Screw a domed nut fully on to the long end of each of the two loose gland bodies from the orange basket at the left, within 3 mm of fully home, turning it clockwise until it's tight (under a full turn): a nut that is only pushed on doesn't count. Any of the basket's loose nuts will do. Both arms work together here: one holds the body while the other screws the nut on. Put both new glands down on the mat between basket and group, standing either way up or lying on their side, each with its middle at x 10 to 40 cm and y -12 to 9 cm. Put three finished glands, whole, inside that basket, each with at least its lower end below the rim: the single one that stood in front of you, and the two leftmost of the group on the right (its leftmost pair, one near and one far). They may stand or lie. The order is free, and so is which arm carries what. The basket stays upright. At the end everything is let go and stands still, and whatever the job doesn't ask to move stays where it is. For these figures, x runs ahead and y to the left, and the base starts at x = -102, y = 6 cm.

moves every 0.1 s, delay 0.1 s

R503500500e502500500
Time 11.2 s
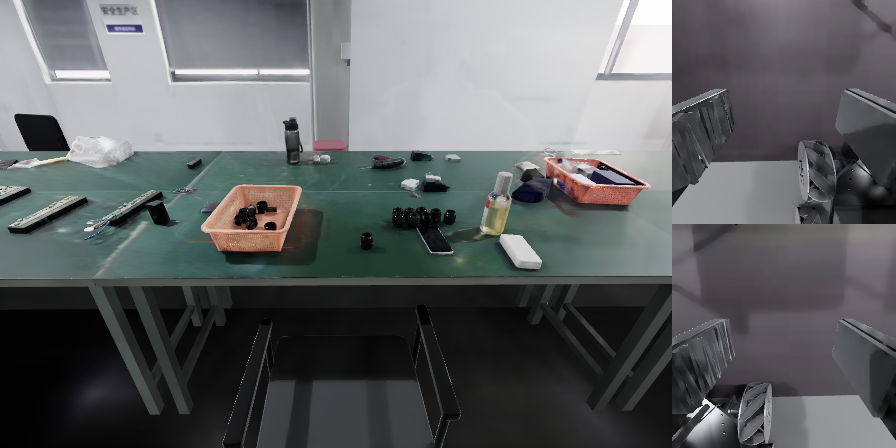C529 R601731276501598522600500499072e605626196 L393732259504597523600496502072e388619182 E500530

R515500498499500499500e507499500 L502499501
R528498499499499497500e515499501 L502499501
R541495502499499496500e523498503
R553492504499498495500e530497505
R564487507499497494500e537495507
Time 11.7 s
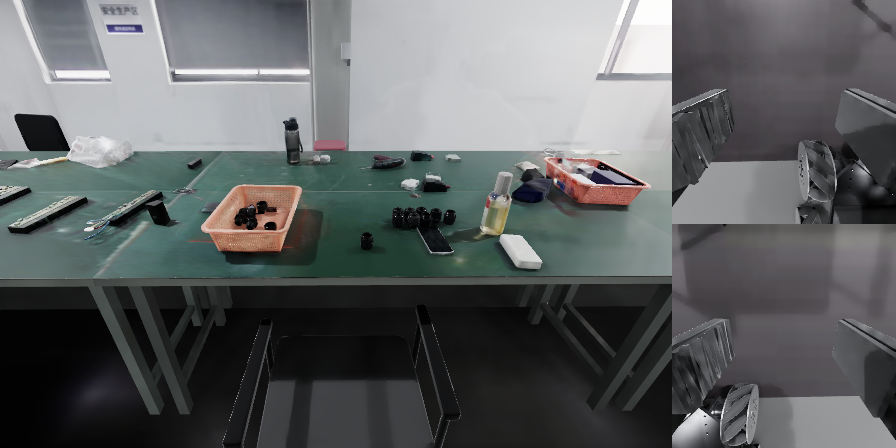C529 R614729279504597522600495502072e612625198 L393732259504597523600496502072e388619182 E500530

R571481509498496493500e542492509
R577473514499495492500e547488511
R580465519500493492500e551483513
R580456523499491492500e554478516
R577447529499490492500e555472520
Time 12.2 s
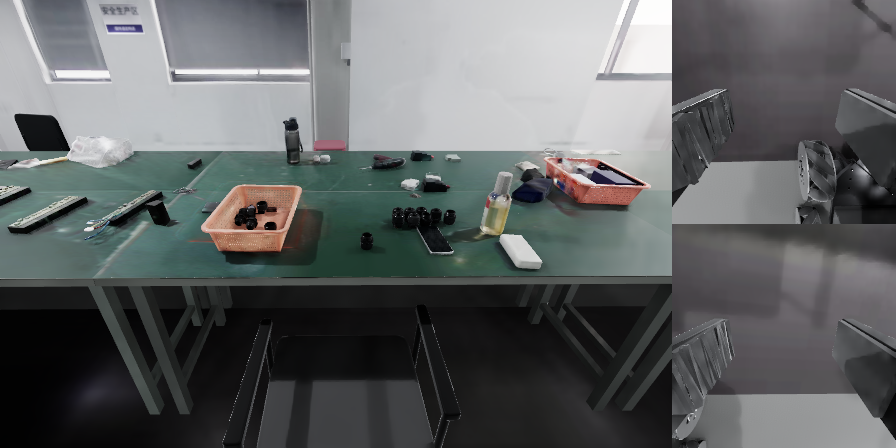C529 R651715288514597522597483514072e635619204 L393732259504597523600496502072e387619182 E500530

R571438534500489492500e555466523
R563430539501487491500e553460525
R553424542500484491500e550454529
R540418546499482492500e545449534
R525414549499480492500e539445537
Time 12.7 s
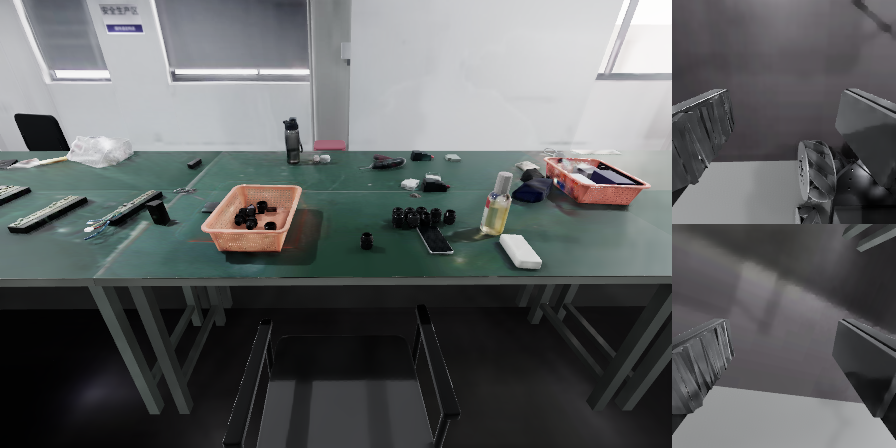C529 R683680308522594526587469539072e662599218 L393732259504597523600496502072e387619182 E500530

R510413550499478492500e532442540
R495414548497476493500e525439542
R479417546496474493500e517438545
R465422543496473493500e508439546
R453429536494473493500e500441546
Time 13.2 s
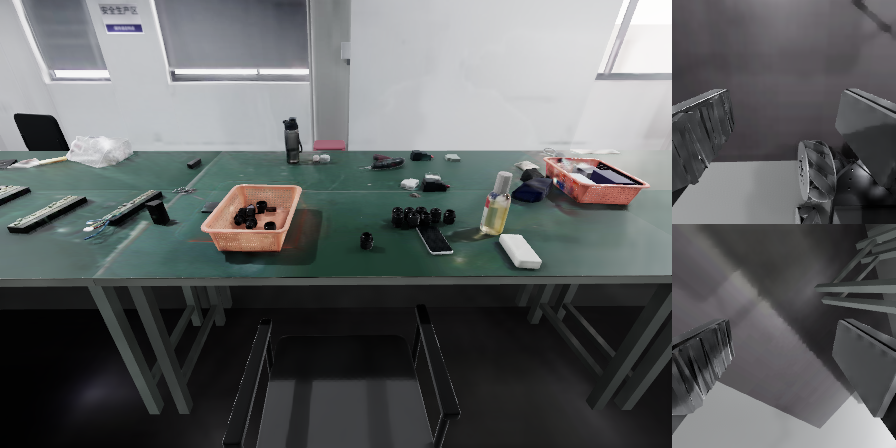C529 R680635334521593532556462574072e676568240 L393732259504597523600496502072e387619182 E500530

R443436529493472493500e492443547
R435443523493471493500e485446545
R430454514491471493500e479451543
R430460508491472494500e474456541
R430469500490474494500e470461538
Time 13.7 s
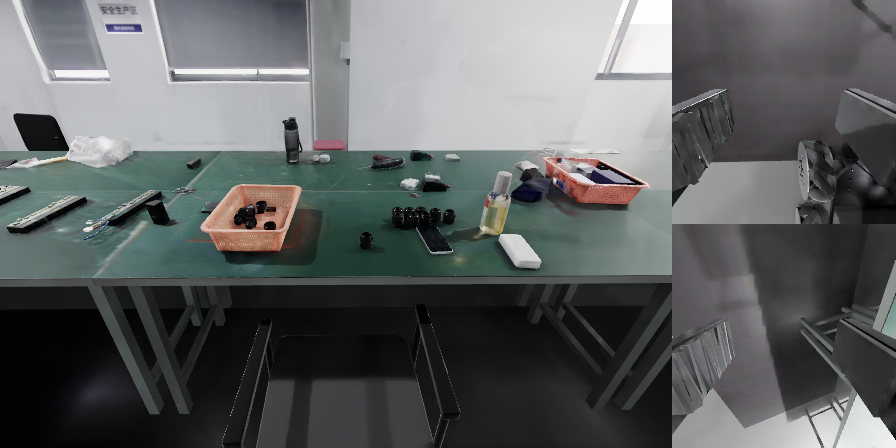C529 R648604346516594529505470595072e670540263 L393732259504597523600496502072e387619182 E500530

R433476494490475494500e468466535
R437482490490476495500e468472530
R444486486490479495500e469477526
R452490485491482496500e471482522
R460494485492484497500e475486518
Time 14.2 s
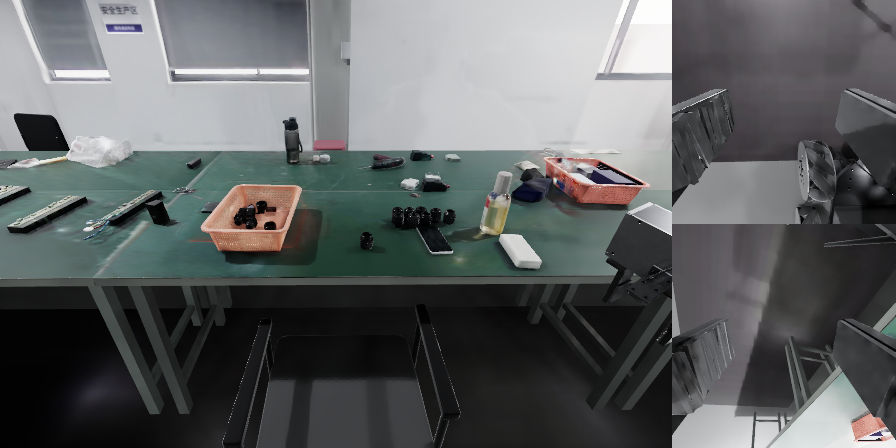C529 R615592341516597518461489591072e654524279 L393732259504597523600496502072e387619182 E500530

R469496487494488497500e479490514
R478498490495492498500e484493510
R487500494497495499500e491497506
R495501497e497500503
R499501499
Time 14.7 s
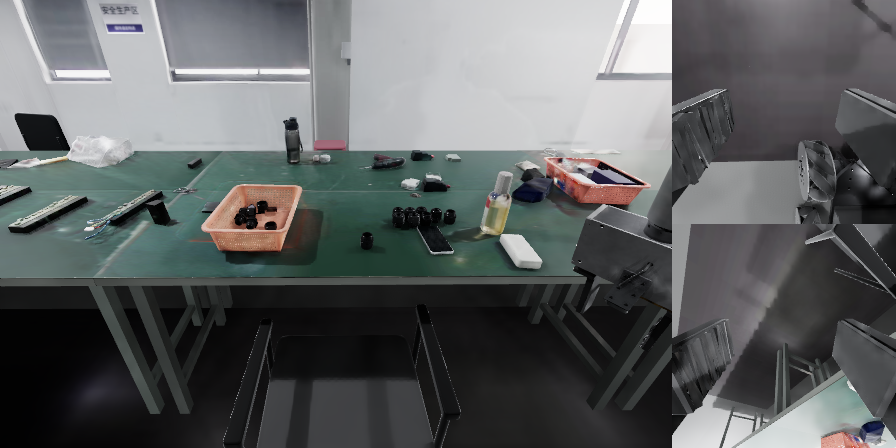C529 R603590336517598513445499584072e646519284 L393732259504597523600496502072e387619182 E500530

hold
hold
R499502499
R499502499
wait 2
B505500504
B510499508
B515499512
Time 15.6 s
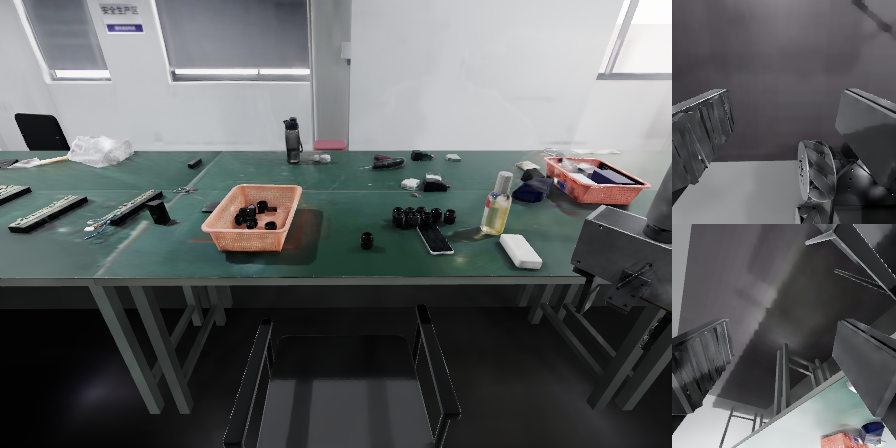C529 R603590336517598512445499584072e645520285 L393732259504597523600496502072e387619183 E500530

B518499514
B519498515
B519498516
B519498516
B519498516
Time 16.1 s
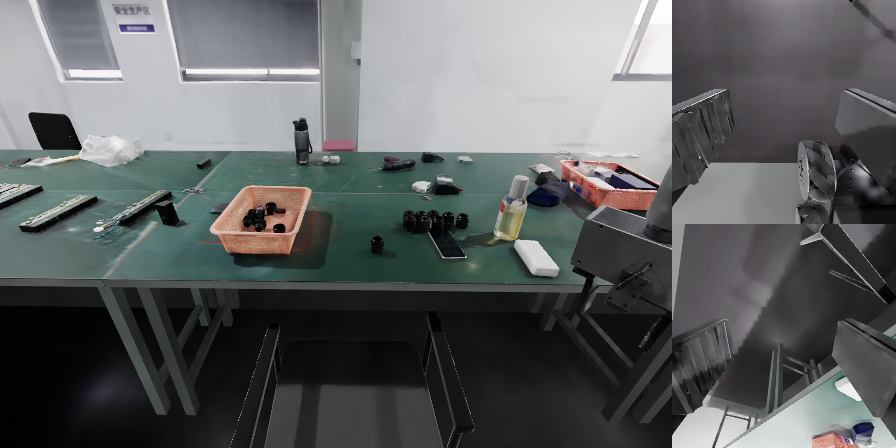C529 R606595333517598512446499584072e648524281 L396736257504597523600496501072e390623180 E500530

B519498516
B519497516
B519497516
B519497515
B519497515
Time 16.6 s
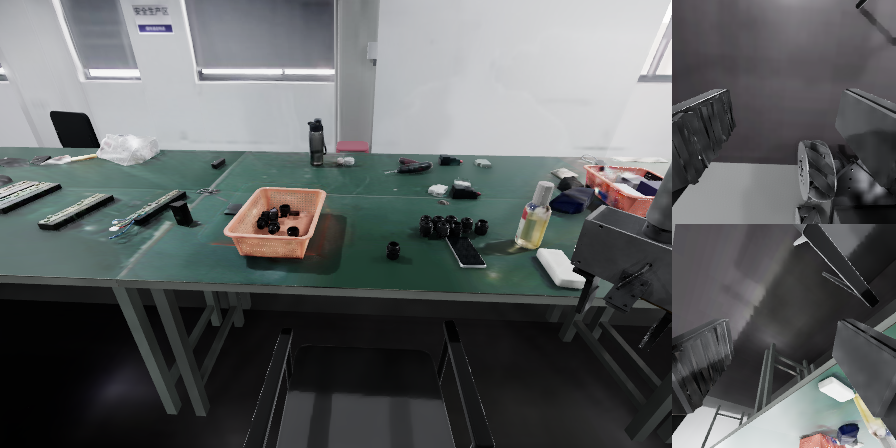C530 R602595337517598512445499584072e645524285 L393737261504597523600496502072e387623184 E500530

B519498515
B519498516
B519498516
B519498516
B519498516
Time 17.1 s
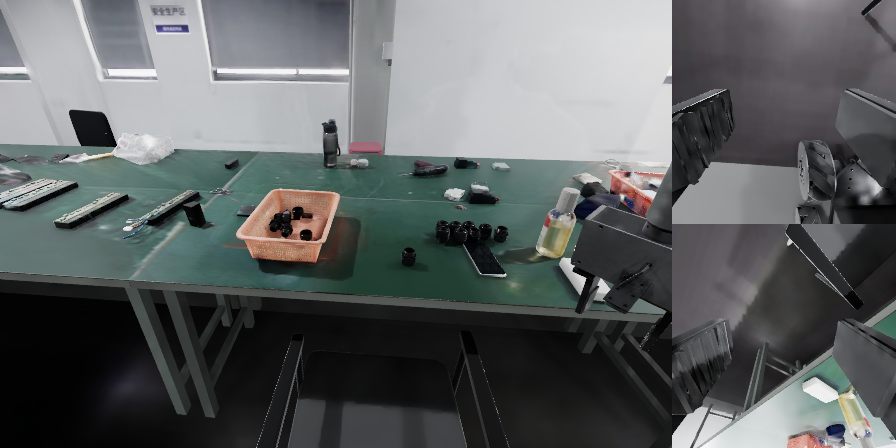C529 R604588338517598512445499584072e646517286 L394730261504597523600496502072e388617185 E500530

B518498516
B518498516
B518498515
B519498515
B519499515
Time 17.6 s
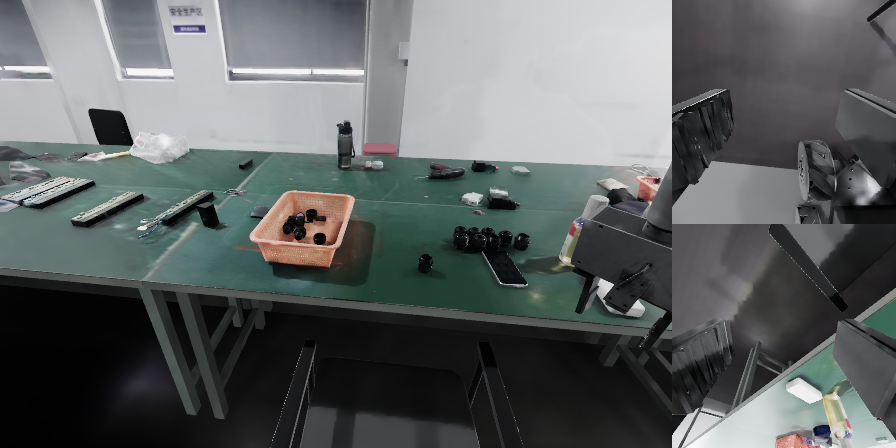C529 R603595334517598512445499584072e646524282 L394736257504597523600496502072e388623180 E500530

B519499516
B519499516
B519499516
B519499516
B519500516
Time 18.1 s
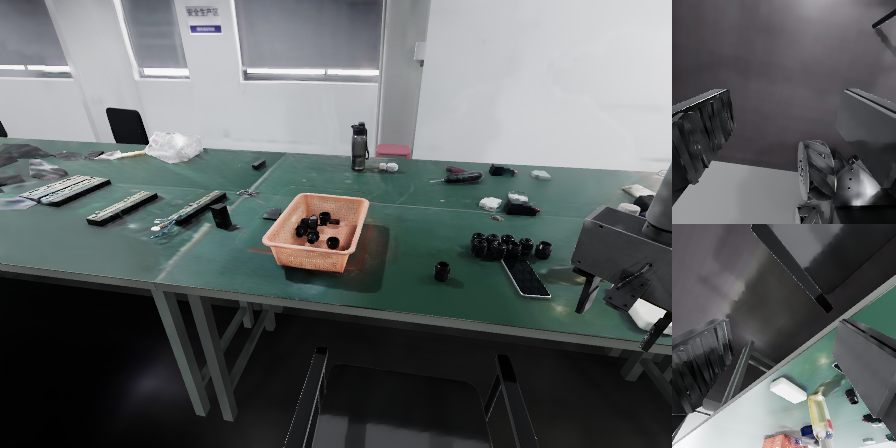C530 R607594332517598512445499584072e649523280 L397735256504597523600496501072e391622179 E500530

B520500516
B520500516
B520500516
B519499516
B519499515
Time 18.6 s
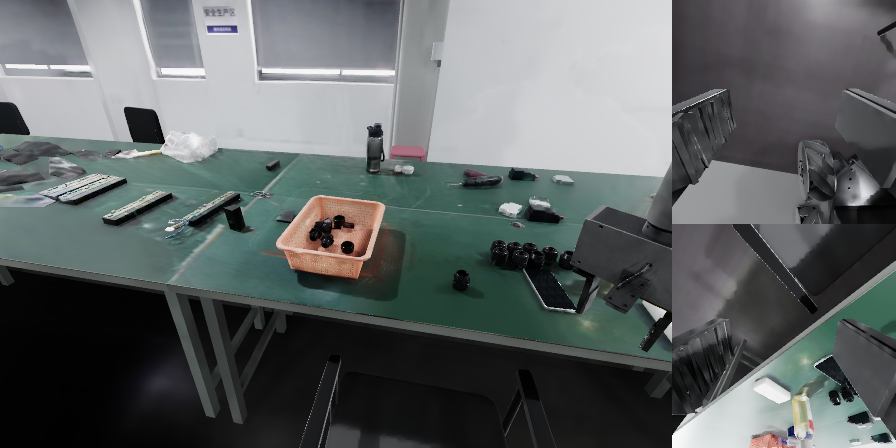C529 R602594334517598512445499584072e645523282 L392735257504597523600496502072e387622180 E500530

B519499515
B519500515
B519500516
B519500516
B519500516
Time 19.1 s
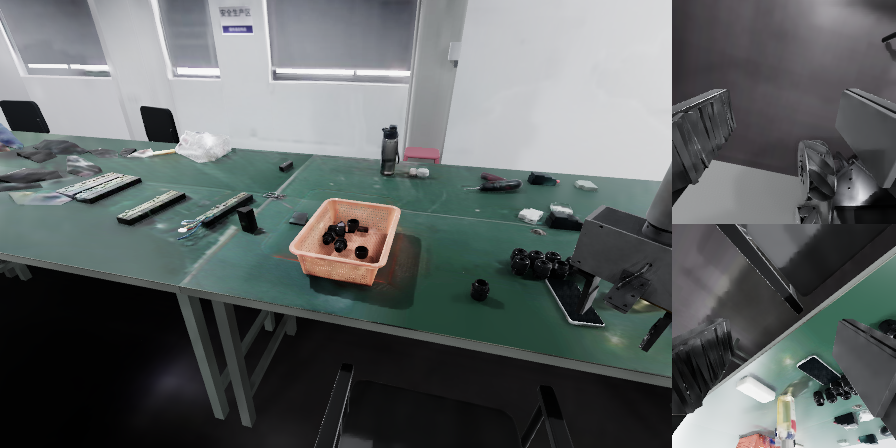C529 R604590334517598512445499584072e647519282 L394732258504597523600496501072e388619181 E500530

B519500516
B519500516
B519499516
B519499516
B520499516
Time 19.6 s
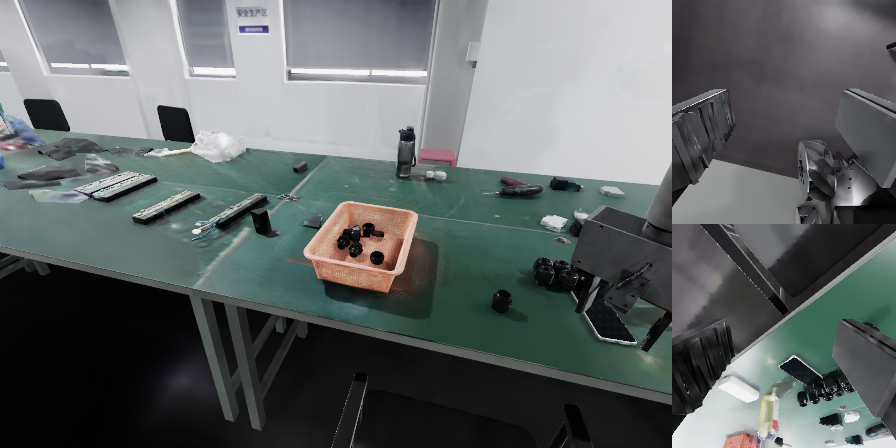C530 R602586335517598512446499584072e644515283 L391728261504597523600496501072e385615184 E500530

B520500515
B520500515
B519500515
B519499516
B519499516
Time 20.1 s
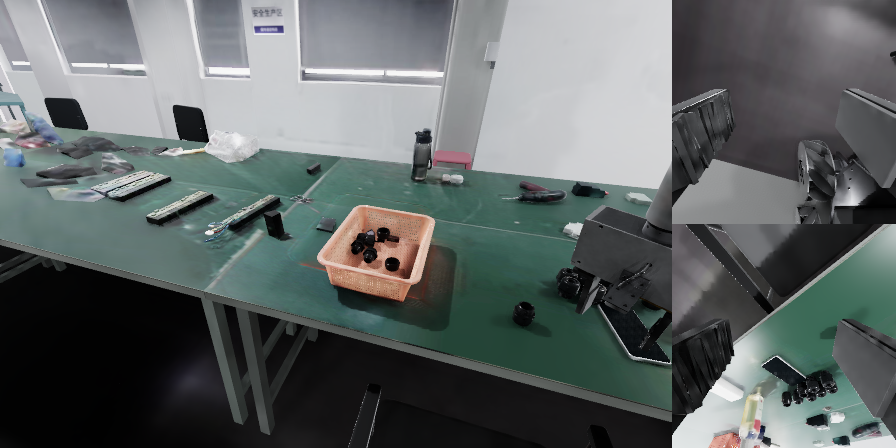C529 R602588338517598512445499584072e645517286 L393730262504597523600496501072e387616185 E500530

B519499516
B519500516
B519500516
B519500516
B520499516
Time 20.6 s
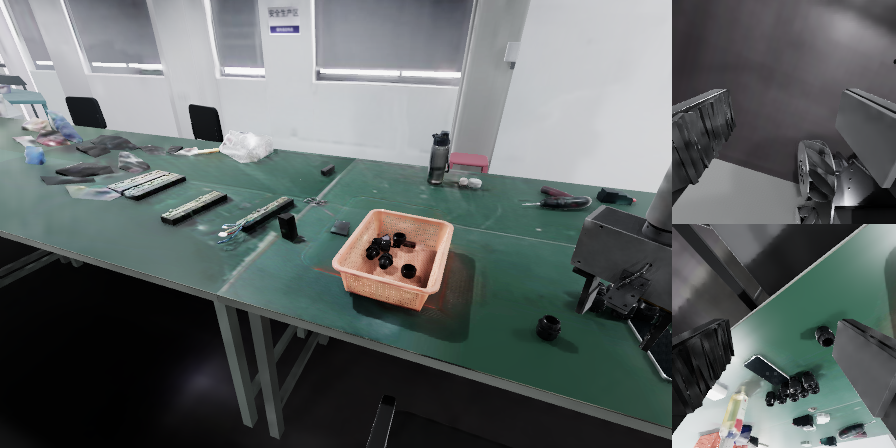C529 R604592336517598512445499583072e647521285 L395734259504597523600496502072e389620182 E500530

B520499516
B520499515
B520499515
B519500515
B519500516
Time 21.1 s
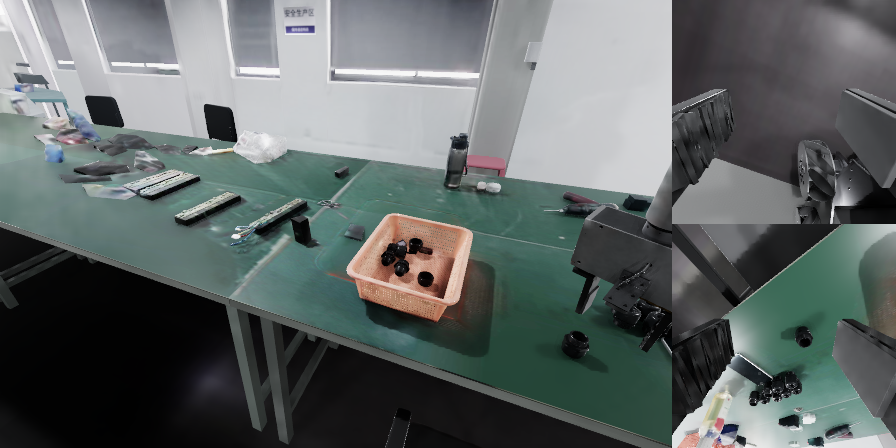C529 R601588340517598512445499584072e644518288 L392730264504597523600496502072e386617187 E500530

B519500516
B519499516
B519499516
B519499516
B519499515
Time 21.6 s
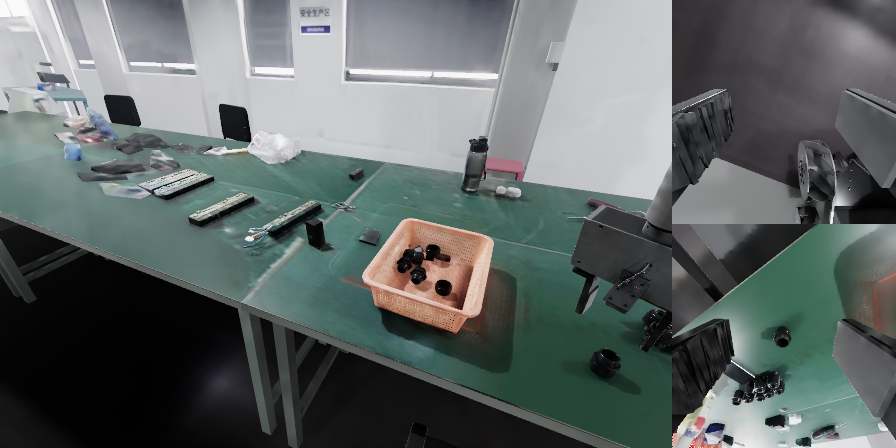C530 R605589339517598512446499584072e647518286 L394731265504597523600496500072e388618188 E500530

B520499515
B520499515
B520500516
B520500516
B519500516
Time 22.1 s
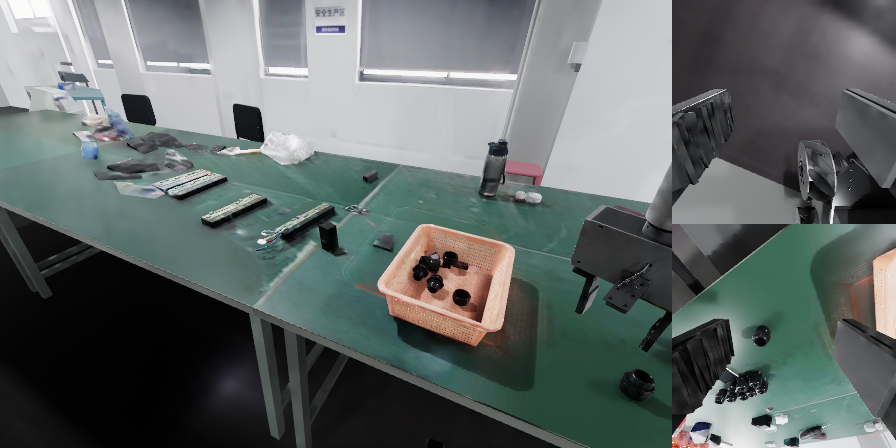C529 R607589334517598512446499584072e649518282 L397731259504597523600496501072e391617182 E500530

B519499516
B519499516
B519499516
B519499515
B520499515
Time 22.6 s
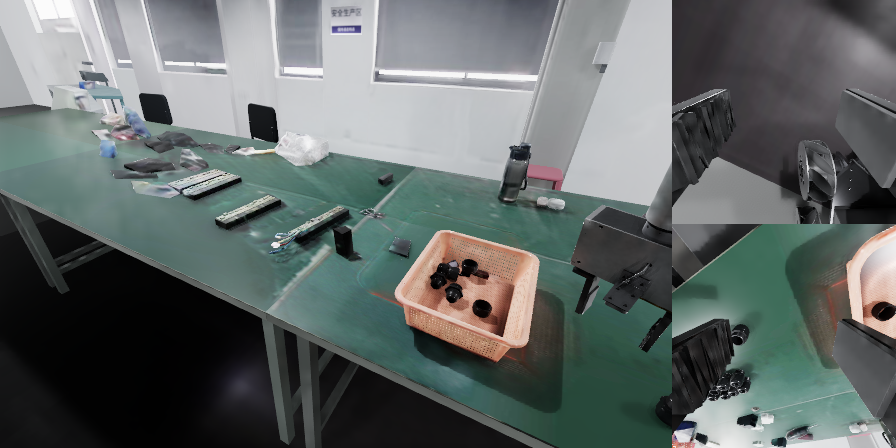C529 R603590335517598512445499583072e646519284 L394731257504597523600496502072e389618180 E500530

B520499515
B520499516
B520500516
B519500516
B519500516
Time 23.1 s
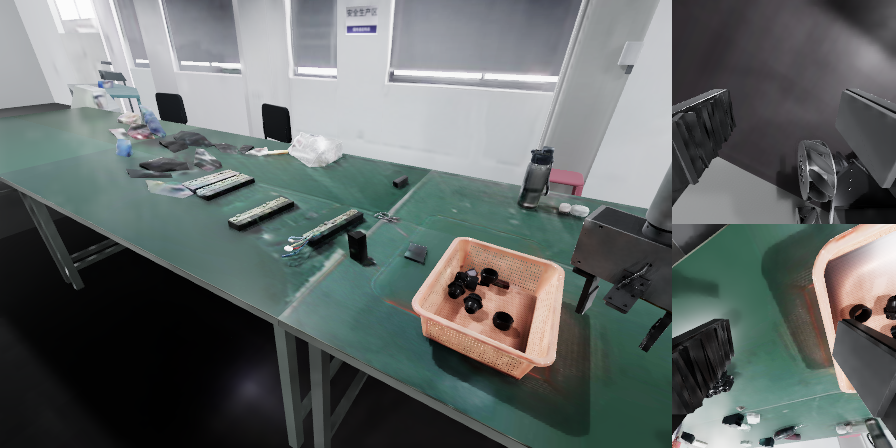C529 R606591340517598512446499584072e649520288 L396733264504597523600496501072e390620188 E500530

B519499516
B519499516
B520499516
B520499516
B520499515
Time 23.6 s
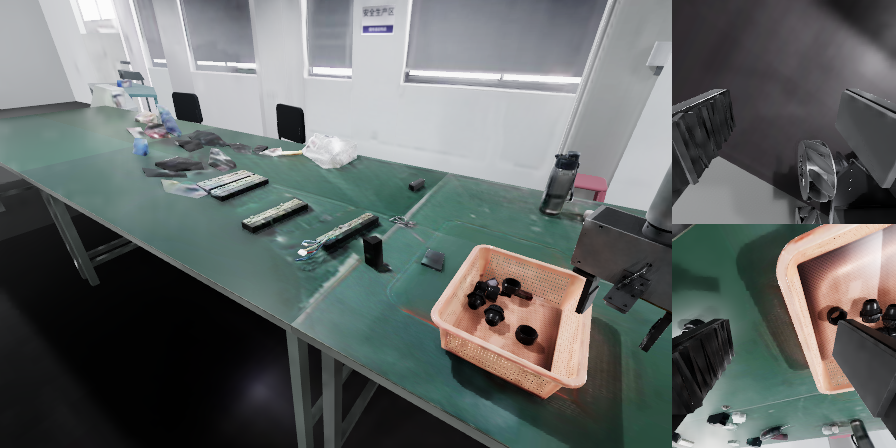C529 R603589338517598512444499583072e646518287 L394731259504597523600496503072e389618182 E500530

B520499515
B519499515
B519499516
B514500512
B510500507
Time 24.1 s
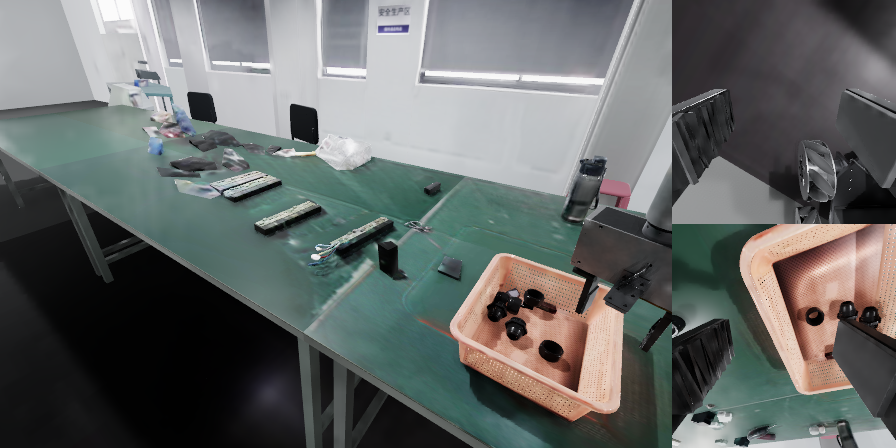C529 R604588334517598512445499584072e647517282 L394730258504597523600496501072e388616181 E500530

B505500504
hold
hold
hold
hold
E225562
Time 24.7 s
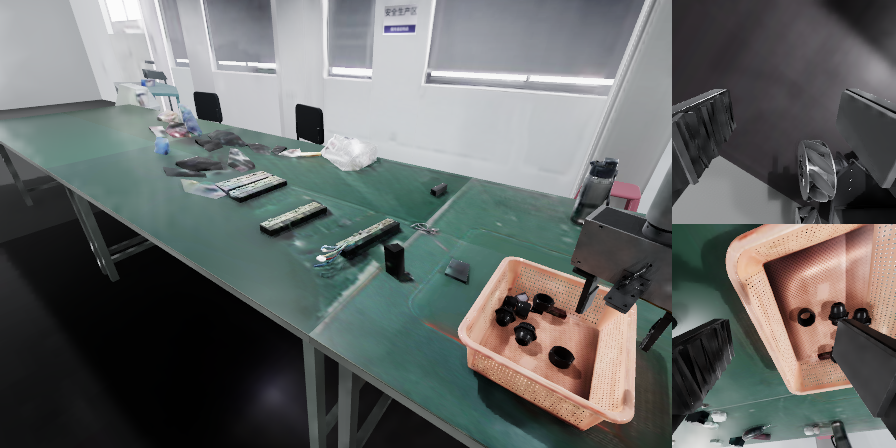C529 R605592333517598512446499584072e647521281 L395734257504597523600496501072e388621181 E495531

E225562
E267526
E337502
E408501
E473501
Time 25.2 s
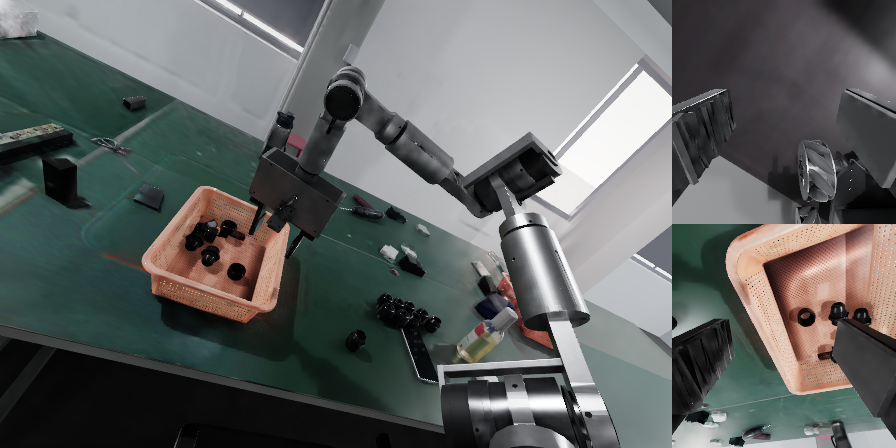C526 R519590376505598521403499526072e585519366 L413732180488597520574496568072e460618119 E450542

hold
hold
R497508504501500500484
R494516509502500499484
R491531516504500499494
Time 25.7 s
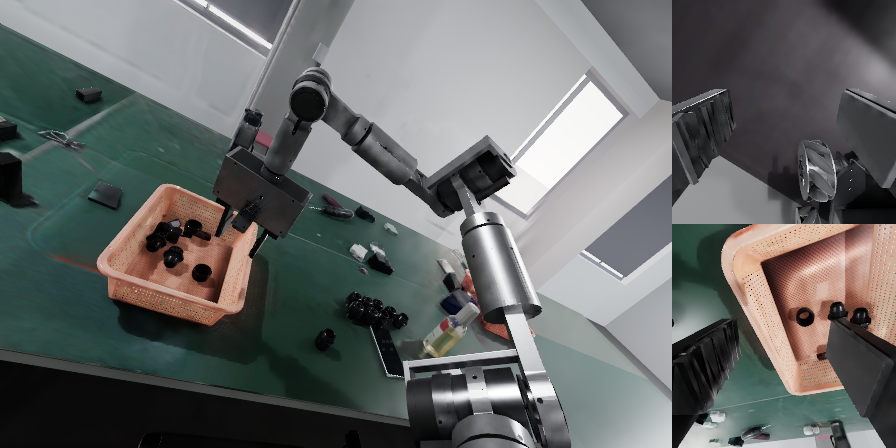C523 R502591382502598521401499516062e569520378 L417732175486597518566496575072e470619119 E445542

R486542522505500499500
R486548525506501498500
R486551525506501498500
R490542519505500498500
R494532514503500498500
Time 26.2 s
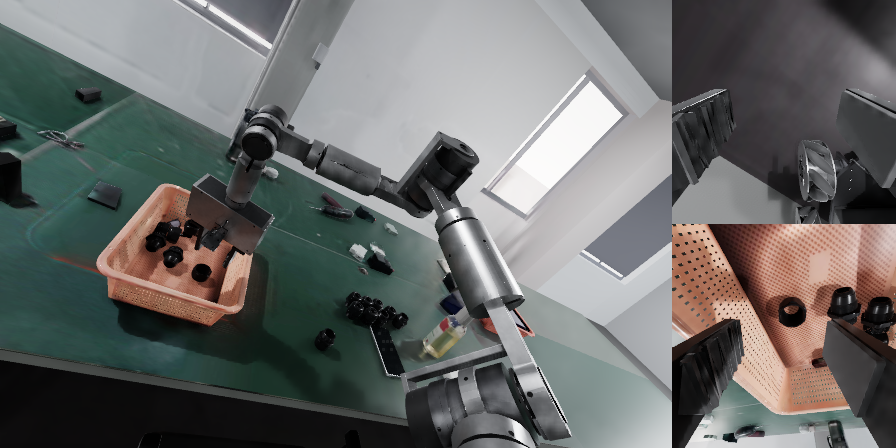C523 R494614394504595531401499517058e559526378 L417732175486597518566496575072e470619119 E445542

R497526510
R500523507
R501512504
R501503501
hold
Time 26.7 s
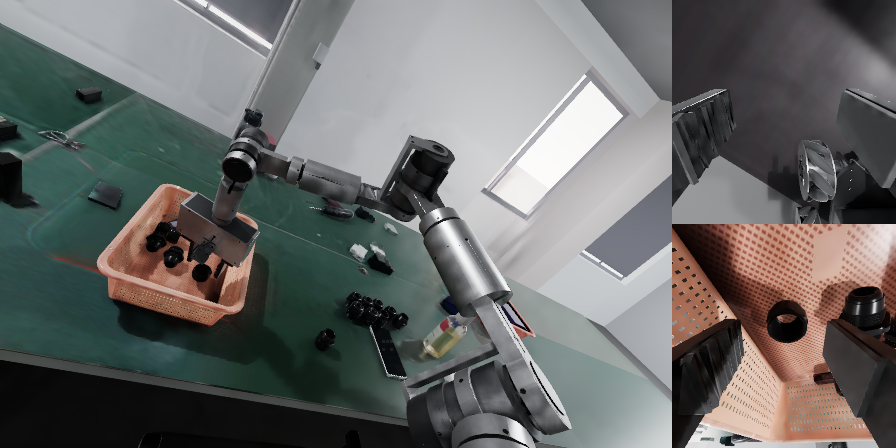C523 R493625398506594533401500517058e555531378 L417732175486597518566496575072e470619119 E445542

hold
R499506504501500500500
R498512507
R500517507
R501519507501499499500
R501517506
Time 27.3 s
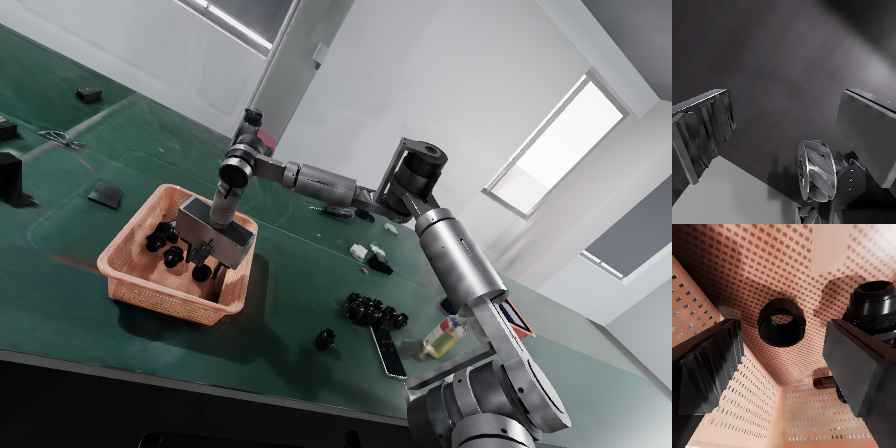C523 R492629400505594534401499517058e554532378 L417732175486597518566496575072e470619119 E445542

R502515505
R501508503
R501503500
hold
hold
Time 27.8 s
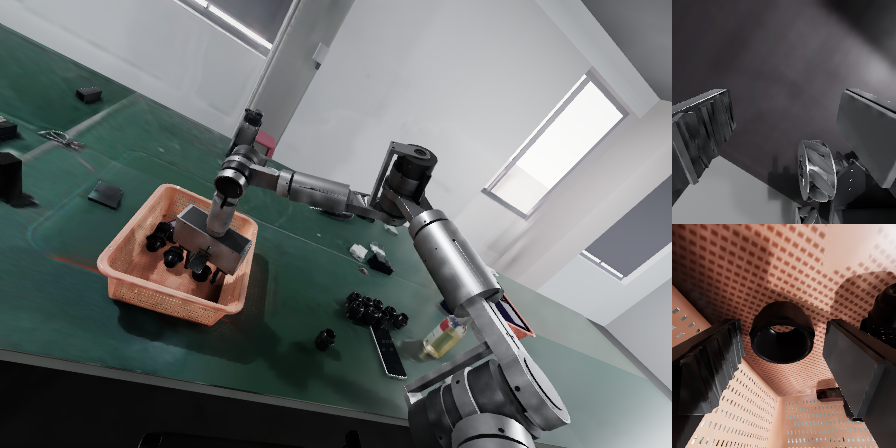C523 R493634402506594535401500516058e553535379 L417732175486597518566496575072e470619119 E445542

hold
R499500500500500500460
R500500500500500500460
R500500500500500500464
R500500500500500500464
R500500500500500500464
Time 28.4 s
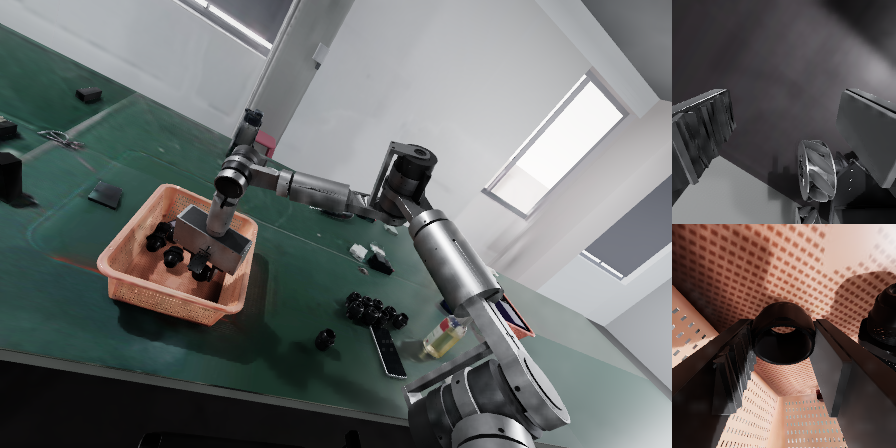C523 R493634402506594535401500516037e553535379 L417732175486597518566496575072e470619119 E445542

hold
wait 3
R500496499 L503493509502500499488
R499493499 L505486517504500497488
R499486498 L509479528506500495495e489498491
R499481496499500501490 L511473534508499494500e486498490
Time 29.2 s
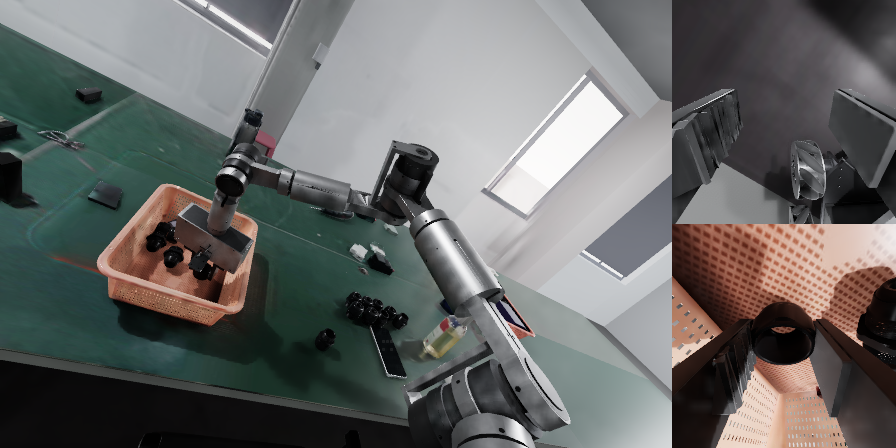C523 R493633402506593535401500516037e553534378 L418729179488597521566492575062e470618118 E445542

R496479492496501502490 L515464545510500493500
R496479490494501502490 L518458554512500491500
R496483490493501502490 L519455559513499491500
R496488490493501502490 L518454560513499491500e484507505
R496490489492501502490 L519453561514499490500e480509507
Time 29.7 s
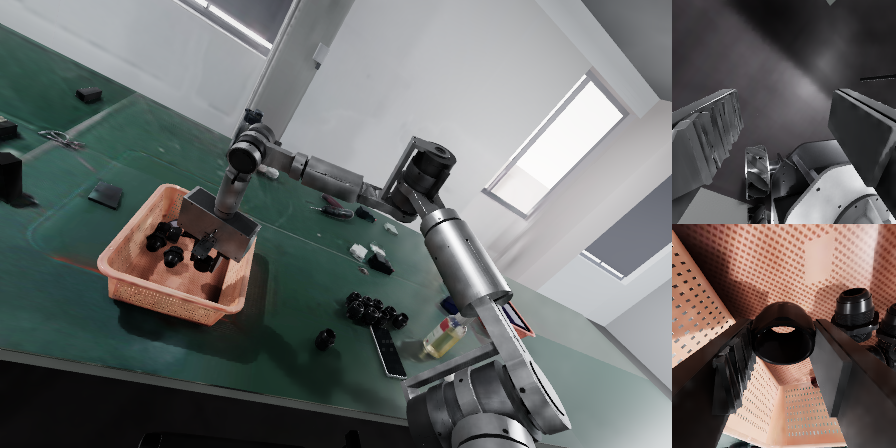C523 R492624398504596527401499517037e556531379 L426710203501592538562469572061e465619118 E445542

R496489488491501503490 L519453559514500490500
R495487484489501504490 L518453559514499490500
R494485480487501504490 L518453561513499491500
R492482476484502504490 L519453561513499491500e486513525
R491481474483502505490 L519452561514499490500e484512525
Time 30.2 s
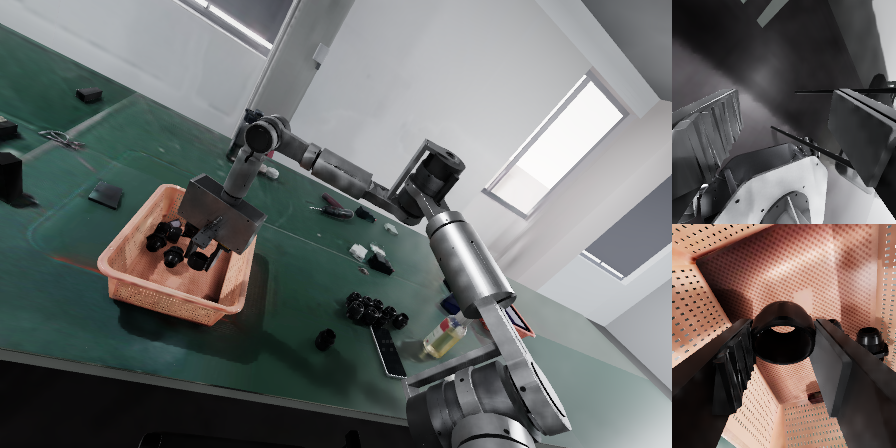C523 R489616388499600506402498519037e560531380 L438683238518577562551439561061e459625128 E445542

R491481473482502505490 L518452557514500491500
R492481472482503505490 L517451557513499491500
R491481472482503505490 L518449556513499490500
R491481472482502505490 L518448555514500490500e486507532
R491481472482502505490 L517447553514499490500e483506530
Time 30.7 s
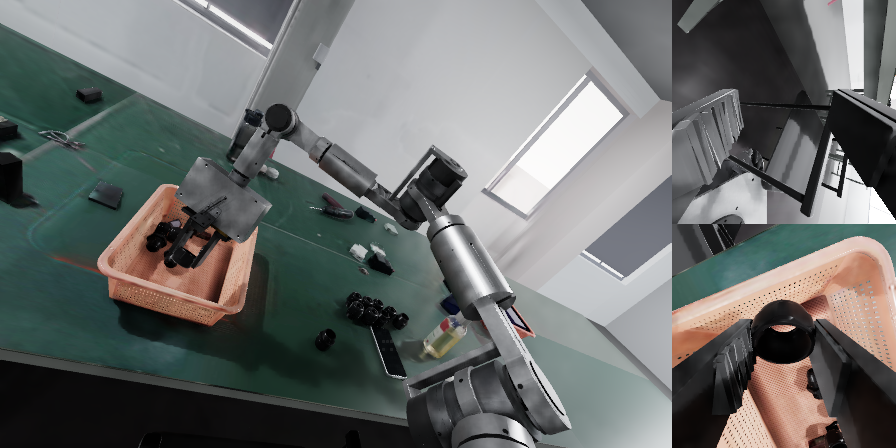C523 R484606373489596473403496525037e562534381 L448657268528554579536418543061e456630145 E445542

R491481472482502505490 L517447550513499491500
R491481472482502505490 L517444548513500491500
R492481472482502505490 L516442546513500491500e491501535
R492481472482502505490 L515440543513499491500e488499532
R492481473481502505490 L514440539513499491500
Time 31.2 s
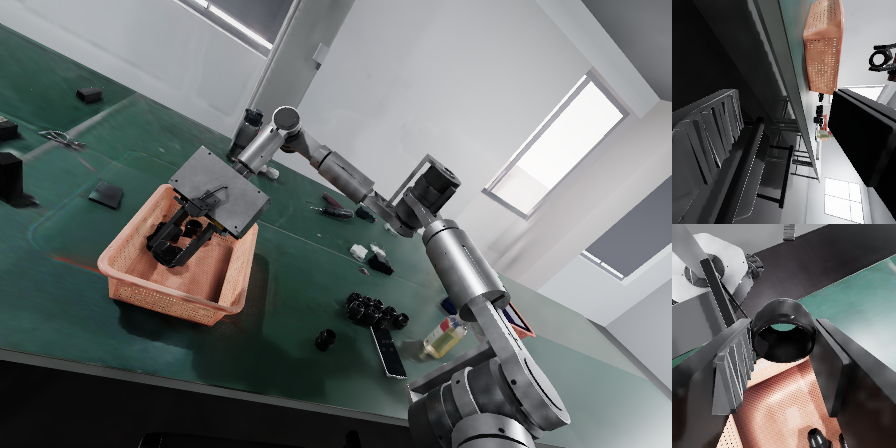C523 R480595358479580443405496529037e563538382 L456628294534528590520404522061e451632162 E445542

R492482473482502505490 L513437537513500491500
R492482473483502504490 L513436535512500491500e494494535
R494484476484502504490 L513435534512499491500e492492535
R495486480486502504490 L514437534512499492500
R496490484490501502490 L515449536510500493500
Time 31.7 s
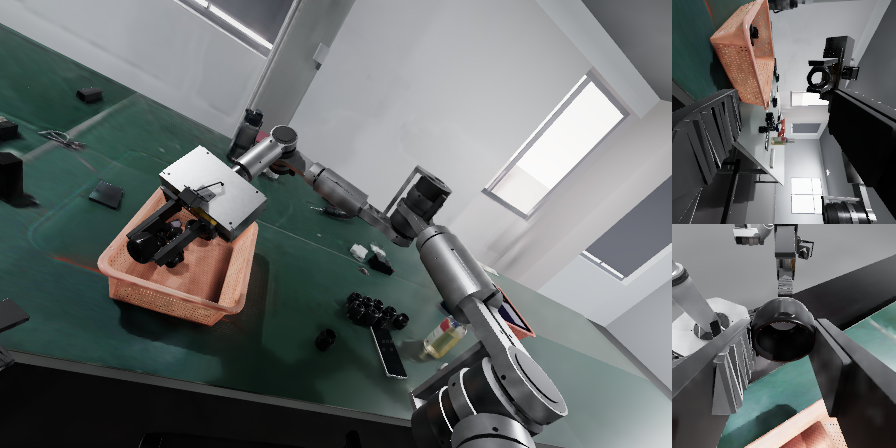C523 R475585344470556422406498534037e565544383 L463595313535500594502400500061e449629180 E445542

R497492488492501502490 L515461538508500495500e495486537
R497493490493500502490 L512479531504500498500e488489527
R498494492494500501490e501513501 L510492523
R499497495e501511501 L505498512
R500501499 L502498503
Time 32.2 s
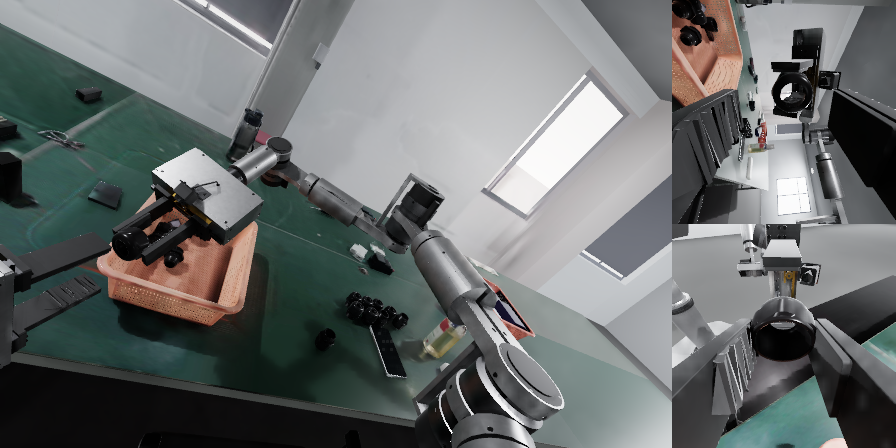C523 R473581338468544416407499535037e565548383 L470582328535490593496400491061e448623194 E445542

hold
hold
L501497506
L502494512
L503492516
L505495518e485491515
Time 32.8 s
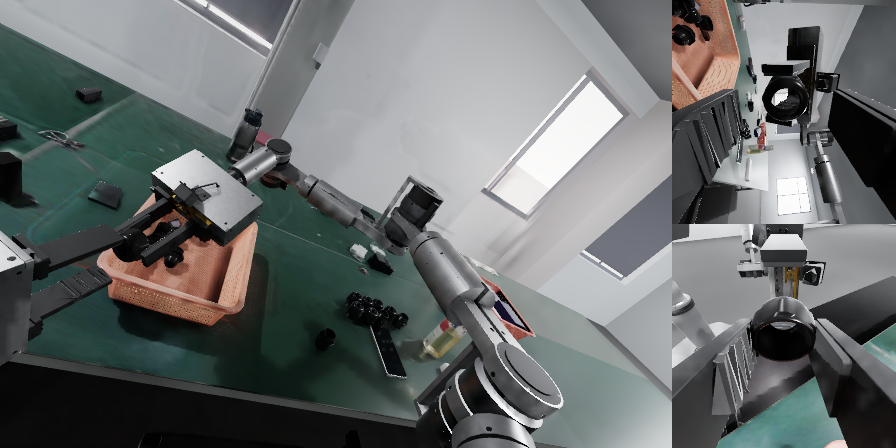C523 R473581338468543416407499535037e565549383 L470580332535490593497400491061e448621198 E445542

L506496516e482492513
L506499514
L503499508
L501499502
hold
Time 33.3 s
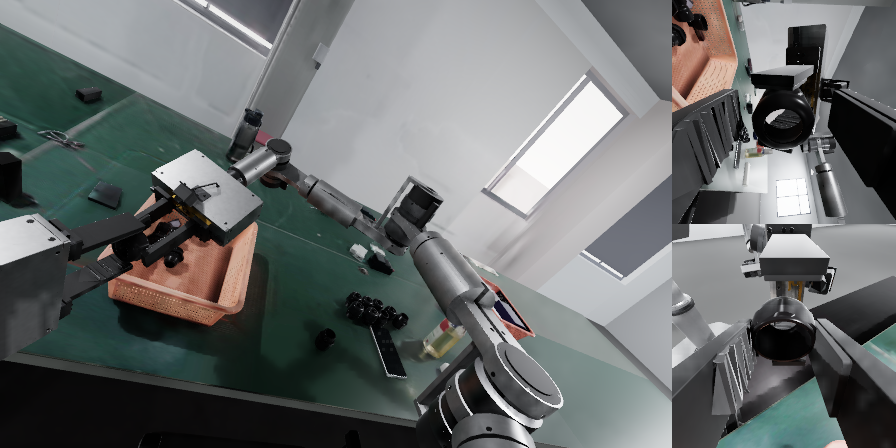C523 R473581338468543416407499535037e565549383 L472579338535490593496400491061e444618203 E445542

hold
L500500500500500500460
L500500500500500500460
L500499500500500500463
L500500500500500500464
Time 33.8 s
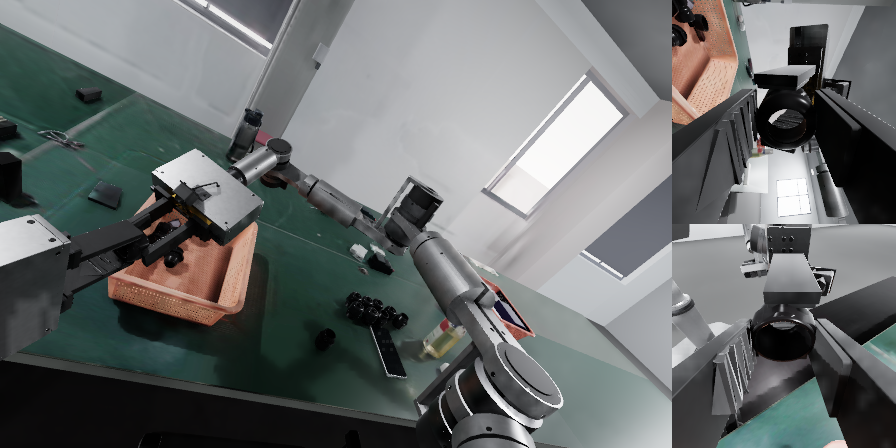C523 R473581338468543416407499535037e565549383 L472579338535490593496400491037e444618203 E445542

L500500500500500499464
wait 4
R500500500500500500514
R500500500501500500511
R500500500500500500507
hold
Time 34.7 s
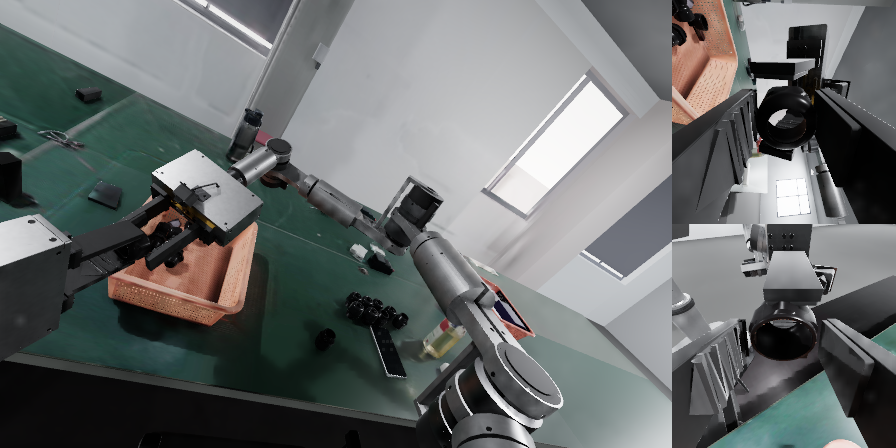C523 R473582338468544416406499535050e565549383 L472579338535490593496400491037e445618203 E445542

hold
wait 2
R504499509
R507498518
R509501533504500501500
R511505543508499502500
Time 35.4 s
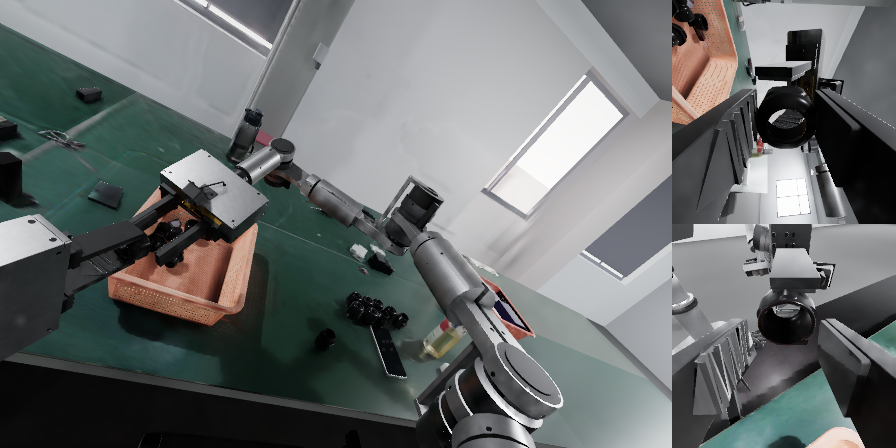C523 R476582343469544416406499535049e565548383 L472579338535490593496400491037e445618203 E445542

R507516549518498505500
R504526552527496507500
R503529553530495507500
R503530553531495507500
R503531553531495508500
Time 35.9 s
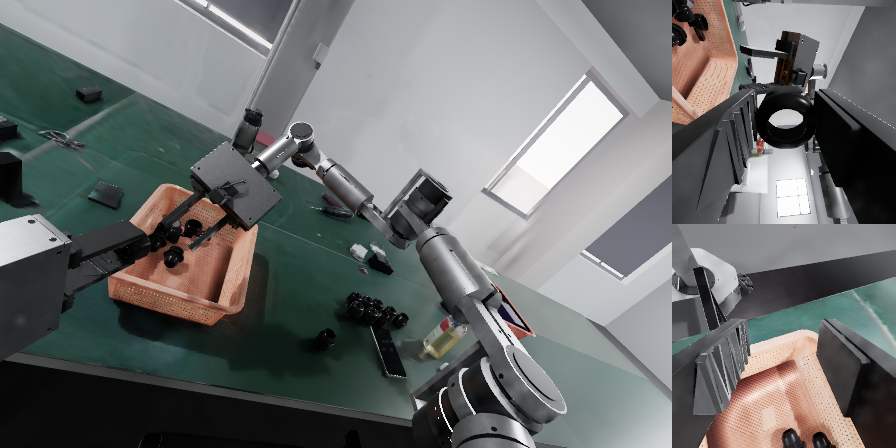C523 R479594370467572439405477523049e566545383 L472579338535490593496400491037e445618203 E445542

R504531554531495508500e520500503
R505531552530495507500
R504531550529495507500
R504527540524496505500
R504523531519497504500
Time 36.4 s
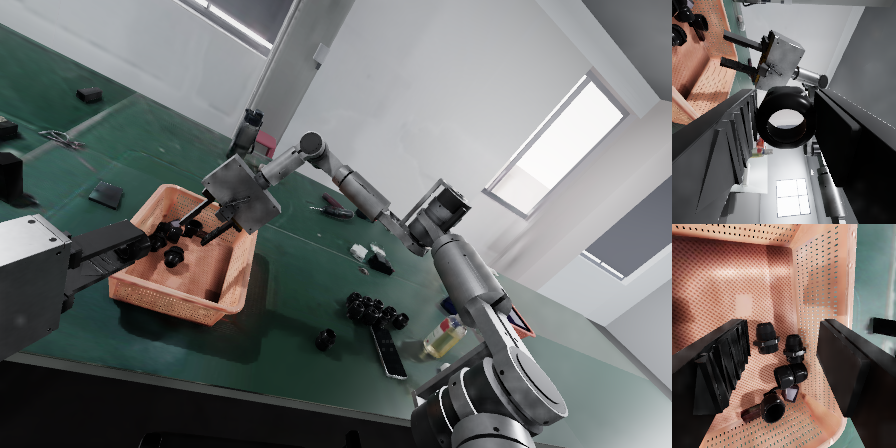C523 R480609398459589482410457495049e576544384 L472579338535490593496400491037e445618203 E445542

R502523523515497503500
R500525518513498502500
R496524509507499501500
R494523502502499500500
R496513500
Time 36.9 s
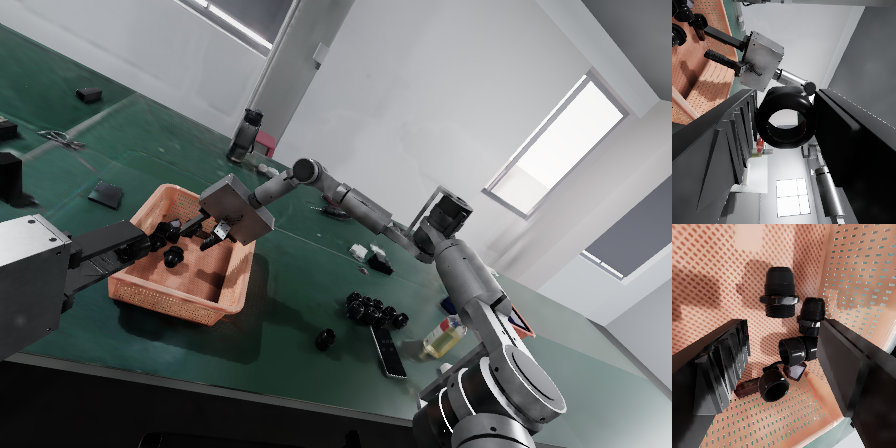C523 R479621408455589501412456482049e580546385 L472579338535490593496400491037e445618203 E445542

R499504499
hold
hold
hold
R498506500500501500489
R495512500500501500489
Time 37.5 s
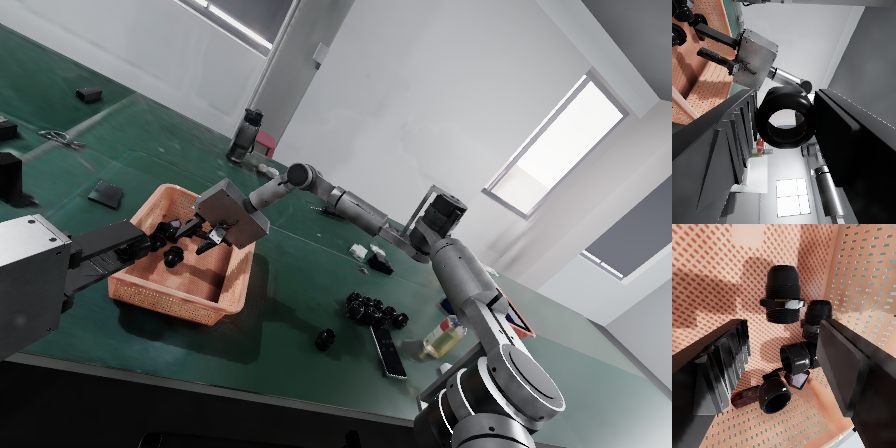C523 R478624408455589501412456481045e579547385 L472579338535490593496400491037e445618203 E445542

R494516500499500500495
R493517500
R494515499
R495511499
R497508500
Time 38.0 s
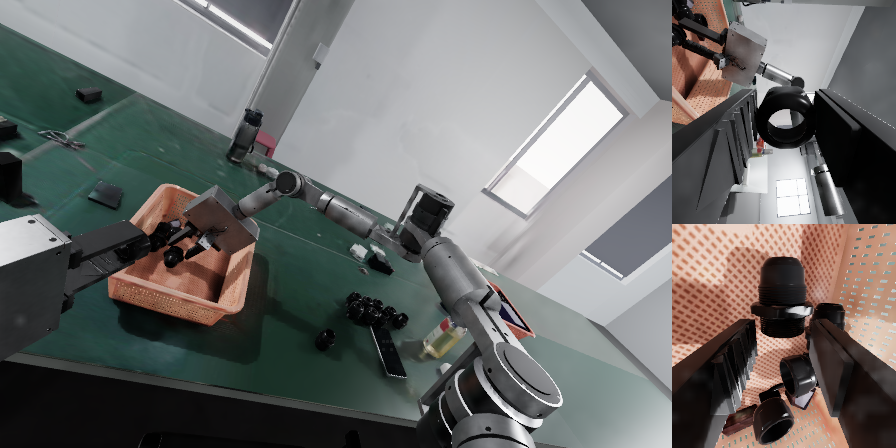C523 R475631408455589501412456482038e575549384 L472579338535490593496400491037e445618203 E445542

R497507500
R498505500
hold
hold
hold
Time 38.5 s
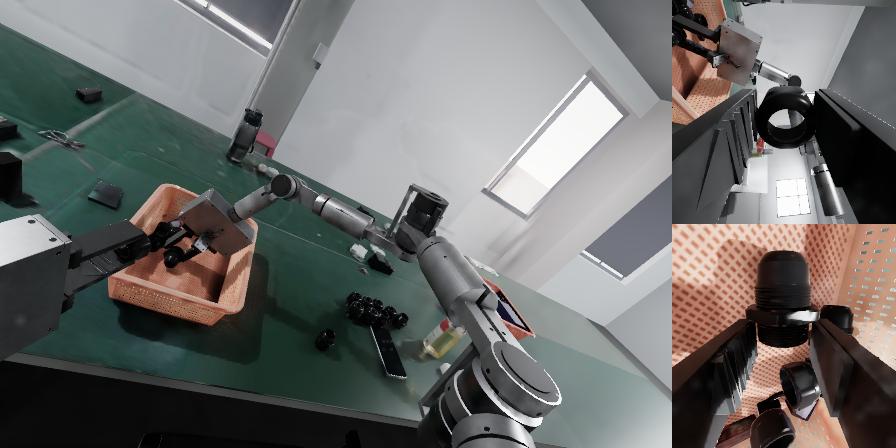C523 R474634408455589501412456482038e573550384 L472579338535490593496400491037e445618203 E445542

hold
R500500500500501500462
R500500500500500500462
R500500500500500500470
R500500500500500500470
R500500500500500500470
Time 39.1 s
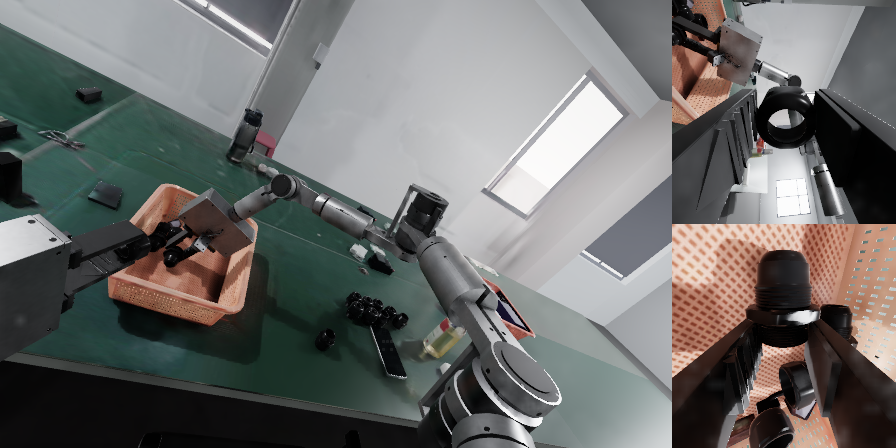C523 R474634408455589501412456482031e573550384 L472579338535490593496400491037e445618203 E445542

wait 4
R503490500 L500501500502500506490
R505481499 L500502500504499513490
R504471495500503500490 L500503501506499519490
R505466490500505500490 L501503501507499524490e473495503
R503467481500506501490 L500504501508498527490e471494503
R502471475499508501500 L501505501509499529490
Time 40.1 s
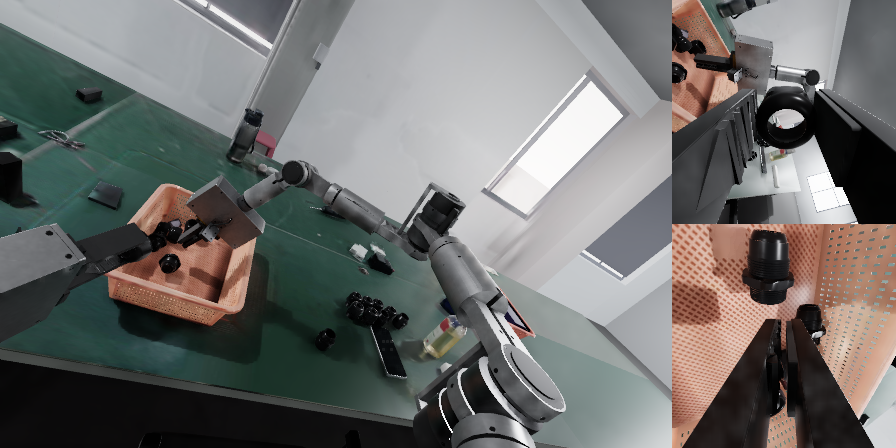C523 R476623405456590502411456486004e577546384 L473579338536491593522404482037e437617204 E445542

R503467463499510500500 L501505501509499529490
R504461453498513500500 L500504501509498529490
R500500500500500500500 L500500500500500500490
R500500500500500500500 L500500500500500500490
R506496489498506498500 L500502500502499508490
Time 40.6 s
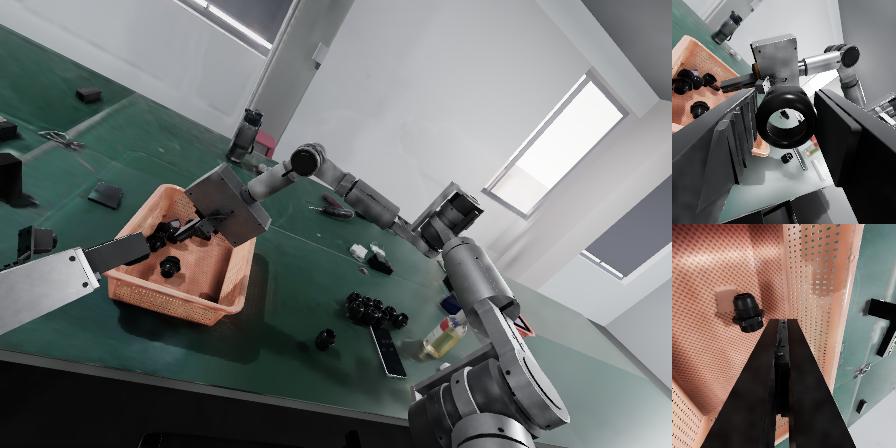C523 R478612392457590506410456500000e581542384 L473581339537494593557422473037e429614205 E445542

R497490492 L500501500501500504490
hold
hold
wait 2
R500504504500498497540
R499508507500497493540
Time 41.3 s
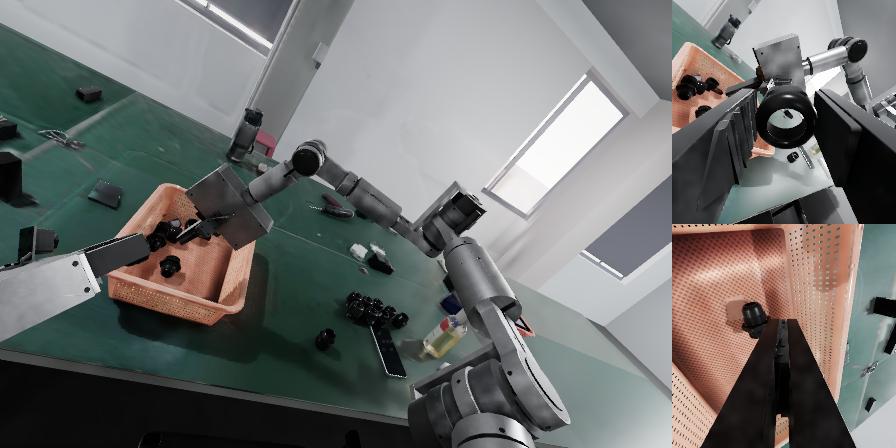C523 R478610390457590506410457502010e579541384 L473581339537495593561426472037e428614205 E445542

R498515513500494486526
R496521518499490481505
R495524517499490479500
R496526514499490479500
R496520507499493485500
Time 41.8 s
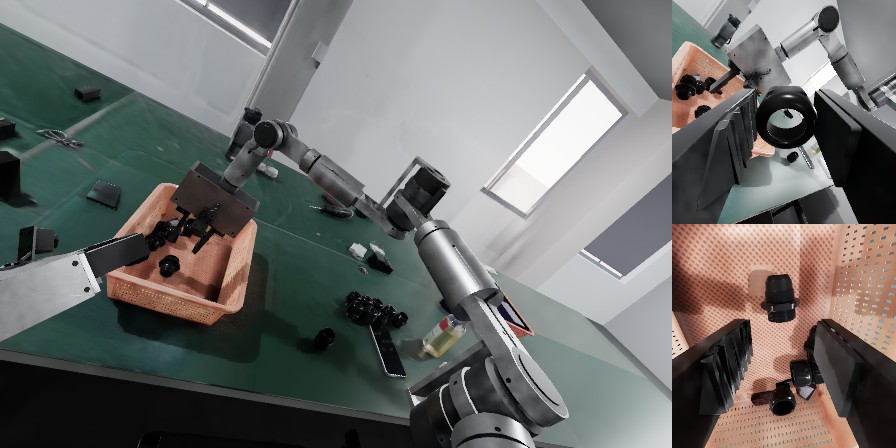C523 R478620399487599502402487488045e558541381 L473581339537495593561426472037e428614205 E445542

R496514502499496490500
R498507500500497495500
R499502499
hold
hold
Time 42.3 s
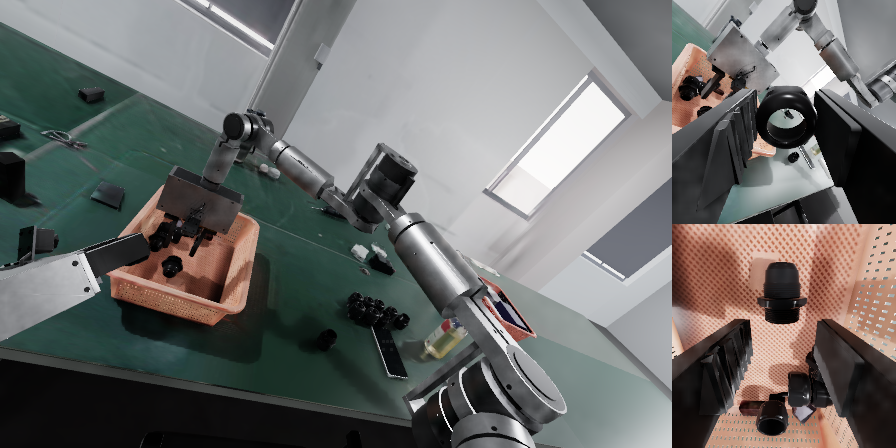C523 R477625400499600501402499482045e543543375 L473581339537495593561426472037e428614205 E445542

hold
R501507500
R502513499
R502518499
R501520499
R501518500
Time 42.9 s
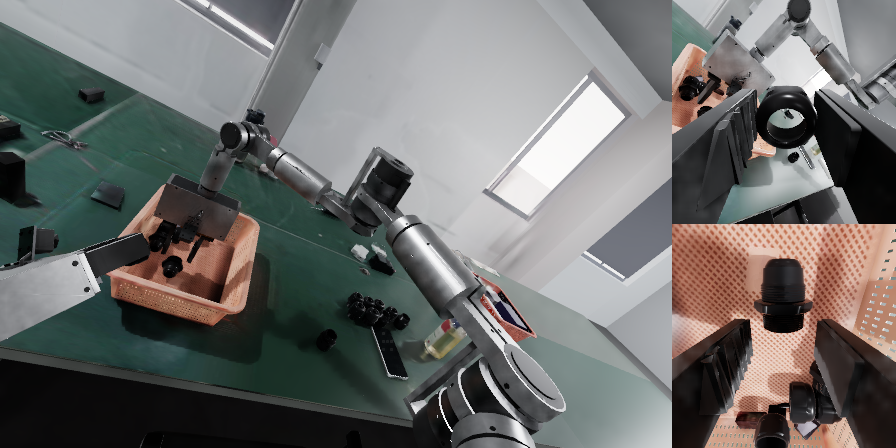C523 R481630396499600501402499482045e547545372 L476581335537495593560426471037e430614202 E445542

R501515500
R500508499
hold
hold
hold
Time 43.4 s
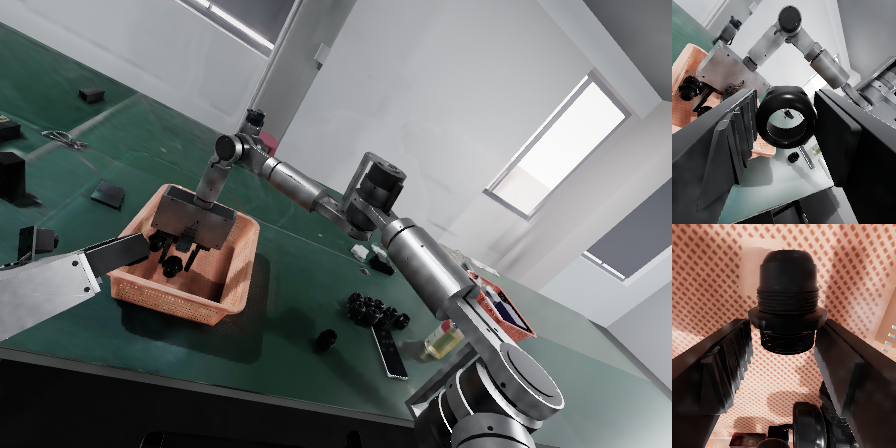C523 R482635396500600501402500482045e547548372 L476581335537495593560426471037e430614202 E445542

R500499500499500500460
R500499500499500500460
R500500500500500500470
R500500500500500500470
R500499500500500500470
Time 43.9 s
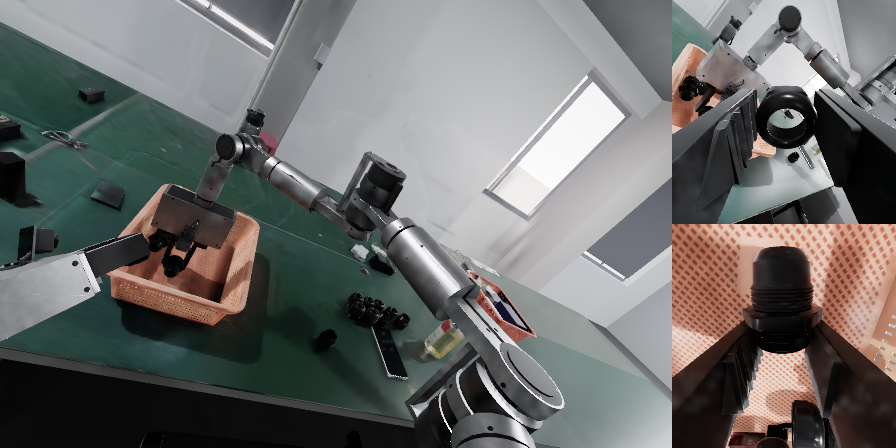C523 R481635396499600500402500483031e547548372 L476581335537495593560426471037e430614202 E445542

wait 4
R500491500 L501500500502500504490
R500482501 L501500500503499509490
R499472497501502502490 L500501500505499515490
R500466492501504504490 L500501500507500519490
R501468486501506506490 L500502501507499522490
R501473483502508507490 L500502501508499523490
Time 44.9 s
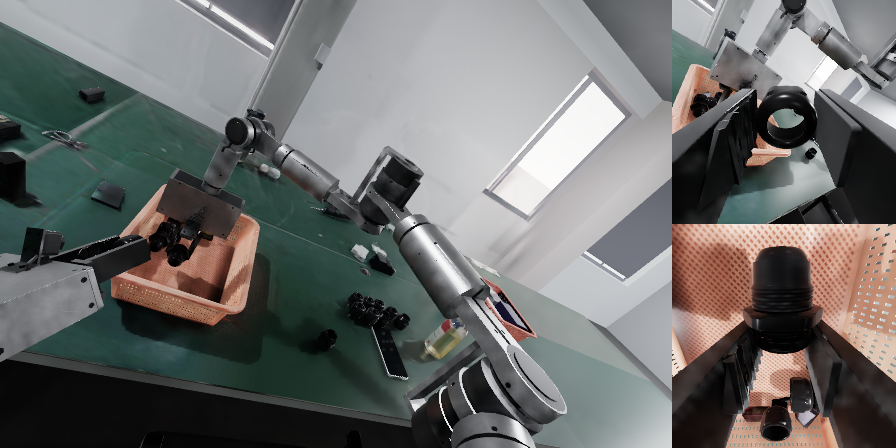C523 R481624393496600501401496487031e552542373 L477581335538495592576445466037e427612202 E445542

R503468472503511509490 L501502501508499524490
R504462463504514512490 L500503501508499525490
R504457457504516514490 L501501500509499524490
R504456454504516514490 L500502500509499524490
R504457455504515513490 L501503501508499524490
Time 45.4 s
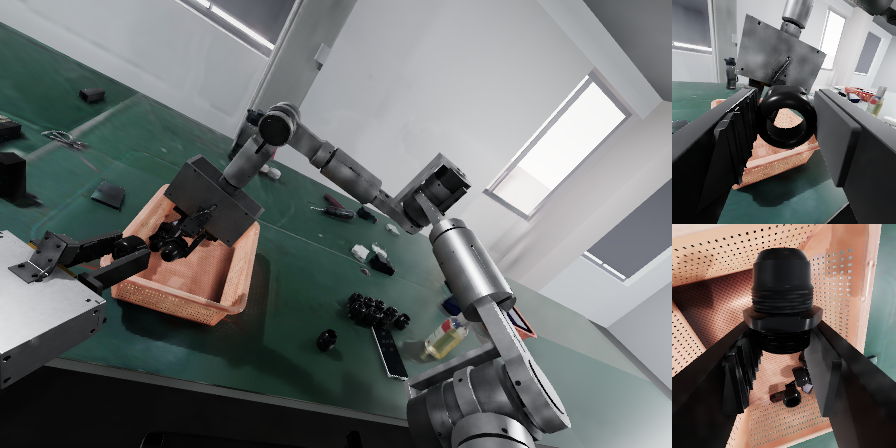C523 R483605375478597510404477513031e568534377 L477582335537498593592490462037e422609203 E445542

R503459457504515513490 L500502501508499524490
R501466462504512511490 L500501501508499522490
R499474467504508508490 L500501501507499520490
R497486475502504505490 L500501500505499516490
R495494481 L500501500504500512490
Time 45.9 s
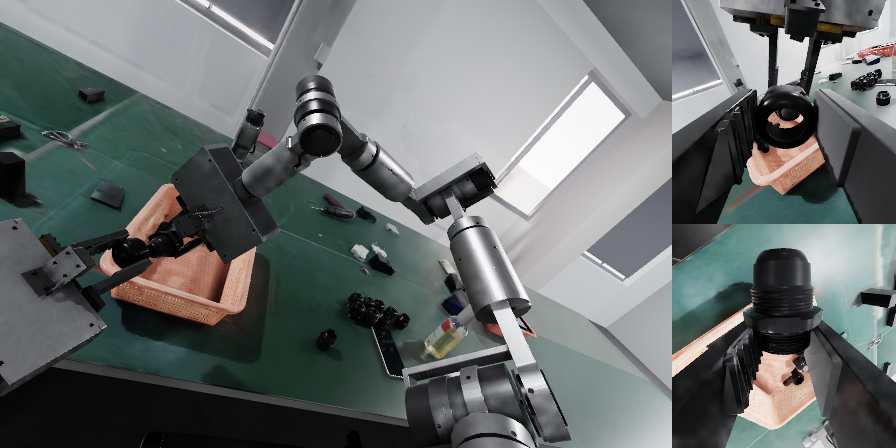C523 R484589355464590523415458532031e570527375 L477583336536499593588532466037e418606205 E445542

R497499491 L500501500502500506490
R499499498
hold
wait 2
L502502500500500500507
L505504501
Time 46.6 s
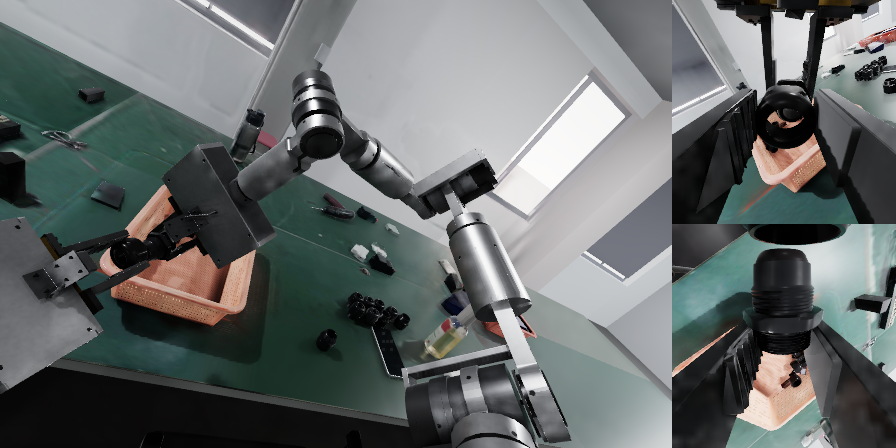C523 R482588351463590523415457531031e568525374 L477584336536500593586540467037e417605205 E445542

L506503504
L505501508500500500507
L503500509501500503500
L503499508502500506500
L503499507505500512500
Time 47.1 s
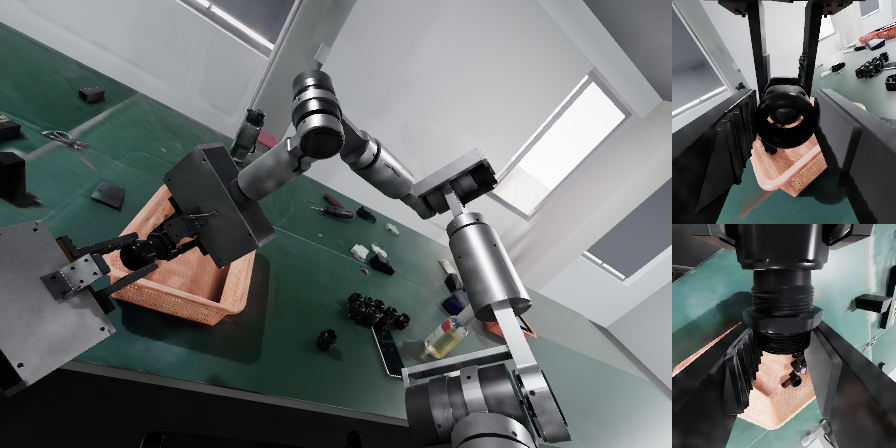C523 R482588351463590523415457531031e568525374 L480585339536500593584543467038e420605207 E445542

L504499507507500518500
L503500506509500525500
L502499505511500531500
L501499503514500536500
L501500502515500540500
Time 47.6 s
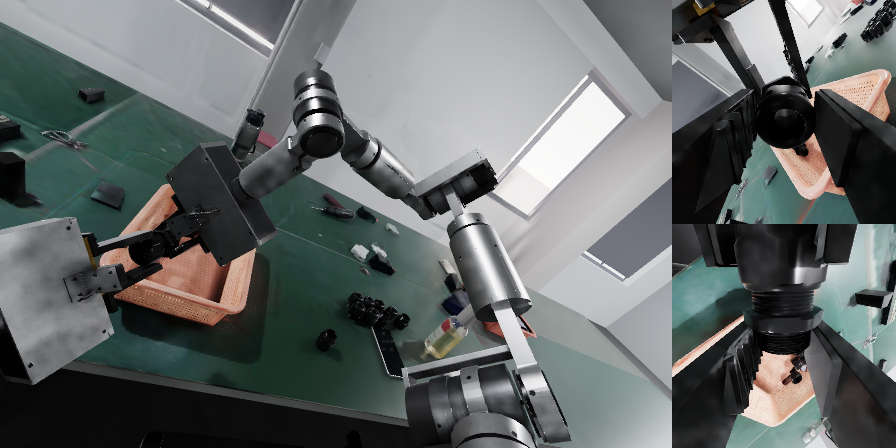C523 R483587353464590525416457533031e568525375 L481585342536501593556580478038e419600210 E445542

R500500498 L501501501516500543500
L500499501517500545500
L500500501517500546500
L500500501518500547500
L499500501518500547500e489480507
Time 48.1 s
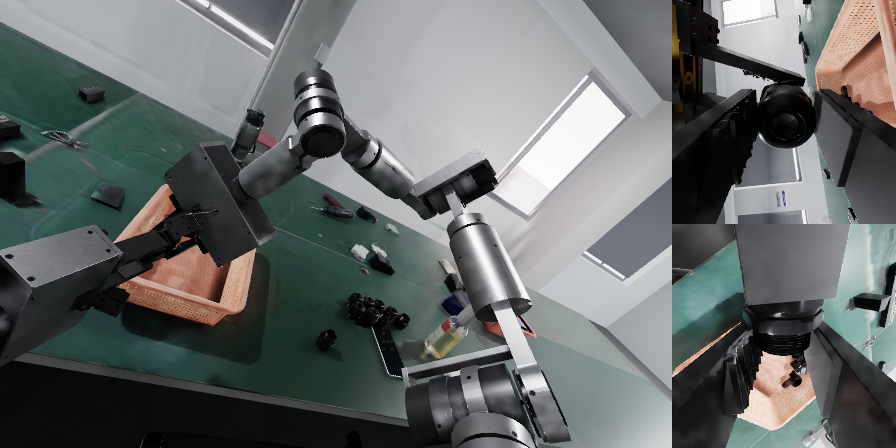C523 R479587355462590523416457532031e564525379 L478586346535500594477597508038e410592217 E445542

L500500501517500547500
L500500500518500548500
L499499500518500548500
L499499501518500548500
L499499501519500550500e496475508
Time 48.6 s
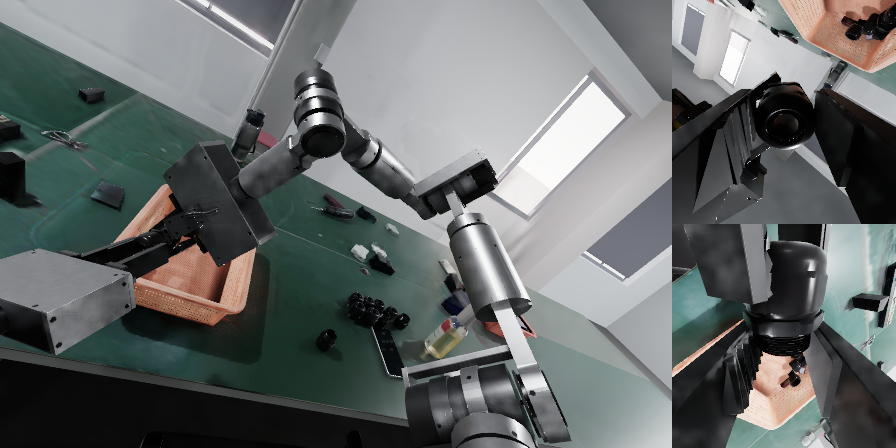C523 R479587355462590523416456532031e564525379 L477587346534500594417548529039e405579221 E445542

L500499500518500549500e498477507
L499500500517500548500
L499498500517500547500
L499498500517500546500
L500499500514501537500
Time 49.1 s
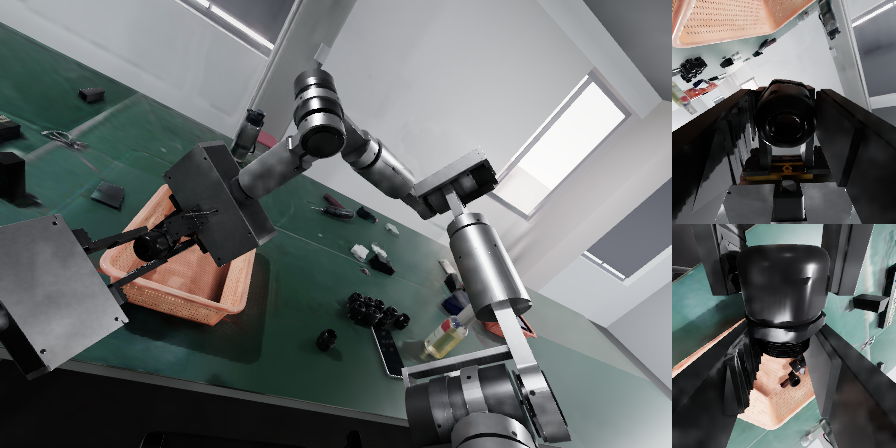C523 R479587355462590523415456531031e564525379 L476586347534499594420447528039e404565225 E445542

L500500500512501530500e502488503
L500500500507500519500
L500500500502500506500
L500499500501500501507
hold
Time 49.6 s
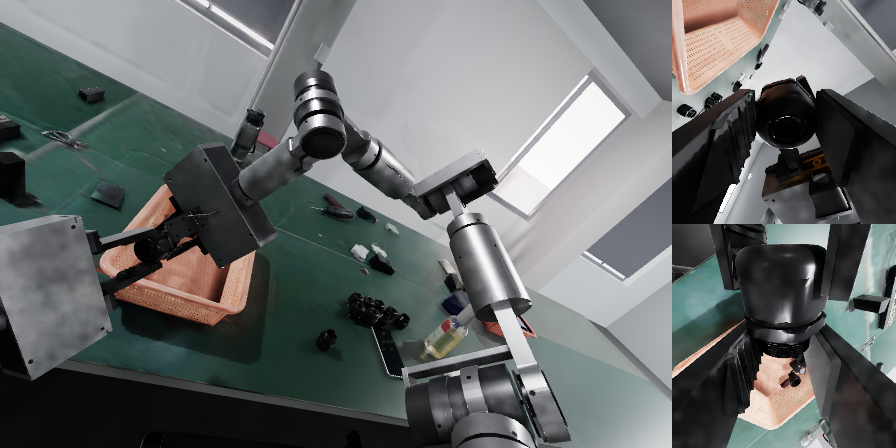C523 R479587355462590523415457530030e564525379 L476586346535499594443420520039e405559227 E445542

hold
L500500500500500501521
L500500500500500501521
L500500500500500499506
hold
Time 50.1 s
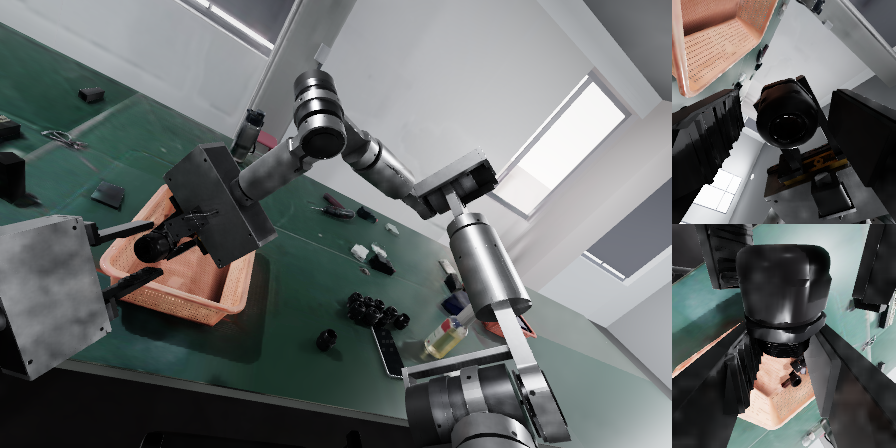C523 R479587355462590523415457531030e564525379 L476586346535499594445419519060e405559227 E445542

hold
hold
R501500503 L499500497
R501500505 L498500494
R512503516499502499490 L494500483498500497500
R522506526499503498490 L490500474497500493500
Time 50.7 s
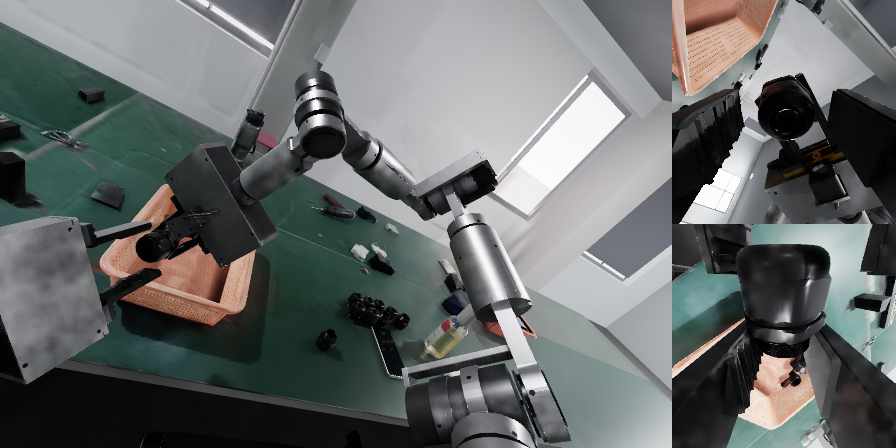C523 R480588357463590523415457531030e567526379 L476586344535499594444420520060e403560226 E445542

R538514530497506496490 L489499476492500479500
R550520530495509494490 L491499480487500467500
R556523530495510493490 L493499484486499461500
R556524529495510493490 L493499486485499459500
R556524529495510493490 L494500487484500458500
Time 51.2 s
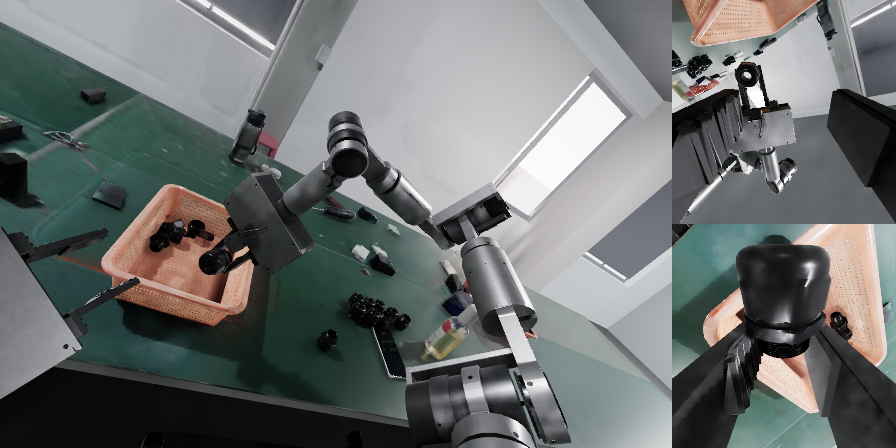C523 R507597368475595521417468546030e590535378 L475585330534499594413463532060e396567214 E445542

R556523529495510493490 L494499488484500457500e494535480
R556523529495511494490 L495499489484500457500e497537479
R556524529495511494490 L495500489484500457500
R556525529494510493490 L495499488484500457500
R555526528494511493490 L495499488483500457500
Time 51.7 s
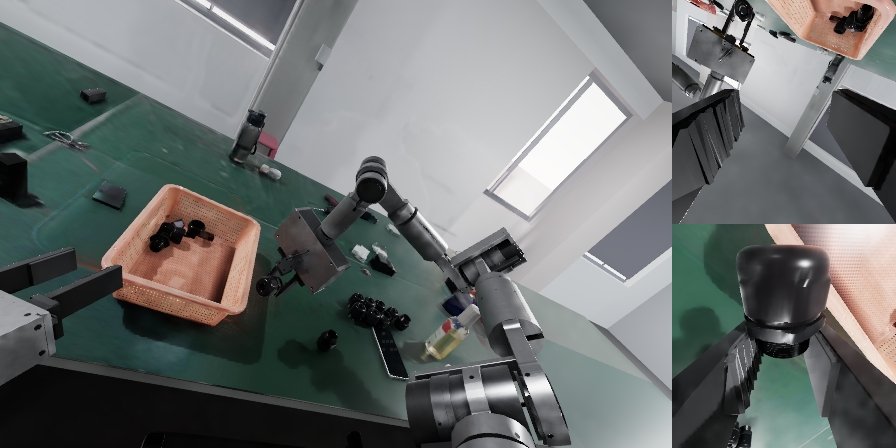C523 R534608382490598516422482561030e610547376 L473584324535500594414539532060e393582205 E445542

R549527525495510494490 L495499488483500457500
R543528521496509494490 L495499488484499458500
R532527515497507495490 L495500489486499462500
R523525510497505496490e508509495 L497500490487500465500e510526484
R517525508498504497490e505506497 L497500493490500473500
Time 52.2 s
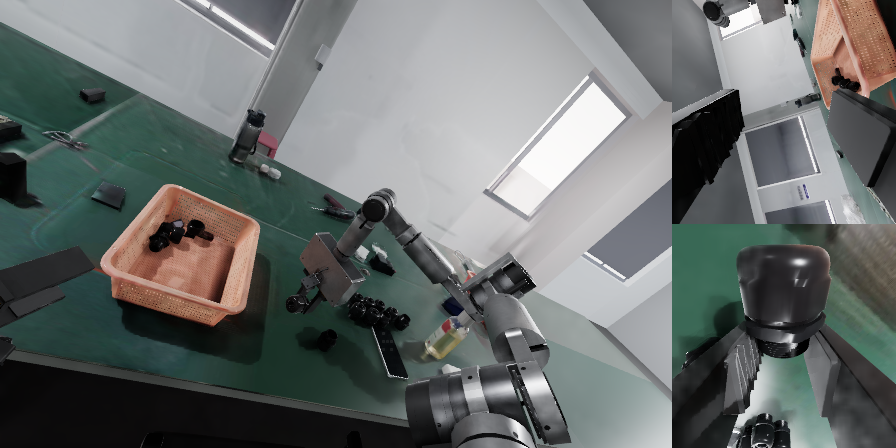C523 R557622394502600509432495573030e623555370 L470584318534501594469595510060e395595196 E445542

R511526507499504499490 L498500495493500481500
R508523503 L499500497496500491500
R503517500
R501509499
R501502499
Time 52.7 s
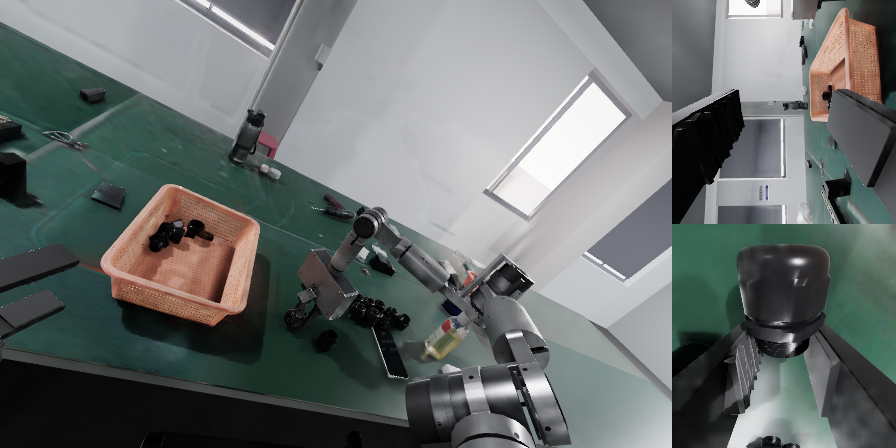C523 R563635397506600506436499577030e625556369 L470583315535501594499600499060e397601192 E445542

hold
hold
R500500500500500500531
R500500500500500500531
R500500500500500500519
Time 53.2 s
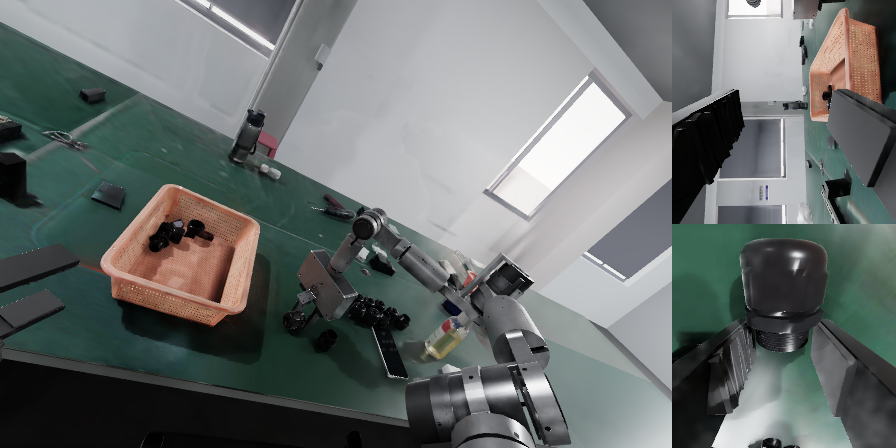C523 R563635397506600506436499577050e625556369 L470583315535501594499600499060e397601192 E445542

hold
hold
hold
R500491500
R500481500
R502473499
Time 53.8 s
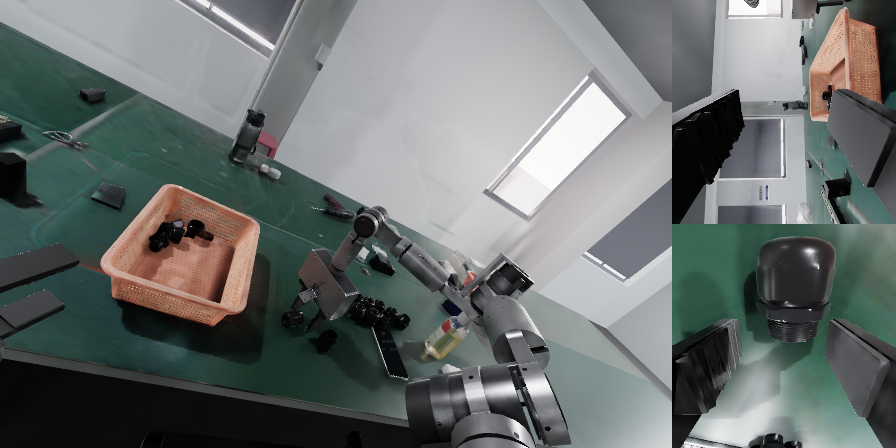C523 R563634396507600506436500577060e624556369 L470583315535501594499600499060e397601192 E445542

R504468498499500501500
R513477492498500503500
R523487485498500504500
R528495482498500503500
R527499483498500503500
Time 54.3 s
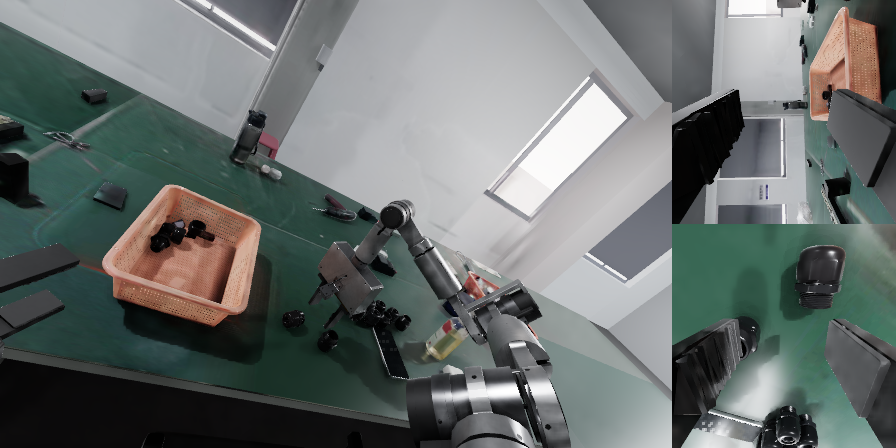C523 R571622392504600503436500577060e630564364 L470583315535501594499600499060e397601192 E445542

R523504486498500503500
R519507489498500502500
R510505494
R503502498
hold
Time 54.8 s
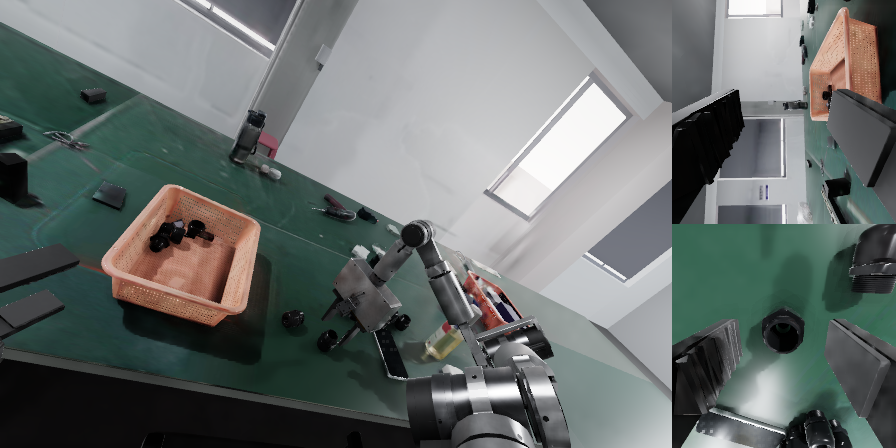C523 R580623386500600500436500577060e638571355 L470583315535501594499600499060e397601192 E445542

hold
R502504502500502501500
R504509503500504501500
R504514502
R502517501
R501517500
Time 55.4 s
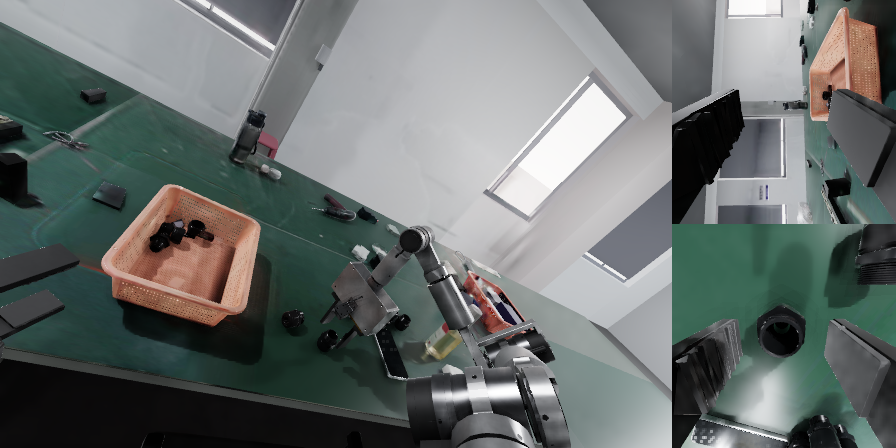C523 R580627387499600500438499578060e639573354 L470583315535501594499600499060e397601192 E445542

R501517499
R501515499
R501512499
R501506500
hold
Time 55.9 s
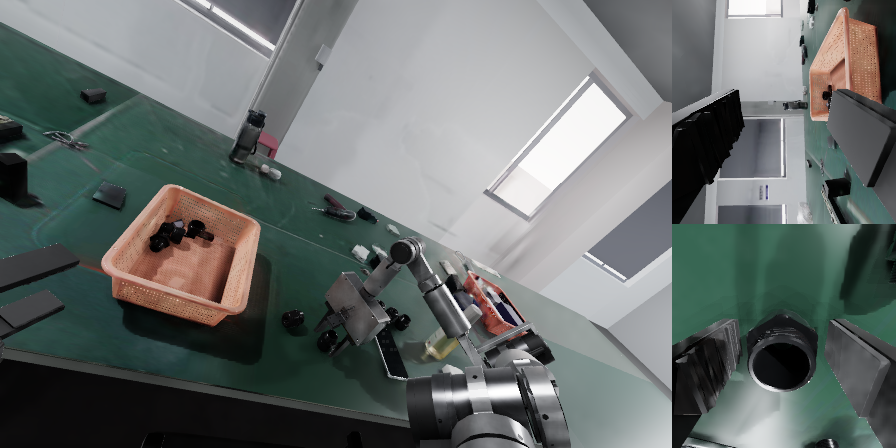C523 R581635386500600500438500578060e640574352 L470583315535501594499600499060e397601192 E445542

hold
hold
R500500500500501500460
R500500500500501500460
R500500500500500500463
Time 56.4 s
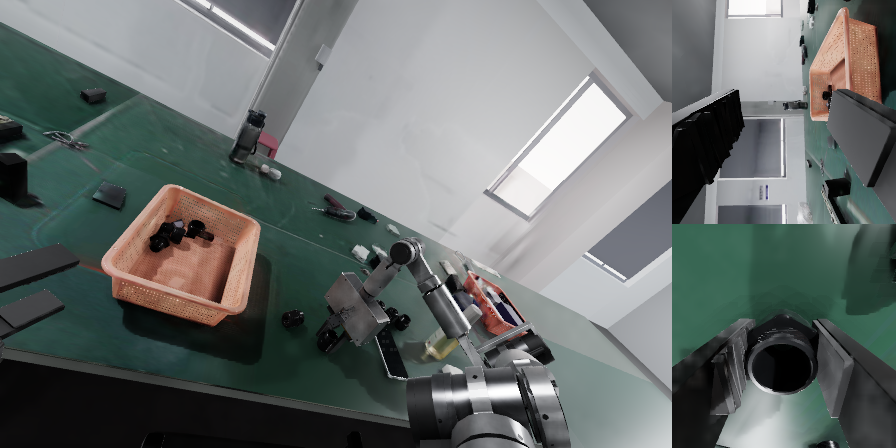C523 R581635387499600500438500578038e640574352 L470583315535501594499600499060e397601192 E445542

R500500500500500500463
R500500500500500500463
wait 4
R500490500
R500480500
R497464500
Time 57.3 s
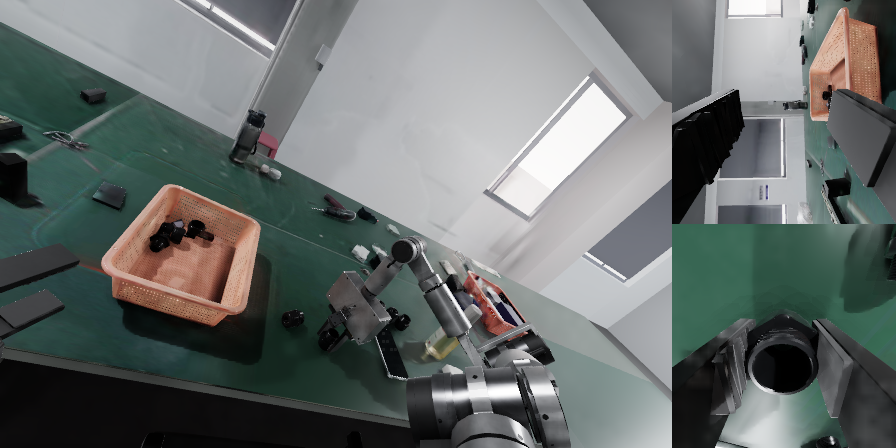C523 R581633387499600500438500579038e639573353 L470583315535501594499600499060e397601192 E445542

R494452500
R486443500
R482438500
R469441499
R458447498
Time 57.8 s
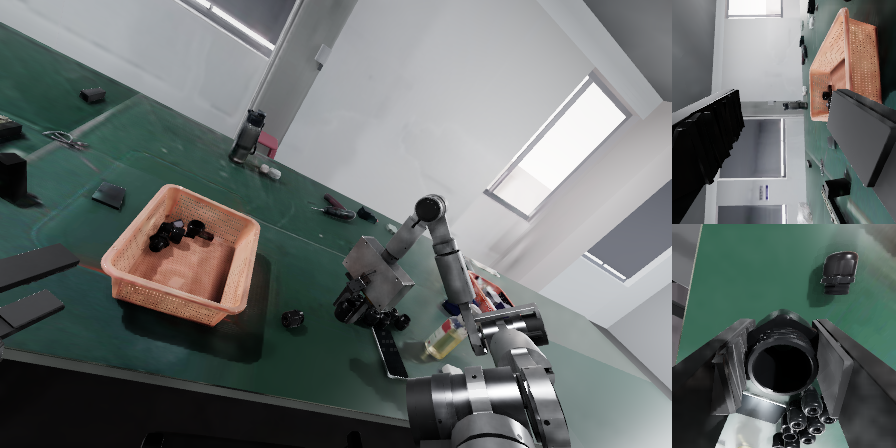C523 R575606386500600500439500579038e630565363 L470583315535501594499600499060e397601192 E445542

R446463496
R437478495
R434490494
R433497494
R434502493
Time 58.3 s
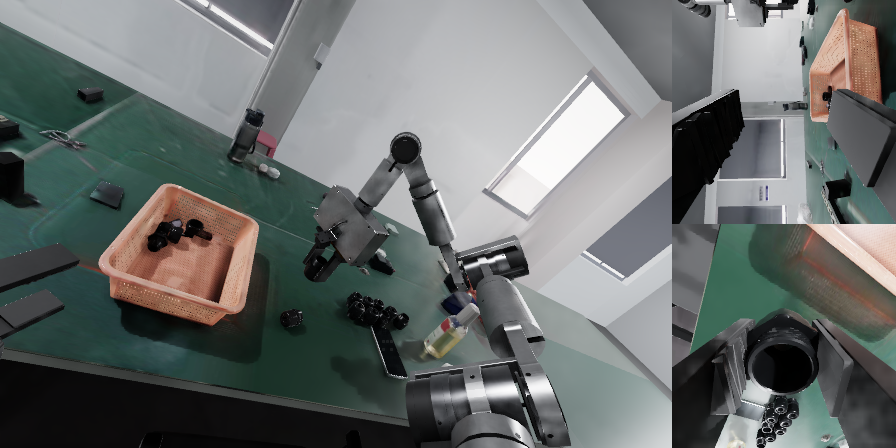C523 R540591388498600500438499579038e604546380 L466583319535501594499600499060e395601196 E445542

R434505493
R438519494
R442531494
R458547495
R470559496
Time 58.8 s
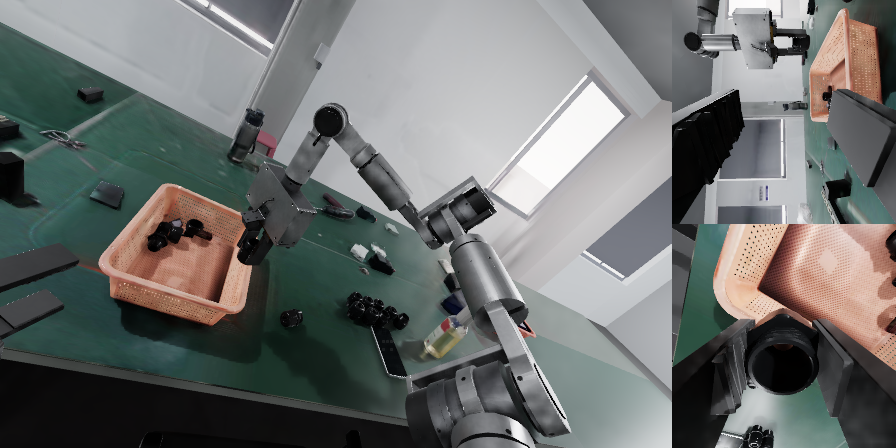C523 R507601385498600501437498578038e578537383 L466583319534501594499600499060e395601195 E445542

R483559497
R489554497
R493543499
R497533499
R499525499
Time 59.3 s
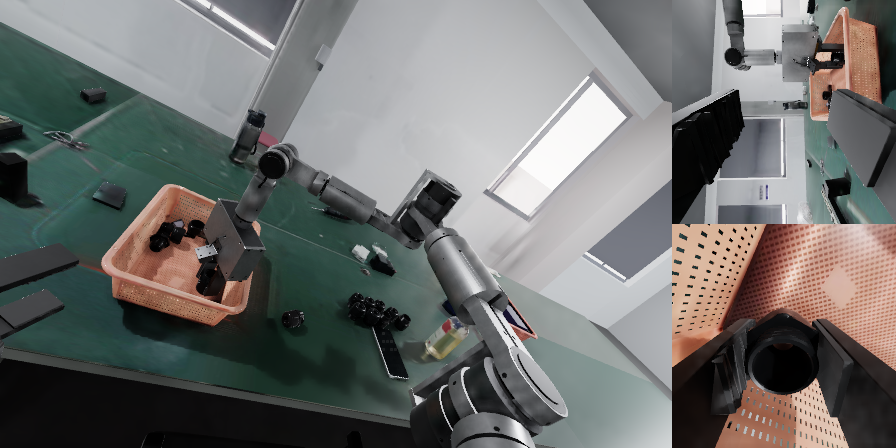C523 R502627380499600500438499578038e573543379 L470583315535501594499600499060e397601192 E445542

R501520500
R501510500
R501503500
hold
hold
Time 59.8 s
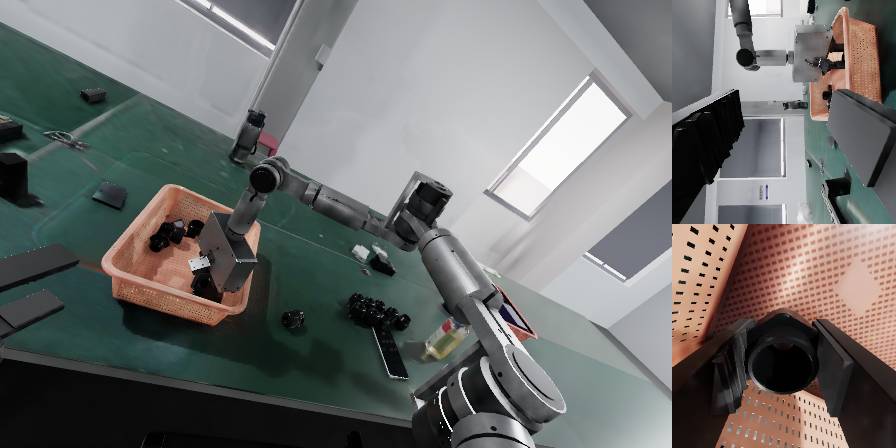C523 R502634380500600500438500579038e572545379 L470583315535501594499600499060e397601192 E445542

R499500500500500500514
R499500500500500500513
R500500500500500500509
hold
hold
hold
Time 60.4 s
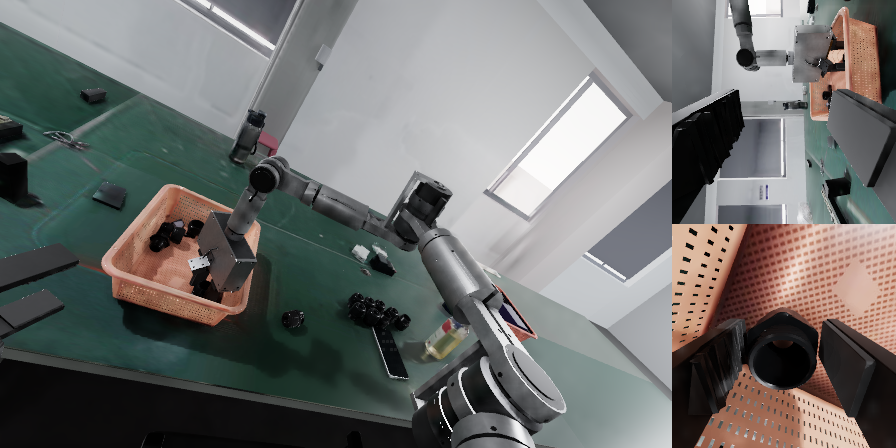C523 R502634380500600500438500579052e572544379 L470583315535501594499600499060e397601192 E445542

hold
R500490500
R500481500
R498467502502496500500
R497455504504492500500
R493445509507483499500
R491439512509476498500
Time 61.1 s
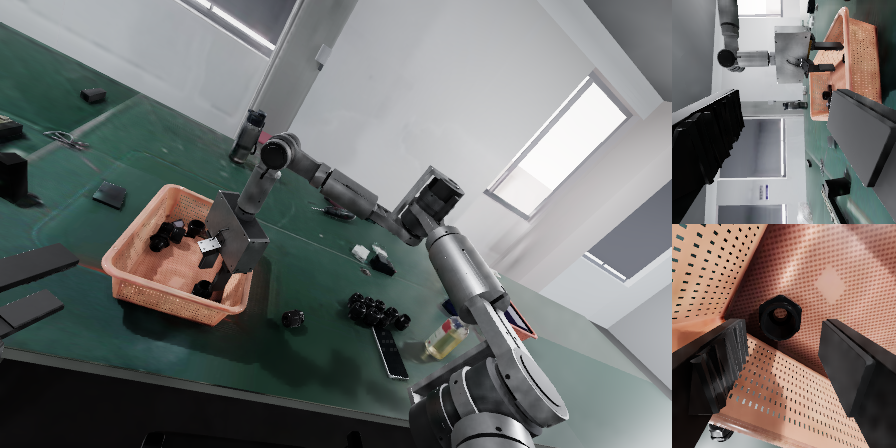C523 R502618382501600504431498572051e571540379 L470583315535501594499600499060e397601192 E445542

R485447522510473498500
R481458532511472498500
R479474535510476498500
R479486534508480498500
R483494529506485499500
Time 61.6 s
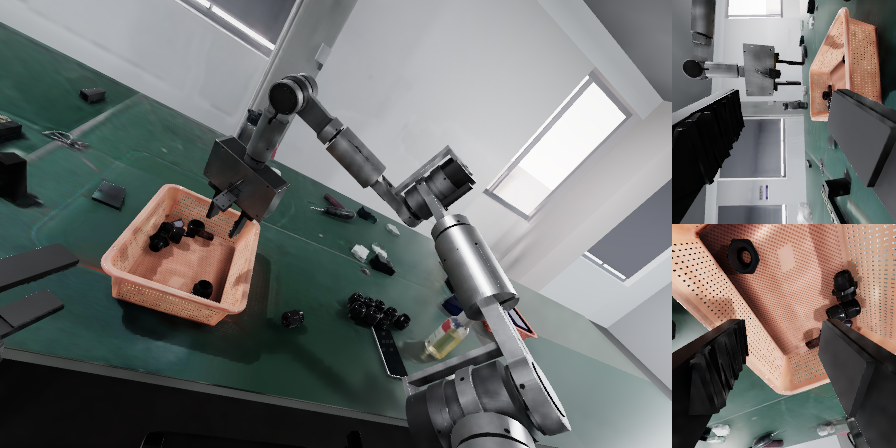C523 R494597396499597523405492530051e564532376 L470583315535501594499600499060e397601192 E445542

R486498524505489499500
R484504530506485498500
R480507537508480498500
R482516535508480497500
R484523530508480497500
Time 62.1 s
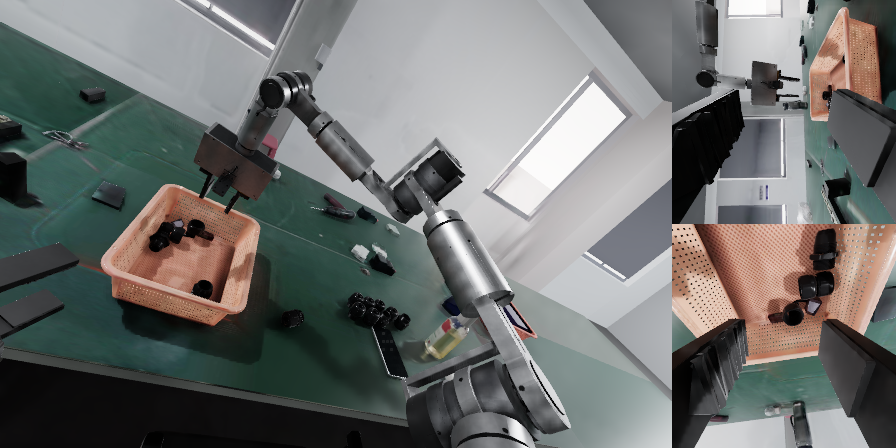C523 R484598413493594534400493498051e559532374 L470583315535501594499600499060e397601192 E445542

R490525519506484498500
R496525510504488498500
R497531510504488498500
R496538511505488498500
R498532510503493499500
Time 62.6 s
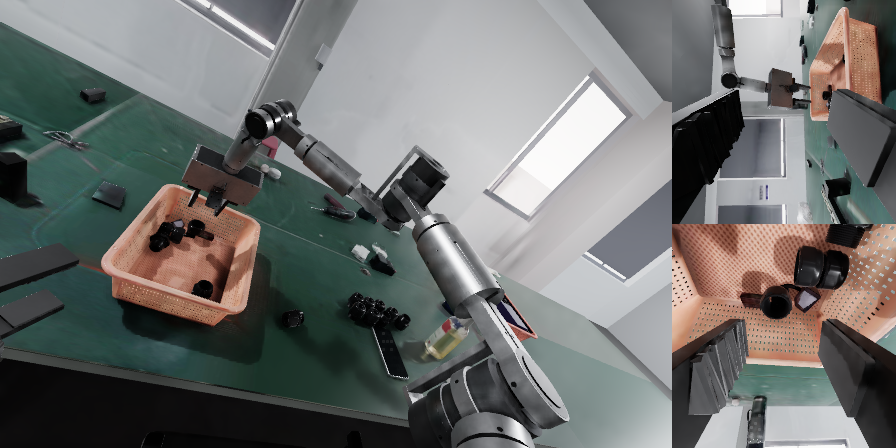C523 R479612423486590541405498470051e558538375 L470583315535501594499600499060e397601192 E445542

R499523508
R499512505
R500503501
hold
hold
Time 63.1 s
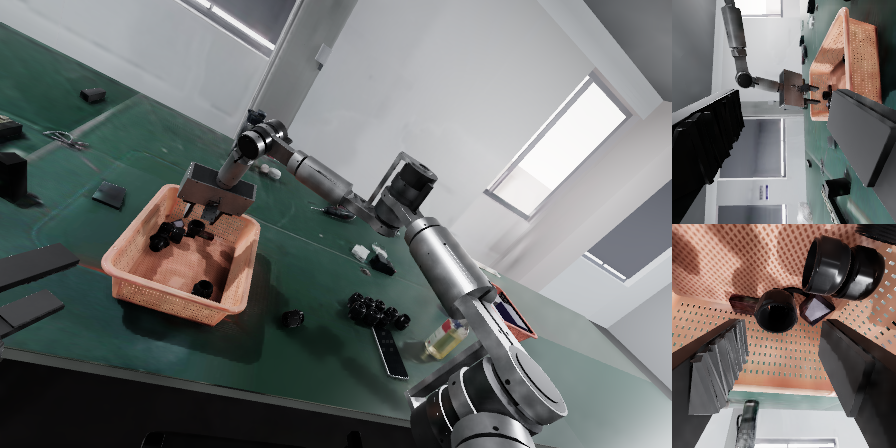C523 R479620426485590542406500466051e558542376 L470583315535501594499600499060e397601192 E445542

hold
R502505501
R505511502
R504515505
R501517507
R499514506
R499511504
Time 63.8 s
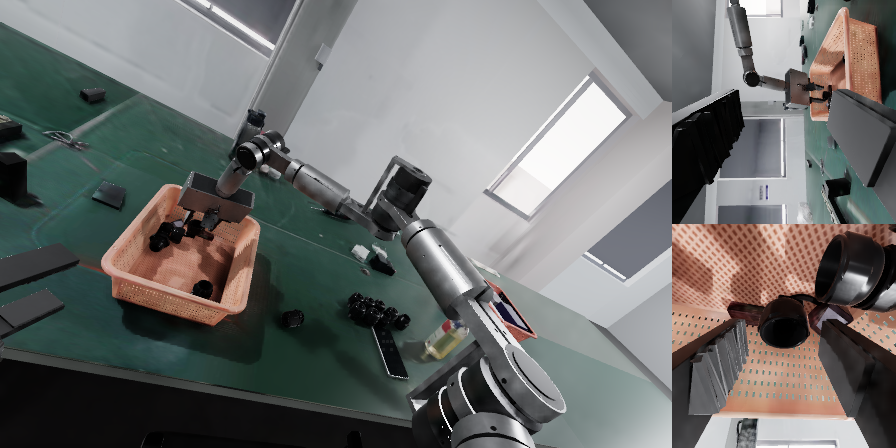C523 R480626428485590542406500466051e558544376 L470583315535501594499600499060e397601192 E445542

R499508503
R499507503
R500504502
hold
hold
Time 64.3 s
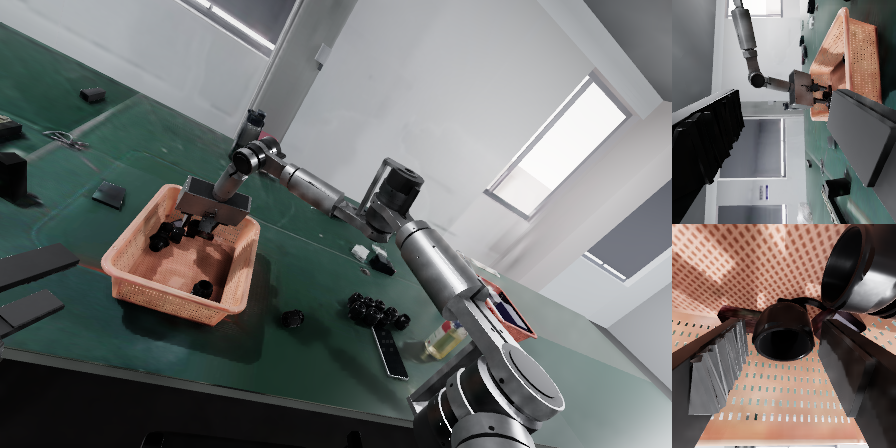C523 R479630429485590542406500466051e556546376 L470583315535501594499600499060e397601192 E445542

hold
R500500499500499499460
R500500499500499499460
R499500500500500500463
R500499500500500500463
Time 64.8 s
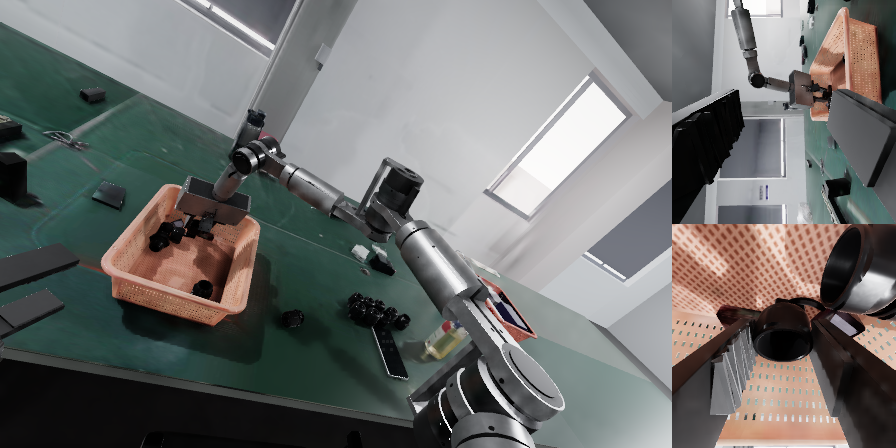C523 R479630429485590542406500465038e556546376 L470583315535501594499600499060e397601192 E445542

R500500500500500500463
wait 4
R500491498 L500500501
R501483496
R501474488496502500490 L501500502
R501468481492503500490 L501500503
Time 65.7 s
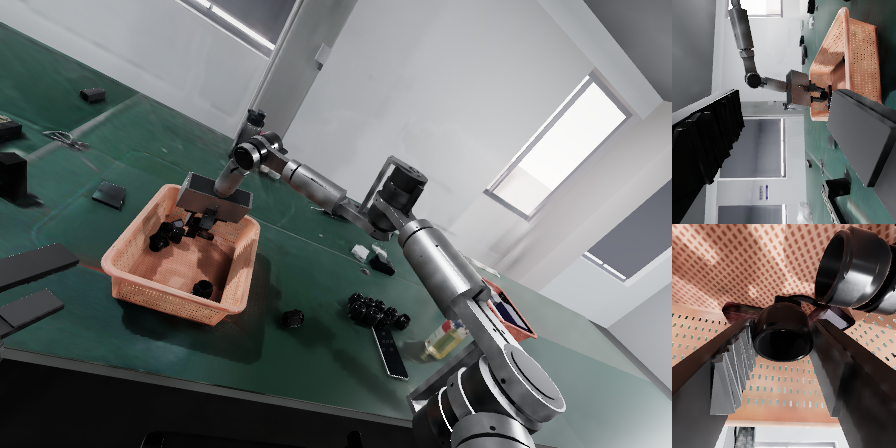C523 R480626427486590540406500466038e557545376 L470583315535501594499600499060e397601192 E445542

R499474479490503501490 L501499503
R498483480489504501490 L501500504
R498484472485506501490 L501500505501500499500
R498481462481507501490 L501500505
R497478451476508501490 L501500506
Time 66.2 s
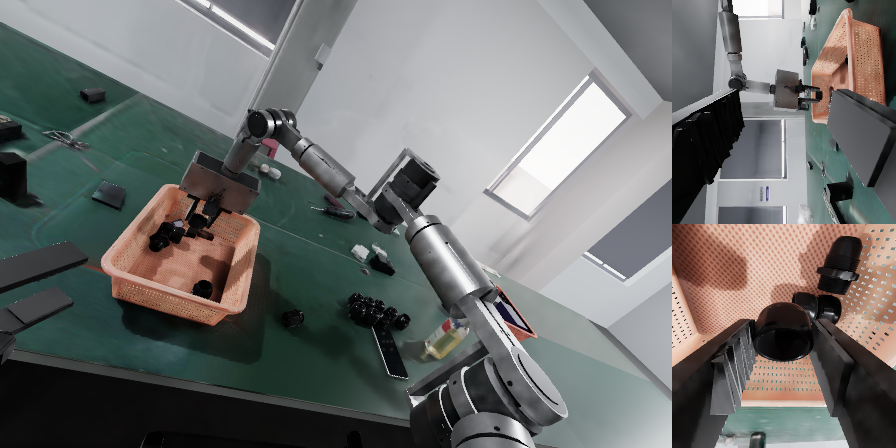C523 R480615414488597519403493475038e555540375 L471583317536500593499600500060e399601194 E445542

R497477444473509500490 L502500506
R497476441472510501490 L503500507
R497477441471510501490 L503499507
R497478442472510500490 L503499507
R498478441472510500490 L503500507
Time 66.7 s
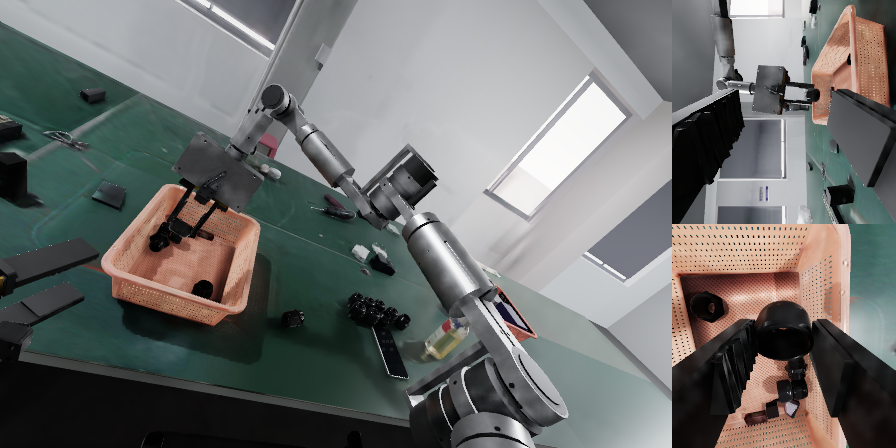C523 R479602383486595471401485499038e552540373 L472583320535500593500600500060e401602196 E445542

R499477441471510501490 L503500506
R500478443471510500490 L502500505
R500479443472509500490 L502499505
R500479444473509500490 L501500504
R501483453477508500490 L501500503
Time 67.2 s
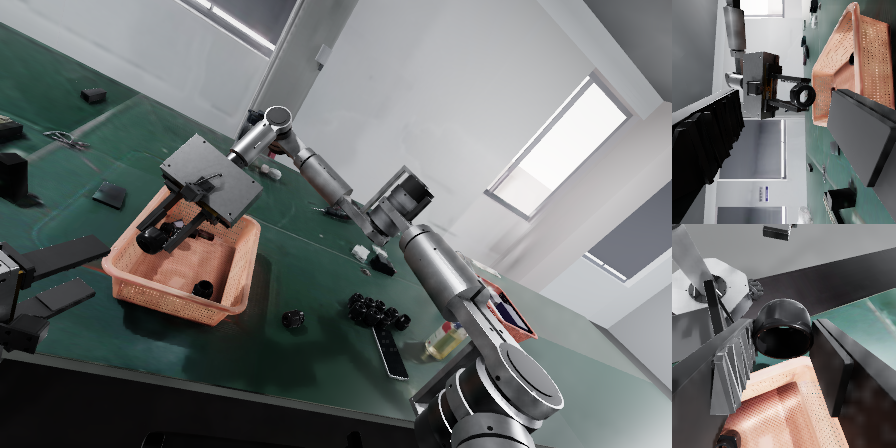C523 R477590351475567430404491525038e559548377 L473583323536500593500600500060e403601198 E445542

R502487462480507500490 L501500503
R502490472486505500490 L501499503
R502493480490503499490 L501499502
R501496490495501499490
R500500497
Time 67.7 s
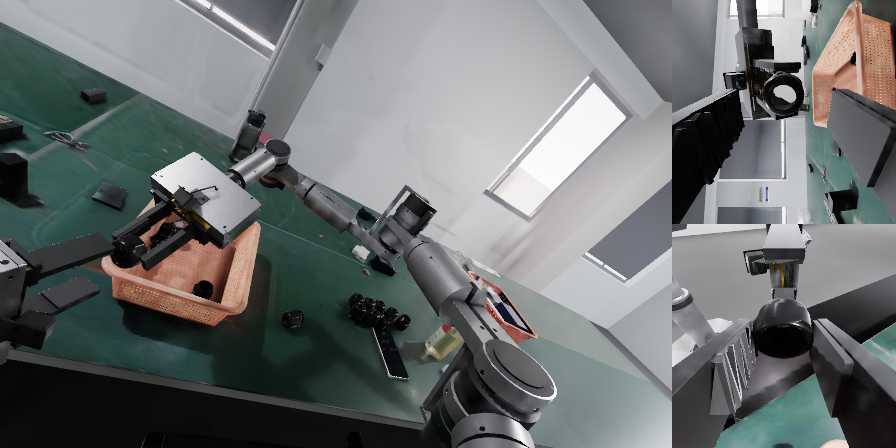C523 R477584335468545417407499535038e568554379 L473583324536500593500600500060e404601199 E445542

hold
hold
L504500506
L508500511
L509499514
L508499516
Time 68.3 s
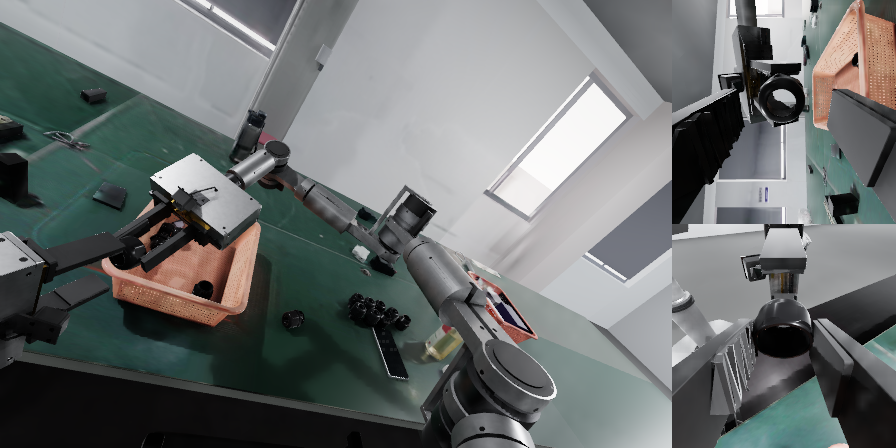C523 R477584334468545416407499536038e569554379 L475583327536501593500600499060e406601201 E445542

L506499515
L505499513
L503499507
L501499502
hold
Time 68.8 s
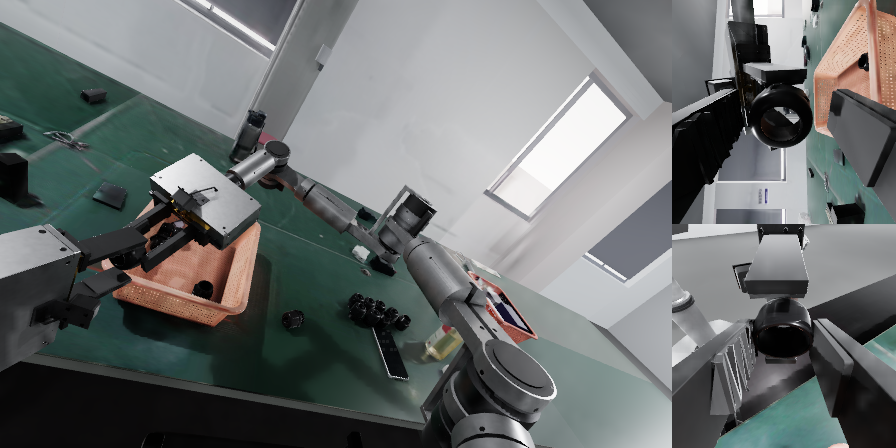C523 R477584334468545416407499536038e569554379 L478583333536501593500600500060e410600206 E445542

hold
L501499500500500499460
L500499500500500499460
L500500500500500500463
L500500500500500500463
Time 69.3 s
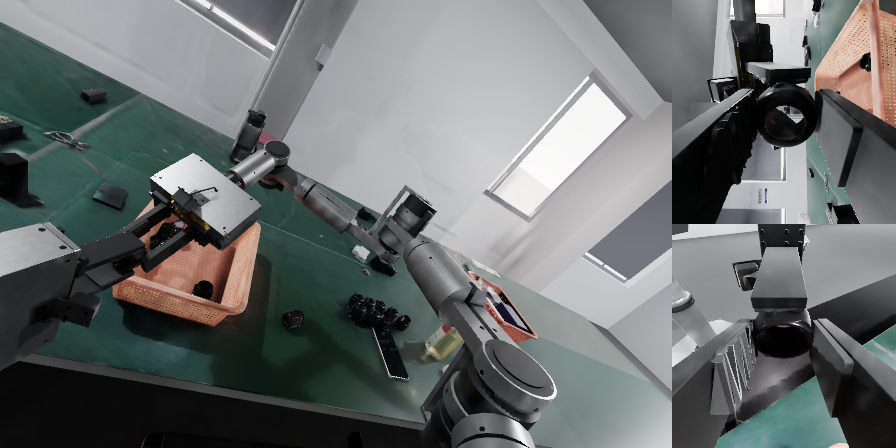C523 R477584334468545416407500536038e569554379 L478583333536500593500600500038e411600206 E445542

L501500500500500500463
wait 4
R501500500500500501514
R501500500500500501511
R500500500500500500507
hold
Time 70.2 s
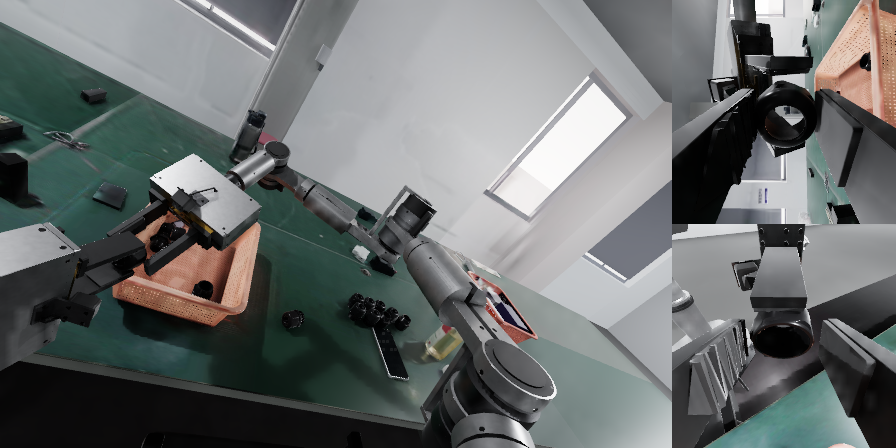C523 R477584334468544416407499536051e569554379 L478583333535500594500600500038e411600206 E445542

hold
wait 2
R503499509
R507499518
R508504531504500501500
R509507541507500502500
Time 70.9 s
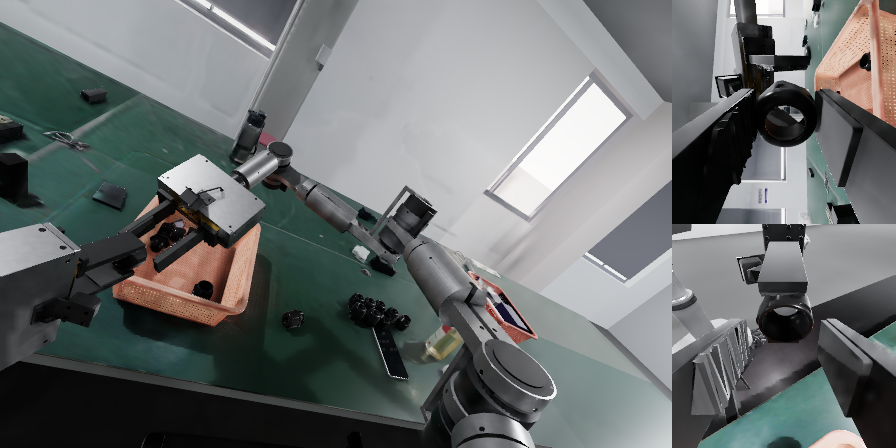C523 R479585339468545417406499535050e569554379 L478583333535500593500600500038e411600206 E445542

R504516546517499504500
R498525548527497507500
R495526548530496508500
R495527548530497508500
R495527547530497508500
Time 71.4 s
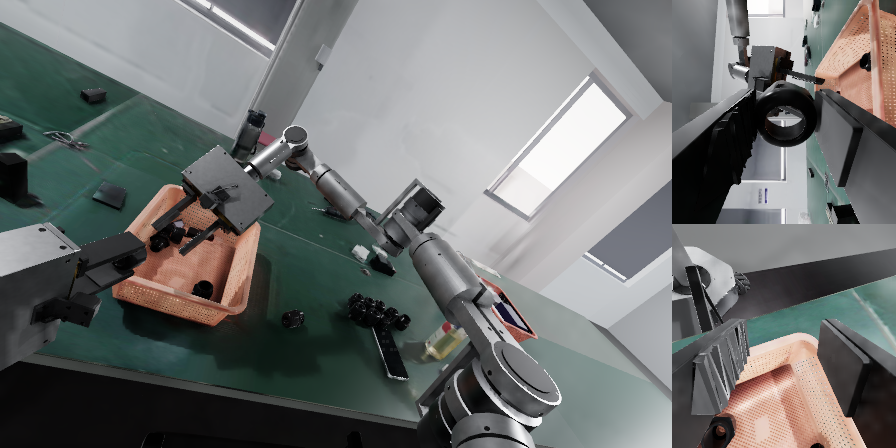C523 R480596365465572440406476525050e569550379 L478583333535500594500600500038e411600206 E445542

R497528547531496507500
R497528546530496507500
R497528544529496507500
R499525535525497506500
R500521527520498505500
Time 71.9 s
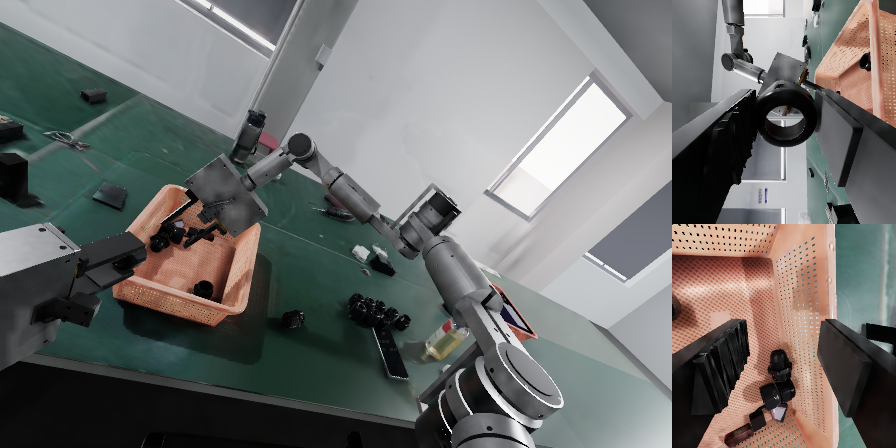C523 R477611389456588483410455500050e577548380 L478583333535500594500600500038e411600206 E445542

R499523520515498503500
R497525516513498502500
R494524508508499501500
R492521502
R495512500
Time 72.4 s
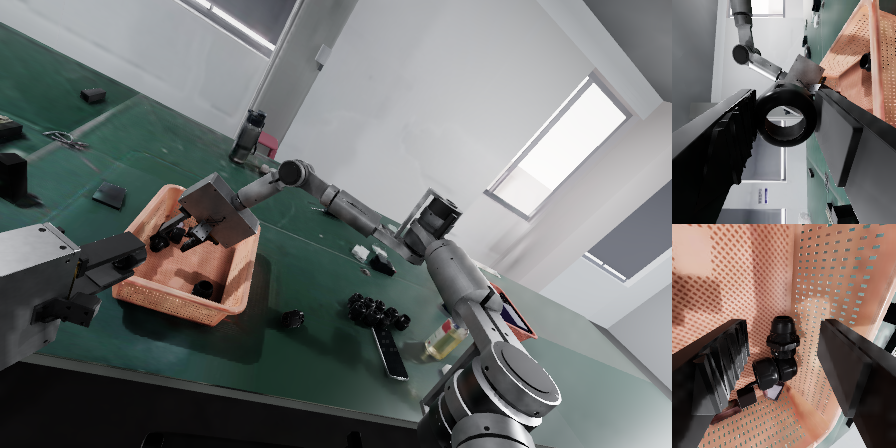C523 R475622398452588503413452487050e581549380 L478583333535500593500600500038e411600206 E445542

R499504500
hold
hold
R497504500500500500487
R494509500500499500487
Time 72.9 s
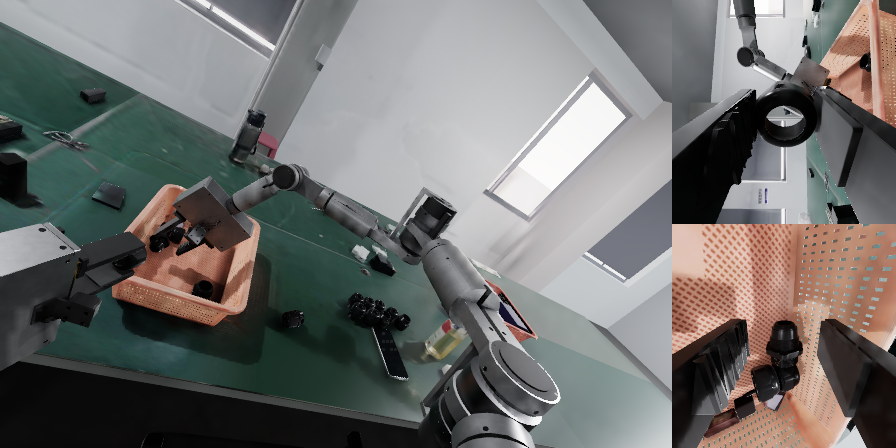C523 R474625398452588503413453486046e579550380 L478583333535500593500600500038e411600206 E445542

R492514501500499500495
R492516501
R494512499
R496509499
R496507500
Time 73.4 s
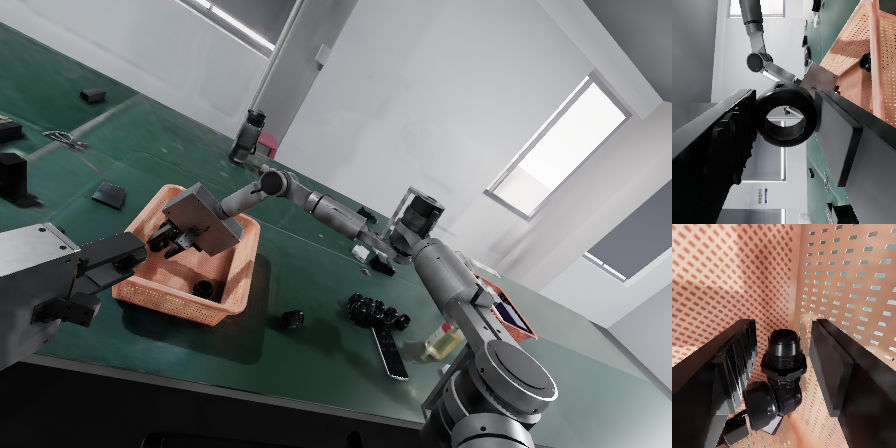C523 R470631398452588502413453486038e575553380 L478583333535500593500600500038e411600206 E445542

R497506500
R498503500
hold
hold
hold
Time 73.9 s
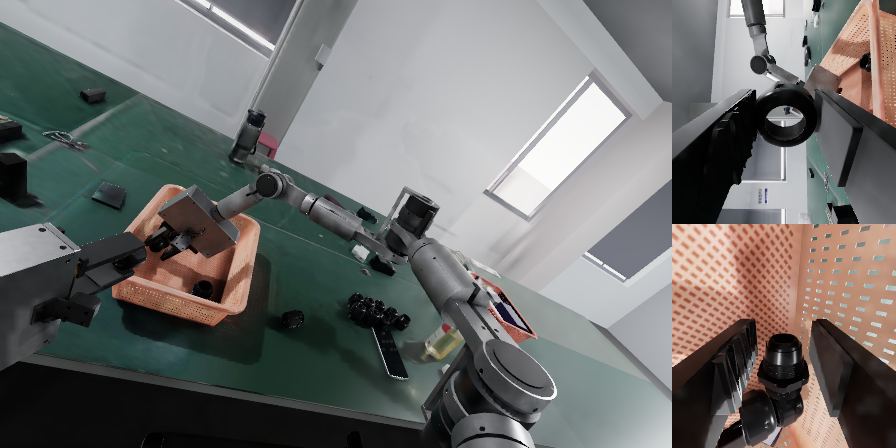C523 R469633398452588502413453486038e573553380 L478583333535500593500600500038e411600206 E445542

R500500500500500500484
R500500500500500500484
R500500500500500500492
R500500500500500500492
R500500500500500500492
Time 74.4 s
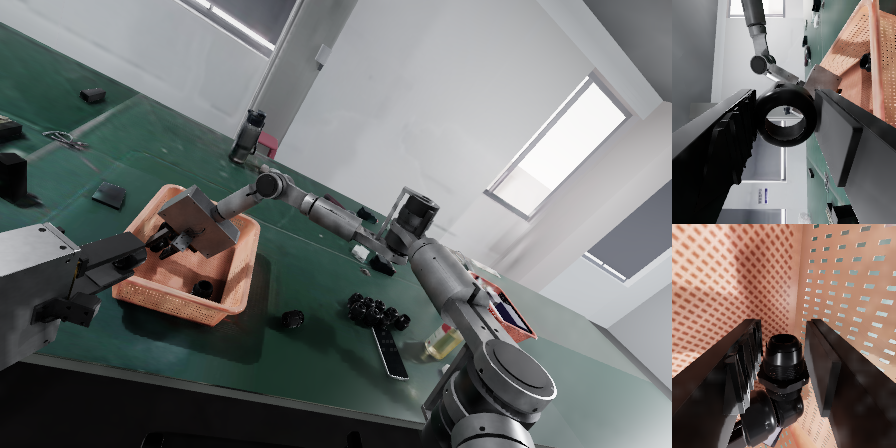C523 R469633398452588502413453486030e574553380 L478583333535500593500600500038e411600206 E445542

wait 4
R503495497
R507490494
R512492489
R515496487
R516500487
R514501488
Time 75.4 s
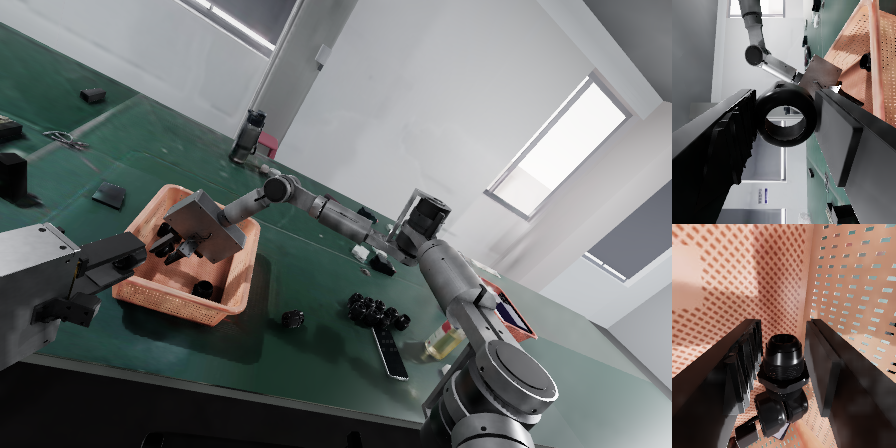C523 R474631393452588502413453486030e579551380 L478583333535500593500600500038e411600206 E445542

R510504492
R507506495
R504504497
R502502499
hold
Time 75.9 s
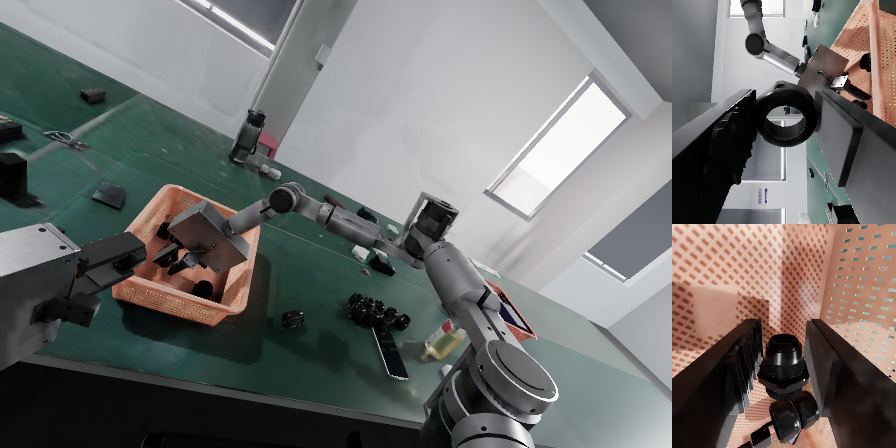C523 R478633389452588502413453485030e583551380 L478583333535500593500600500038e411600206 E445542

hold
hold
R500499500500500500515
R500499500500500500515
R500500500500500500506
hold
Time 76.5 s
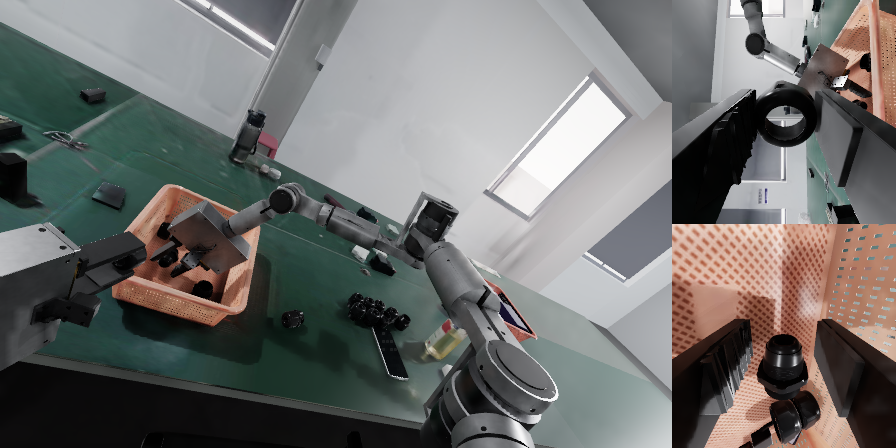C523 R478633389452588502413453486045e583551380 L478583333535500593500600500038e411600206 E445542

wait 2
R504492500
R508483500
R506478503501501495500
R504476505502502490500
R495480511502501486500
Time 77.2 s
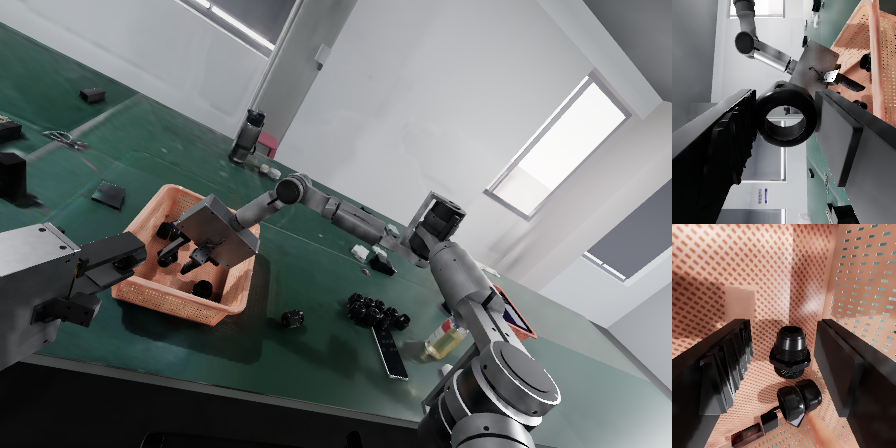C523 R482627390458591503410459486045e582549380 L478583333536500593500600500038e411600206 E445542

R491488517502501482500
R487494517502502483500
R487498517502502484500
R490503513502501486500
R492506508501501489500
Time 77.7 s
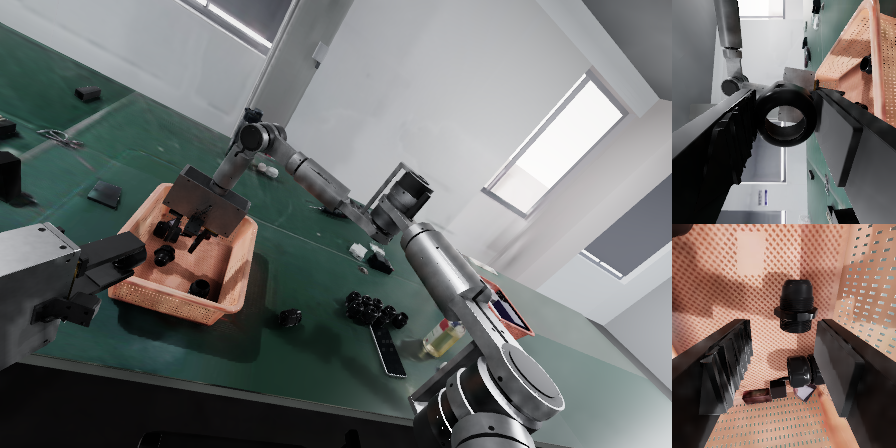C523 R475623403488599507401489488045e554546380 L475583337535500594500600500038e408600209 E445542

R495504504501500494500
R497501500
hold
hold
hold
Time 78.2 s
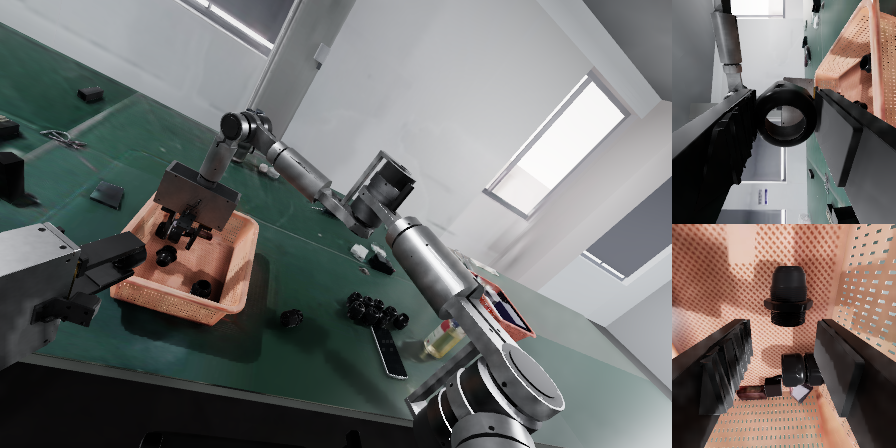C523 R473624405495600509401496488045e543547376 L475583337535500594500600500038e408600209 E445542

hold
R498506501
R495513501499500501500
R496518501
R499520501
R500517501
R500515501
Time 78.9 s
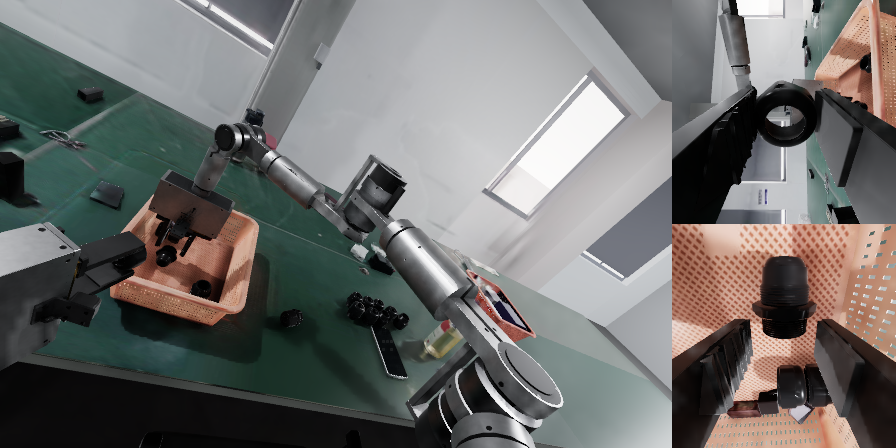C523 R472631405495600508401496488045e542549375 L475583337535500594500600500038e408600209 E445542

R499508500
R500502499
hold
hold
R500500500500500500460
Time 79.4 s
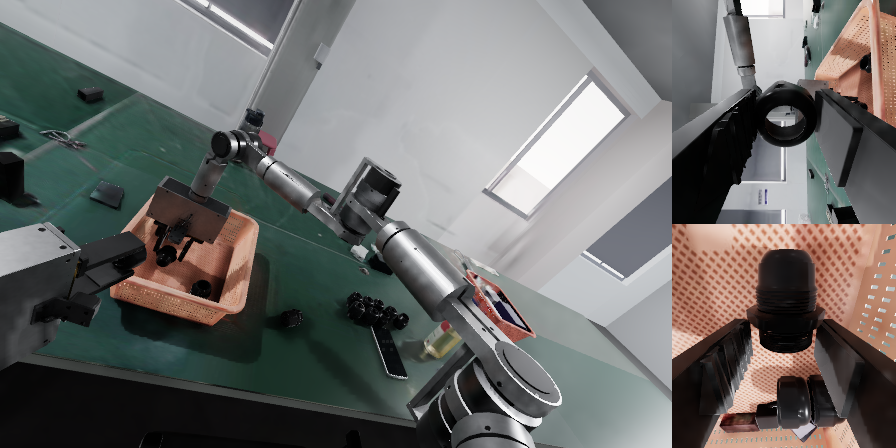C523 R472635405495600508401496488045e541551375 L475583337535500594500600500038e408600209 E445542

R500500500500500500460
R500500500500500500470
R500500500500500500470
R500500500500500500470
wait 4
R500490500 L500500500498500494490
R500480499 L500501501496500489490
R501471494501502502490 L500502501493500482490
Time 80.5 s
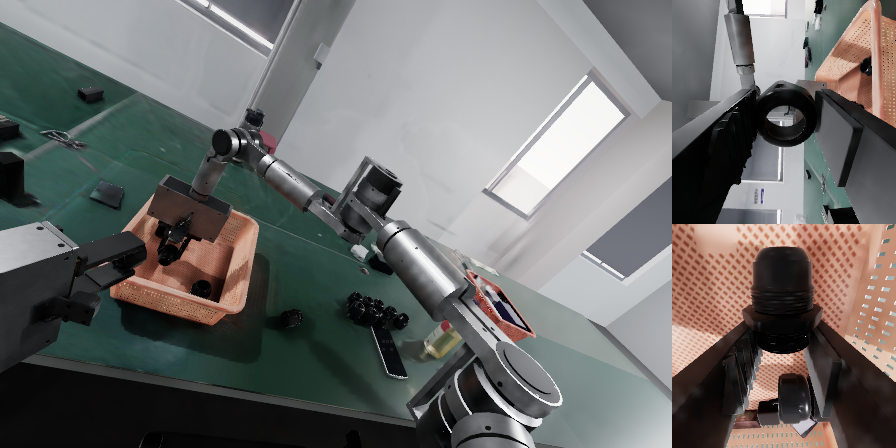C523 R472633405495600508401496488031e542550375 L475583337535500594506600498038e409601209 E445542

R502466489501504504490 L500502501491500477490
R503468484501505505490 L501502501490500475490
R504472479501507506490 L501502502490500473490
R507468467502510509490 L501502502490500472490
R509462457503512511490 L501503501490500472490
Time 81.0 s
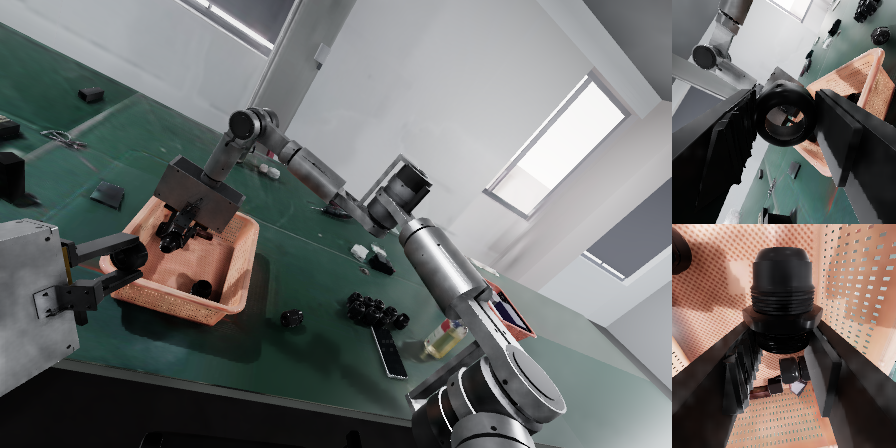C523 R473617396487599511401487499031e552543379 L475584338535500594548586482038e415606208 E445542

R511460452503513512490 L501502501490500473490
R510459450503513512490 L501503501490500473490
R510460451503513512490 L501502501490500472490
R509460452503513512490 L501502501489501472490
R506468459503510510490 L501502502490501474490
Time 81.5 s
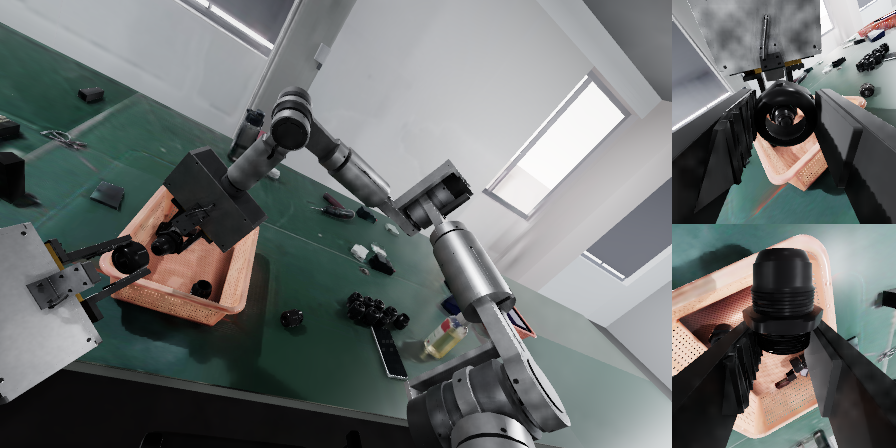C523 R479596370471593521409466524031e564536382 L475585338536500593583545468038e422611206 E445542

R503475464502507508490 L500502502491500476490
R499486473501503504490 L501502501493500481490
R495494480 L501501500494500485490
R496498490 L500501500497500492490
R499499497
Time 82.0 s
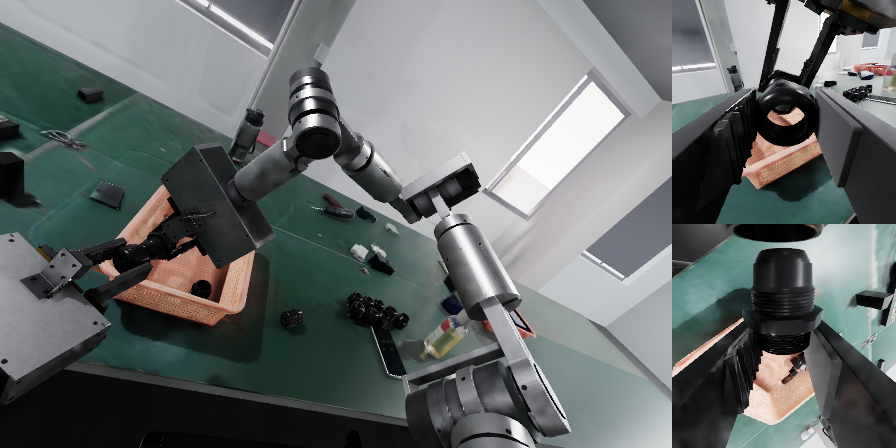C523 R479588355464590526415457530031e560530379 L475586339536500593593509464038e427613206 E445542

hold
hold
L499499501500500500507
L498499503
L500500505
L502500506500500500507
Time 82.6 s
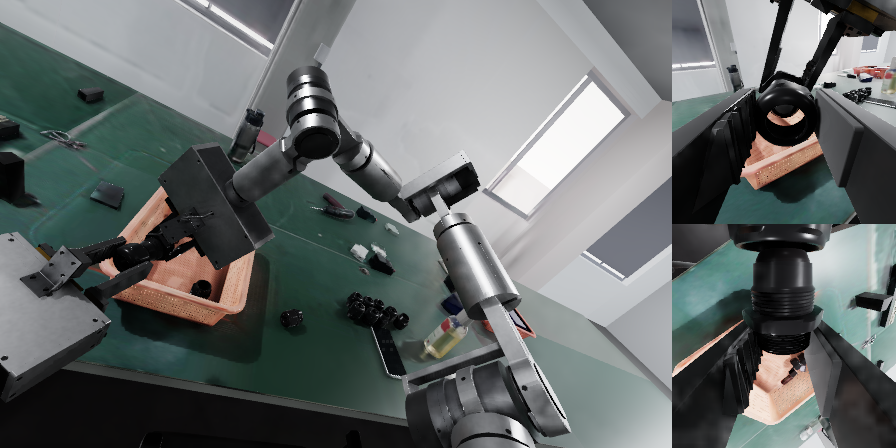C523 R479588354464590526415458530031e560530379 L475586340536500593593507464039e427613206 E445542

L503499507501500503500
L503499508502500506500
L503500508505500512500
L502500507507500518500
L501500506509500525500
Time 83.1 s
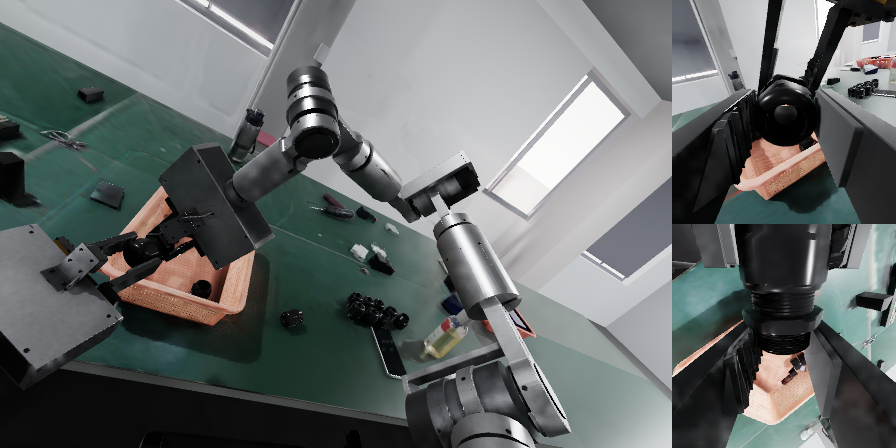C523 R479588354464590526415458530031e560530379 L476586344536500593591521465039e427610209 E445542

L501499505511500531500
L501500503513500536500
L501500502515500540500
L500500502516500543500
L499499501517500545500
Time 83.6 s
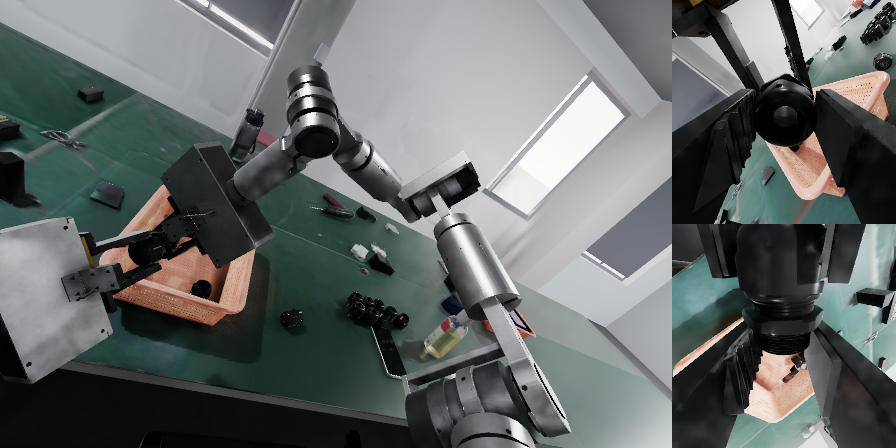C523 R479588356465590526415457532031e560530379 L477586345536501593557579478039e421605212 E445542

L499499501518500546500
L500499501518500547500
L500499501518500547500
L500499501518500548500
L500500501517500547500
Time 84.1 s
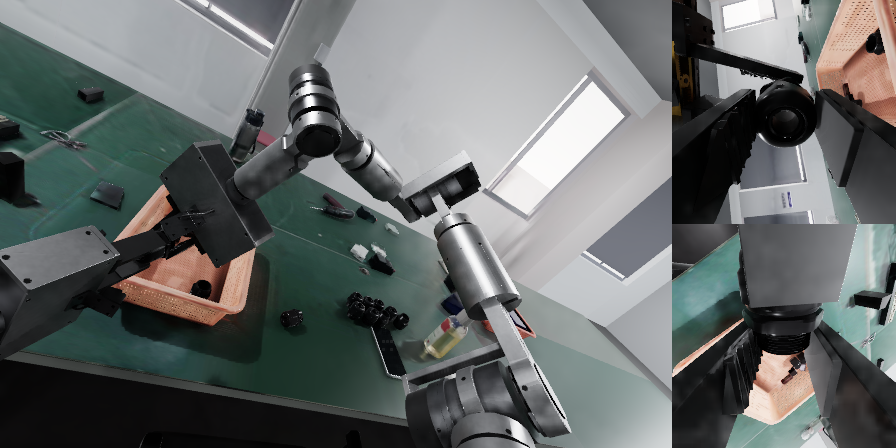C523 R479587355464590526415457531031e560530379 L477586346535500594474596510039e415599214 E445542

L500499500517500547500
L500499500518500547500
L499498501518500548500
L500499500518500548500
L499498500518500547500
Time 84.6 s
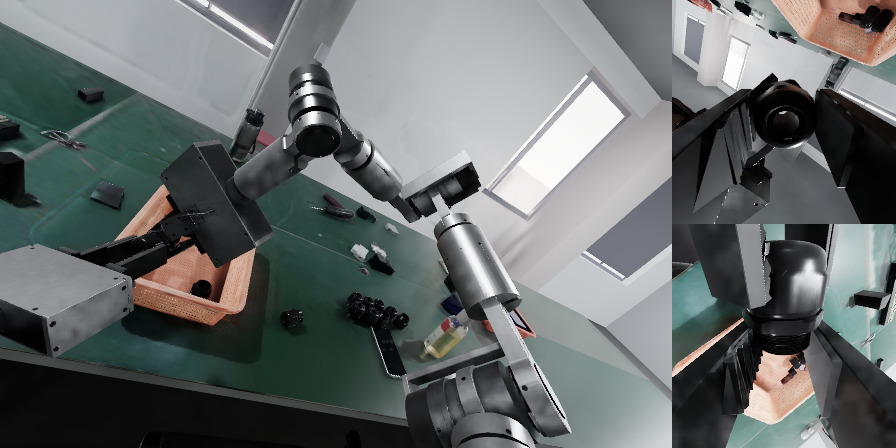C523 R479587355464590526415457531031e560530379 L477587346534500594411532532039e407586219 E445542

L499499500517500546500
L500499500516500544500
L500499500514500538500
L500499500511500531500
L500499500506500516500
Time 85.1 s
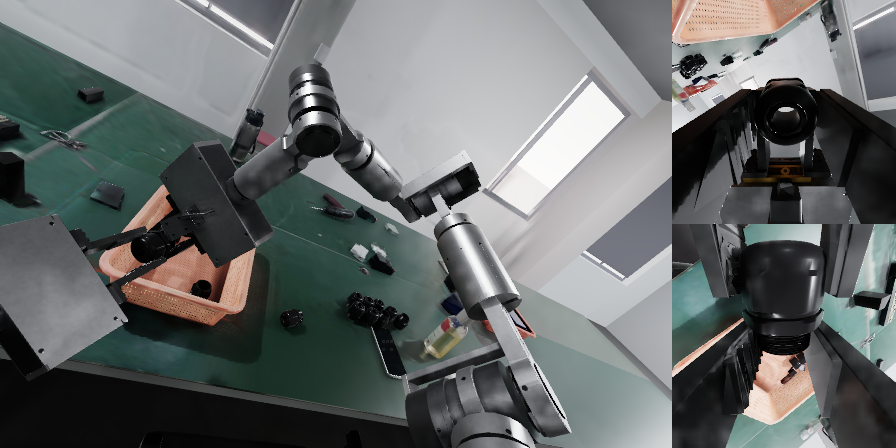C523 R479587355464590526415457531031e560530379 L476586346534500594415457530038e404573223 E445542

L500499500502501505500e499501499
hold
hold
hold
hold
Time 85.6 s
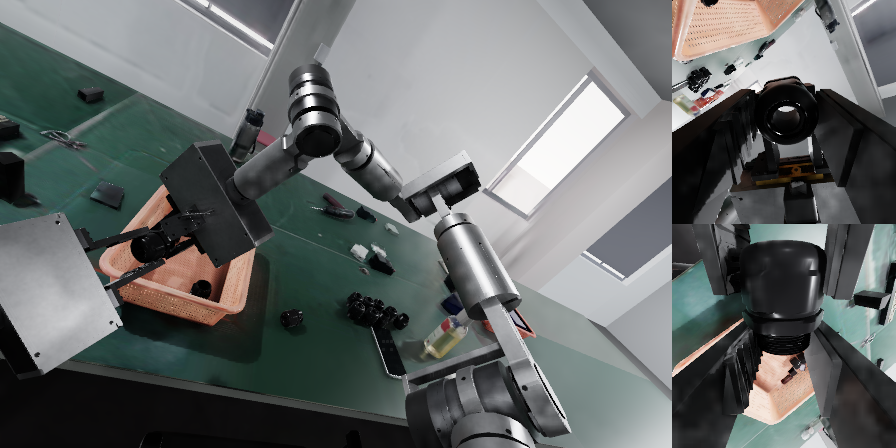C523 R479587355464590526415457531031e560530379 L476586346534500594422444528039e403571223 E445542

L500500500500500500522
L500500500500500500522
L500500500500500500506
hold
hold
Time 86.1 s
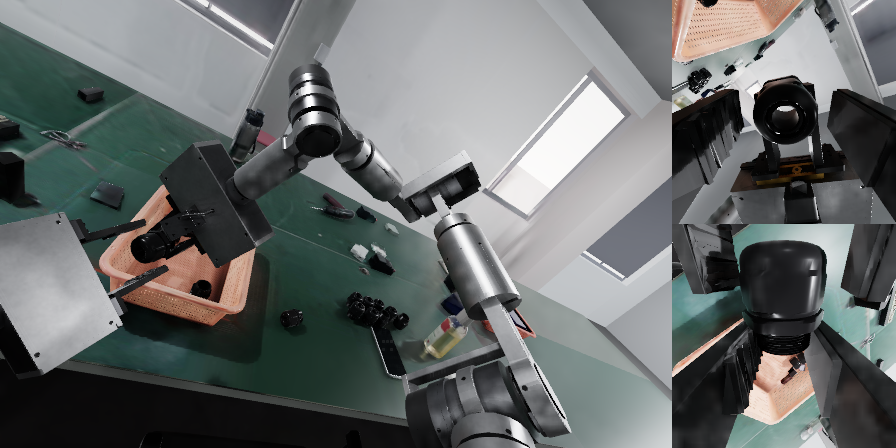C523 R479587355464590526415457531031e560530379 L476586346534500594423443528060e403571223 E445542

hold
R501501502 L499500498
R502500505 L498500496
R510502516500502500490 L494500486
R518505525499503499490 L491500477
R534512530498505497490 L487501467
R546517531497507495490 L484501459
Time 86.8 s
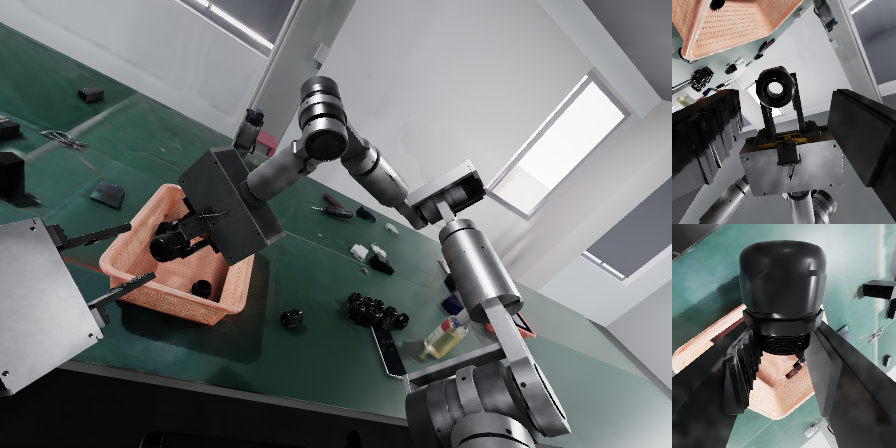C523 R485589362466591526415459533031e568532381 L474585339535499594423443528060e397571219 E445542

R551520531496508495490 L482501458
R552521531496508495490 L483501458
R553521531496508495490 L488501469
R552521531495509495490 L491501481
R552521531495509494490 L496501491
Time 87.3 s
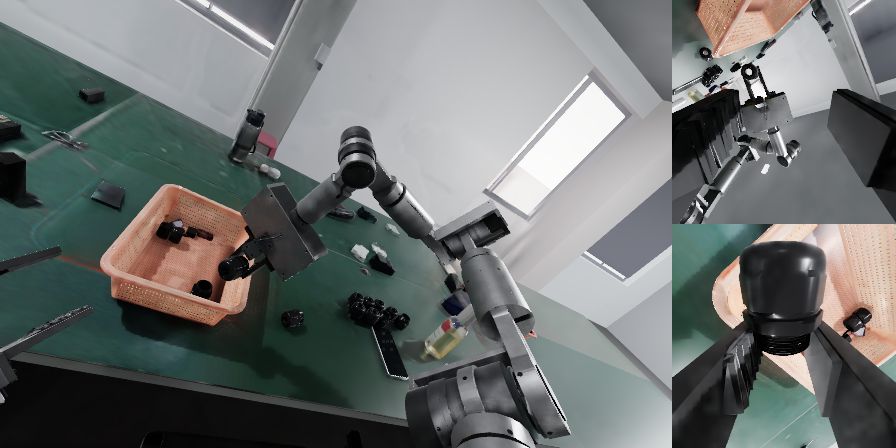C523 R515600374479595523417470547031e596541378 L470585316536499593423444529060e387571204 E445542

R553521530496508494490 L499501498e499505497
R553521531496508495490 Le501505499
R553521531496509495490
R553521530496509495490
R552521530496509495490
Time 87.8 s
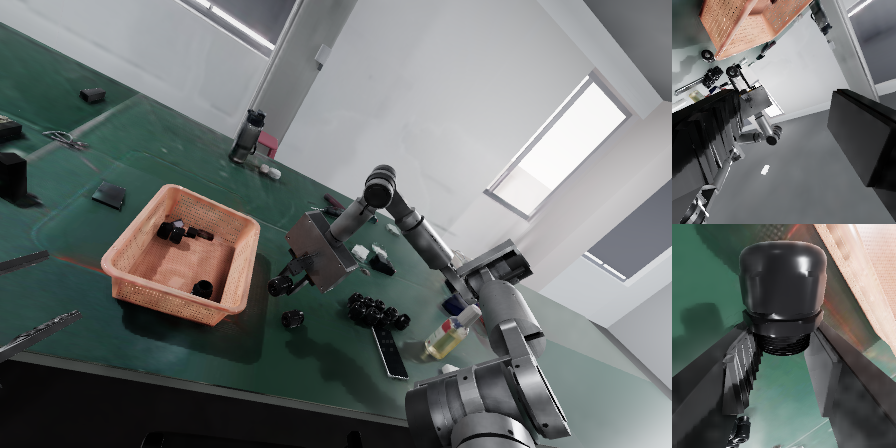C523 R543611390492598518423482561031e617551373 L469586314535499594423443529060e386572202 E445542

R552522530496509495490
R553522530496509495490e520517487
R548521527496508495490e515514489
R539519523497507496490
R532517518498505496490
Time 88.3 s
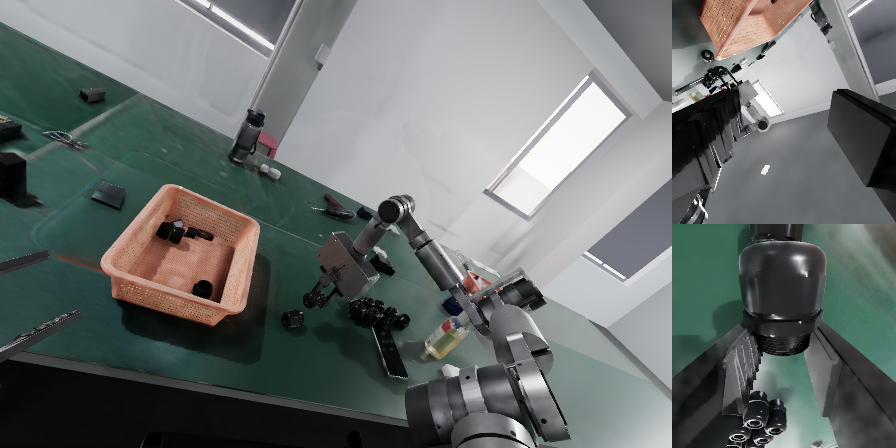C523 R569622405503599512431494572031e628558366 L469586314535499594423443529060e386572202 E445542

R526516514498504497490
R519519510498503498490
R515522508498503498490
R509519504
R504516501
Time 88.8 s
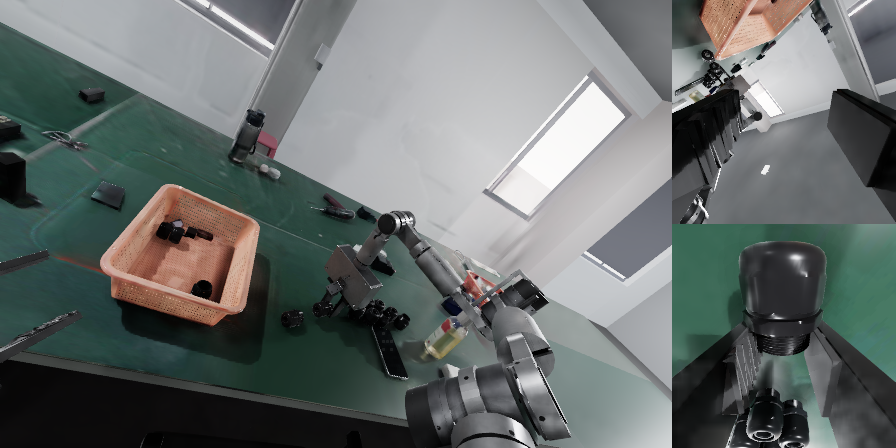C523 R580632412509599508436499577031e631558364 L469586314535499594423443529060e386572202 E445542

R501508500
R500502499
hold
hold
hold
R500500500500500500528
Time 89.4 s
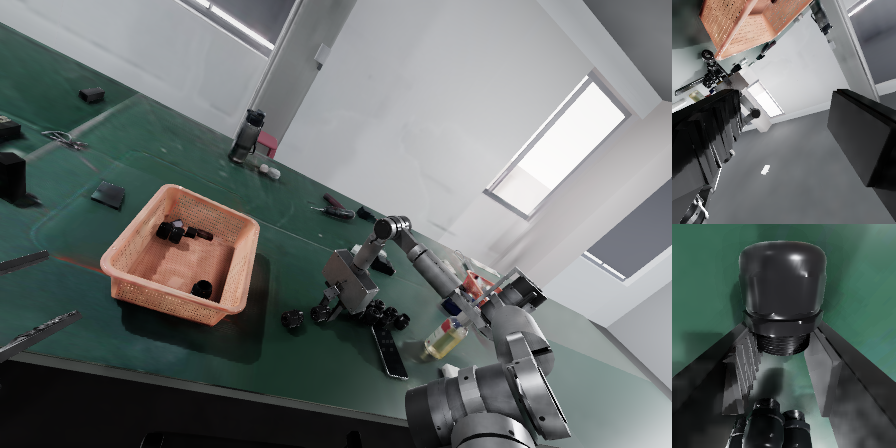C523 R580635412509599508436500577031e631558365 L469586314535499594423443529060e386572202 E445542

R501500500500500500528
R501500500500500500518
hold
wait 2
R500492500
R500485500
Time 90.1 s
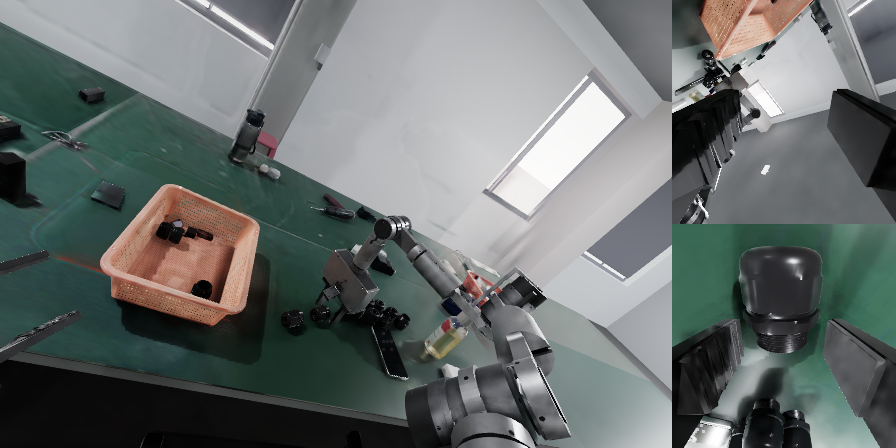C523 R580635412509599508436500577058e631558364 L469586314535499594423443529060e386572202 E445542

R501475501500499501500
R504468502500498502500
R508473506499496502500
R512480508498494502500
R526488513497491503500
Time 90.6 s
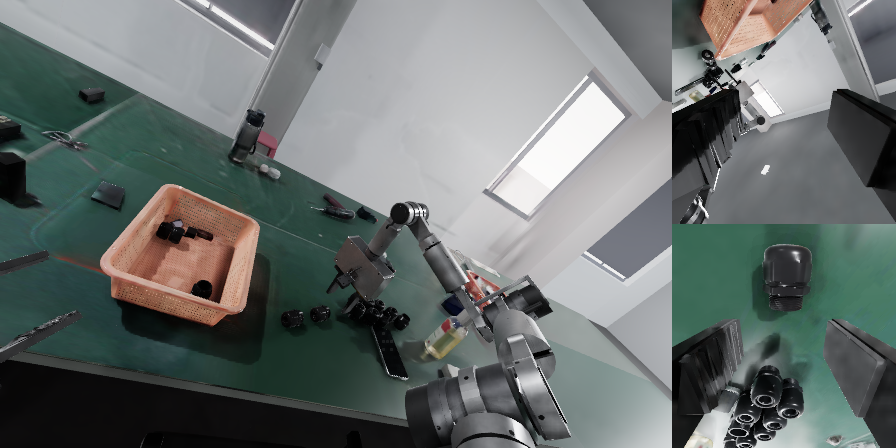C523 R583622413507600507431500573058e631559364 L469586314535499594423443529060e386572202 E445542

R538494519497489504500
R540499519497491504500
R538502518497492503500
R527502513498494502500
R518501508498496501500
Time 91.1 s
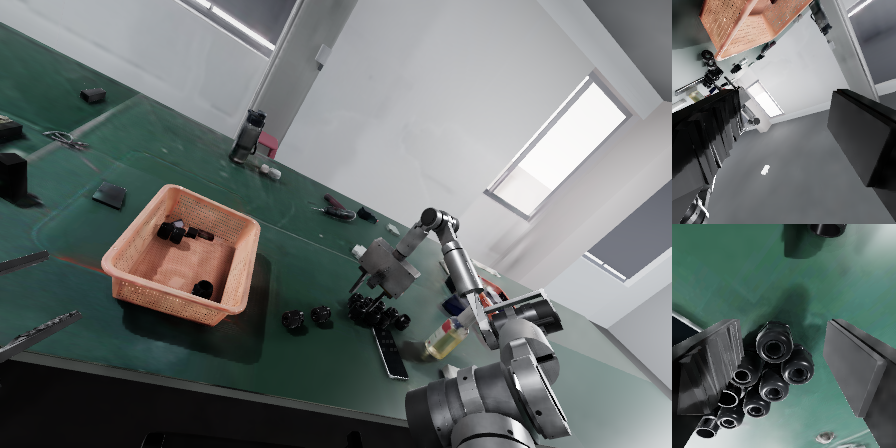C523 R599620421500600502420499560058e634559361 L469586314535499594423443529060e386572202 E445542

R509500504
R502500501
hold
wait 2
R500508501
R500516503
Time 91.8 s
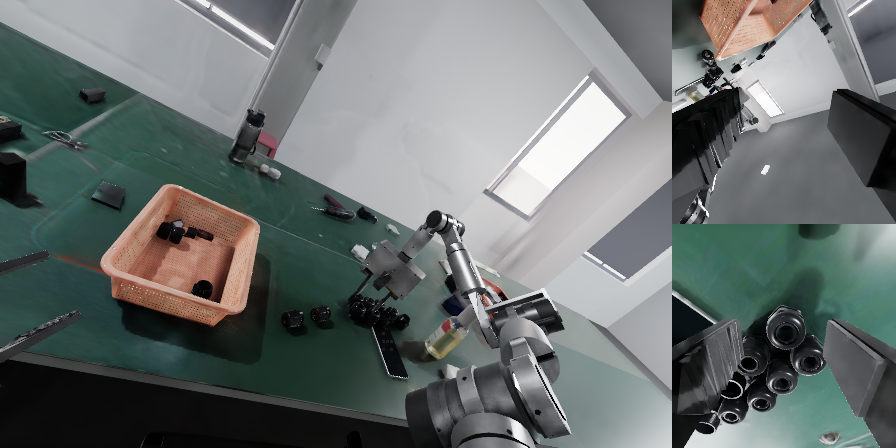C523 R604621424500600500418499557058e634559361 L469586314535499594423443529060e386572202 E445542

R500520501
R500522500
R500520500
R500517499
R500509499
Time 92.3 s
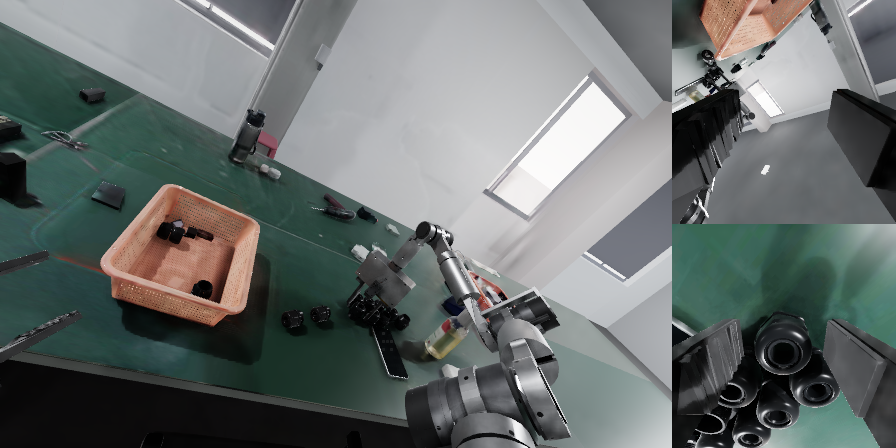C523 R604631424500600500418500557058e635561361 L469586314535499594423443529060e386572202 E445542

R501502500
hold
hold
hold
R500500500500500500460
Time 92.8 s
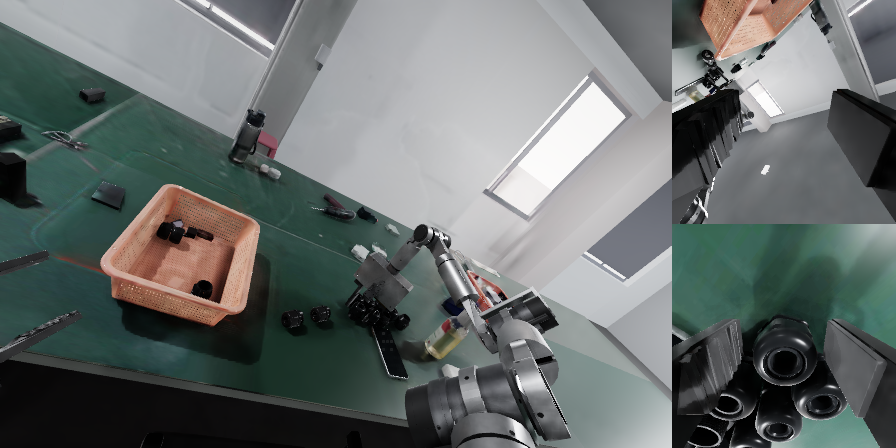C523 R604632424500600500418500557058e635561361 L469586314535499594423443529060e386572202 E445542

R500500500500500500460
R500500500500500500462
R500500500500500500462
R500500500500500500462
hold
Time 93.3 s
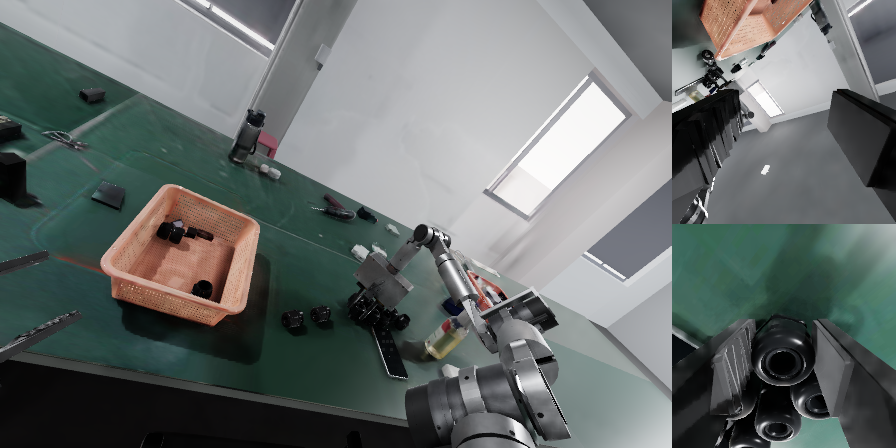C523 R604632424500600500418500557038e635561361 L469586314535499594423443529060e386572202 E445542

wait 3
R500491500
R500482499
R497468500
R494457500
R486448499
R479443498
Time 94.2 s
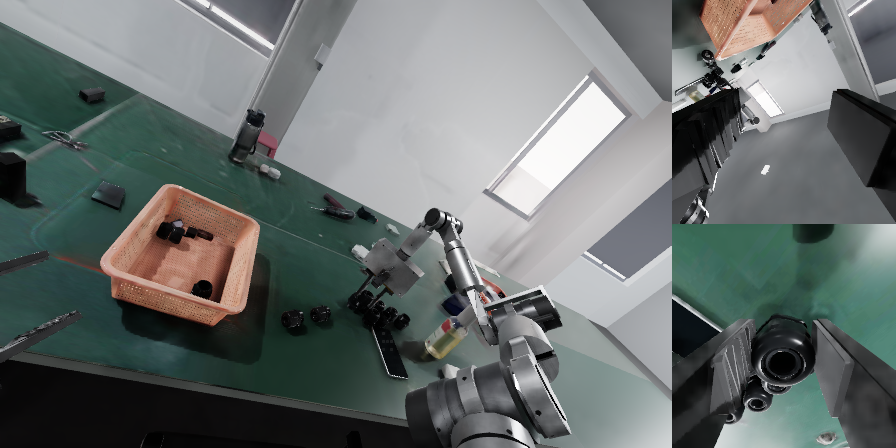C523 R602617424499600500418500557038e632558363 L469586314535499594423443529060e386572202 E445542

R467446497
R459451496
R449464495
R441477493
R437488492
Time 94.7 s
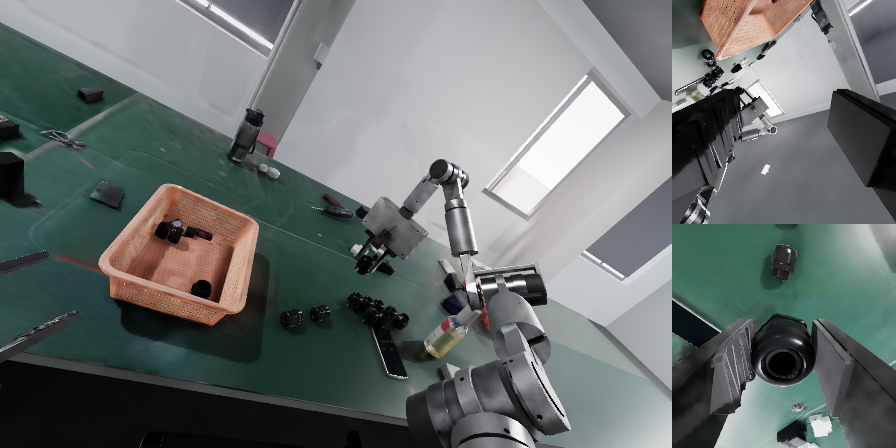C523 R577593426499600500418499558038e616550376 L466586318535499594423443528060e383572205 E445542

R435496491
R435499491
R436500491
R436500491
R435500490
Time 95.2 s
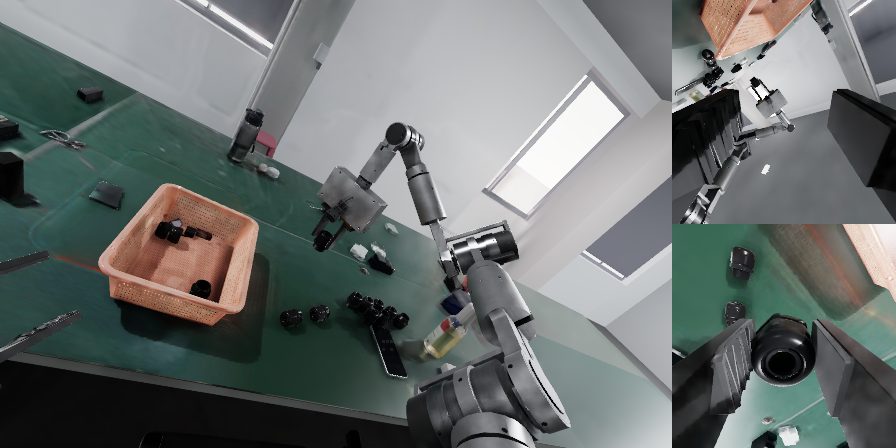C523 R547590422499600501418499557038e598544382 L466586318535499594423443528060e383572205 E445542

R435504490
R436508490
R441520491
R445531491
R458546493
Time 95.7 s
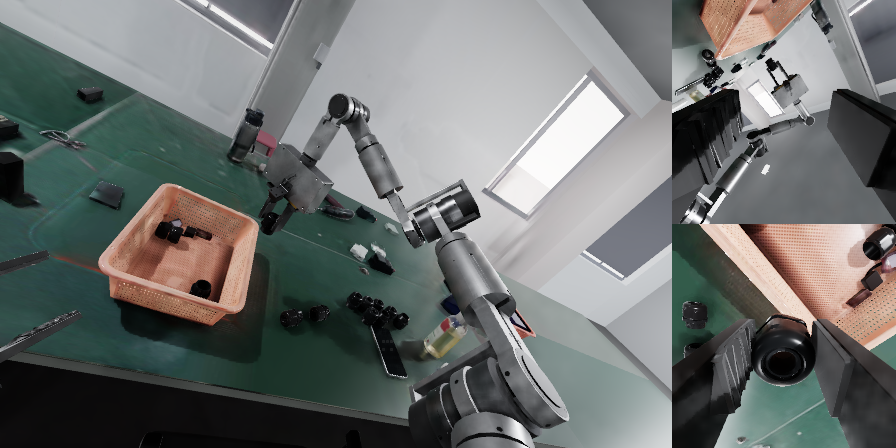C523 R510596417499600501418498557038e571541384 L466586318535499594423443528060e384572205 E445542

R468555494
R479553496
R484548496
R491538497
R496530498
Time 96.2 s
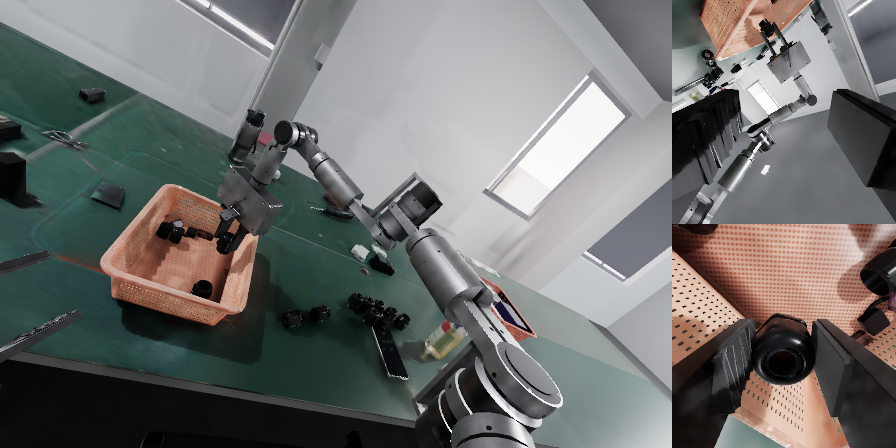C523 R500621411499600501418499557038e563549378 L469586314535499594423443529060e386572202 E445542

R499523499
R500519499
R500510500
R501503500
hold
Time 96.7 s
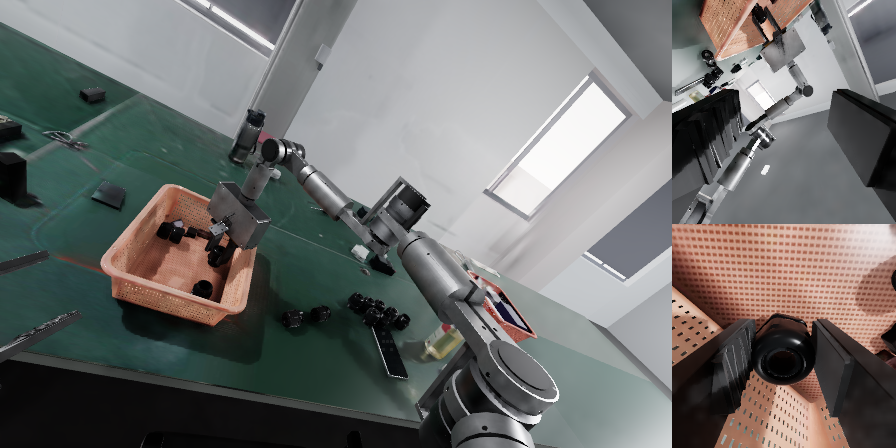C523 R499631411500600501418499557038e562553378 L469586314535499594423443529060e386572202 E445542

hold
R500500500500500500520
R500500500500500500520
R500500500500500500514
hold
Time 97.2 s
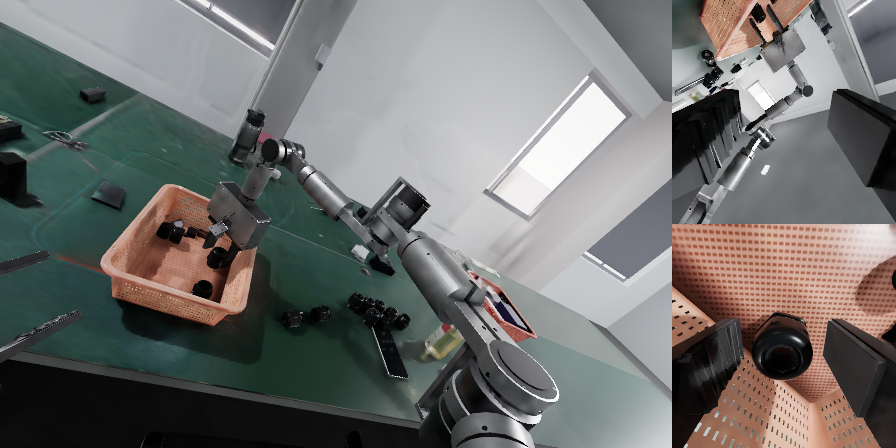C523 R499631411500600501418499557059e562553378 L469586314535499594423443529060e386572202 E445542

hold
hold
R500491500
R500482499
R502467501500501500500
R506455502500503500500
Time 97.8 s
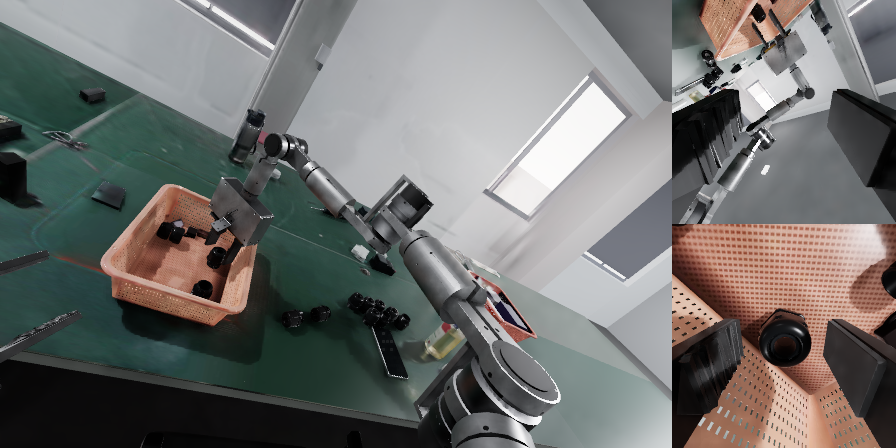C523 R500626411500600500418500557059e562550378 L469586314535499594423443529060e386572202 E445542

R510445504501505501500
R515440506501506501500
R520439506500507501500
R524440507500508501500
R535449510501508501500
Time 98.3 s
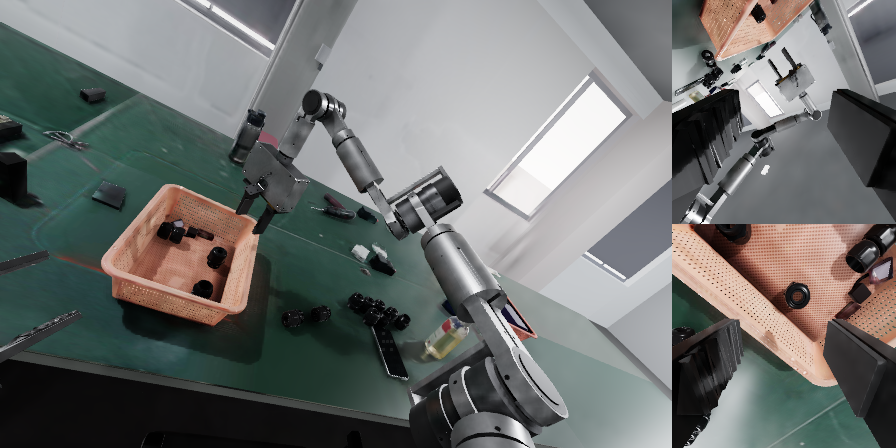C523 R508597412501600500424500565059e567540378 L469586314535499594423443529060e386572202 E445542

R544458512501508501500
R554474514500509501500
R558485515500508501500
R563494516500508500500
R562498516500507500500
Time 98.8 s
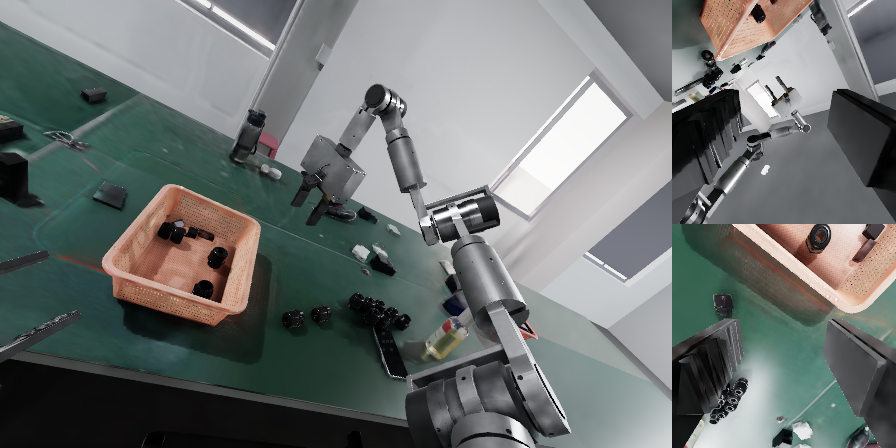C523 R535581419500600501435500576059e583536379 L469586314535499594423443529060e386572202 E445542

R563500516500507501500
R563499516500508501500
R562500515500508500500
R561500515500507501500
R561507515500508501500
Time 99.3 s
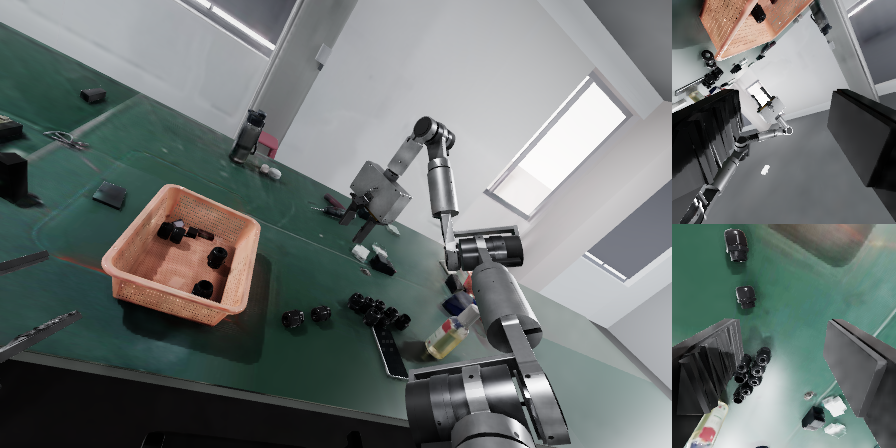C523 R568581427501600501445499584059e602542377 L469586314535499594423443529060e386572202 E445542

R560513514500509501500
R553527512500508500500
R547539511500508501500
R538549508499508500500
R528556505499508500500
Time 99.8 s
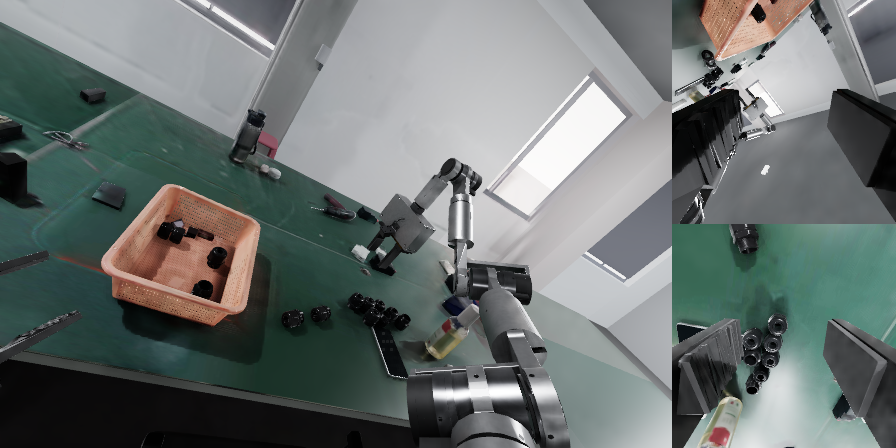C523 R596594434499600502458498591059e614551374 L469586314535499594423443529060e386572202 E445542

R521554503500506500500
R517549502499505500500
R510536501499503499500
R504525499e503512497
R501512499e501509498
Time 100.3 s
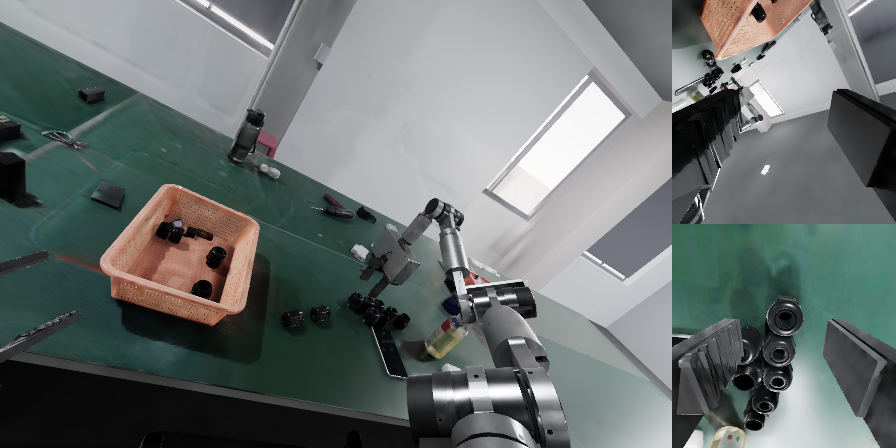C523 R605617436500600501466500594059e622559370 L469586314535499594423443529060e386572202 E445542

R499503500
hold
hold
R499508502
R498516503500499501500
R499520501
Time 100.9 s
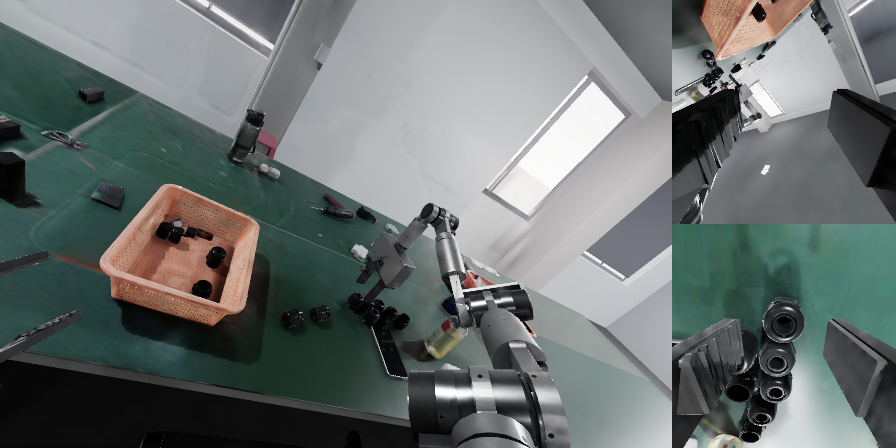C523 R604621436501600501466499594059e622561369 L469586314535499594423443529060e386572202 E445542

R500522500
R500520500
R500518499
R500510499
R500502500
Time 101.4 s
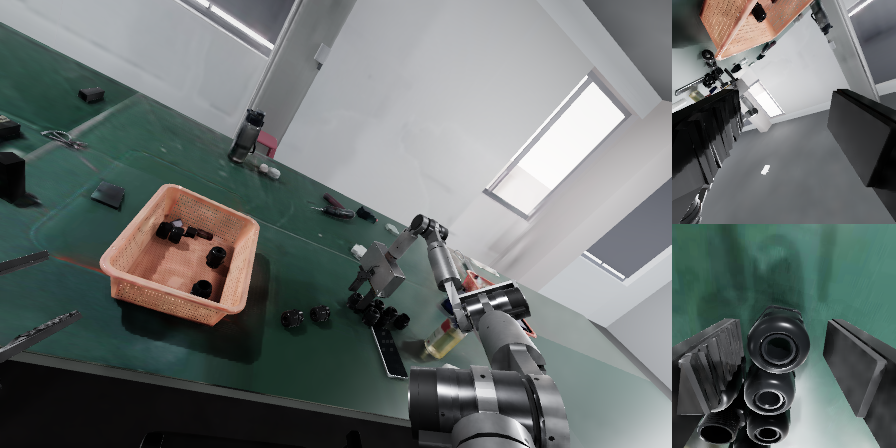C523 R604631437500600501465499594059e623563369 L469586314535499594423443529060e386572202 E445542

hold
hold
hold
R500500500500500500460
R500500500500500500460
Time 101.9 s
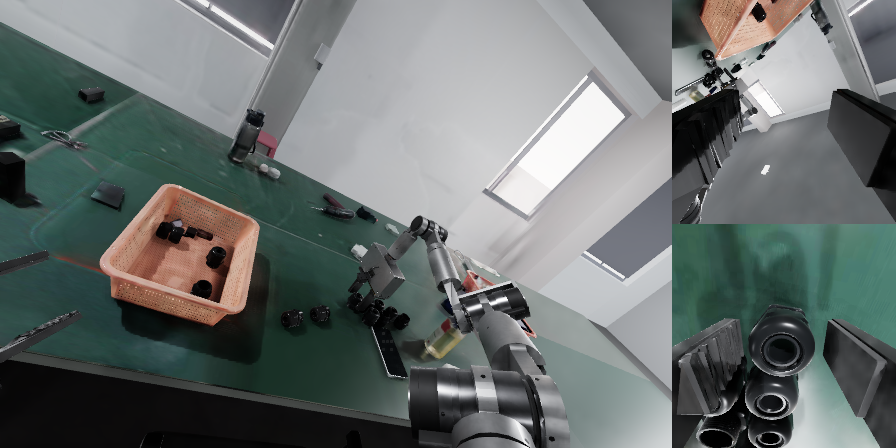C523 R604632436500600501465499594048e623564368 L469586314535499594423443529060e386572202 E445542

R500500500500500500463
R500500500500500500463
R500500500500500500463
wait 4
R500490500
R500480500
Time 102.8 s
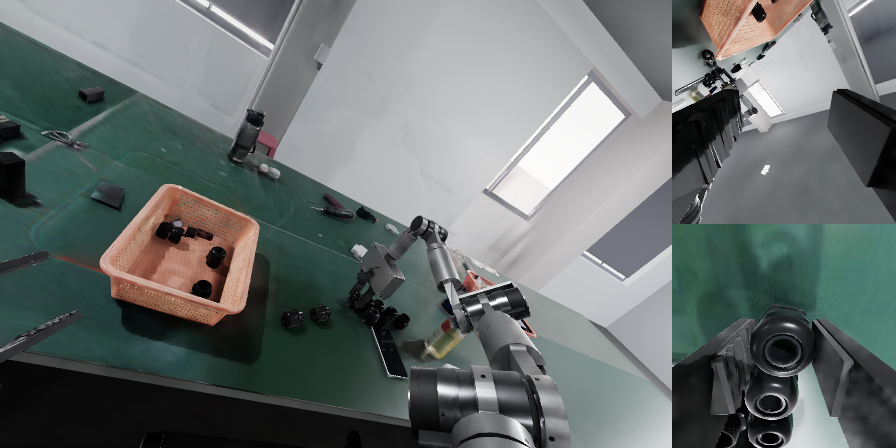C523 R604632436500600500465499594038e623563369 L469586314535499594423443529060e386572202 E445542

R495466498
R489455496
R475450493
R463449488
R451461483
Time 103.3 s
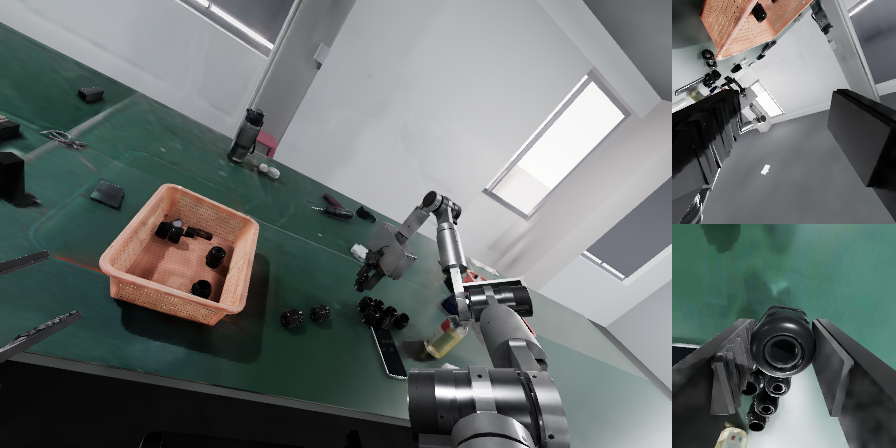C523 R593611438499600500465500594038e616558375 L466586318535499594423443528060e384572205 E445542

R442474481
R440486478
R438494477
R438499476
R438500476
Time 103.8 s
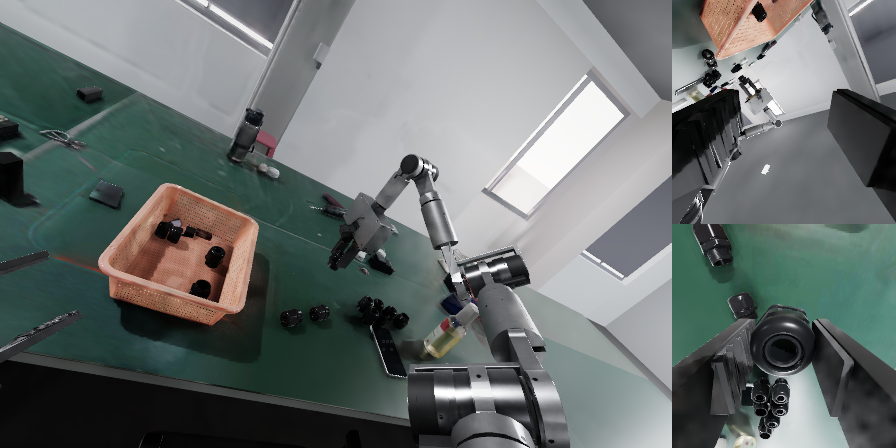C523 R561601427498600501466499594038e608549379 L466586318535499594423443528060e384572205 E445542

R438500476
R438501476
R438501475
R438501475
R437505476
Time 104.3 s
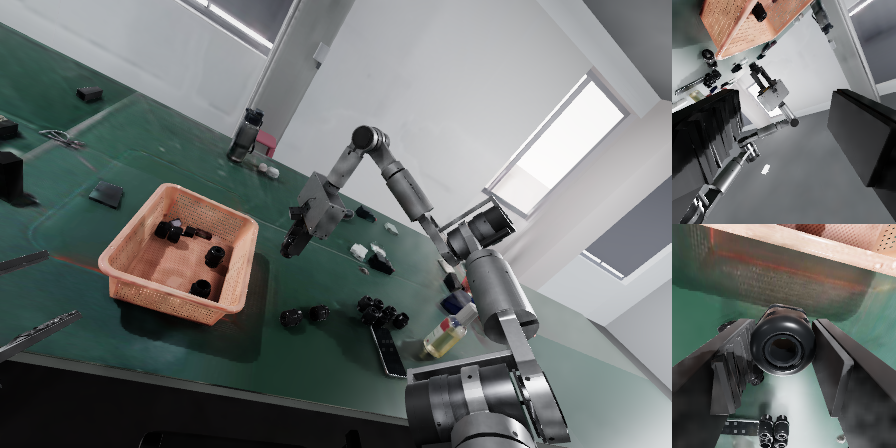C523 R528600414499600501465499594038e590539383 L466586318535499594423443528060e384572205 E445542

R437510476
R443524477
R448535479
R462543484
R473547488
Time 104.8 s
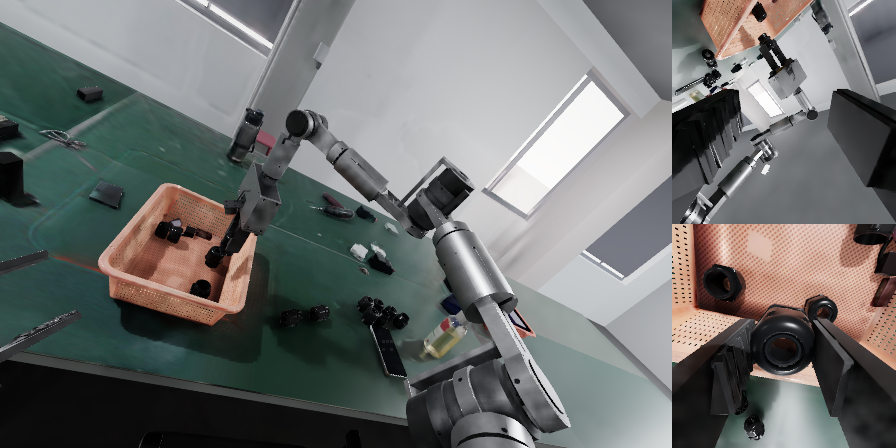C523 R497611403499600501464498593038e567536382 L466586318535500594423443528060e384572205 E445542

R485540493
R491531495
R496523497
R500520499
R501511500
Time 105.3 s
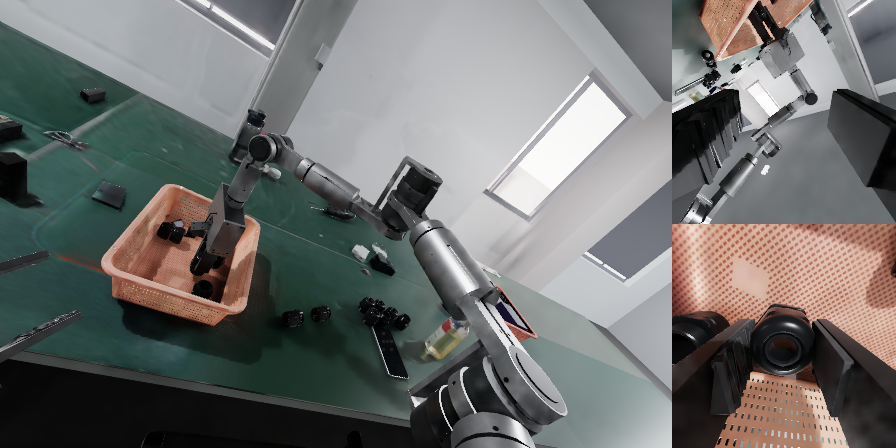C523 R494628396499600501465499594038e562542377 L469586314535500594423443529060e386572202 E445542

R501503500
hold
hold
R500500500500500500519
R500500500500500500519
R500500500500500500513
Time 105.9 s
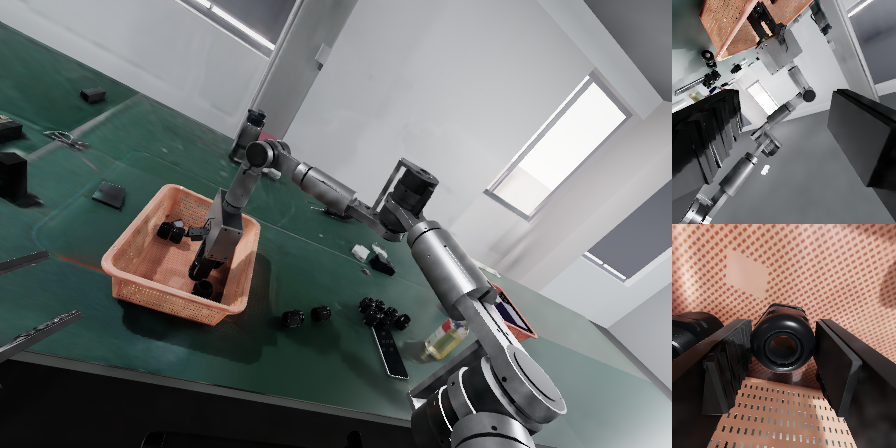C523 R495631396500600501465499594051e562543377 L469586314535500594423443529060e386572202 E445542

hold
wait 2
R500497500
R500495500
R500483500
R500472500
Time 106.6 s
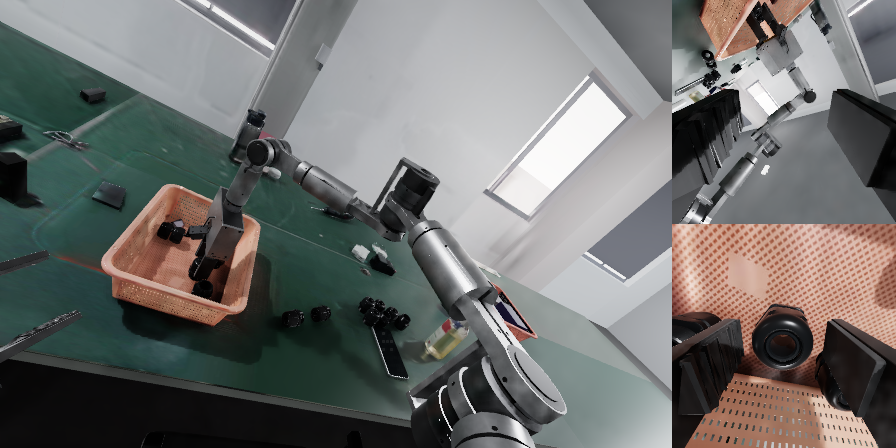C523 R495629396500600501465499594058e562542377 L469586314535500594423443529060e386572202 E445542

R499459500
R499451501
R498450501
R498452500
R498465500
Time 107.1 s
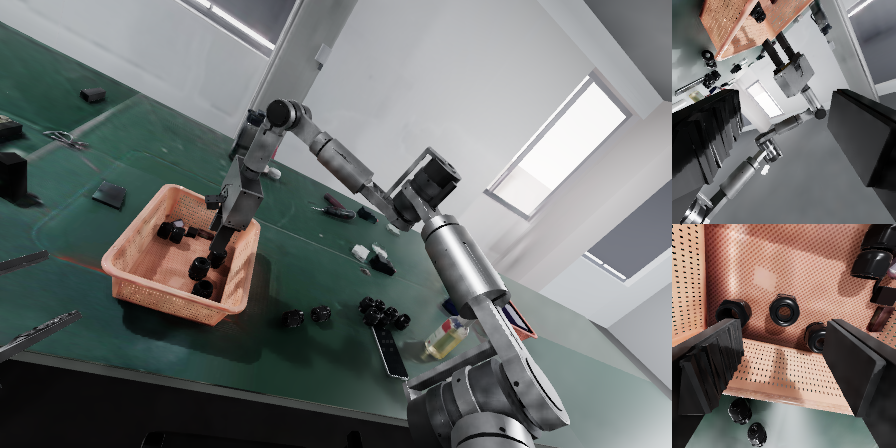C523 R495607396500600501465499594058e563535376 L469586314535500594423443529060e386572202 E445542

R498476501
R500489501
R500497500
hold
hold
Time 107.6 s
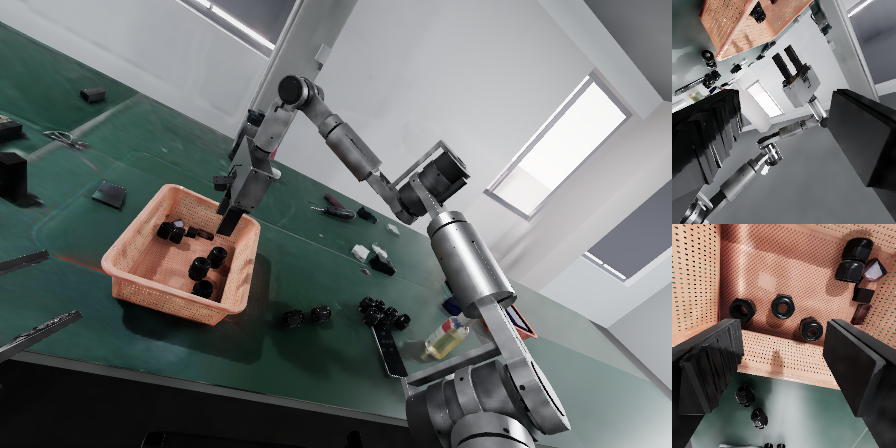C523 R495598397499600501465499594058e562531375 L469586314535500594423443529060e386572202 E445542

hold
hold
hold
hold
hold
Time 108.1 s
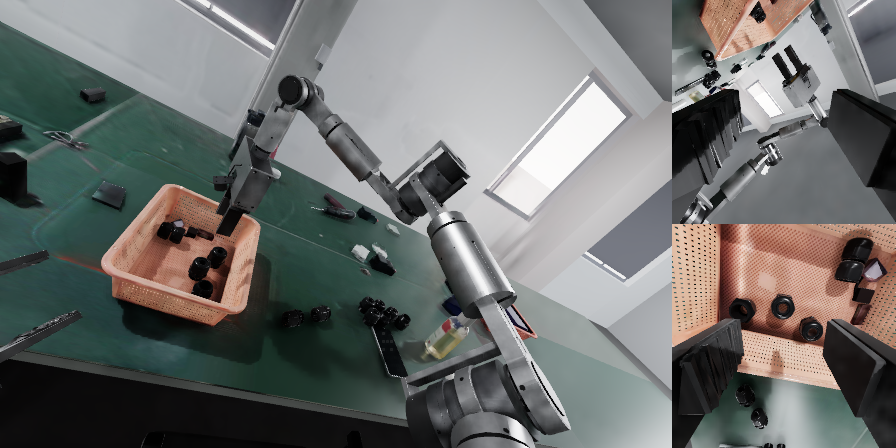C523 R495598397499600501465499594058e562531375 L469586314535500594423443529060e386572202 E445542

hold
hold
hold
hold
hold
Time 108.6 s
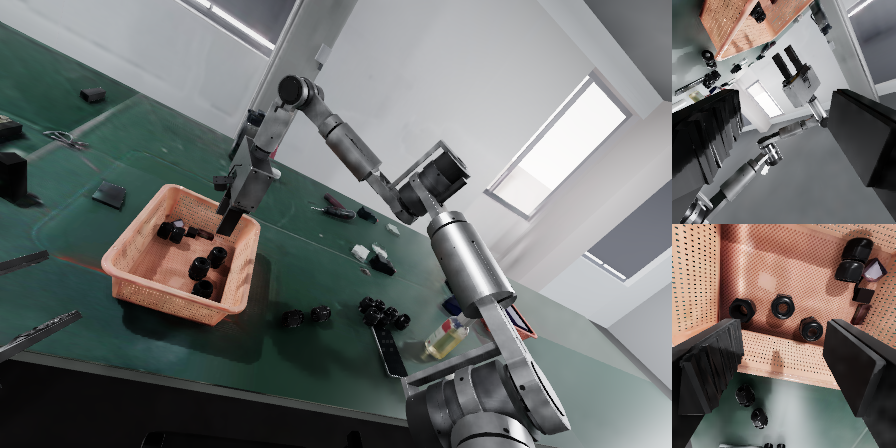C523 R495598397499600501465499594058e562531375 L469586314535500594423443529060e386572202 E445542

done
